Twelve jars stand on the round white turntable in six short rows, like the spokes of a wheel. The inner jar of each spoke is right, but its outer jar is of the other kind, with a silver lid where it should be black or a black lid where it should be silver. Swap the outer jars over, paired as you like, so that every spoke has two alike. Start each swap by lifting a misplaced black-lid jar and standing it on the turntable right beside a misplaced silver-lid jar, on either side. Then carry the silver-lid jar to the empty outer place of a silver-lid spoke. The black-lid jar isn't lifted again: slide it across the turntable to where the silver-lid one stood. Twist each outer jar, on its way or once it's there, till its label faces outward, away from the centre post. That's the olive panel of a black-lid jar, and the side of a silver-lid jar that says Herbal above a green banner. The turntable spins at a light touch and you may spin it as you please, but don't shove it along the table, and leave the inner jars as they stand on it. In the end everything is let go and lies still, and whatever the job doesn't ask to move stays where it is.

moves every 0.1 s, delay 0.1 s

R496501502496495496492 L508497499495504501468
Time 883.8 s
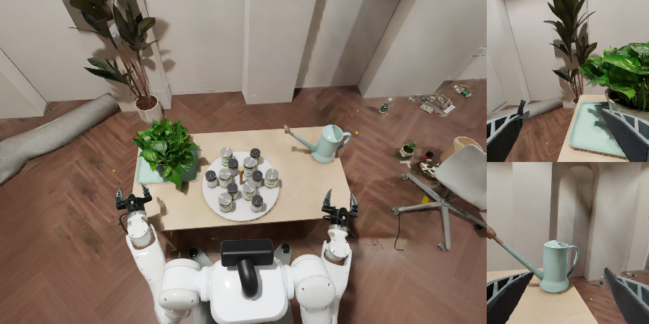C559 R616769368525500597597494475082e573771232 L377777383464516592593513534083e437781255

R492501503491489491492 L516495499490507503468
R489501504489487489495 L526488498490508504480
R486500505490488489500 L534487498489509504500
R490499503494492493500 L524491499493506503500
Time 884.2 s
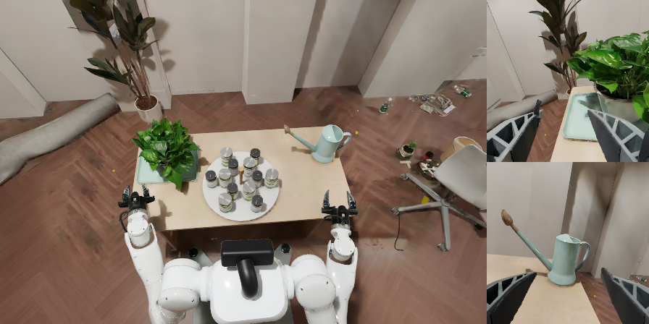C559 R612770370510511599598480493075e581767231 L386774382473530592596520522051e433779253

R489500503494492493500 L523490499494506503500
R486502505491490491500 L530492498491507503500
R488499504493492493500 L525489499494506503500
R488498504494492493500 L526490499494506503500
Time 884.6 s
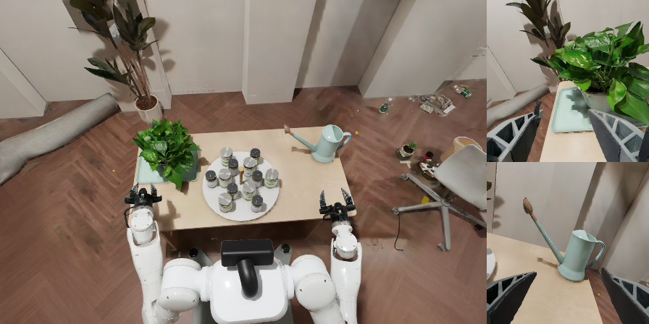C559 R607770371500519598595471506075e589763232 L396770382479537591596525512051e427777253

R486501505492489491500 L531491498491507503500
R489500505494491493500 L526490500494506503500
R489500505494492493500 L526490502494506503500
R486503504491490491500 L532492501490507503500
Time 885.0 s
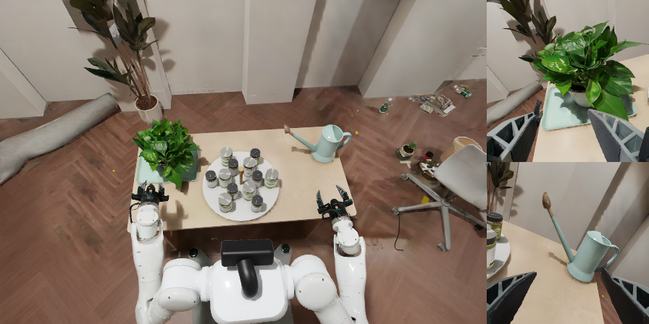C559 R602771373490529595591463521075e597759234 L406768381484547587596528502051e418771255

R489500504493492492500 L526490502494506502500
R489499505494492492500 L528498499490507504500e432433507
R485501505492489491500 L536498499488508505500e440429521
R489500504494491493500 L527497500491506505500e462450521
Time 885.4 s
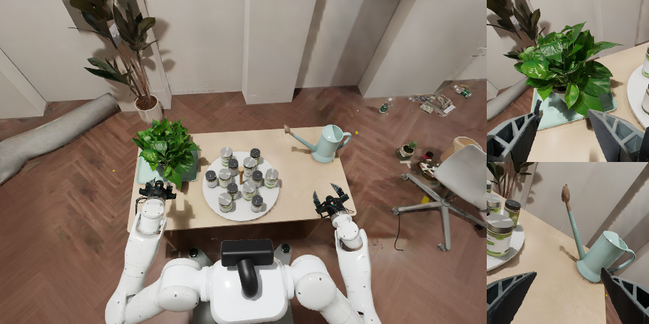C559 R596771374481541589582456537075e604754238 L418764382491556583595529491051e401755259

R490500504494492493500 L527497501492507505500e474457527
R488502504491490491500 L532496503491508504500
R490500505494492493500 L524496503493506504500
R490500506494492493500 L524498504493505504500e488458531
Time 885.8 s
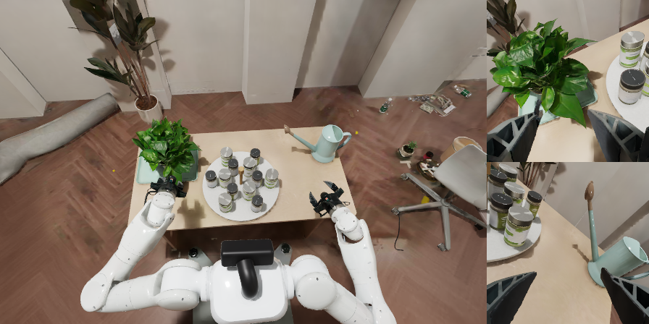C559 R592772376476550583572452550075e612748245 L429763383496564576592532478051e390737270

R486502505491490491500 L530499505491507503500e493465540
R489499505494492493500 L519498504493505504500
R489499505494491493500 L524501505492505503500
R487502505491490491500 L531501506490507504500
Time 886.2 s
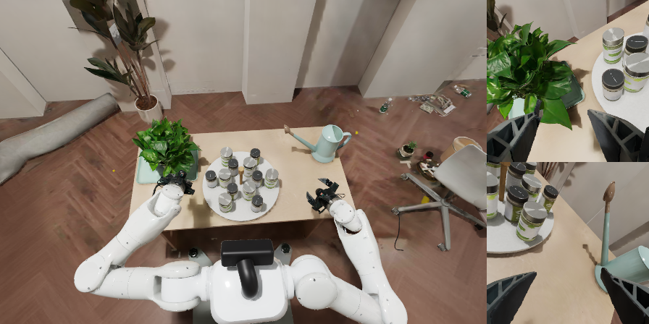C559 R587773377472561574561452563075e619741253 L439762385500572570590531468051e388727283

R489500506494492493500 L525502505492506504500e504470534
R488500505494491493500 L529503507490507505500e509464540
R486502505492489491500 L534503509489508505500e515458546
R490499505494492493500 L526502508491506504500e514466536
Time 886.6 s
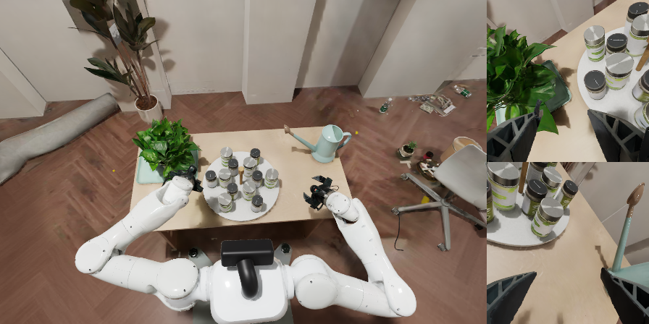C559 R582773379470572563546453576075e624731263 L451763387504580560585529457051e391717296

R490500505494492493500 L524502509491506505500e517465534
R487502505492490491500 L529503509490507504500
R490500505494492492500 L522502507494505503500
R490499505494491492500 L520502508494505503500
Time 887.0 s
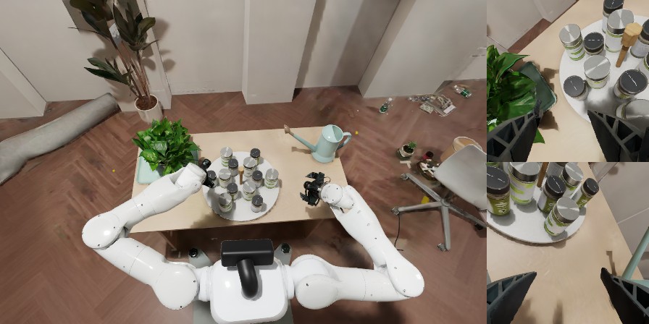C559 R577773380471580553532456584075e627719275 L462763390505586551580527446051e399703309

R487501505491489491500 L528504508491506503500e532462528
R491500505494492492500 L522501508493505504500
R491502504493492492500 L520501509493505504500
R487504503491490492500 L528503509491506503500
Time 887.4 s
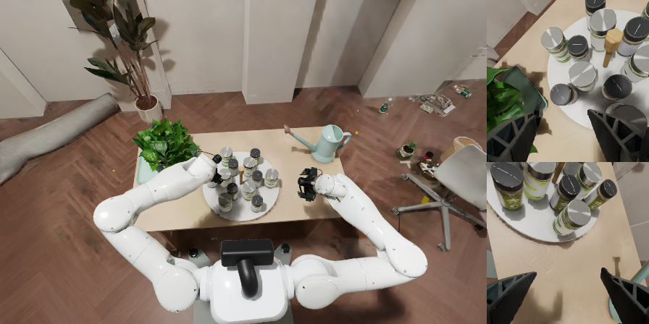C559 R573774381473587541518463591075e625706286 L472765392506592539574522436051e409692318

R490502505494491492500 L521500509494504503500
R490502505493491492500 L519501510494504504500e540472513
R487502504491490491500 L527502510491506504500e552470515
R489501505494492493500 L521500510495505504500
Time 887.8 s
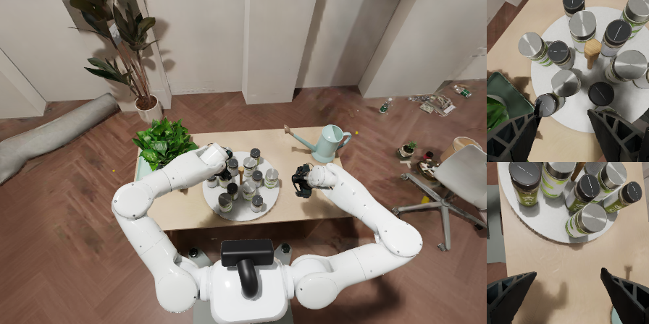C559 R568774383479594527501472596075e619695298 L485766395506596527567516428051e425682325

R489502504494491493500 L518500511495504503500
R487502504491490491500 L527502510491506503500e555487510
R489501505494492493500 L522500510494505503500e549489507
R490501505495493494500 L516499511496504503500
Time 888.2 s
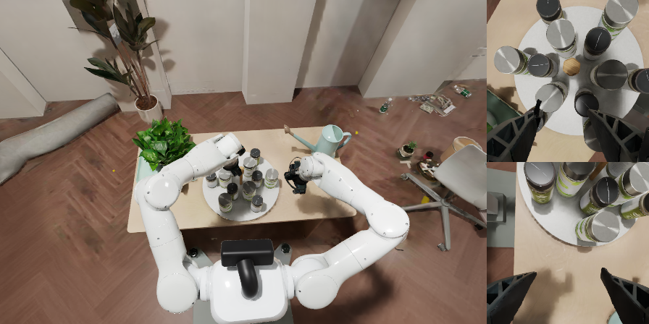C559 R563774385485597517487481597075e611688309 L494766398505599517561510421051e444677330

R491502503494493494500 L515501509495504503500
R490501505495493494500 L519502507495504502500e539505505
R492502503496494495500 L514502507496503502500e535504502
R495501502497496497500 L506501507
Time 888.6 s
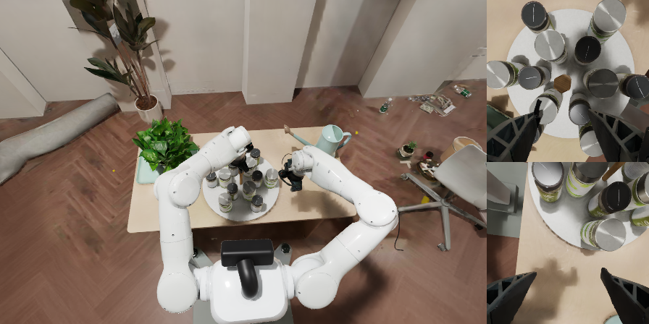C559 R560775386492599509477490597075e604685316 L501767400503600508556505417051e457678332

R496500501497497497500 L505501505498501502500
R496501501497496497500 L506501503497502502500
R495501502497495497500 L507501503497503502500e527504499
R497501502497496497500 L506501503497502501500e528504498
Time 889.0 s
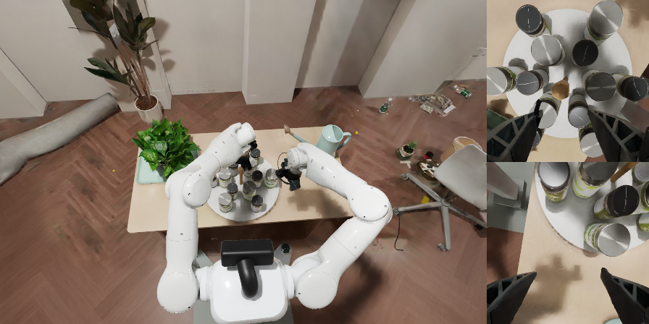C559 R559775386495600504472495596075e600684319 L504767401502600504553502415051e465681333

R497500502497496497500 L504500505498502502500
R496501501497496497500 L504499505498502502500
R496501501498497497500 L504501503498502502500
R498501501 L503501503
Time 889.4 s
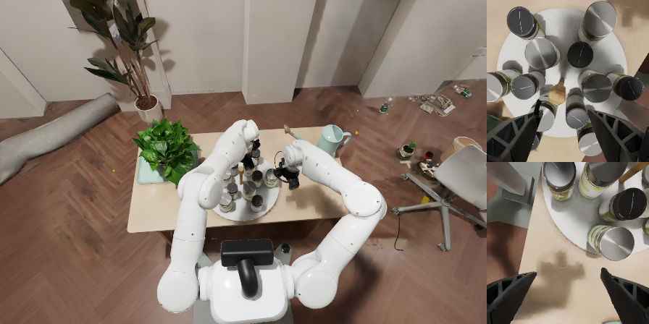C559 R558775386499600500467499595075e597683322 L506767402500600500551500414051e472683333

L500501502
hold
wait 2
R499500500500486500500 L498507502
R500500500500472500500 L497513504
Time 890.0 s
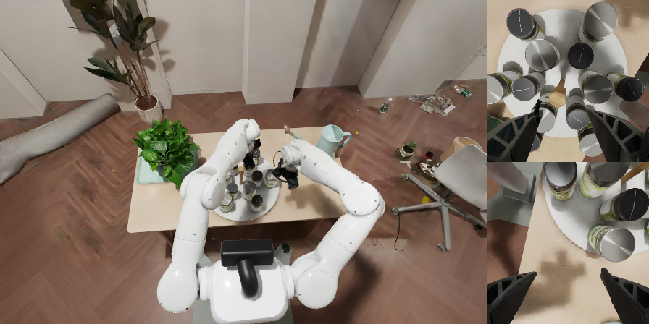C559 R558775387500600500459500591075e596683323 L506768403500600500550500414051e473686334

R500500499499467500500 L495523507
R500500499499467500500 L494528509
R491504492500474500500 L496528505
R483508484500480500500 L498524503
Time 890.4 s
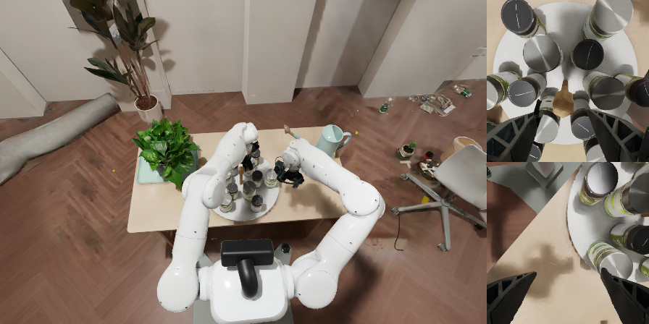C559 R557776386501600500423501564075e596683323 L504778405499600500550501414051e473691336

R474511478500482501500 L500516501
R471510480500484501500 L501510500
R474509482500487500500 L501506500
R472511484500487500500 L501504500500500499463
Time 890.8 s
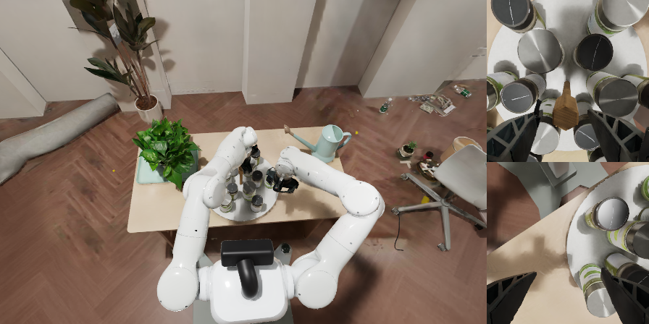C559 R547780378500600500411500545075e594683323 L504783406499600501550501414051e473694337

R469513485500485500500 L501503500500500499463
R471512486499486500500 L500502500500499499476e506499498
R473511489499488500500 L500501500500500500487e507499498
R476510493500489501500 L499501500500501501487
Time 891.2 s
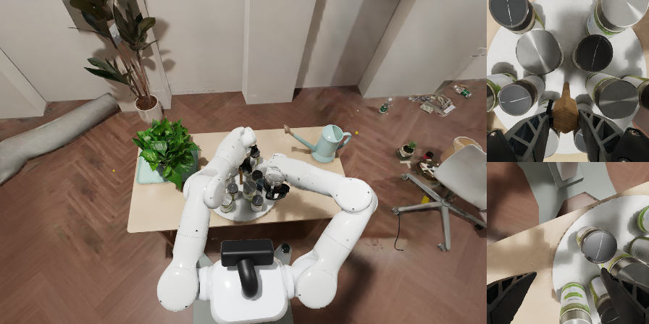C559 R536784373501600500404500528075e590684327 L504783406500600500551500414028e474694337

R479509494499489501500 L500501500500500500487
R484508495499492500500
R488505498500495500500
R490504499500494500500
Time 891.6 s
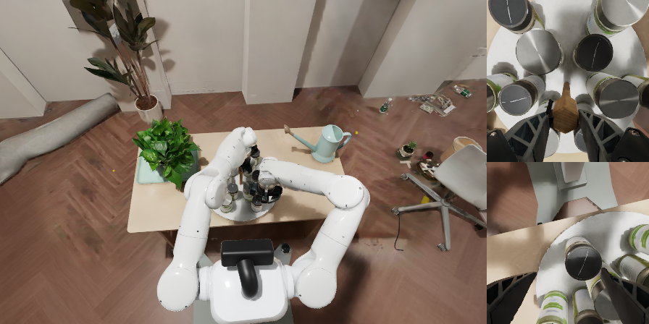C559 R529787371500600500401500516075e586685330 L504783406500600500551500414028e474694337

R491504500500493500500
R491504499500494500500
R492503499500494501500
R492503500500494501500 Le506500498
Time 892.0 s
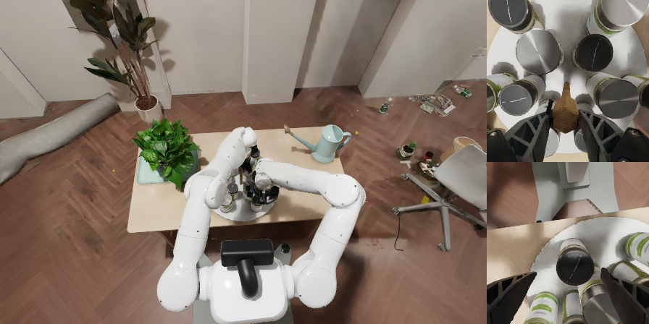C559 R526788371500600500400500507075e584685331 L504783406500600500551500414028e475694337

R493503500500495500500 Le506500498
R494502499500496500500
R496501499
hold
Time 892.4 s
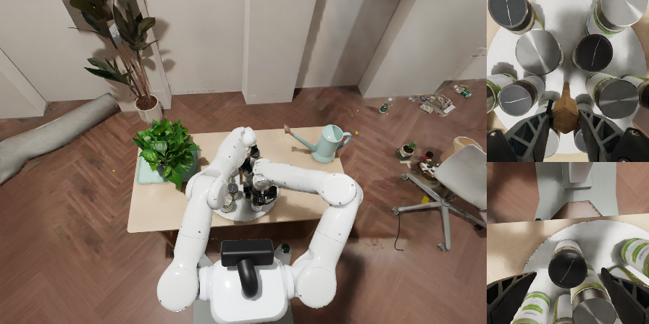C559 R525789371500600500400500501075e582686332 L505783406501600500551500414028e476693337

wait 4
R501515501500496500500
R502529502500491500500
R503528499499493500500 L500500500
R502520498499498500493
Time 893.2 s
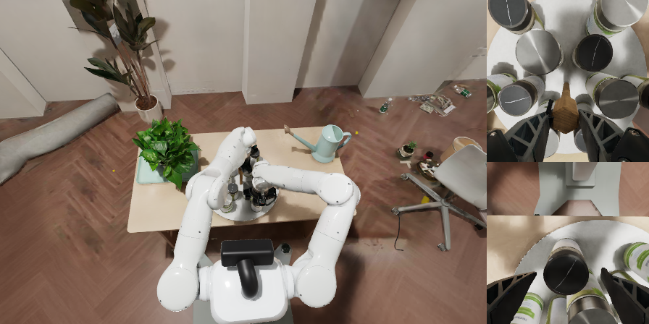C559 R524797372500600501400500493075e581690334 L505783406501600500551500414028e476693337

R501517499499500499493
R501511499499500499479
R501505499500500500482
R502501500500500500489
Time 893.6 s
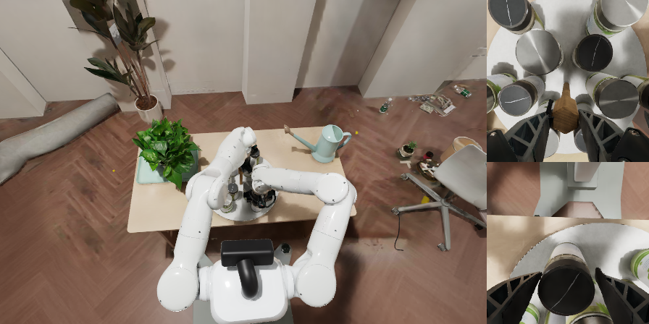C559 R524801372500600500400500492057e580692335 L504783406501600500551500414028e476693337

R502500499500501500495
R502500499500501500495
R502501500500500500495
R502494500500500500505
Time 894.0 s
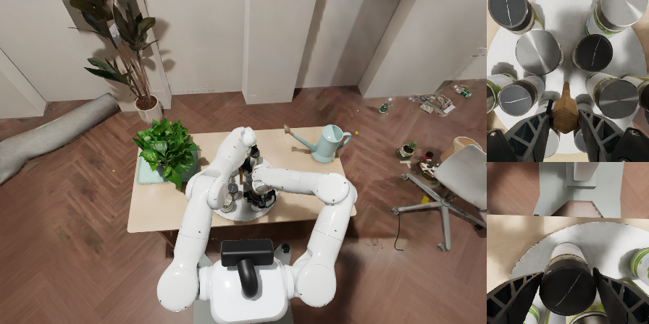C559 R524801372500600500400500492057e581692335 L504783406501600500551500414028e476693337

R501487500
R500488501
R499488502
R499488501
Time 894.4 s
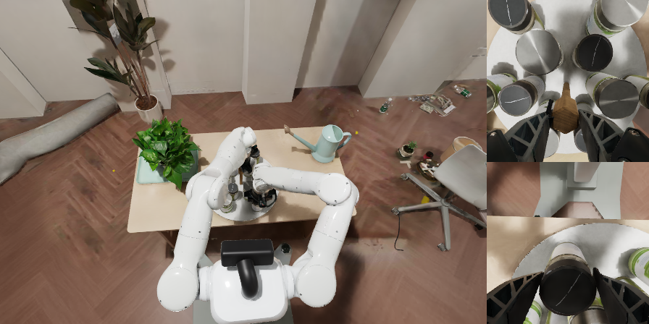C559 R525798371500600500400500493057e582690334 L504783406501600500551500414028e476693337

R499487502
R499489502
R499490502
R499490501
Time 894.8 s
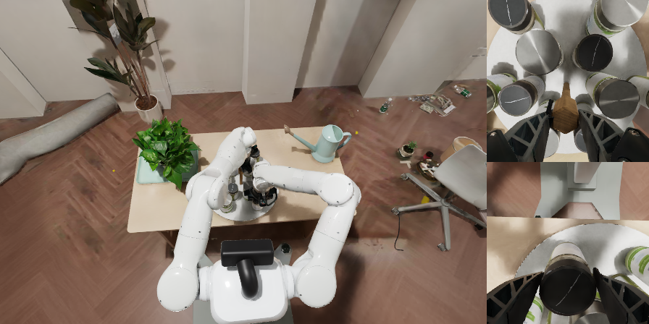C559 R525794371500600500400500493057e582688333 L504783406501600500551500414028e476693337

R499490501
R499491502
R499494502
R499497501
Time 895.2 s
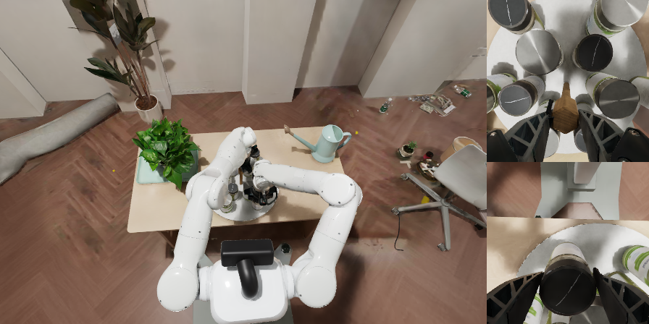C559 R525792371500600500400500493057e582687333 L504783406501600500551500414028e476693337

R499498501
R499498501
R499498502
R499498501
hold
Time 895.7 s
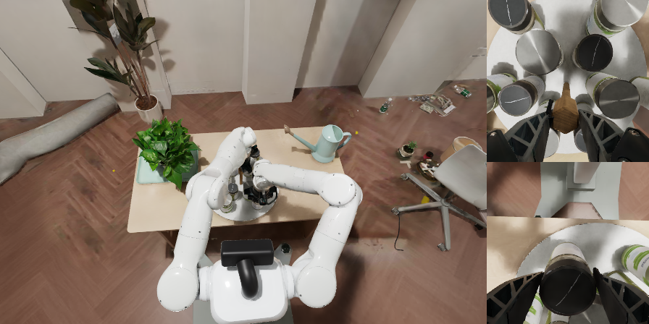C559 R525791371500600500400500492057e583687332 L504783406501600500551500414028e476693337

hold
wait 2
R510500505500497500500
R519500510500495500500
R526500518500496500500
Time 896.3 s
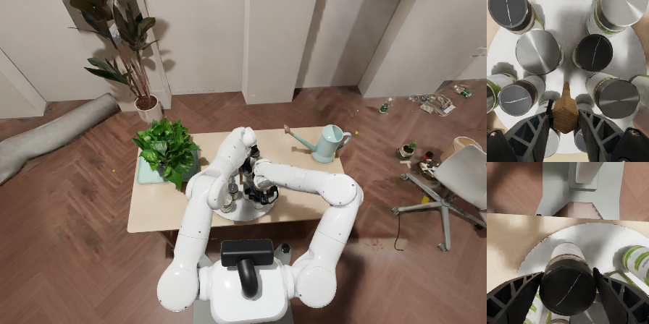C559 R528791373500600500401500488057e584688332 L504783406501600500551500414028e476693336

R528501523499496500500
R522502519
R518508521500498500500
R515513526500495500500
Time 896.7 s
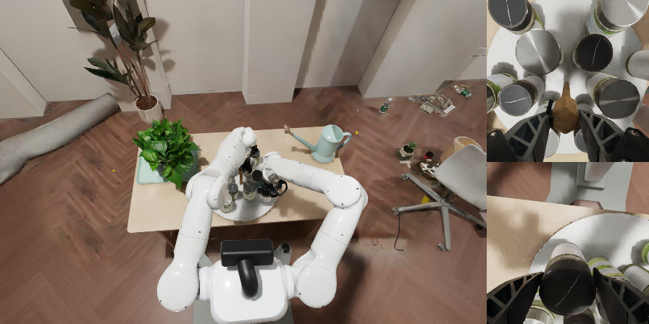C559 R537791382500600500402500482057e587690332 L504783406501600500551500414028e476693336

R512512521
R505517510499497500500
R501523505499495500500
R500522501499497500500e490505507
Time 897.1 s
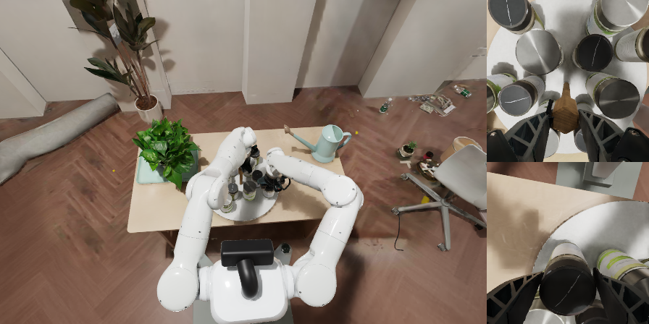C559 R540797389500600501403501476057e586695334 L504783406501600500551500414028e476693336

R499516499e489498505
R501506501500499499514
R501502501500499500513
R501500500500500500509
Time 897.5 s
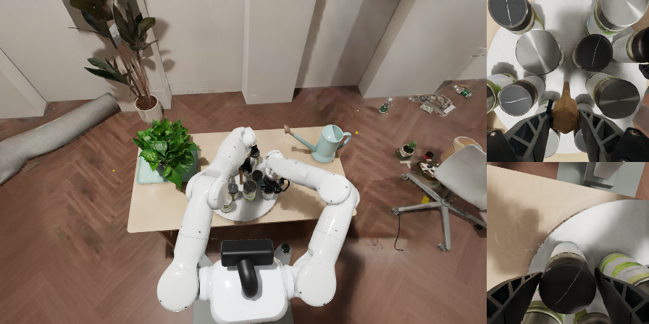C559 R540801389500600500403500475068e583695335 L504783406500600500551500414028e476693336

R501499499e492490500
R501490499e492484498
R501481500
R501470501
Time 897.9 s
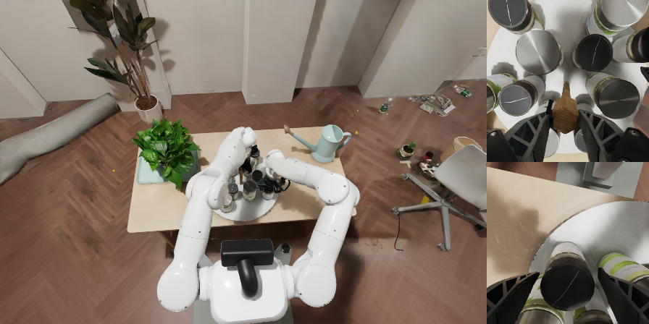C559 R539797388499600500403499476069e582691334 L504783406500600500551500414028e476693336

R501463500
R506473512501493499514
R511487522501486499514
R510500525499488501508
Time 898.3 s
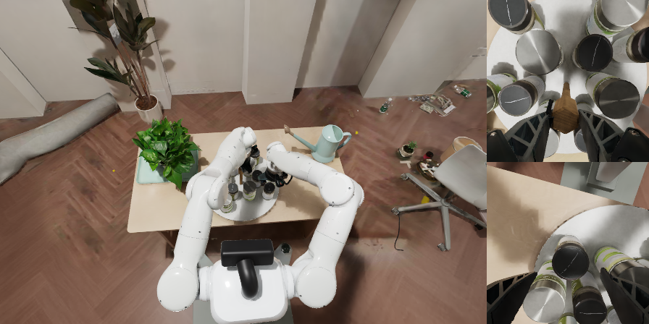C559 R541786393500600501406500465080e580686333 L504783406500600500551500414028e476693336

R508504523499491500500
R510502522501492497500e464493508
R508500519501494497500
R505501512500496498500
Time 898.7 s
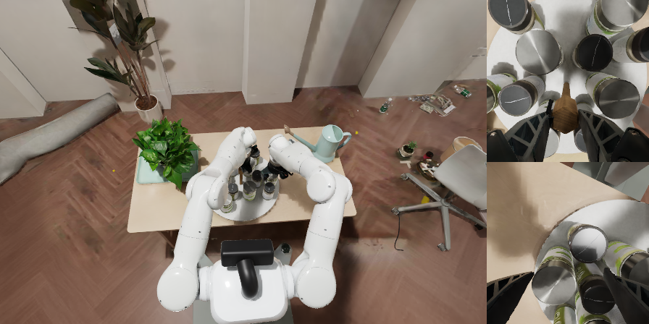C559 R544787401500600500411500455081e571685335 L504783406500600500551500414028e476693336

R503504508500496500500
R502505507499495500500e486503504
R500504507499495500500e481502504
R503503508500495498500
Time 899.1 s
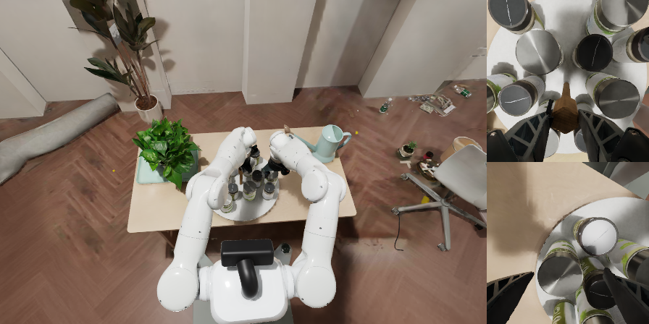C559 R544788404499600500414499449081e567687337 L504783406500600500551500414028e476693336

R502504507500495499500
R502505506500496499500
R501504504e482501503
R500503501e483498501
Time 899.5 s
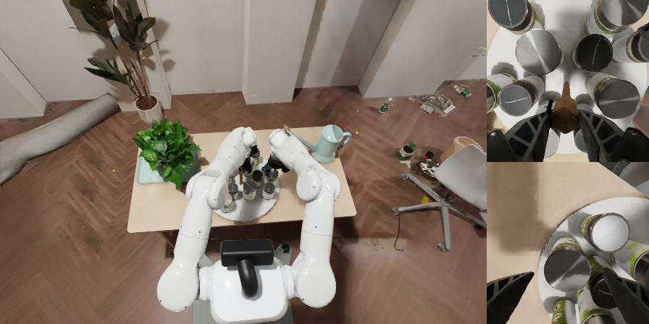C559 R544789406498600500417499445081e564688338 L504783406500600500551500414028e476693336

R503500501
hold
hold
hold
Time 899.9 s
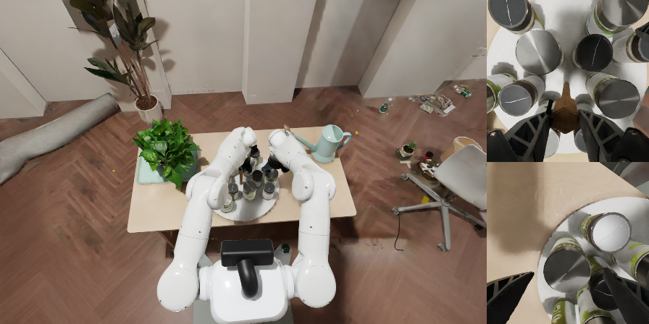C559 R544789407500600500417500444081e560689339 L504783406500600500551500414028e476693336

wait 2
R500515500
R500528500
R500525497
R500517498499499500495e488508504
R500515500500499500495e486507503
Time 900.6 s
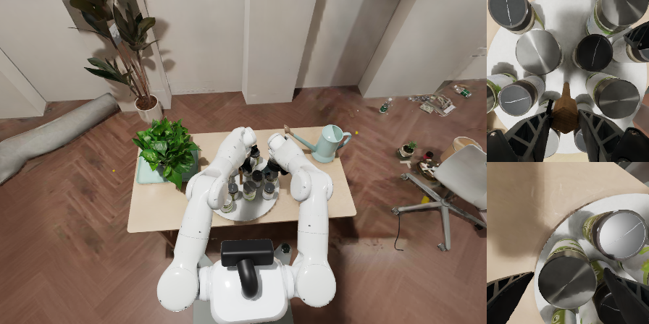C559 R544797407499600501417499444080e559692340 L504783406500600500551500414028e476693336

R502511499500499499480
R501506498499500499482
R501502499499500500489
R501502499500500500494
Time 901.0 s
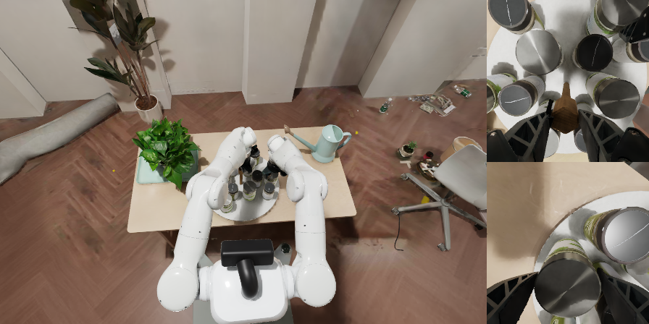C559 R544799407500600500418500443066e557693340 L504783406500600500551500414028e476693336

R501502499500500500494
R501501499500500500494
R501494499499500500504
R501487499
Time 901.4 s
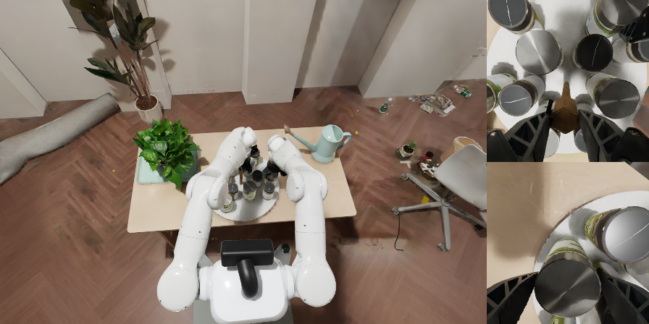C559 R544799406500600499418500443066e556692340 L504783406500600500551500414028e476693336

R500475501
R500467503e491478492
R500477503e491484494
R501490503
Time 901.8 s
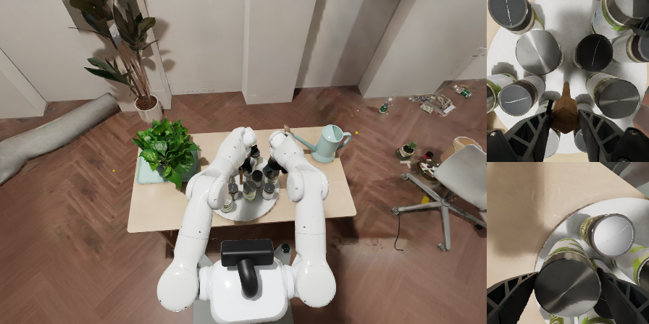C559 R545790407500600499417500443066e555688339 L504783406500600500551500414028e476693336

R500498500
R500498501
R499497502
R499497502
R499498501
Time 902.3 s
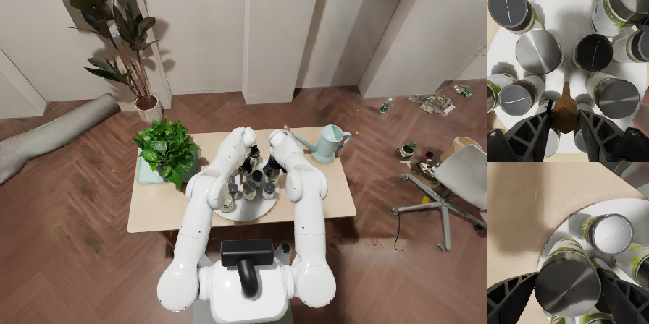C559 R544790407500600499418500443066e555687338 L504783406500600500551500414028e476693336

hold
hold
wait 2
R512500495500495500500
R524500489500490500500
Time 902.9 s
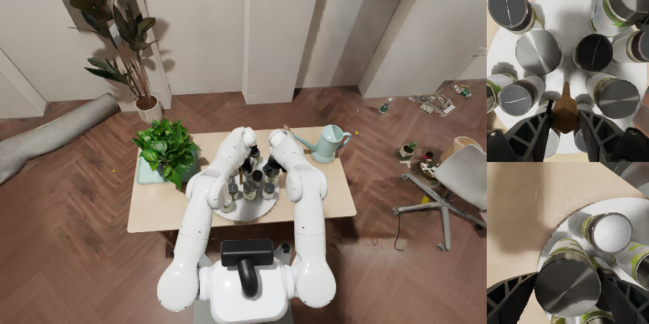C559 R545790406500600500420500440066e556685337 L504783406500600500551500414028e476693336

R530500480500491500500
R528499474500492500500
R526498472500493500500
R518498470500493500500
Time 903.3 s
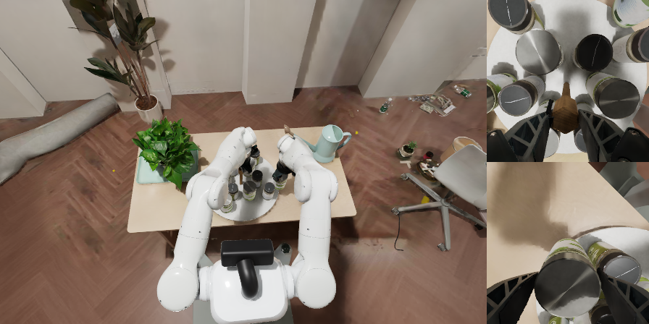C559 R557790397500600500429501430066e561679334 L504783406500600500551500414028e476693336

R511498465500493500500
R507498464499492501500
R499498465499492501500
R491499465500493500500
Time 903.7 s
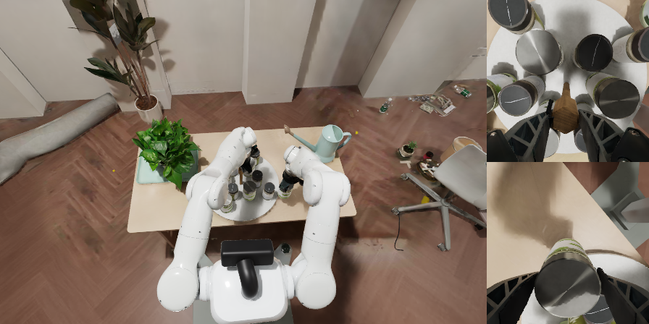C559 R560790384500600500437500422066e564670328 L504783406500600500551500414028e476693336

R486499465500492500500
R479498470500491500500
R472498475500491500500
R469499478500491501500
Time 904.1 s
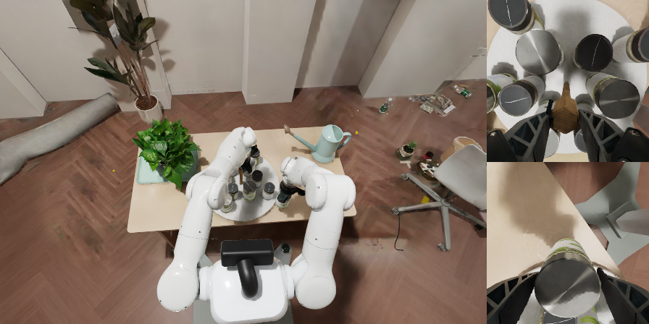C559 R552790372501600501446501416066e563665323 L504783406500600500551500414028e476693336

R467500485499491501500
R464500491499491500500
R463500494500491500500
R465504501500491500500
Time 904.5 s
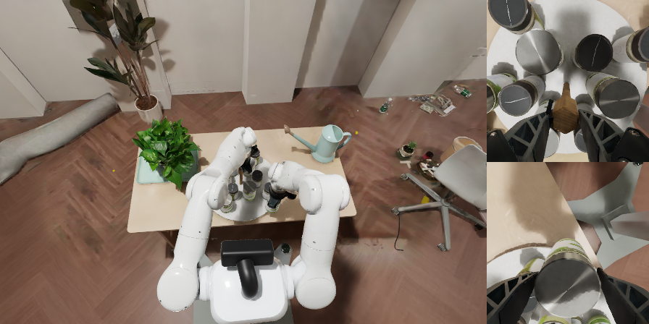C559 R539789367500600501457500410066e557664322 L504783406500600500551500414028e476693336

R466508508500491500500
R467509512499492500500
R475517509499490500500
R482525508500488500500
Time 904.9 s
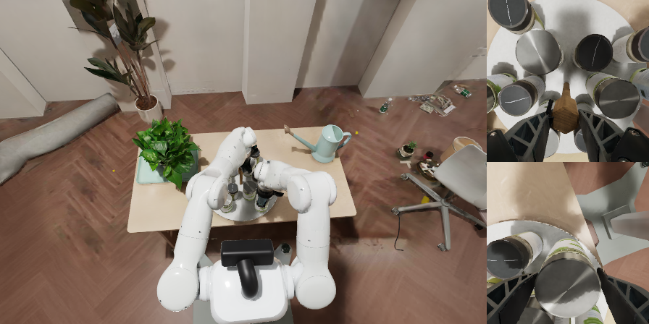C559 R527793371500600501469501405066e551667326 L504783406500600500551500414028e476693336

R490523502499493500500
R495517499
R498509500500500500514
R499504499500500500512
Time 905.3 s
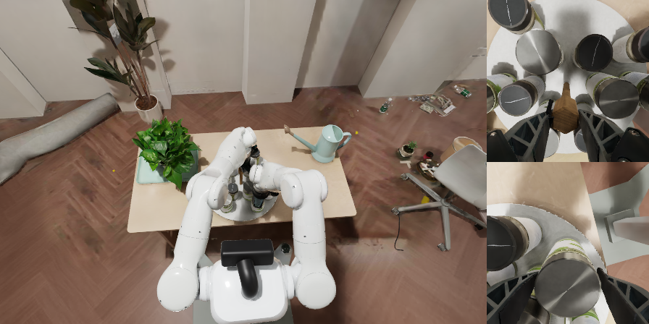C559 R525799372500600501475501403069e548672329 L504783406500600500551500414028e476693336

R499501499499500500508e505502502
R499499499e505501501
R499490499
R499482499
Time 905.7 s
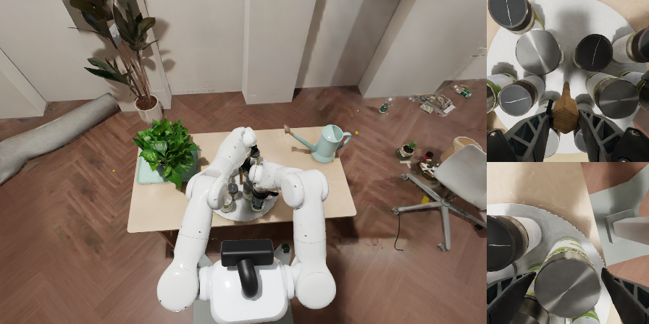C559 R525798372500600500475500403076e549671329 L504783406500600500551500414028e476693336

R499473500
R499468500
R511477508501498500500
R522488516
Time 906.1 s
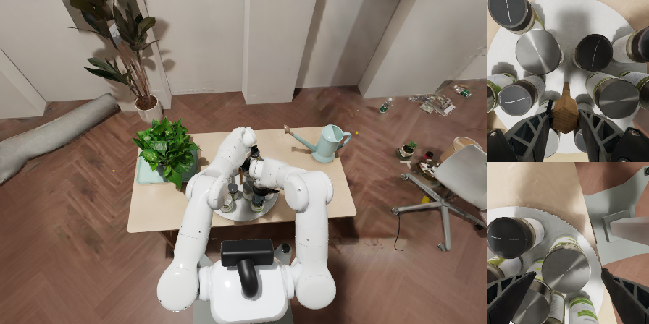C559 R526788373500600500477500403076e551667326 L504783406500600500551500414028e476693336

R526498521500499500500
R522502521
R518504517499499501500
R514503513
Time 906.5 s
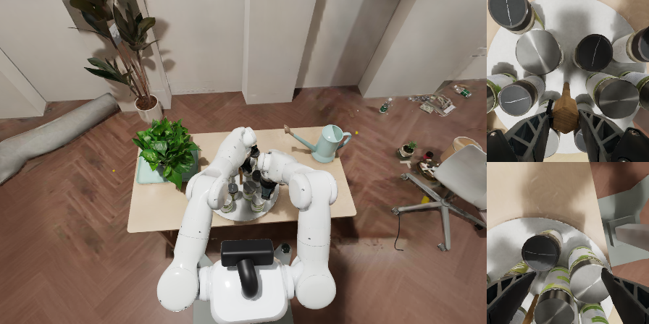C559 R534787381500600500479500402076e554668327 L504783406500600500551500414028e476693336

R510503509
R507504507500499500500
R506504507
R505503506
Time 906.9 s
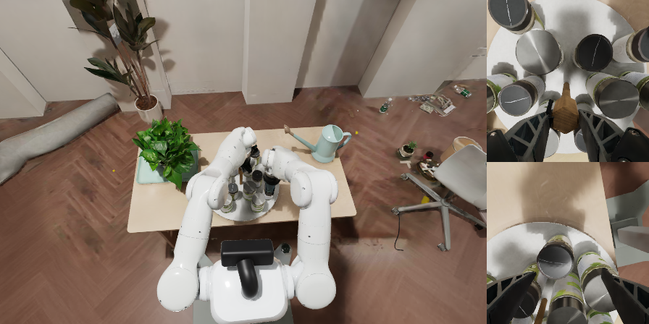C559 R538788385500600501481501402076e555671329 L504783406500600500551500414028e476693336

R505503506
R505504505
R505504505499499500500
R504503505
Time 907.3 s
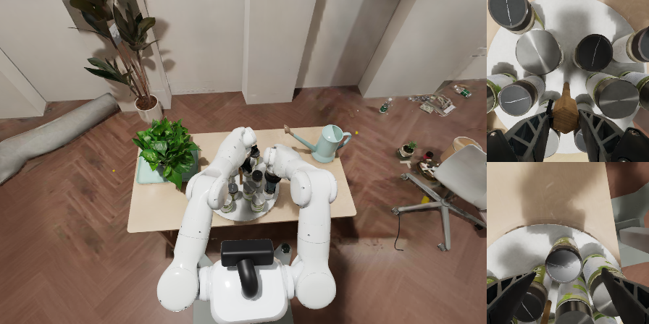C559 R539788387500600501481501402076e555672330 L504783406500600500551500414028e476693336

R503502503
R502502500
R501502499
R501502499
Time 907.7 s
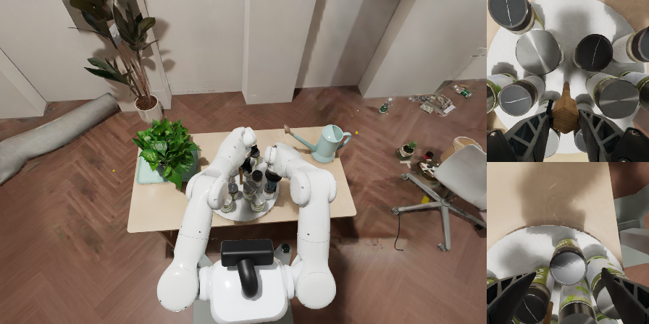C559 R540789388500600500481500402076e555673331 L504783406500600500551500414028e476693336

R500502499
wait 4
R500515500
R500530500
R499529498
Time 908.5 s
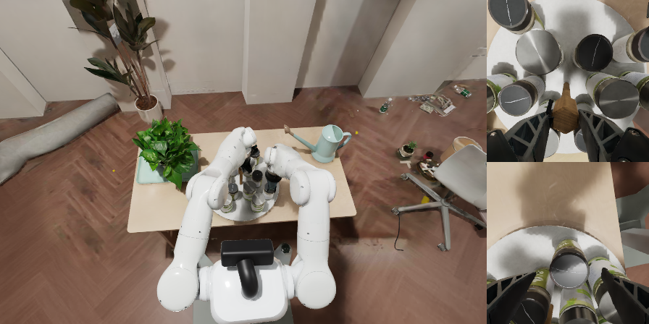C559 R540794389500600501481501402076e555676332 L504783406500600500551500414028e476693336

R500521498499500500492
R500516500500500500492
R500510500500500500481
R499504500500500500485
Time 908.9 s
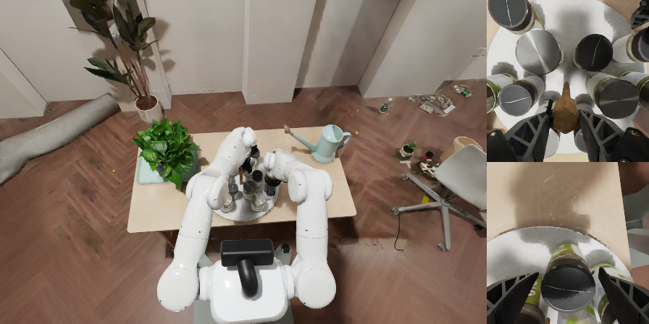C559 R540801388500600500481500402064e555680335 L504783406500600500551500414028e476693336

R499500501501500500491
hold
hold
hold
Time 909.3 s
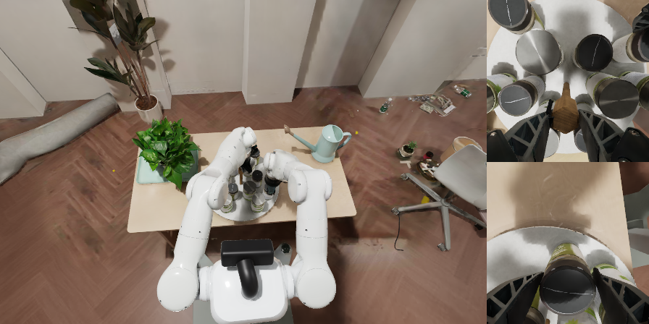C559 R540801388500600500481500402057e555681335 L504783406500600500551500414028e476693336

R503500505500503500500
R506500510500506500500
R509500517500508500500
R510500521500509500500
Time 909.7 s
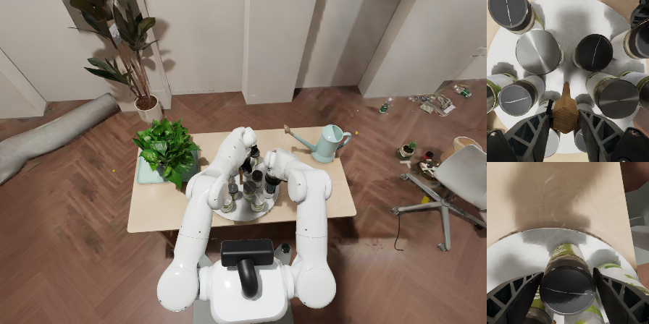C559 R541801392500600500475500403057e556683336 L504783406500600500551500414028e476693336

R509500523500509500500
R508500523500509500500
R505501524500508500500
R504501525500508500500
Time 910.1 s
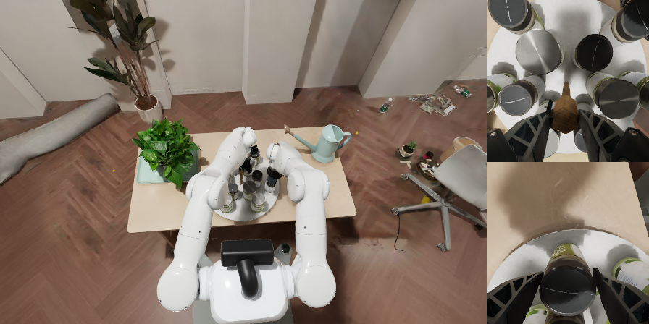C559 R544800401500600500463500407057e556689339 L504783406500600500551500414028e476693336

R501501520500508500500
R500501514501508500500
R500501506500505500512
R500500502500502500512
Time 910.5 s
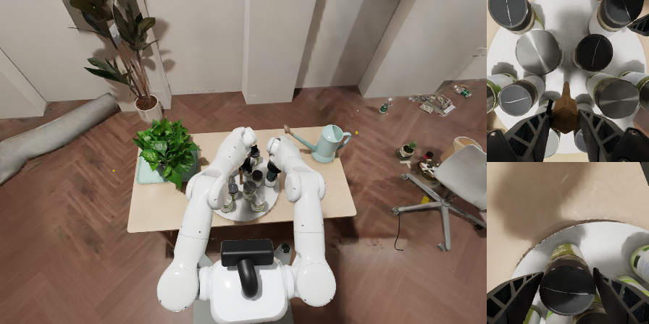C559 R544801407500600500454500411060e555694341 L504783406500600500551500414028e476693336

R499499500500500500509
R499498500
R499489500
R500481500
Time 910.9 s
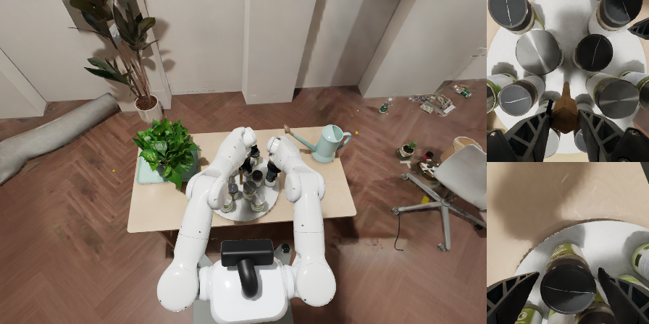C559 R544800406500600500454500411069e555693340 L504783406500600500551500414028e476693336

R500471501
R501466501
R501477502
R501491502
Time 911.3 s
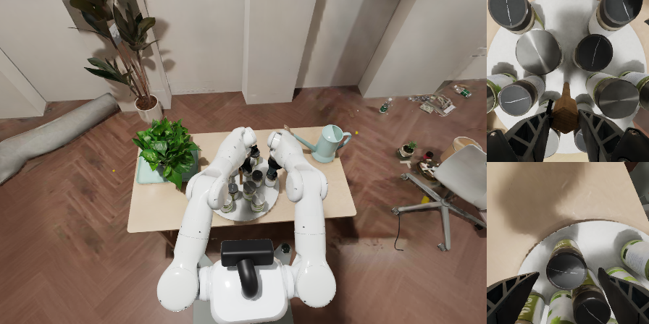C559 R544789407500600501454500411069e555688339 L504783406500600500551500414028e476693336

hold
hold
R499500488500508500505 L500500500500503500490
R498500476500515500505 L500500500500507500490
R494498467499515500500 L500500500500512500490
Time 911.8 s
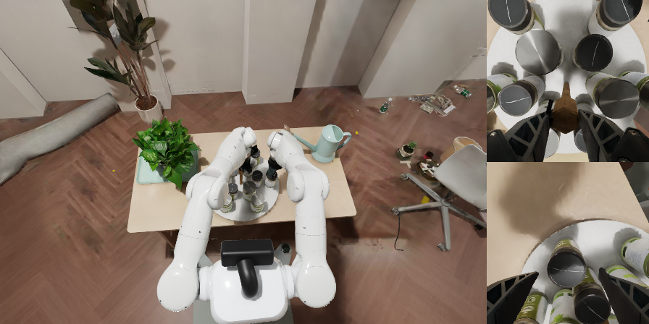C559 R544790403500600501444501417073e556684337 L504783406500600500547500412028e476693336

R491496465500514500500 L500500500500515501490
R491497473500510501500 L500500500500511501490
R489497473499510501500 L500500500500515500490
R485498471500513500500 L500500500500522500490
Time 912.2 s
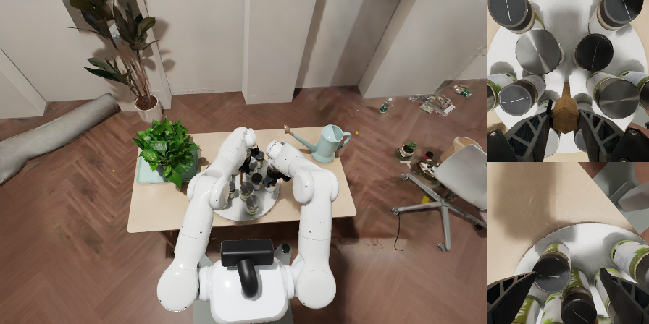C559 R541790391500600500430500429073e558675332 L505783406500600500527500404028e476693336

R486498475500509500500 L500500500500518500490e492500503
R483497477500509500500 L500500500500521500490e490501503
R479498476500512500500e480485488 L500500500499528499490
R481498478500509499500e478487489 L500500500500524500490
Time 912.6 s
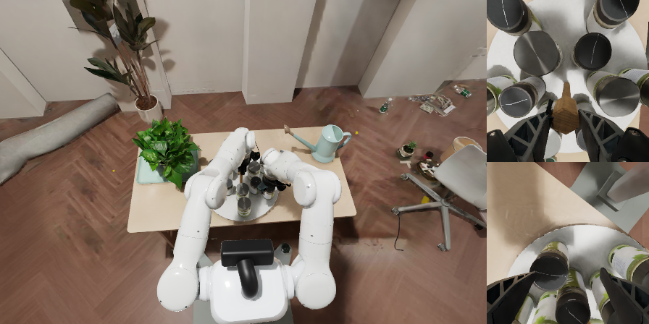C559 R533789380499600500418499442073e555670328 L504784406500600500491500400028e475693337

R485498484500508498500 L500500500500523499490
R485499487500508500500 L500500500500525499490
R485499489500507500500 L500500499500523500490
R488499491500506499500 L500500499499518500490e492503503
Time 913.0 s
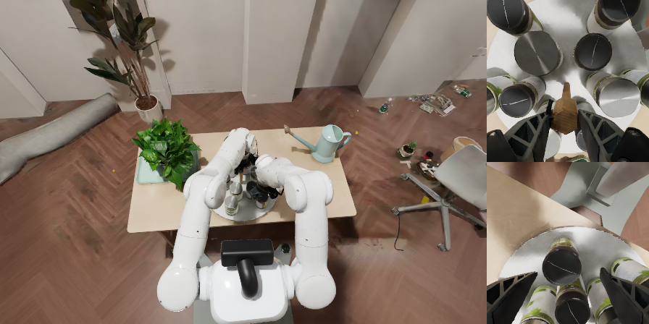C559 R528789374500600499412499453073e549666325 L505784406500600501457501410028e474693337

R491499494501503499500 L499500499499512500490e491504504
R492499496501504500500 L500499499499513499490
R493499496500505500500 L500499499500516500490
R493499496500505500500 L500500499500517500490
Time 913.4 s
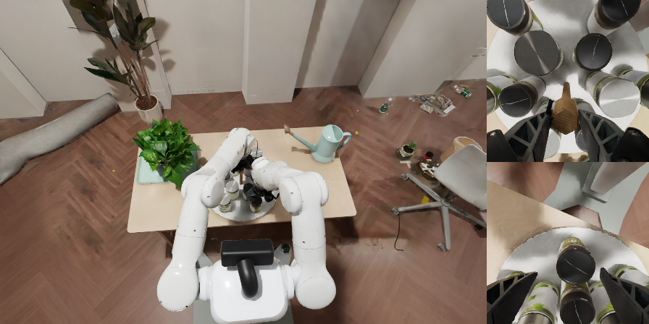C559 R524789372500600500409500459073e545665323 L505784406500600501438500421028e472693337

R493500496500505500500 L499500499499516500490
R493499497500505500500 L500499499499516500490
R493499497500505500500 L499499499499515500490
R496499498 L499500499500530500490e492503503
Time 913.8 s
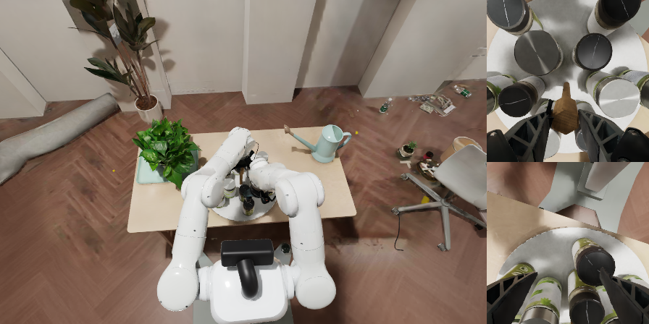C559 R522789371499600500406499467073e543665322 L505784406500600500421500438028e471693338

Re506500501 L499500499500545500490e490504504
Re508500502 L500500499499541499490
L500500498499534500490
L499500499499524500490
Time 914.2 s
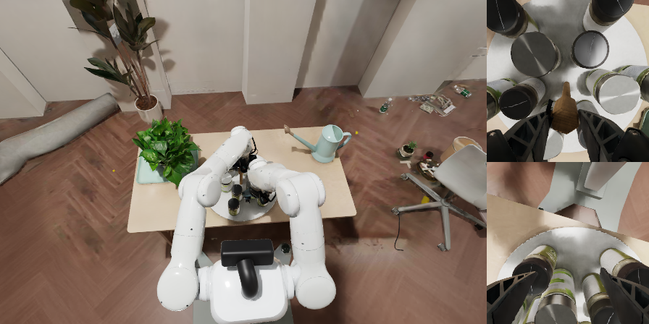C559 R521789371500600500406500467073e543665322 L505784406500600501400500494029e469694338

L499500499499516500490e491507504
L499500500500508500490e491506503
hold
hold
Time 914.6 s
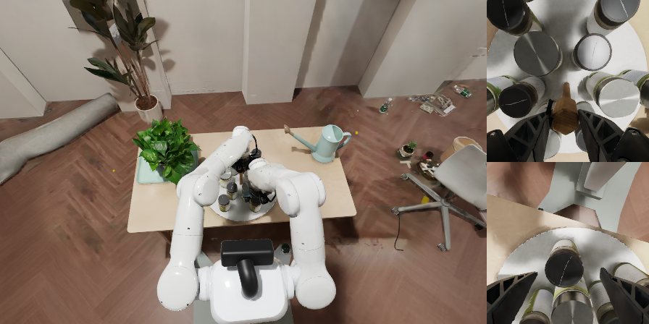C559 R521789371500600500406500467073e544665323 L505784406500600500400500508028e467696339

hold
hold
R502504502 L500500500
R504508503
R503519503
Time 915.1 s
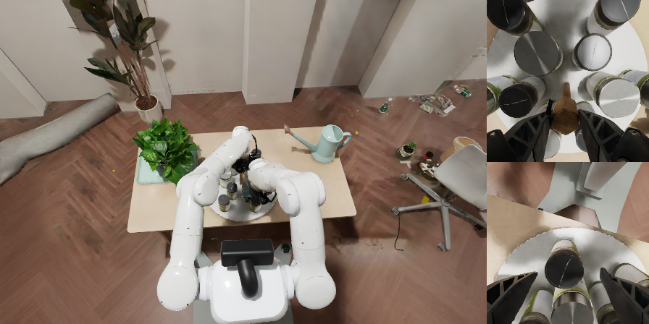C559 R522790371500600500406500467073e544667324 L505784406501600500400501508028e467696339

R501529502
R500521499
R501515499500500499495 Le495505502
R501513502501500499495e505509508 Le494505502
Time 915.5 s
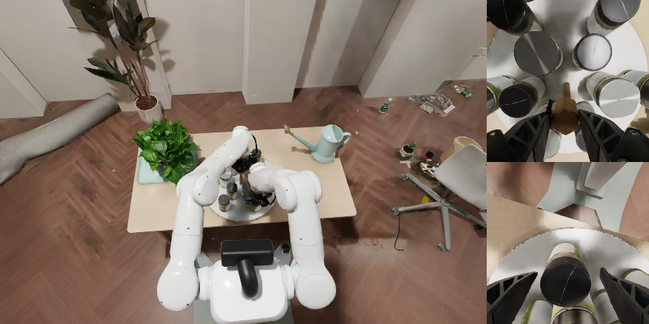C559 R522798371500600500406500467072e544671328 L505784406500600500400500507028e467696339

R501510500500500500479e506507507
R498503500499500501482
R499499501500500500489
R500499501500500500495
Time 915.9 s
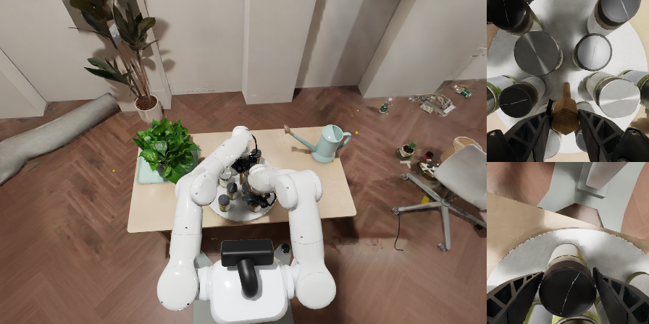C559 R522801371500600500406500467057e544673329 L505784406501600500400501508028e466696339

R500499501500500500495
R500499501500500500495
R500492501500500500505
R500486501
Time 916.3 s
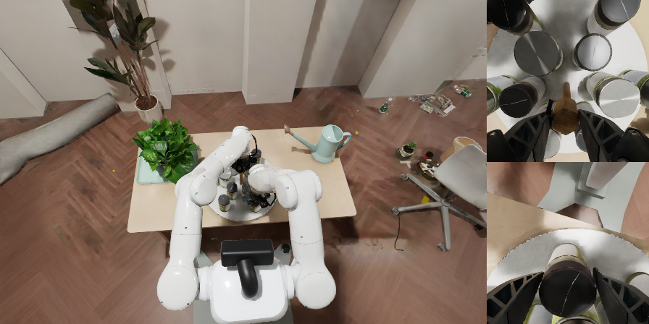C559 R522800371500600499406500467057e544672329 L505784406501600500400501508028e466697339

R499489502
R499490501
R499489500
R499488500 Le495505502
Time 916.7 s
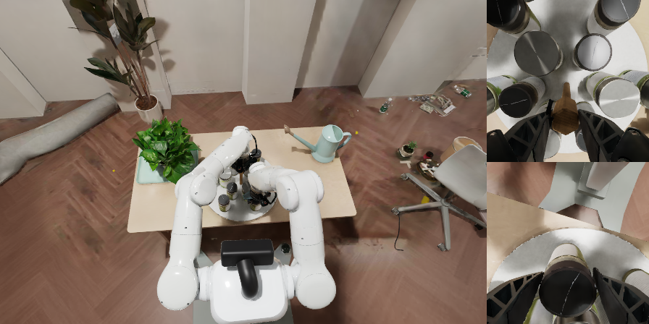C559 R522796371501600500406500467057e545670327 L505784406501600500400501508028e465697340

R499490500 Le494506502
R499491500
R499492500
R499492500
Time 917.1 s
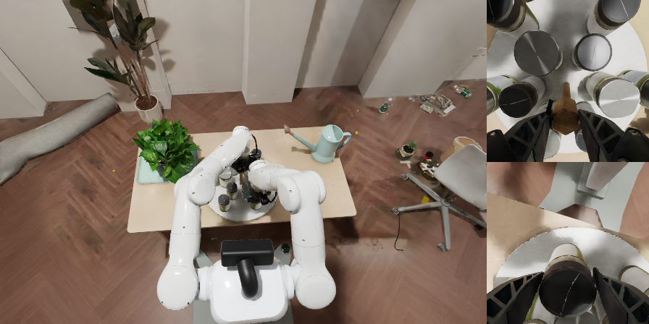C559 R522793372501600500406500467057e545668325 L505784406500600500400500508028e464698340

R499493500
R499496500e506498499
R499498499e506499500
hold
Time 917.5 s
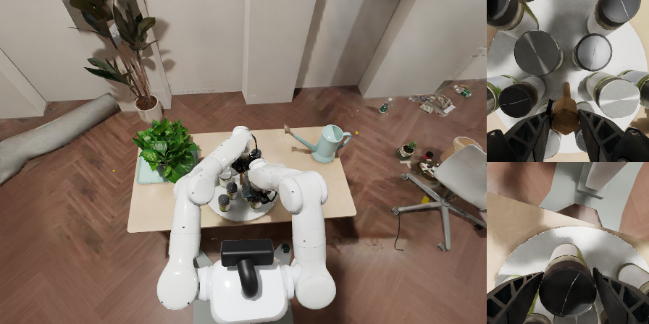C559 R522791372500600500406500467057e546667325 L505784406500600500400500508028e464698340

hold
hold
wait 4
R500500500500486500500 L500499500500500500517
R500500500500473500500 L500499500500500500517
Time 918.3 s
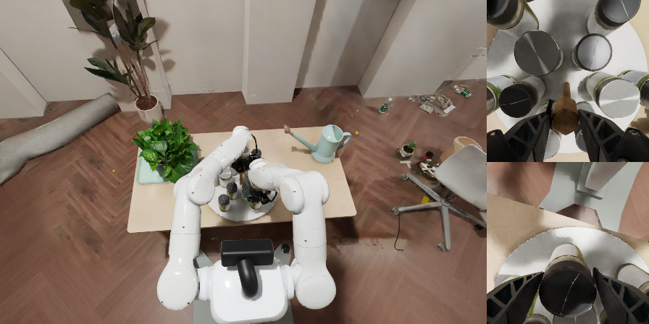C559 R523791372501600500409501458057e549667325 L505784406500600500400500508031e464698340

R498500499500466501500 L500499500500500500513
R498500500500462502500
R497500499499461502500 L500499501500489500500
R497501500499462501500 L500499501500478500500
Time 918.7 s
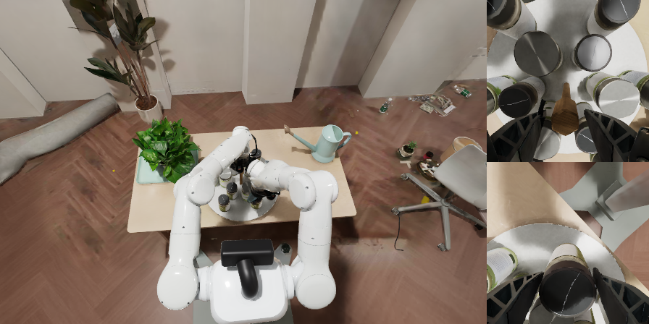C559 R523791371501600500445501416057e555669327 L505784405501600500400501501043e464698340

R497500501499465501500 L498499502500466501500e496504501
R498500500499468501500 L499498501500458501500e495505502
R508500505500474501500 L503499499500454499500
R518500510500479500500e508503502 L502499499500452499500
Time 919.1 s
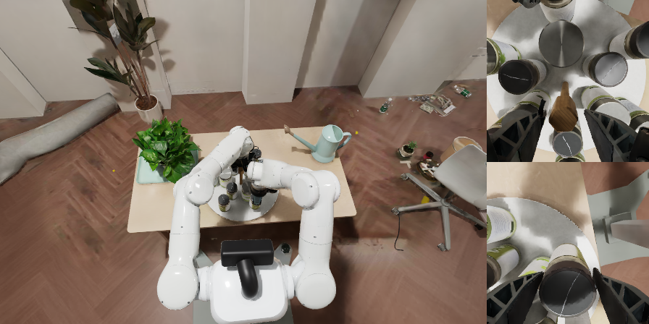C559 R523791372499600500491500400057e557670328 L505783406500600500416500445043e463699340

R526500519500483499500 L500500499500453500500
R526500524500484500500 L499500500500455500500
R519500518500490500500 L501500500500471500500
R514507520500489500500 L501500500500469500500
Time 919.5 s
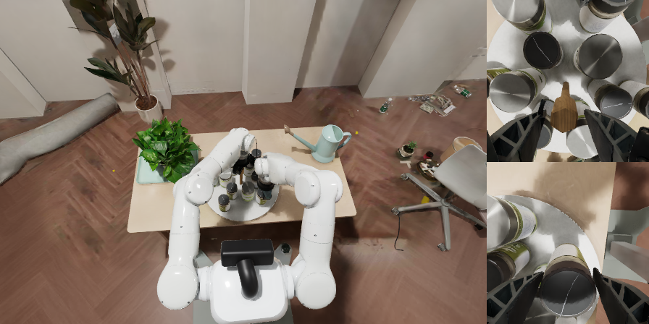C559 R532791379500600500513500401057e559673330 L504783406500600500462500407043e463699340

R513514526500483500500 L501499501500457500500
R511512519500490499500 L502499501500472500500
R505516507500489499500 L502500501501473500500
R502521503500483500500 L502500500501461500500
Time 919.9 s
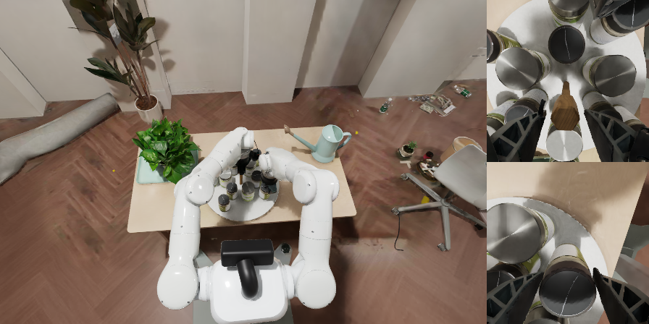C559 R535795386500600501532501405057e559678334 L504783406500600500512500401043e464700341

R501519501499489500500 L501500499500464500500
R501513500 L501500500500472500500
R500506501500500500514 L500500501500485500471
R501503501500500500513 L494499504502495503471
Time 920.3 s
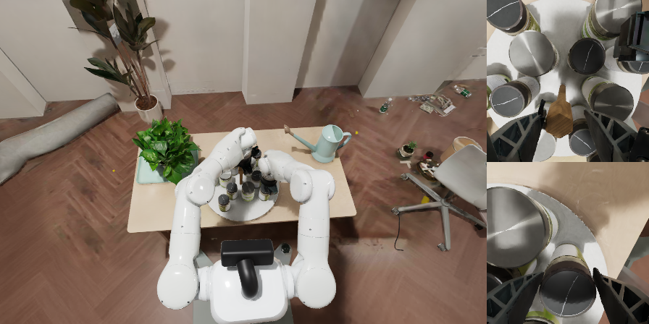C559 R535801387500600500541500409060e558682336 L505784405501600500549499413033e464700340

R501499501500500500509 L496500502501499501481
R501498500 L499500500500500501487
R501489500 L499500500500500501486e508494497
R501480500 L499500500500500500487e509493497
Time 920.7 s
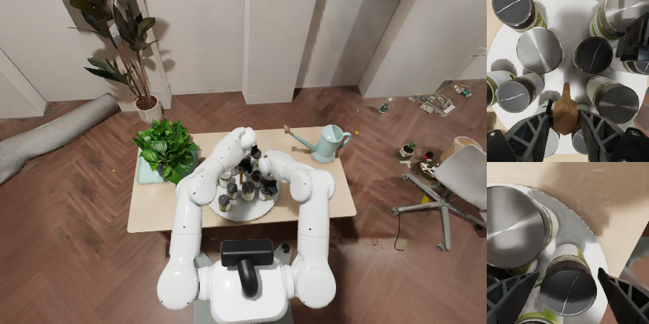C559 R535800387500600500541500409068e558681335 L505784406501600500551500414028e466699340

R500470501
R500464501
R500473502
R506485511501507500514
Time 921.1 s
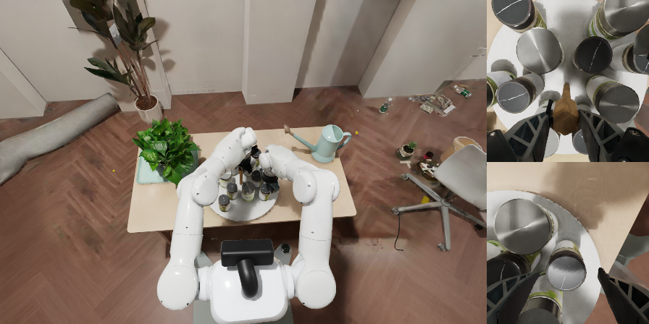C559 R536788387500600500541501409068e559676333 L505784406500600501550500413028e468697339

R512494518500513500514 Le510494497
R516498525500513500508 Le511494496
R513502523500510500500
R510504519500508499500
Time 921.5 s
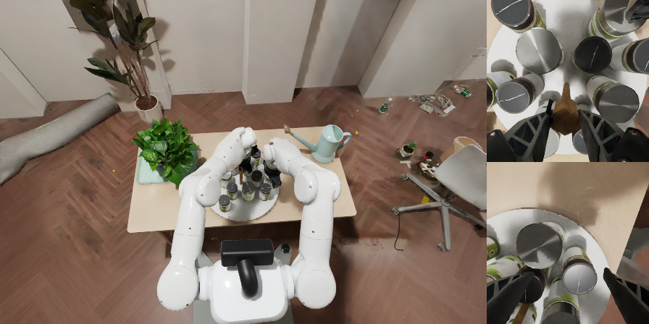C559 R540787395499600501526501403081e560678334 L505784406500600500550500413028e469696339

R508503514499507499500
R506502510499505500500
R504503509500505500500 Le509496497
R503503508500505500500 Le510496497
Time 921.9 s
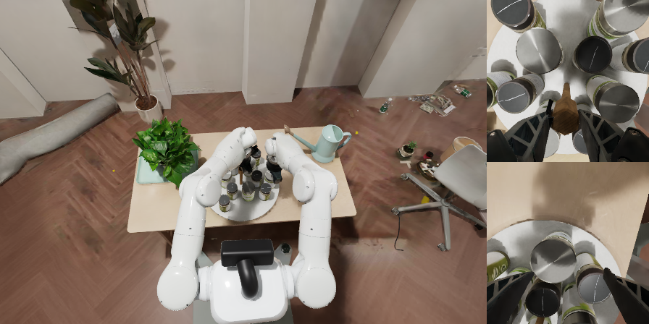C559 R542787400500600500517500402081e560683336 L505784406501600500550500413028e470696339

R503503507500505500500
R503503506500505499500
R503503506500505499500
R502503507500505500500
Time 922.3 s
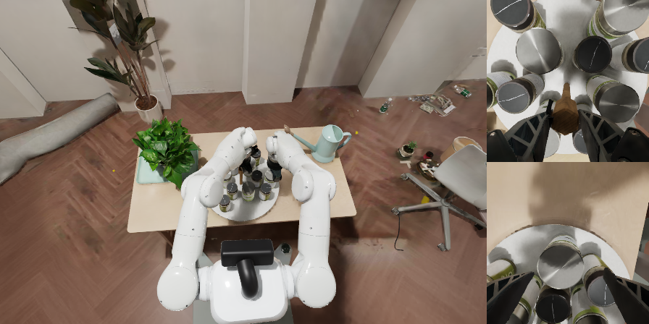C559 R543788403500600501510501401081e560685337 L505784406500600501550500413028e472695338

R502502505499503500500
R501501501 Le508498497
Le508498497
hold
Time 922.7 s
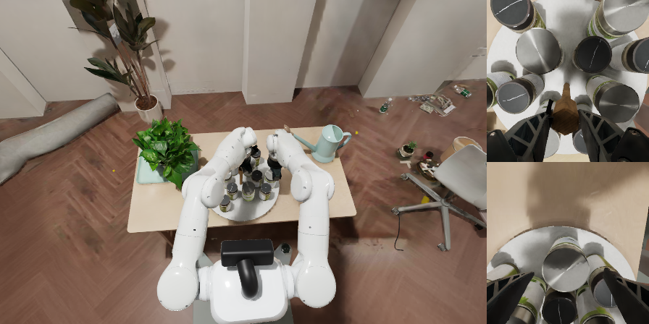C559 R543789404500600500507500400081e559687338 L505784406500600500550500413028e472695338

hold
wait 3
R501515502
R501528503 L500500500
R500524501
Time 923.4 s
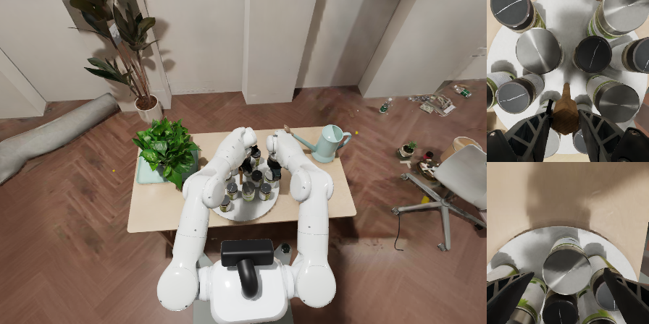C559 R543794405500600500507500400081e559689339 L505784406500600500550500413028e473695338

R500516500500500500495
R500513502501500500495
R500510500500500500480
R500504500500500500482
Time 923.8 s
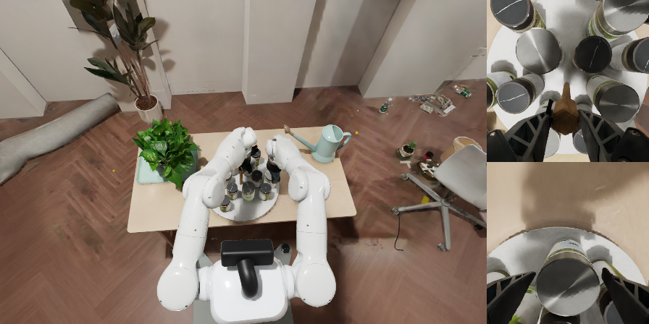C559 R543799405500600500507500400070e559693340 L505784406500600500550500413028e473695338

R501500502501500500489
R501500501501500500495
R500500501500500500495
R501500501500500500494
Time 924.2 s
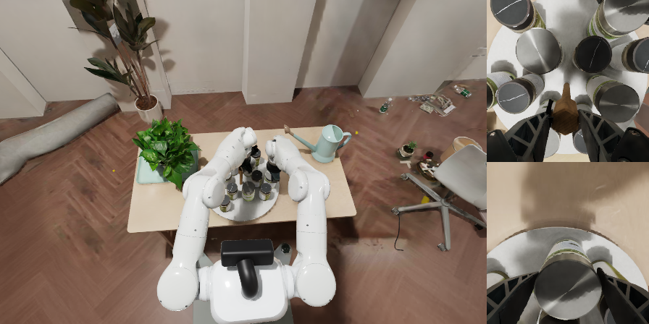C559 R543799405500600500507500400065e559694340 L505784406500600501550500413028e473695338

R500493501500500500504
R500486501
R500487501 Le508497497
R500488501 Le509497497
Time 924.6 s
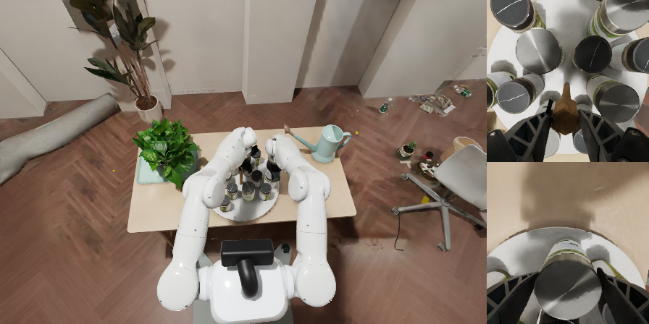C559 R543796405500600500508500400066e559692340 L505784406500600500550500413028e473694337

R500489500
R500488501
R500489501
R500490500
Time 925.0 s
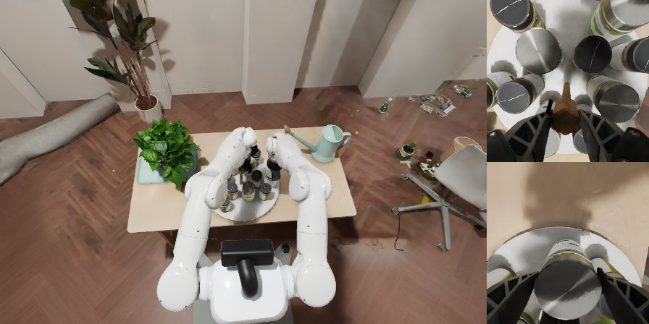C559 R543793405500600500508500400066e559690339 L505784406500600501550500413028e475694337

R500490500
R500490500
R500492501
R500495501
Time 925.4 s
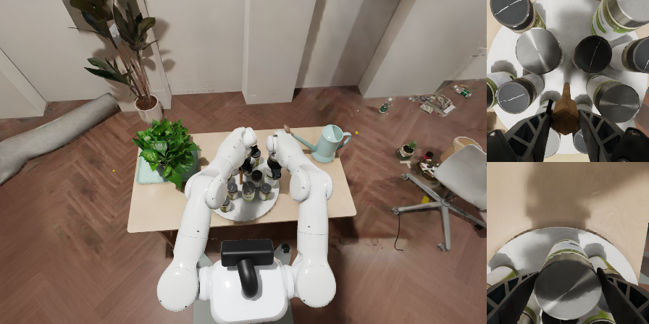C559 R543790405500600500508500400066e559689339 L505784406500600501550500413028e475694337

R499497501
R499497501
R499497501
R500498501
hold
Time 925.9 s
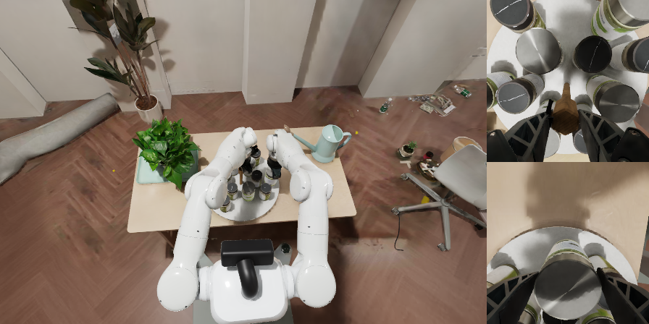C559 R543790405500600500507500400066e559688339 L505784406500600501550500413028e475694337

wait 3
R500500500500517500500
R500500500500533500500
R500500499500542500500
R500501499500547500500
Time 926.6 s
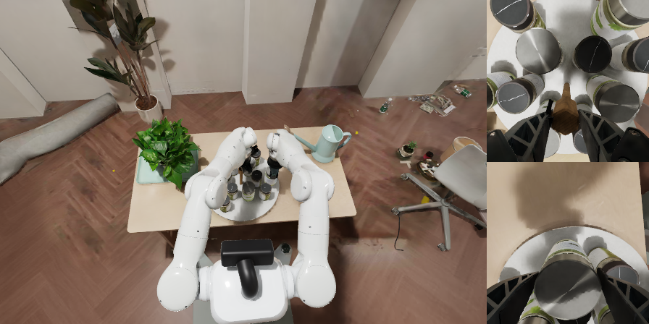C559 R543789405500600500466500406066e561688338 L505784406500600501550500413028e475694337

R500501499500548500500
R500501498500548500500
R500501497499548500500e495495498
R501501496498548500500e476490498
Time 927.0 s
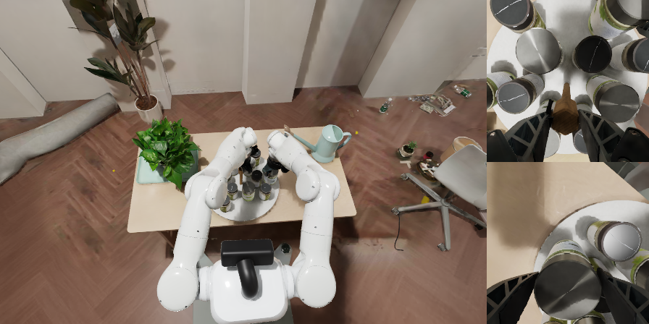C559 R542789405498600500414498449066e562687338 L505784406500600501550500413028e475694337

R505500499499553498500e461488497
R505500498499561497500e455489496
R506500498498569497500e457492496
R507499497498577497500e465494497
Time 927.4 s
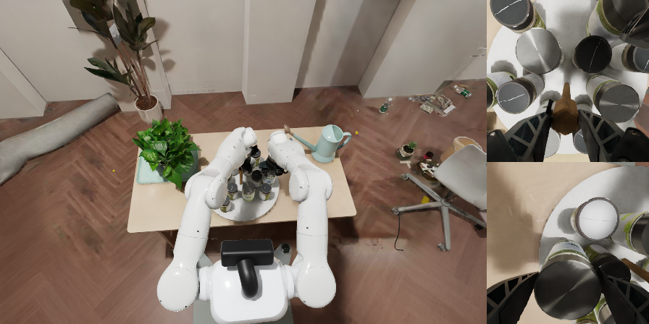C559 R541790406497600502400497493066e556685337 L505784406500600501550500413028e475694337

R507499494497580497500e475496497
R507499490495582498500e484497498
R516499476493573500500e494490495
R525500463491561501500e503484492
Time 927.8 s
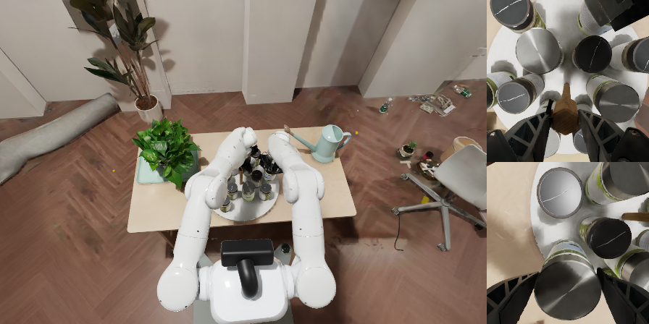C559 R543789409499600507417495555066e552682336 L505784406500600501550500413028e475694337

R529501454492544500500
R527499460497522499500
R520498466500513500500
R513498479499508500500
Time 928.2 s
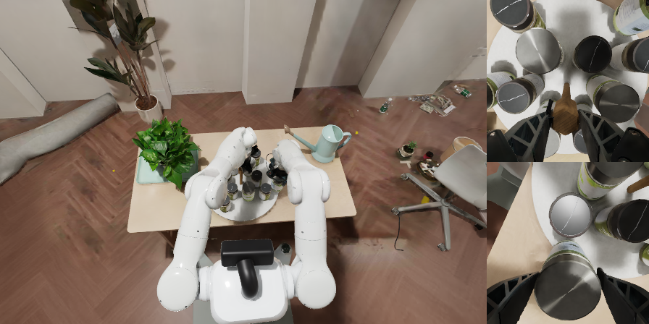C559 R553790393500600501449499586066e553675332 L505784406500600501550500413028e475694337

R505499477499508500500
R500500469500511499500
R499500460499513499500e506479483
R498499476499507500500e507488490
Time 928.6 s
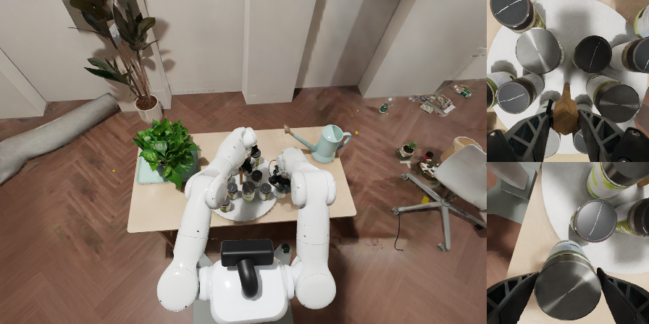C559 R554790382501600501463500593066e554669327 L505784406500600501550500413028e475694337

R489499479499507501500
R482500475500511500500
R477501468499512499500
R487500480499507499500
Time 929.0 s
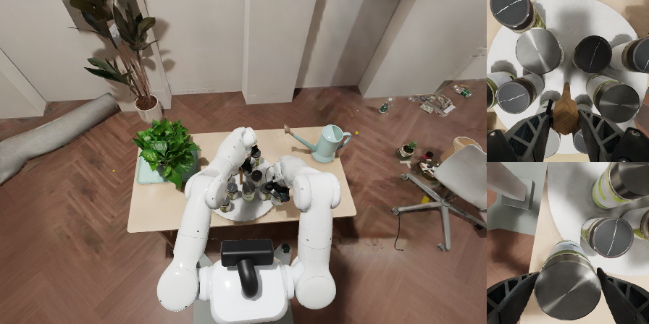C559 R548789373500600500478500597066e554664323 L505784406500600501550500413028e475694337

R482500487500506500500e498496496
R473500489500511500500e496498497
R463500486499512500500
R479500492500506499500
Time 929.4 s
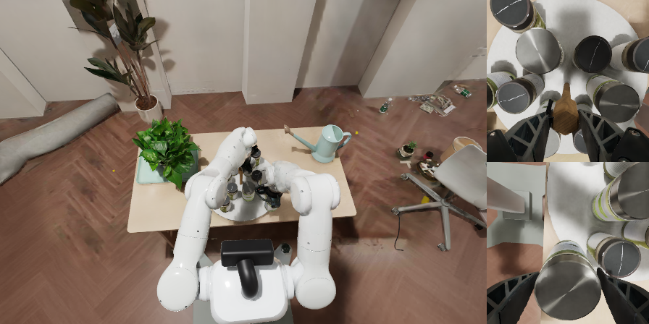C559 R538789368500600500492500600065e551663322 L505784406500600501550500413028e475694337

R479504499500506500500
R473507505499511500500
R465509507499512500500
R474518506499515499500e494519517
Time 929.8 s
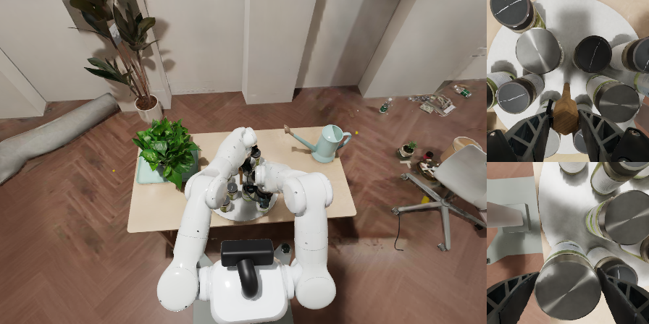C559 R527790370499600500507500600065e548666324 L505784406500600501550500413028e475694337

R482526506500517499500e498524520
R491525500499510501500
R497519497
R500510497499500500514
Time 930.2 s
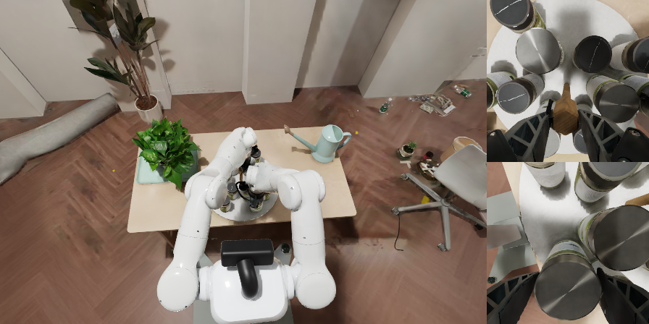C559 R523798371499600501521499598065e546671328 L505784406500600501550500413028e475694337

R501505499499500499512
R501501499499500499508
R502500497
R502491498
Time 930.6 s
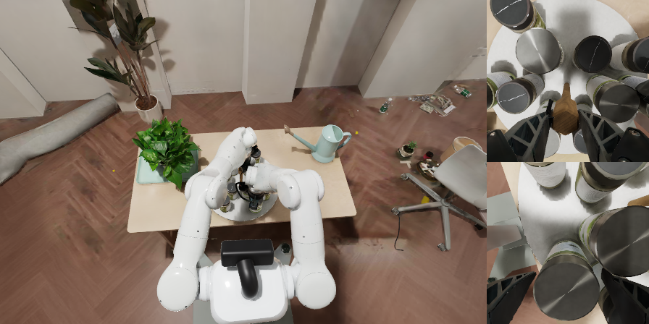C559 R522799372499600500521500598076e546671329 L505784406500600501550500413028e475694337

R502482498
R501474499
R501469499
R510478507500493500500
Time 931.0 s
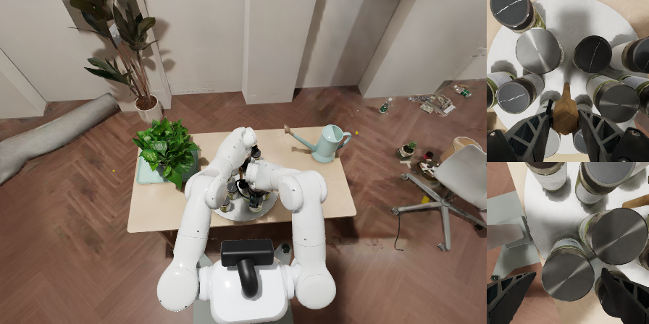C559 R523789371500600500521500598076e547668326 L505784406500600501550500413028e475694337

R519489515500486500500e516499501
R523499520500487500500e516506507
R519503519500491500500
R516505515499493500500
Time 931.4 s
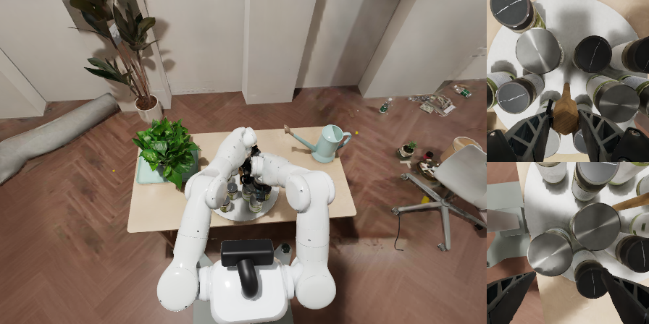C559 R530786379500600501503499600076e551667326 L505784406500600501550500413028e475694337

R512504512499494500500
R510504507499496500500
R507504505499495499500
R506505505499495499500
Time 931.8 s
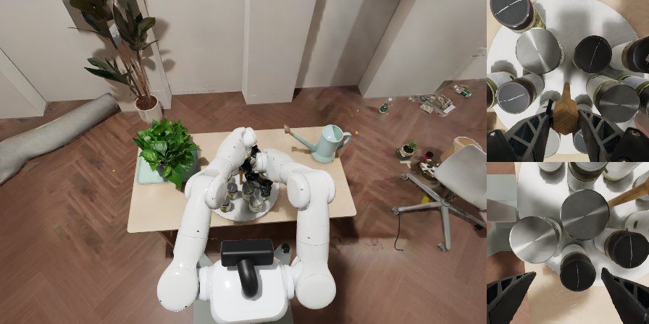C559 R533787384500600501494499600076e552670328 L505784406500600501550500413028e475694337

R505505505499495500500
R505505504499495500500
R506504505499495499500
R506504504499496499500
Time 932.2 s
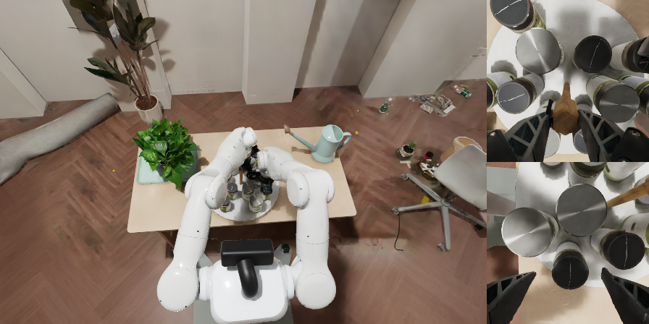C559 R534788387499600501487499599076e553671329 L505784406500600501550500413028e475694337

R504504503499497499500
R503504500
R502503499e504502502
R502503498
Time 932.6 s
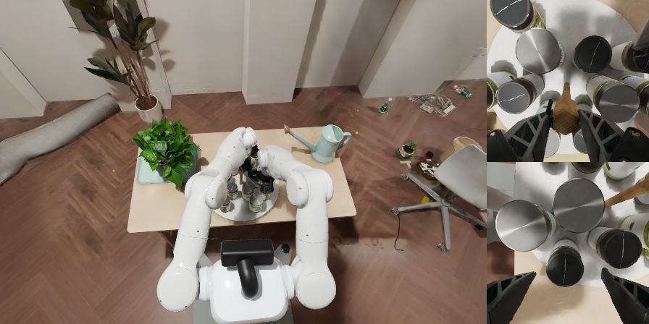C559 R535788388500600501484499599076e553672330 L505784406500600501550500413028e475694337

R500503497
R501502497
R501502497
R501502497
R501502498
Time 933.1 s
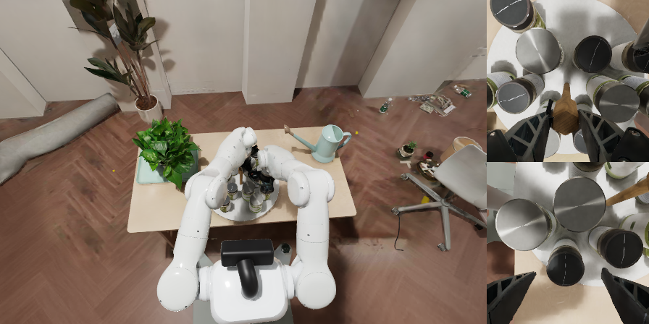C559 R535789388500600500484500599076e553673330 L505784406500600501550500413028e475694337

hold
hold
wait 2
R500515500
R500530499
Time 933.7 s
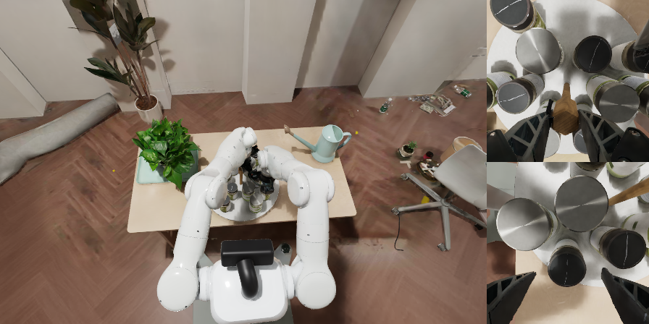C559 R535790388500600500484500599076e553674331 L505784406500600501550500413028e475694337

R500528498
R500520499500499500492
R500516502501499500492
R500510501500500500481
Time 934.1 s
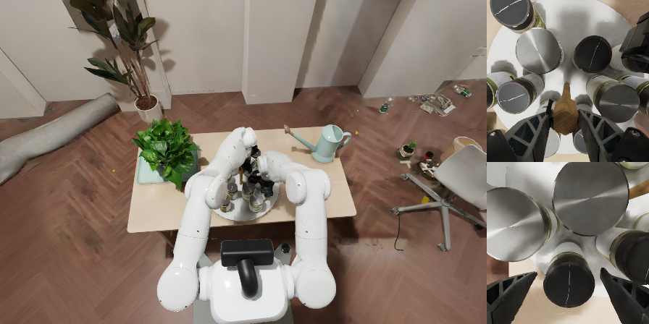C559 R535800387500600500484500599070e553678334 L505784406500600501550500413028e475694337

R499503501500500500485
R499500502501500500491
hold
hold
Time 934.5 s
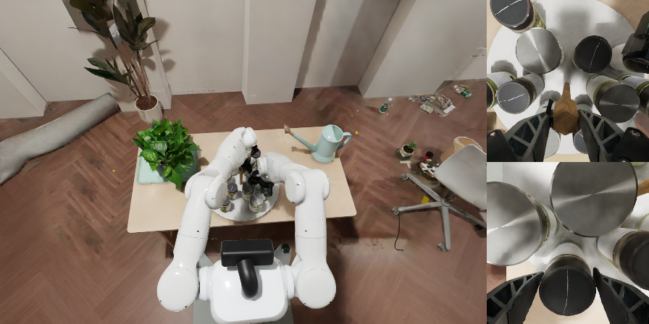C559 R535801387500600500484500599057e553680335 L505784406500600501550500413028e475694337

hold
R503499504500492500500
R506499508500485500500
R511499513500483500500e508506503
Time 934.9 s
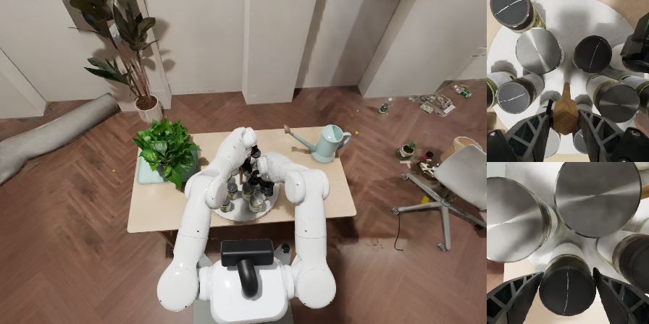C559 R536801388500600500473500596057e553680335 L505784406500600501550500413028e475694337

R513499515500483500500e510508504
R512500517500484501500
R511500518500483501500
R511500519500483500500
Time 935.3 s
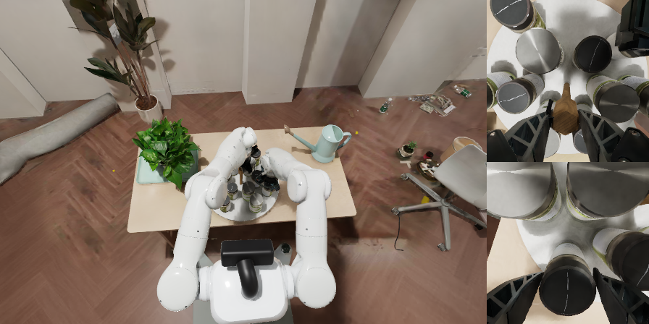C559 R541801394500600500448500586057e555684337 L505784406500600501550500413028e475694337

R510500520500484500500
R508500521501484500500
R507500521501483500500
R505500517500483500500
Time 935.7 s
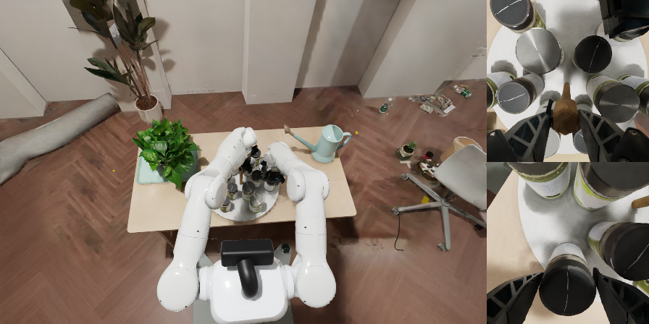C559 R543800402500600500428500570057e556688339 L505784406500600501550500413028e475694337

R503501513500483500500
R501500507501490500513
R501499503501498500513
R501498501500500500508
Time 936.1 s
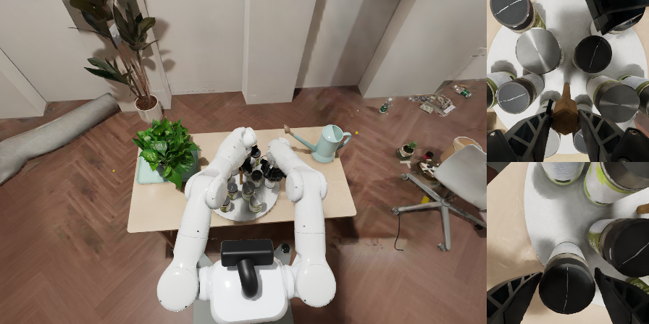C559 R544801405500600500419500558068e556691340 L505784406500600501550500413028e475694337

R501498501
R501489501
R500480501
R500470502
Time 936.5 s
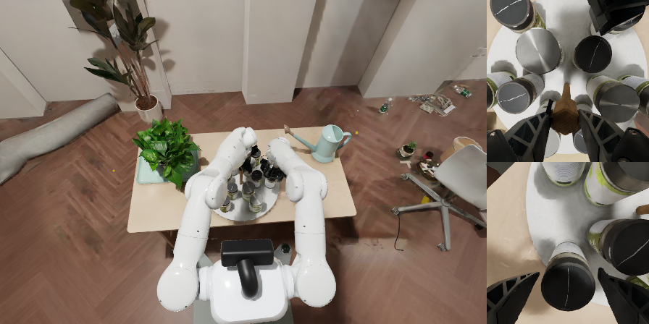C559 R544797405500600499419500558068e556689339 L505784406500600501550500413028e475694337

R500466501
R500477502
R500490502
hold
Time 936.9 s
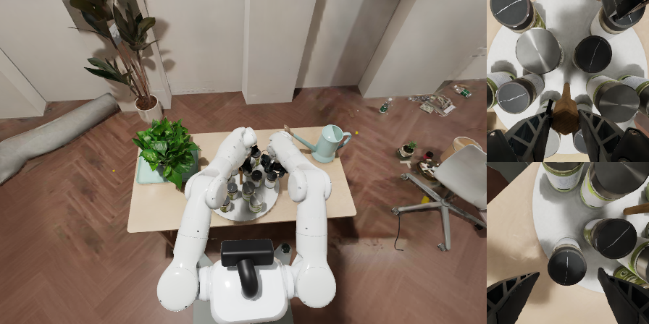C559 R544789405500600500419500558068e556684337 L505784406500600501550500413028e475694337

hold
R498499486500495500506 L500500500500504500490
R496499473500490500506 L500500500500507500490
R492498466500490500500 L500500500500510500490
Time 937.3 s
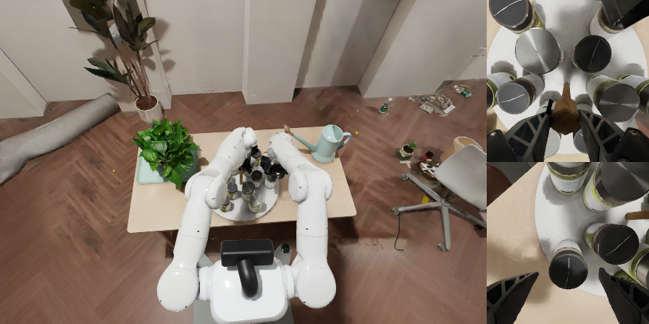C559 R543790400500600500415500552073e556681335 L505784406500600500545500411028e475694337

R489497466500491500500 L500500500500512500490
R487497467500492500500 L500500500500512500490
R482497469500492500500 L500500500500515500490
R479498470500491500500 L500500500500519500490
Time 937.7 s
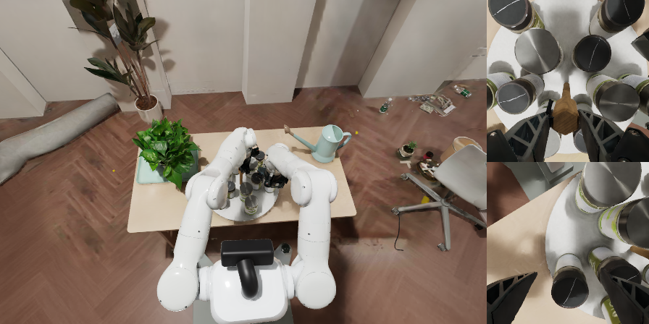C559 R539789387500600500409500542074e556672330 L505784406500600500527500404028e475694337

R478498472500491500500e499487490 L500500500500519500490
R478498476500492500500e499490492 L500500500500521500490e494501502
R478498481500493500500 L500500500500521500490e492501503
R481499486500494500500 L502500500499518498490
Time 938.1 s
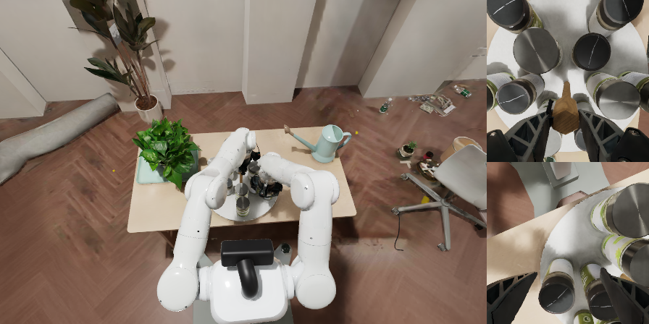C559 R530789377500600500405500532074e554668326 L505784406499600501497501400028e474694337

R485499489501495500500 L501500500499514498490
R490499493501497500500 L501500500500510499490
R491499494500496500500 L501500500500513499490
R491499496500496500500 L501500500500516499490
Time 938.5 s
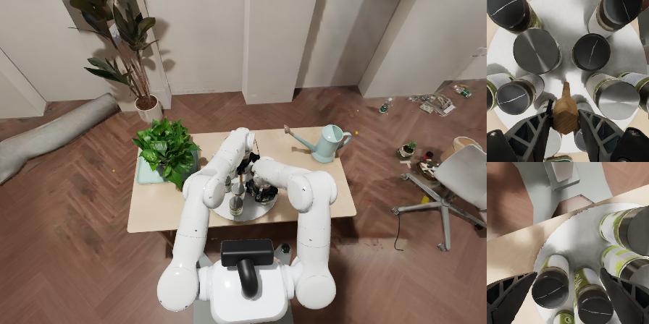C559 R526789373500600500404500526074e552666325 L505784406500600500478500403028e473694337

R491500496500496500500 L501500500500515499490
R492500497500496500500 L501500500500513499490
R492500496500496500500 L501500500500513499490e495502502
R492499496500496500500 L501500500500514499490e494502502
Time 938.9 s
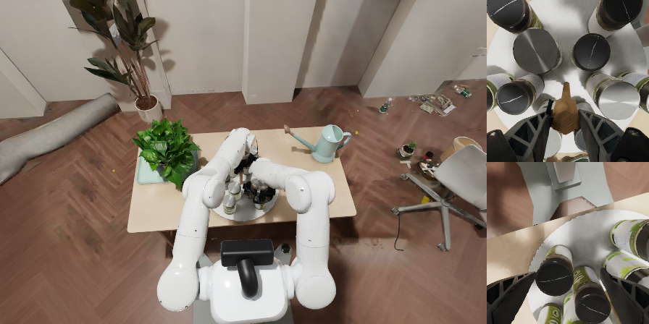C559 R523789372500600500402500521074e551666325 L505784406499600501457500410028e473693337

R493499497500497500500 L501500500499512499490
R496499499 L501500500499527499490
L501500500500543499490
L501500500500549499490
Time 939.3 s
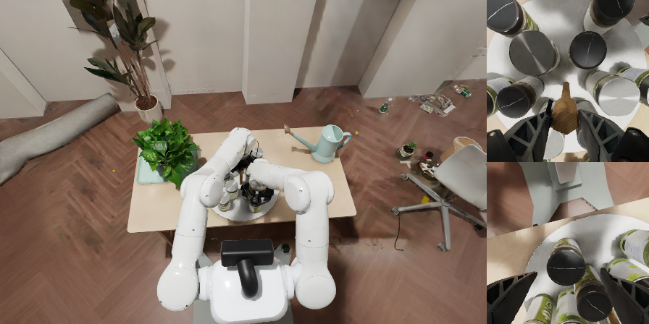C559 R521789371500600500402500519074e550666325 L504784406499600501425500434029e471694338

L501500499499549499490e493504503
L501500499499541499490e492506503
L502500499499533499490
L501499499499523499490
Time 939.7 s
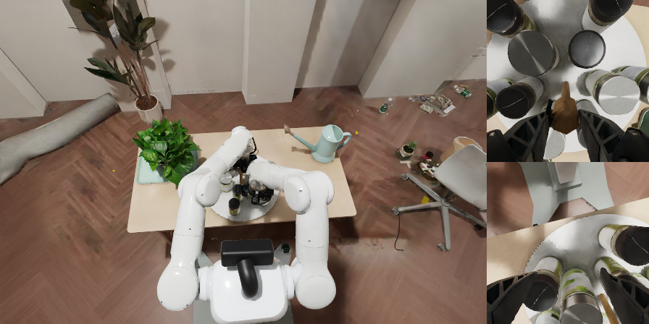C559 R521789371500600500402500519074e550666325 L505784406499600501400499492029e469695339

L501499499499515499490
L501500498499507499490e495504502
Le495504502
L501499498
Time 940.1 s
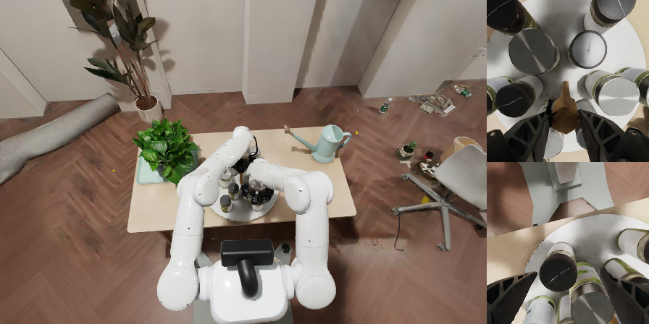C559 R521789371500600500402500519074e550666325 L505784406499600501400499505029e468696339

hold
hold
hold
hold
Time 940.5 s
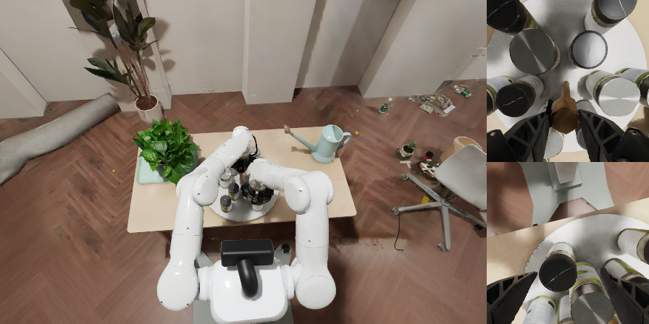C559 R521789371500600500402500519074e550666325 L505784406500600501400500504028e467696339

hold
hold
hold
R507504503 L500500499
R514508506 L500500500
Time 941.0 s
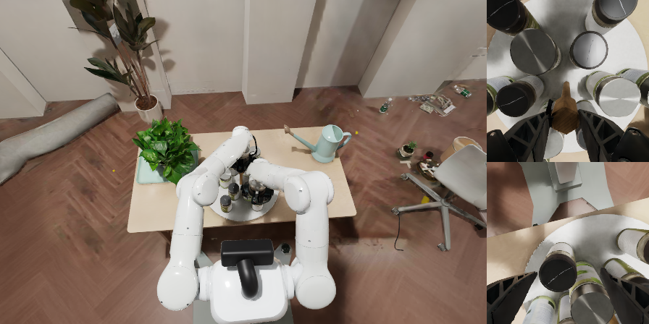C559 R522789371500600500402500518074e550667325 L505784406500600501400500504028e467696339

R513521505
R505530502
R502522498
R502516499499500500495 Le494503502
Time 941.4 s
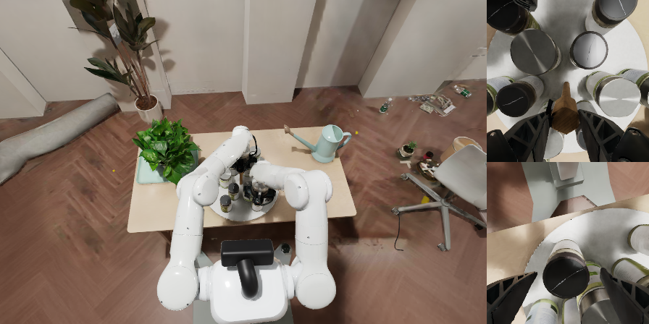C559 R524797372500600500402500518074e551671329 L505784406500600500400500505028e467696339

R502515502500500500495 Le493503502
R502511500500500500479
R501505500500501500481
R501501500500501499489
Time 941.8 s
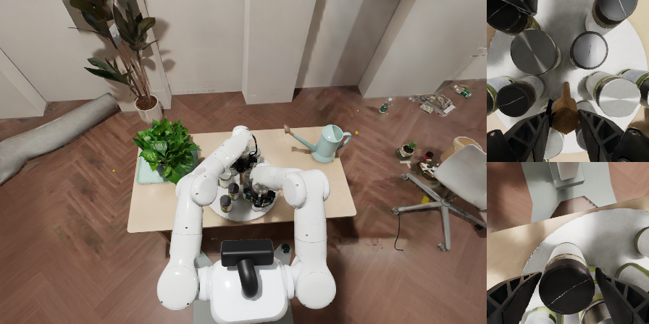C559 R524800373500600500402500518057e550673330 L505784406500600500400500505028e466697340

R501501500500501499495
R502501500500500500495e504502501
R502501500500500500495e505502502
R501494500500501500505
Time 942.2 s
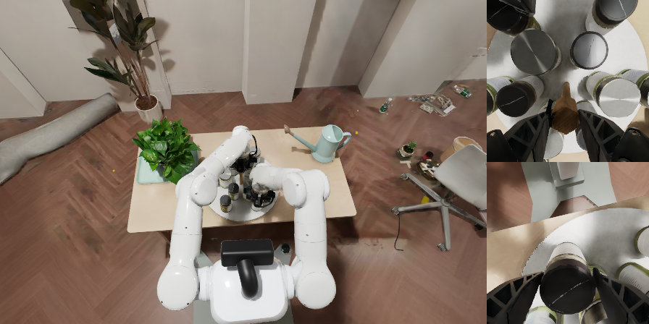C559 R525800373500600500402500518057e551673330 L505784406500600500400500505028e466697340

R501488499
R500488501
R499488502
R499488501
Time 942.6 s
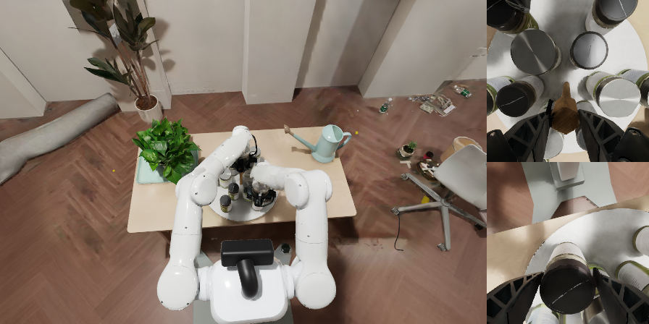C559 R525797372500600500402500519057e551671329 L505784406500600500400500505028e466698340

R499488502 Le494503502
R500490502 Le493503502
R500490501
R499490501
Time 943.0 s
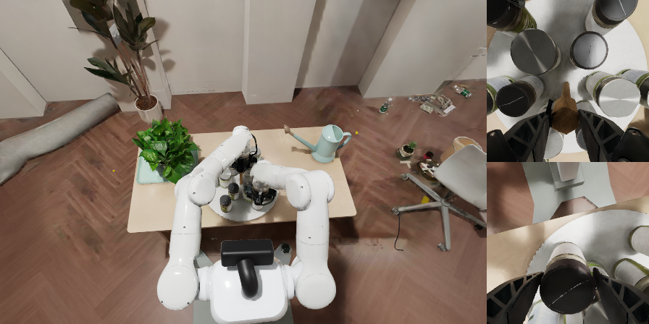C559 R525794372500600500402500519057e552669327 L505784406500600500400500505028e465698340

R499490502
R499492501
R500495501
R499497501
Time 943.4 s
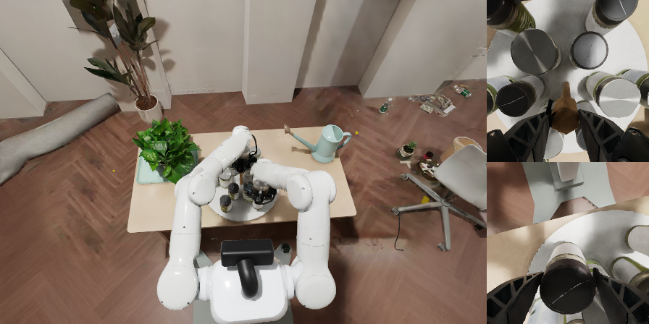C559 R525791372500600500402500519057e552668326 L505784406500600500400500505028e465698340

R499498501
R499498501
R500498501
R500498501
hold
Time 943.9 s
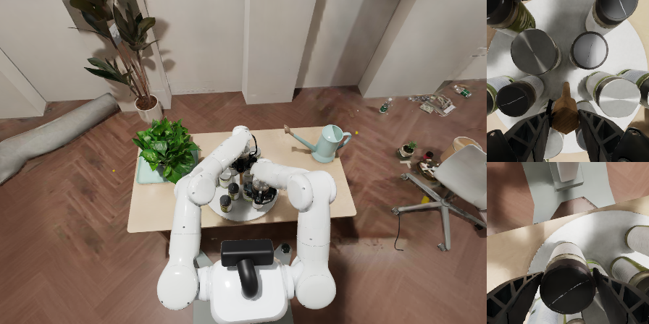C559 R525791372500600500402500519057e553668326 L505784406500600500400500505028e465699340

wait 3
R500500500500484500500
R500500500500468500500
R498501500500460500500
R498501500499456501500
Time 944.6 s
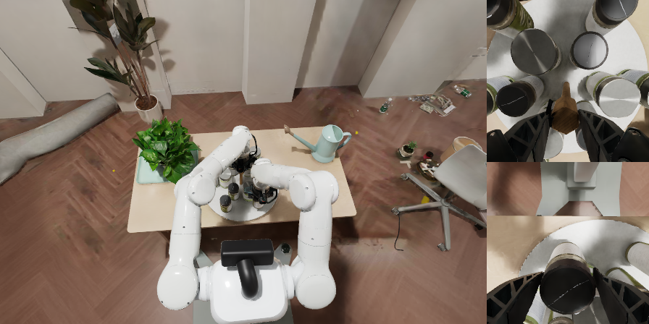C559 R525791373502600501402502478057e556669327 L505784406500600500400500505028e465699340

R497501499499454501500e532515509
R498501500499455501500e533517509
R496502498498454502500
R498502499498452502500
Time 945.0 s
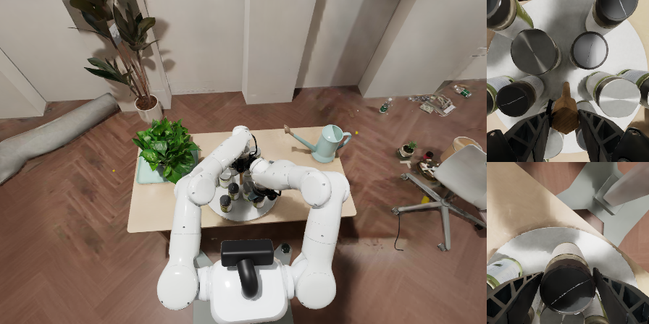C559 R525790373501600501435502424057e565672329 L505784406500600500400500505028e465699340

R499501498499449501500
R500501498499446500500e491498500
R501501497499444499500e484494499
R504500499499447498500
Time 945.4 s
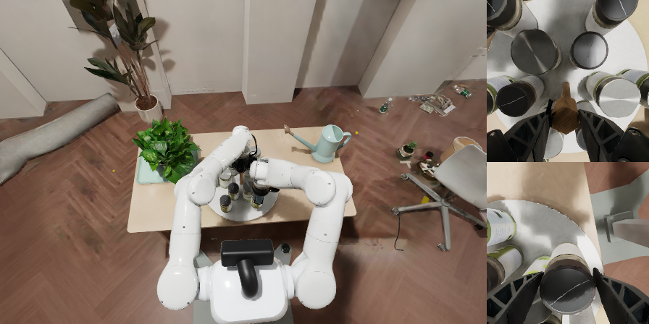C559 R524791372499600501503501400057e566674330 L505784406500600500400500505028e465699340

R503499500499457499500
R502500501500463499500
R510500505500471499500
R519500509500478499500
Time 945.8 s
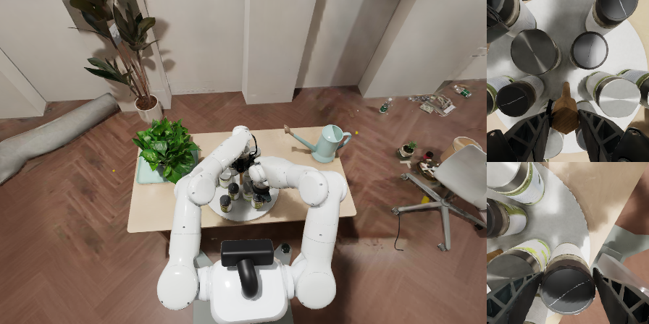C559 R525791373499600500556500417057e563673330 L505784406500600500400500505028e465699340

R527500517500482499500
R529500522500484500500
R522501517500490500500
R517508519500489500500
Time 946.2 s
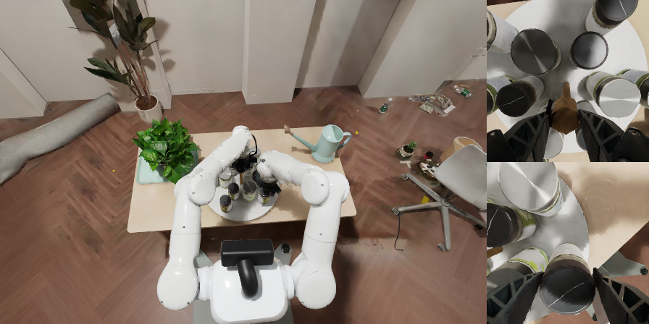C559 R535790380500600500574501433057e565675331 L505784406500600500400500505028e465699340

R516515525500484500500
R512513518500490499500
R506517507499489499500
R502522504499483500500
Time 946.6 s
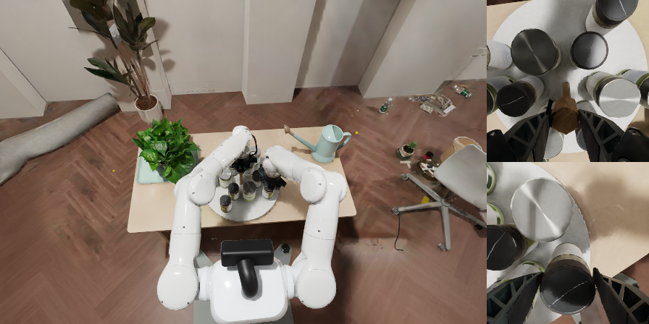C559 R539795387500600501586501449057e565680334 L505784406500600500400500505028e465699340

R502521501499490500500
R501515499
R501507500500500499514
R501504500500500499513
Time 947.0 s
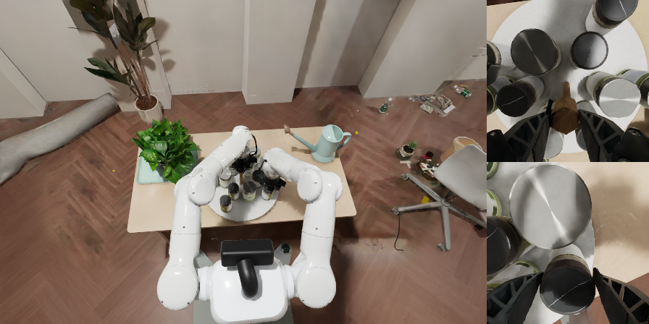C559 R539801388500600500590501456060e564684336 L505784406500600500400500505028e465699340

R501501499500500500509
R501499499
R502490499
R502482500
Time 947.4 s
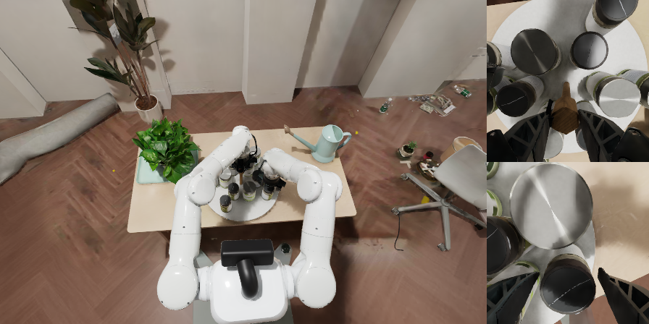C559 R539799388499600500590501456068e564682335 L505784406500600500400500505028e465699340

R501470500
R500463500
R505473512500504500514
R510487522500509500514
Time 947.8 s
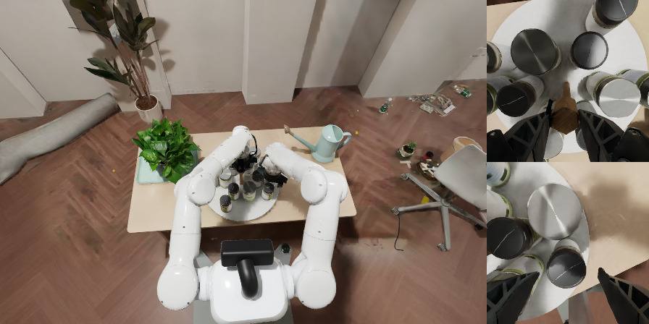C559 R539787389499600500589501455074e565679333 L505784406500600500400500505028e465699340

R511499526500510499508
R509504523500508499500
R506505519500506499500
R505504515499505500500
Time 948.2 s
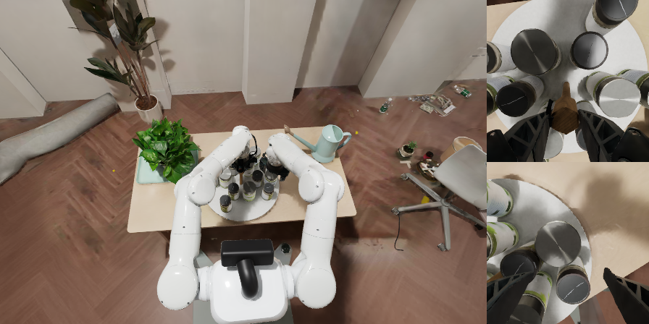C559 R543787399500600501583501444081e564682335 L505784406500600500400500505028e465699340

R504504510499503500500
R502505508500503499500
R500505507499504499500
R500504507499504500500
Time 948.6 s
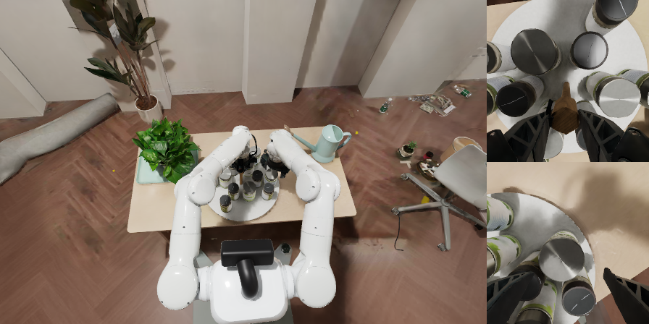C559 R544787403500600500579500439081e563687337 L505784406500600500400500505028e465699340

R501504507500503500500
R501504506500503500500
R500504506499503500500
R500504504499502500500
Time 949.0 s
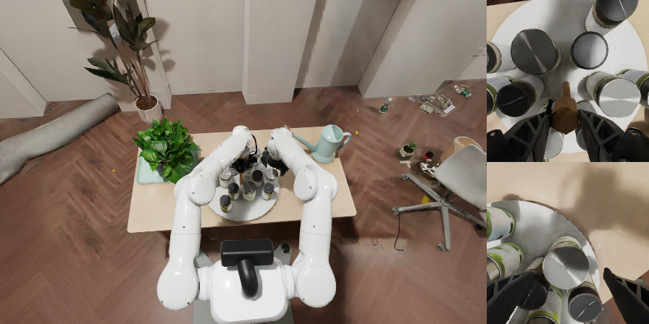C559 R544788406499600500576501435081e562689339 L505784406500600500400500505028e465699340

R499503501
R499502499
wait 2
R499502499
hold
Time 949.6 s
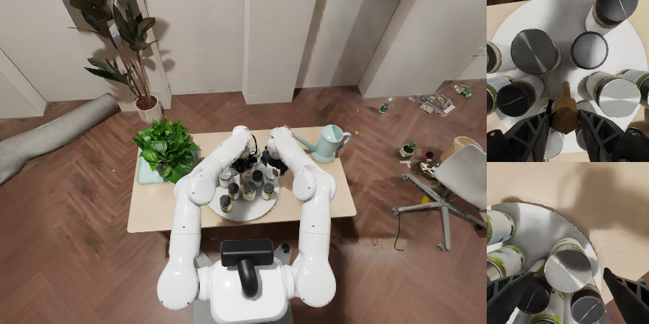C559 R544789406499600500576501435081e562691339 L505784406500600500400500505028e465699340

hold
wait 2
R500514500
R501528500
R502524498
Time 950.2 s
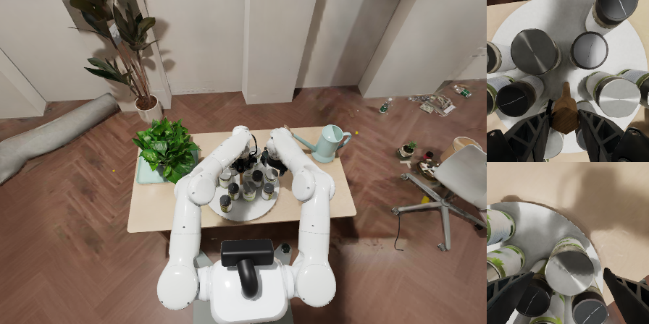C559 R543794407499600500576501435081e561693340 L505784406500600500400500505028e465699340

R502516498500501499495
R501513501501501499495
R501511499500500499480
R501505500500500500482
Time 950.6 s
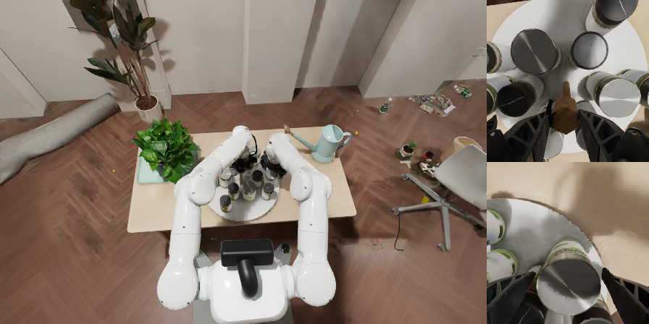C559 R544799406500600500576500435070e561696341 L505784406500600500400500505028e465699340

R501500502500500500489
R501500501500500500495
R501500500500500500495
R501500500500500500494
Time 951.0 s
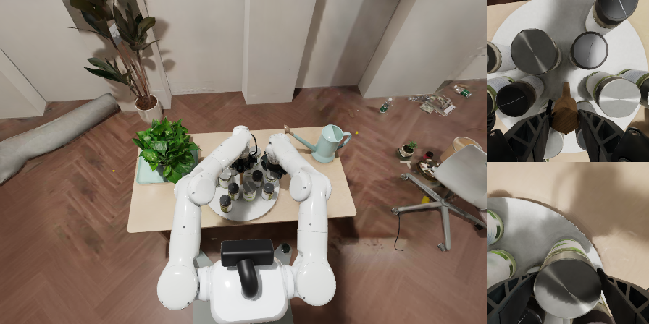C559 R544799406500600500576500435065e561697341 L505784406500600500400500505028e465699340

R501493500500500500504
R501486500
R501474501
R500467502
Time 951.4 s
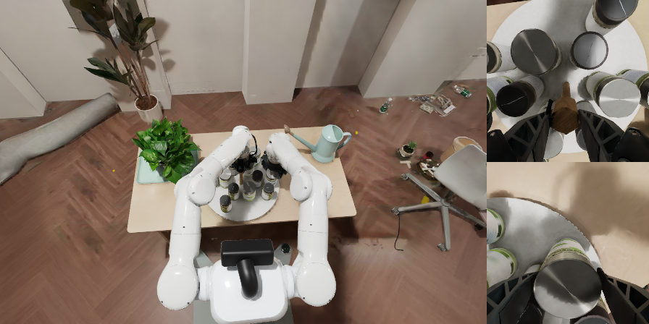C559 R544795405500600499576499435065e561695341 L505784406500600500400500505028e465699340

R500477503
R500491502
Re497497499
hold
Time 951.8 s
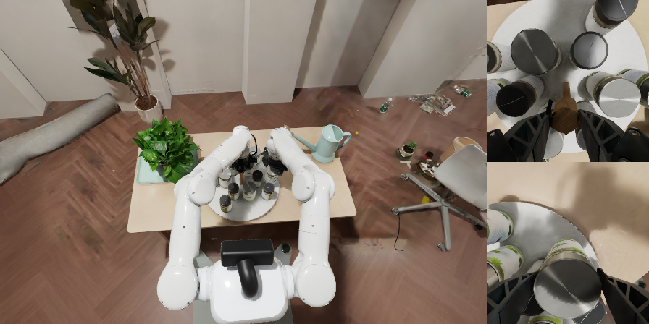C559 R544790406499600499576500435065e561691340 L505784406500600500400500505028e465699340

R501498501
R500498501
hold
hold
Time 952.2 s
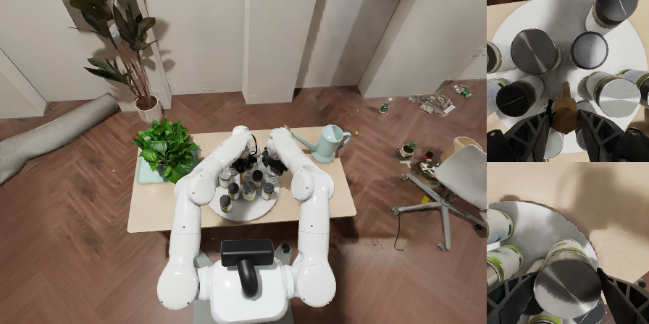C559 R544789406500600500576500435065e561691339 L505784406500600500400500505028e465699340

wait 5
R500500500500515500500
R500500500500530500500
R501500500500538500500
R500500499500541500500
R500501498500542500500
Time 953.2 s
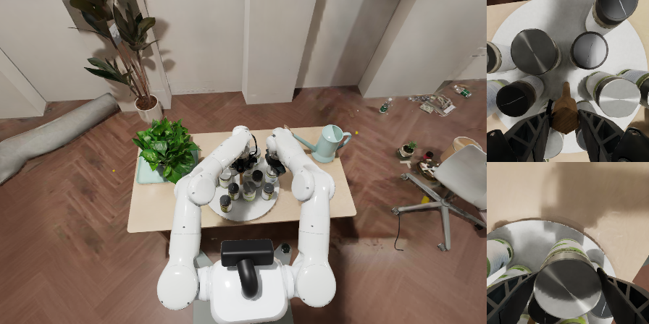C559 R544789407500600501532500405065e562691339 L505784406500600500400500505028e465699340

R500501498500543500500
R500500499500543501500
R499500499500542501500
R500500499500539500500
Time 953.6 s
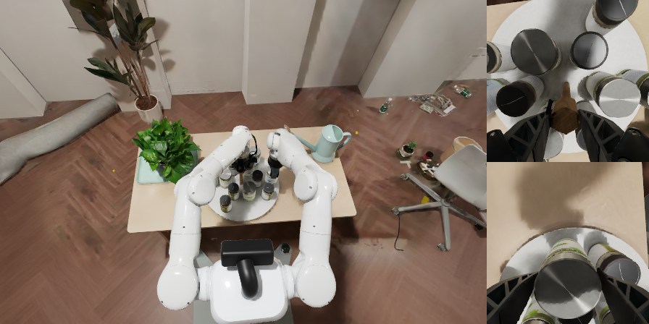C559 R544789406500600501469501405065e564690339 L505784406500600500400500505028e465699340

R500501499500535500500
R511501493500527501500
R522501486499521501500e514487492
R528500479499518500500e515479488
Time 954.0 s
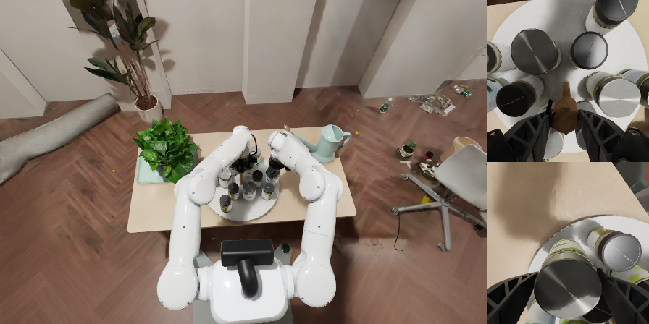C559 R547790404498600500432499426065e569688337 L505784406500600500400500505028e465699340

R530499475500514498500
R525499473500512500500
R517499469499513500500
R510499464499514500500e505474482
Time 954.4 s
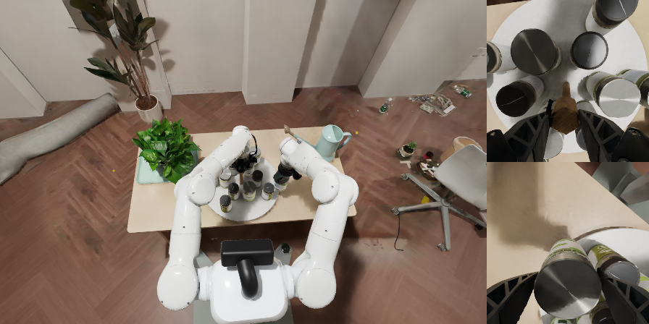C559 R557789394500600501419501442065e575680331 L505784406500600500400500505028e465699340

R506499464499513500500e497472483
R502498466500512498500
R492499465500513499500
R488499465500512500500
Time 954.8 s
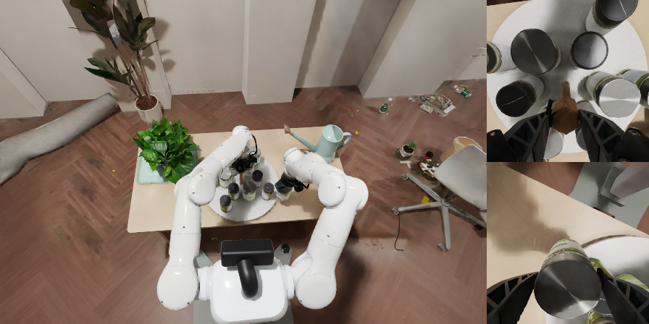C559 R556790380500600500409500460065e575671325 L505784406500600500400500505028e465699340

R483499471500511499500
R476499474499512499500e475484494
R474500477499511499500e474486495
R473500484500511499500
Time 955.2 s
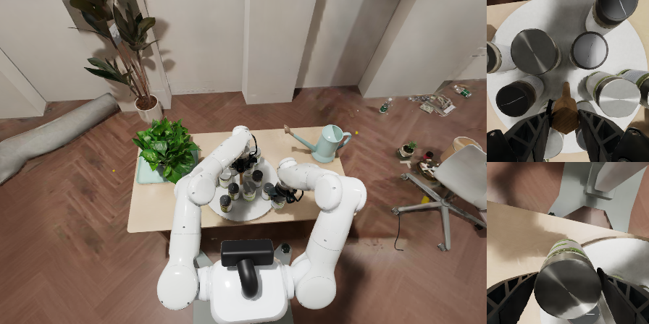C559 R548789370499600500403499477065e569665322 L505784406500600500400500505028e465699340

R467500490500512499500
R466501493499511499500
R468505500499511499500
R468508508500512499500
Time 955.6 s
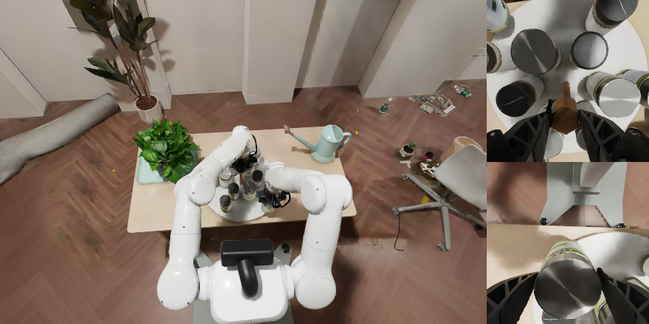C559 R535789368499600500400499497065e558664323 L505784406500600500400500505028e465699340

R470510510500511499500
R478518507500513499500e485516514
R485525505499517499500e491520517
R492523499498511500500
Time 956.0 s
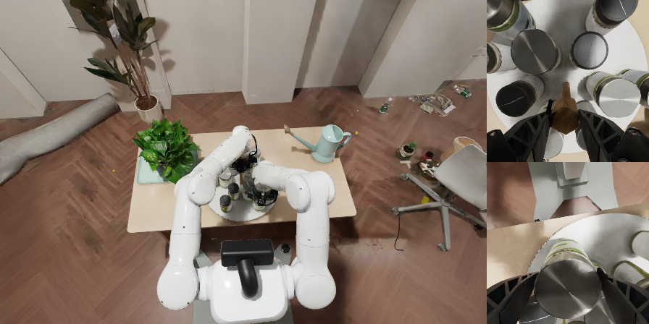C559 R525795372500600501402500519065e551668326 L505784406500600500400500505028e465699340

R497517498
R499510497499499500514
R500505498499499500512
R500501498500500500508
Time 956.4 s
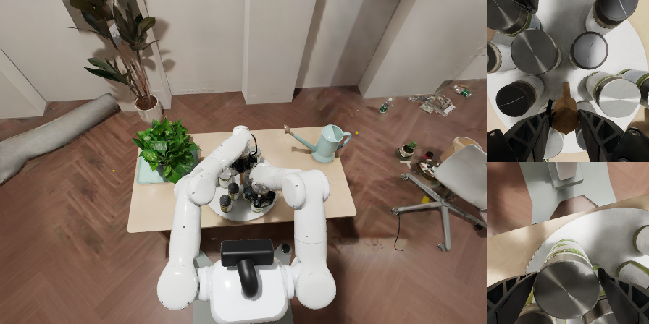C559 R524799372500600500402500521076e550671329 L505784406500600500400500505028e465699340

R500499498
R500491497
R500483497
R500473498
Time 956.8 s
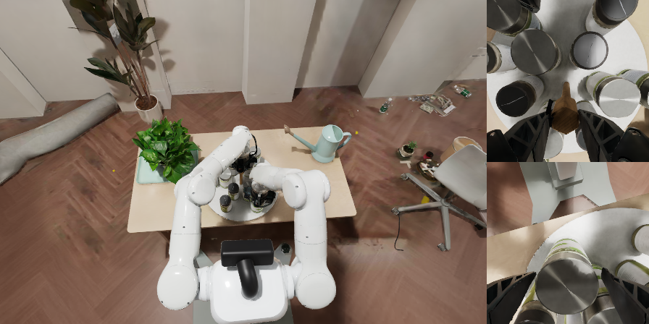C559 R524796372500600501402500521076e550669327 L505784406500600500400500505028e465699340

R500468499
R510478508500493500500
R521489515500485500500
R524498520499487501500e525509508
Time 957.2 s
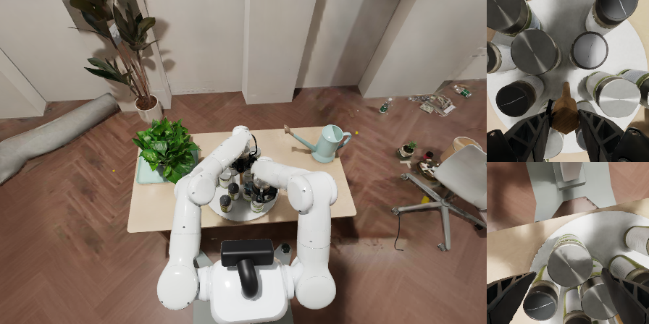C559 R528786375501600501400501509076e554666325 L505784406500600500400500505028e465699340

R520503519499491501500e523513510
R515505516499493501500
R511504511499494501500
R508504507499497500500
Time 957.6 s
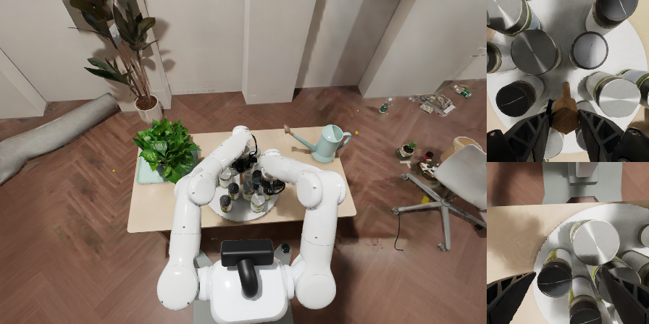C559 R535787382500600501400500497076e560669327 L505784406500600500400500505028e465699340

R506504506499496500500
R505505506499494500500
R504504505499495501500
R503504504499496501500
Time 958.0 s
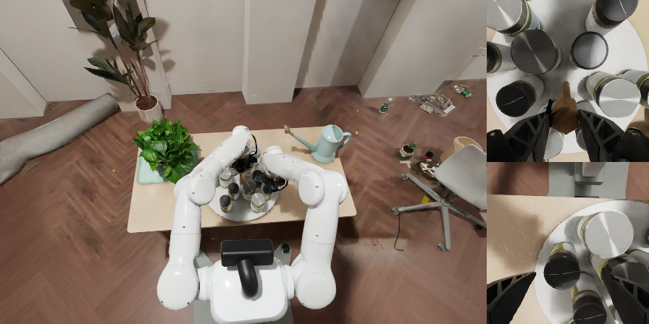C559 R537787385500600500400501490076e562672329 L505784406500600500400500505028e465699340

R503504504500496500500
R503504504499496500500
R502504503499496501500
R501503502
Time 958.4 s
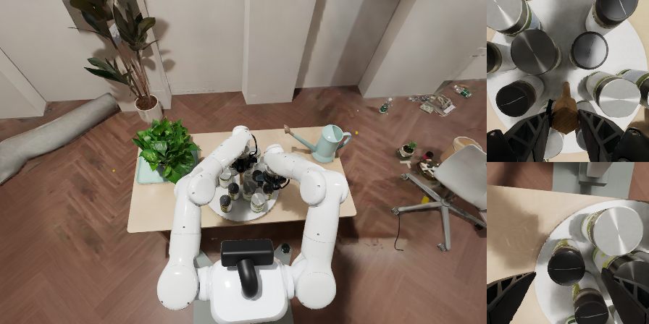C559 R539788388500600501401501484076e564673330 L505784406500600500400500505028e465699340

R500503498
R499502498
R499502498
R499502498
R500502498
R500502498
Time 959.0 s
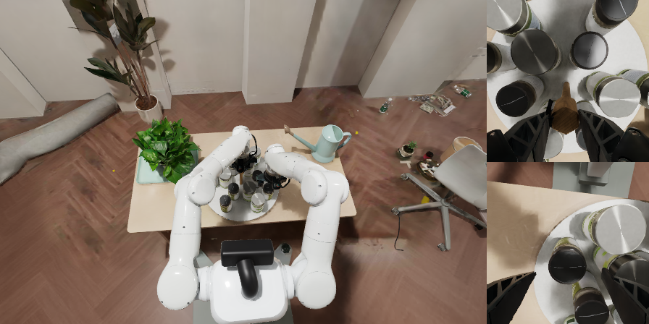C559 R539788388500600500401500484076e564675331 L505784406500600500400500505028e465699340

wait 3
R500515499
R500530499
R500529498
R500520498499500499492
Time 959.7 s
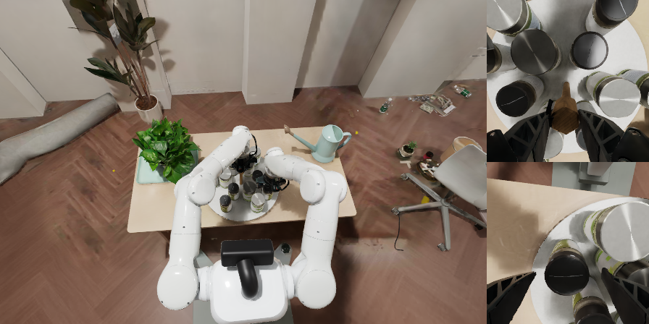C559 R539797387499600500401499484076e564678333 L505784406500600500400500505028e465699340

R501516501500500499492
R501510501500500499481
R502504500500500500485
R501500501500500500491
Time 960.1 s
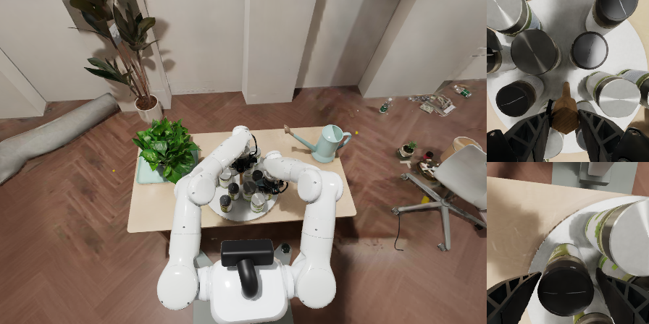C559 R538801387500600500401500484057e564682335 L505784406500600500400500505028e465699340

hold
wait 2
R504500506500492500500
R507500511500483500500
R509500517501482500500
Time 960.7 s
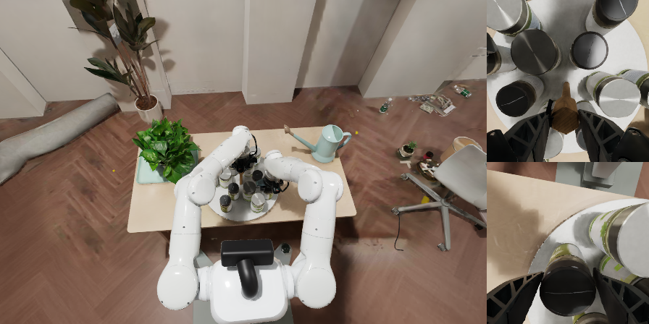C559 R540801389501600500404501471057e565684336 L505784406500600500400500505028e465699340

R509499521500482501500
R508499523500482501500
R507500525500482501500
R504501524500482501500e485515508
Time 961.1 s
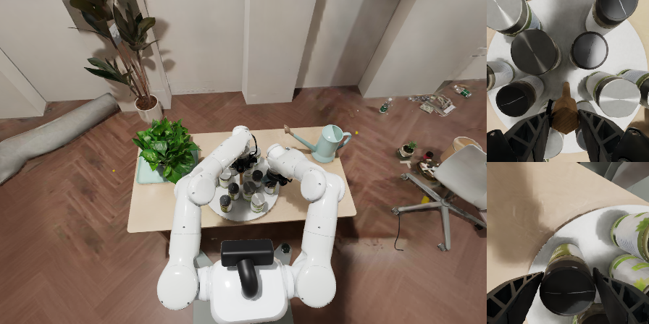C559 R544800398501600500416500445057e566689338 L505784406500600500400500505028e465699340

R503501525500482501500e477514508
R503500521501481498500
R501501516501481499500
R499501507500489500513
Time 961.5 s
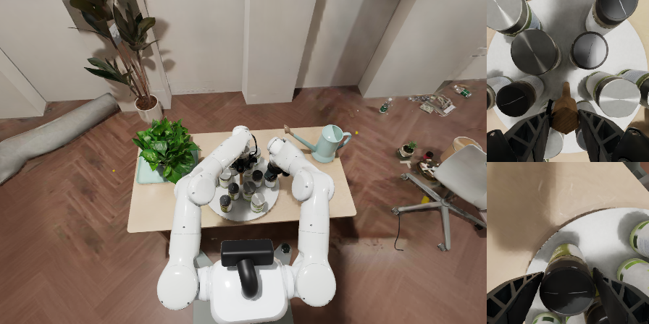C559 R544800406500600500434500424057e561694340 L505784406500600500400500505028e465699340

R500500503500497500513
R500499500500500500508
R500498500e493496500
R500490500e492490498
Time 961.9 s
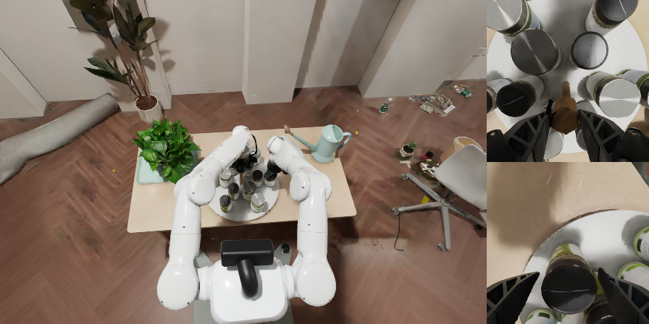C559 R544801407499600500436499423068e560695341 L505784406500600500400500505028e465699340

R501480501
R500471502
R500466501
R500477501
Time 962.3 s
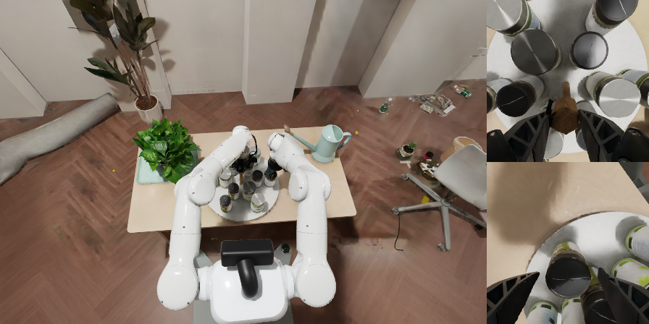C559 R544791407500600499436499423068e558690339 L505784406500600500400500505028e465699340

R500490501
hold
hold
hold
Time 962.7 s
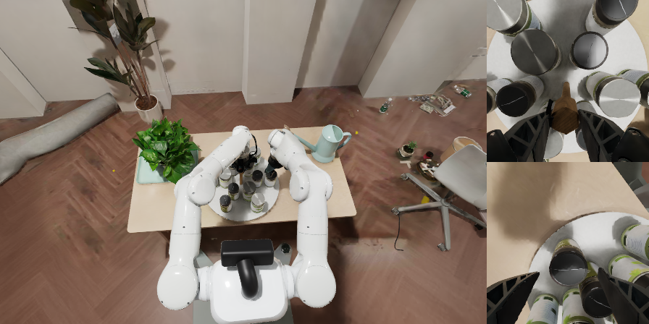C559 R544789407500600500436500423068e558687338 L505784406500600500400500505028e464698340

hold
R503494500 L500500500501499500529
R506488500 L500500500501499500528
R512480501 L500498500500500500521
R517476501 L500496501500500500505
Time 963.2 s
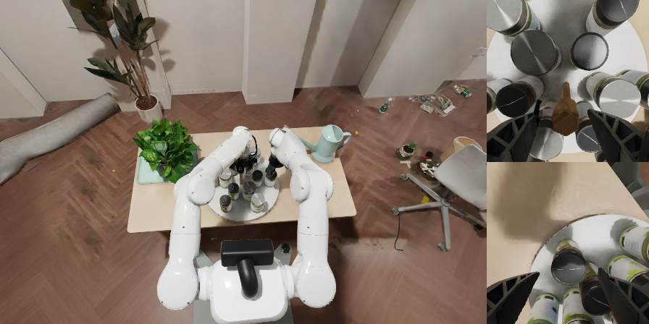C559 R546785406500600499436500423068e559685337 L505784406500600500400500504055e464698340

R519473502 L501487501
R518472502 L502477500
R515472502 L502462502e493488498
R513473502e498487493 L501454501e493486497
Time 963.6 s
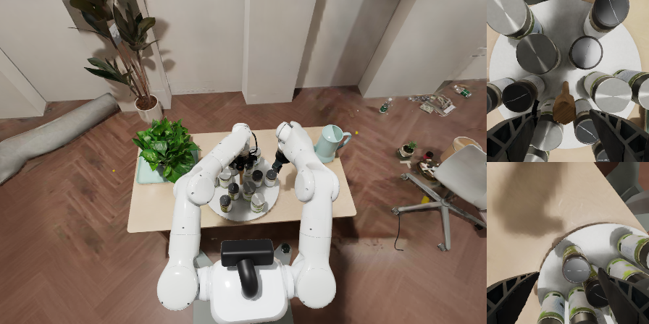C559 R553774406500600499436499423068e561680335 L504775406498600500400498505056e464695339

R508476502e496489494 L504456501
R505479503 L502464501
R501488503 L501481501
R501495502 L502493501
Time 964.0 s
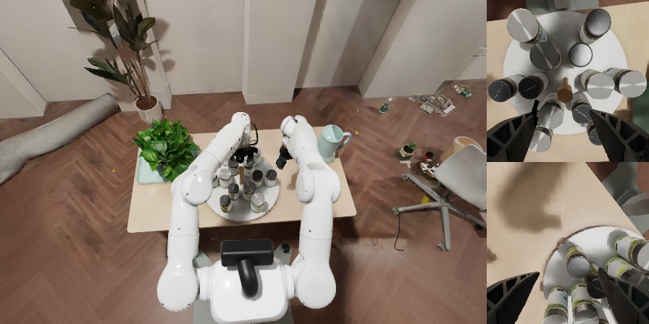C559 R555767407500600500436500423068e560677333 L504761406500600501400500504056e463691338

L502500499
L502500499
L502501499
hold
hold
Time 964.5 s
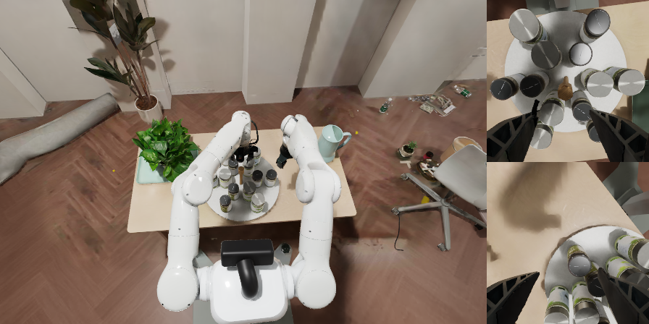C559 R555767407500600500436500423068e560677333 L504761406500600501400500504056e463691338

hold
hold
hold
hold
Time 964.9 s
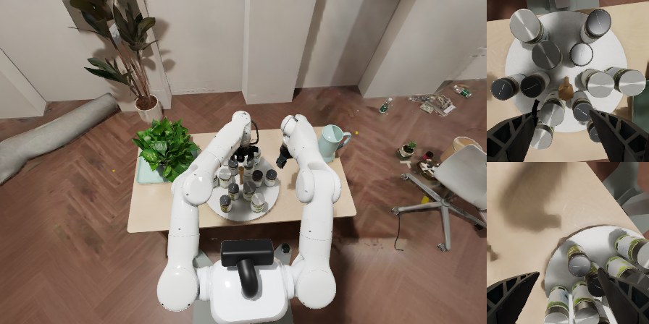C559 R555767407500600500436500423068e560677333 L505761406500600501400500504056e464691338

hold
hold
hold
hold
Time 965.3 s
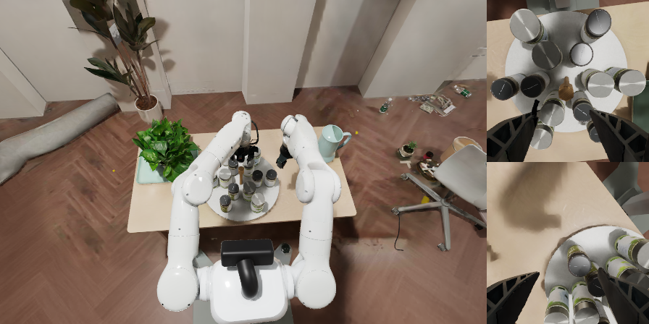C559 R555767407500600500436500423068e560677333 L505761406500600501400500504056e464691338

hold
hold
hold
hold
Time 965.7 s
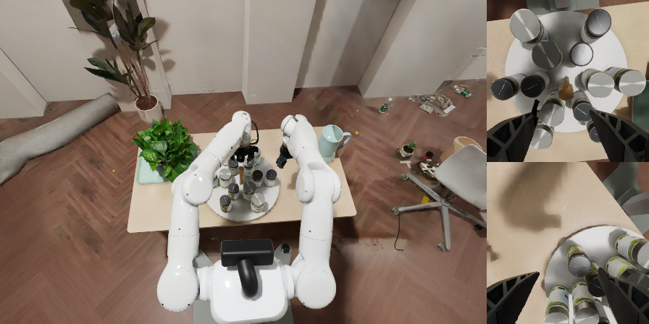C559 R555767407500600500436500423068e560677333 L505761406500600501400500504056e464691338

done
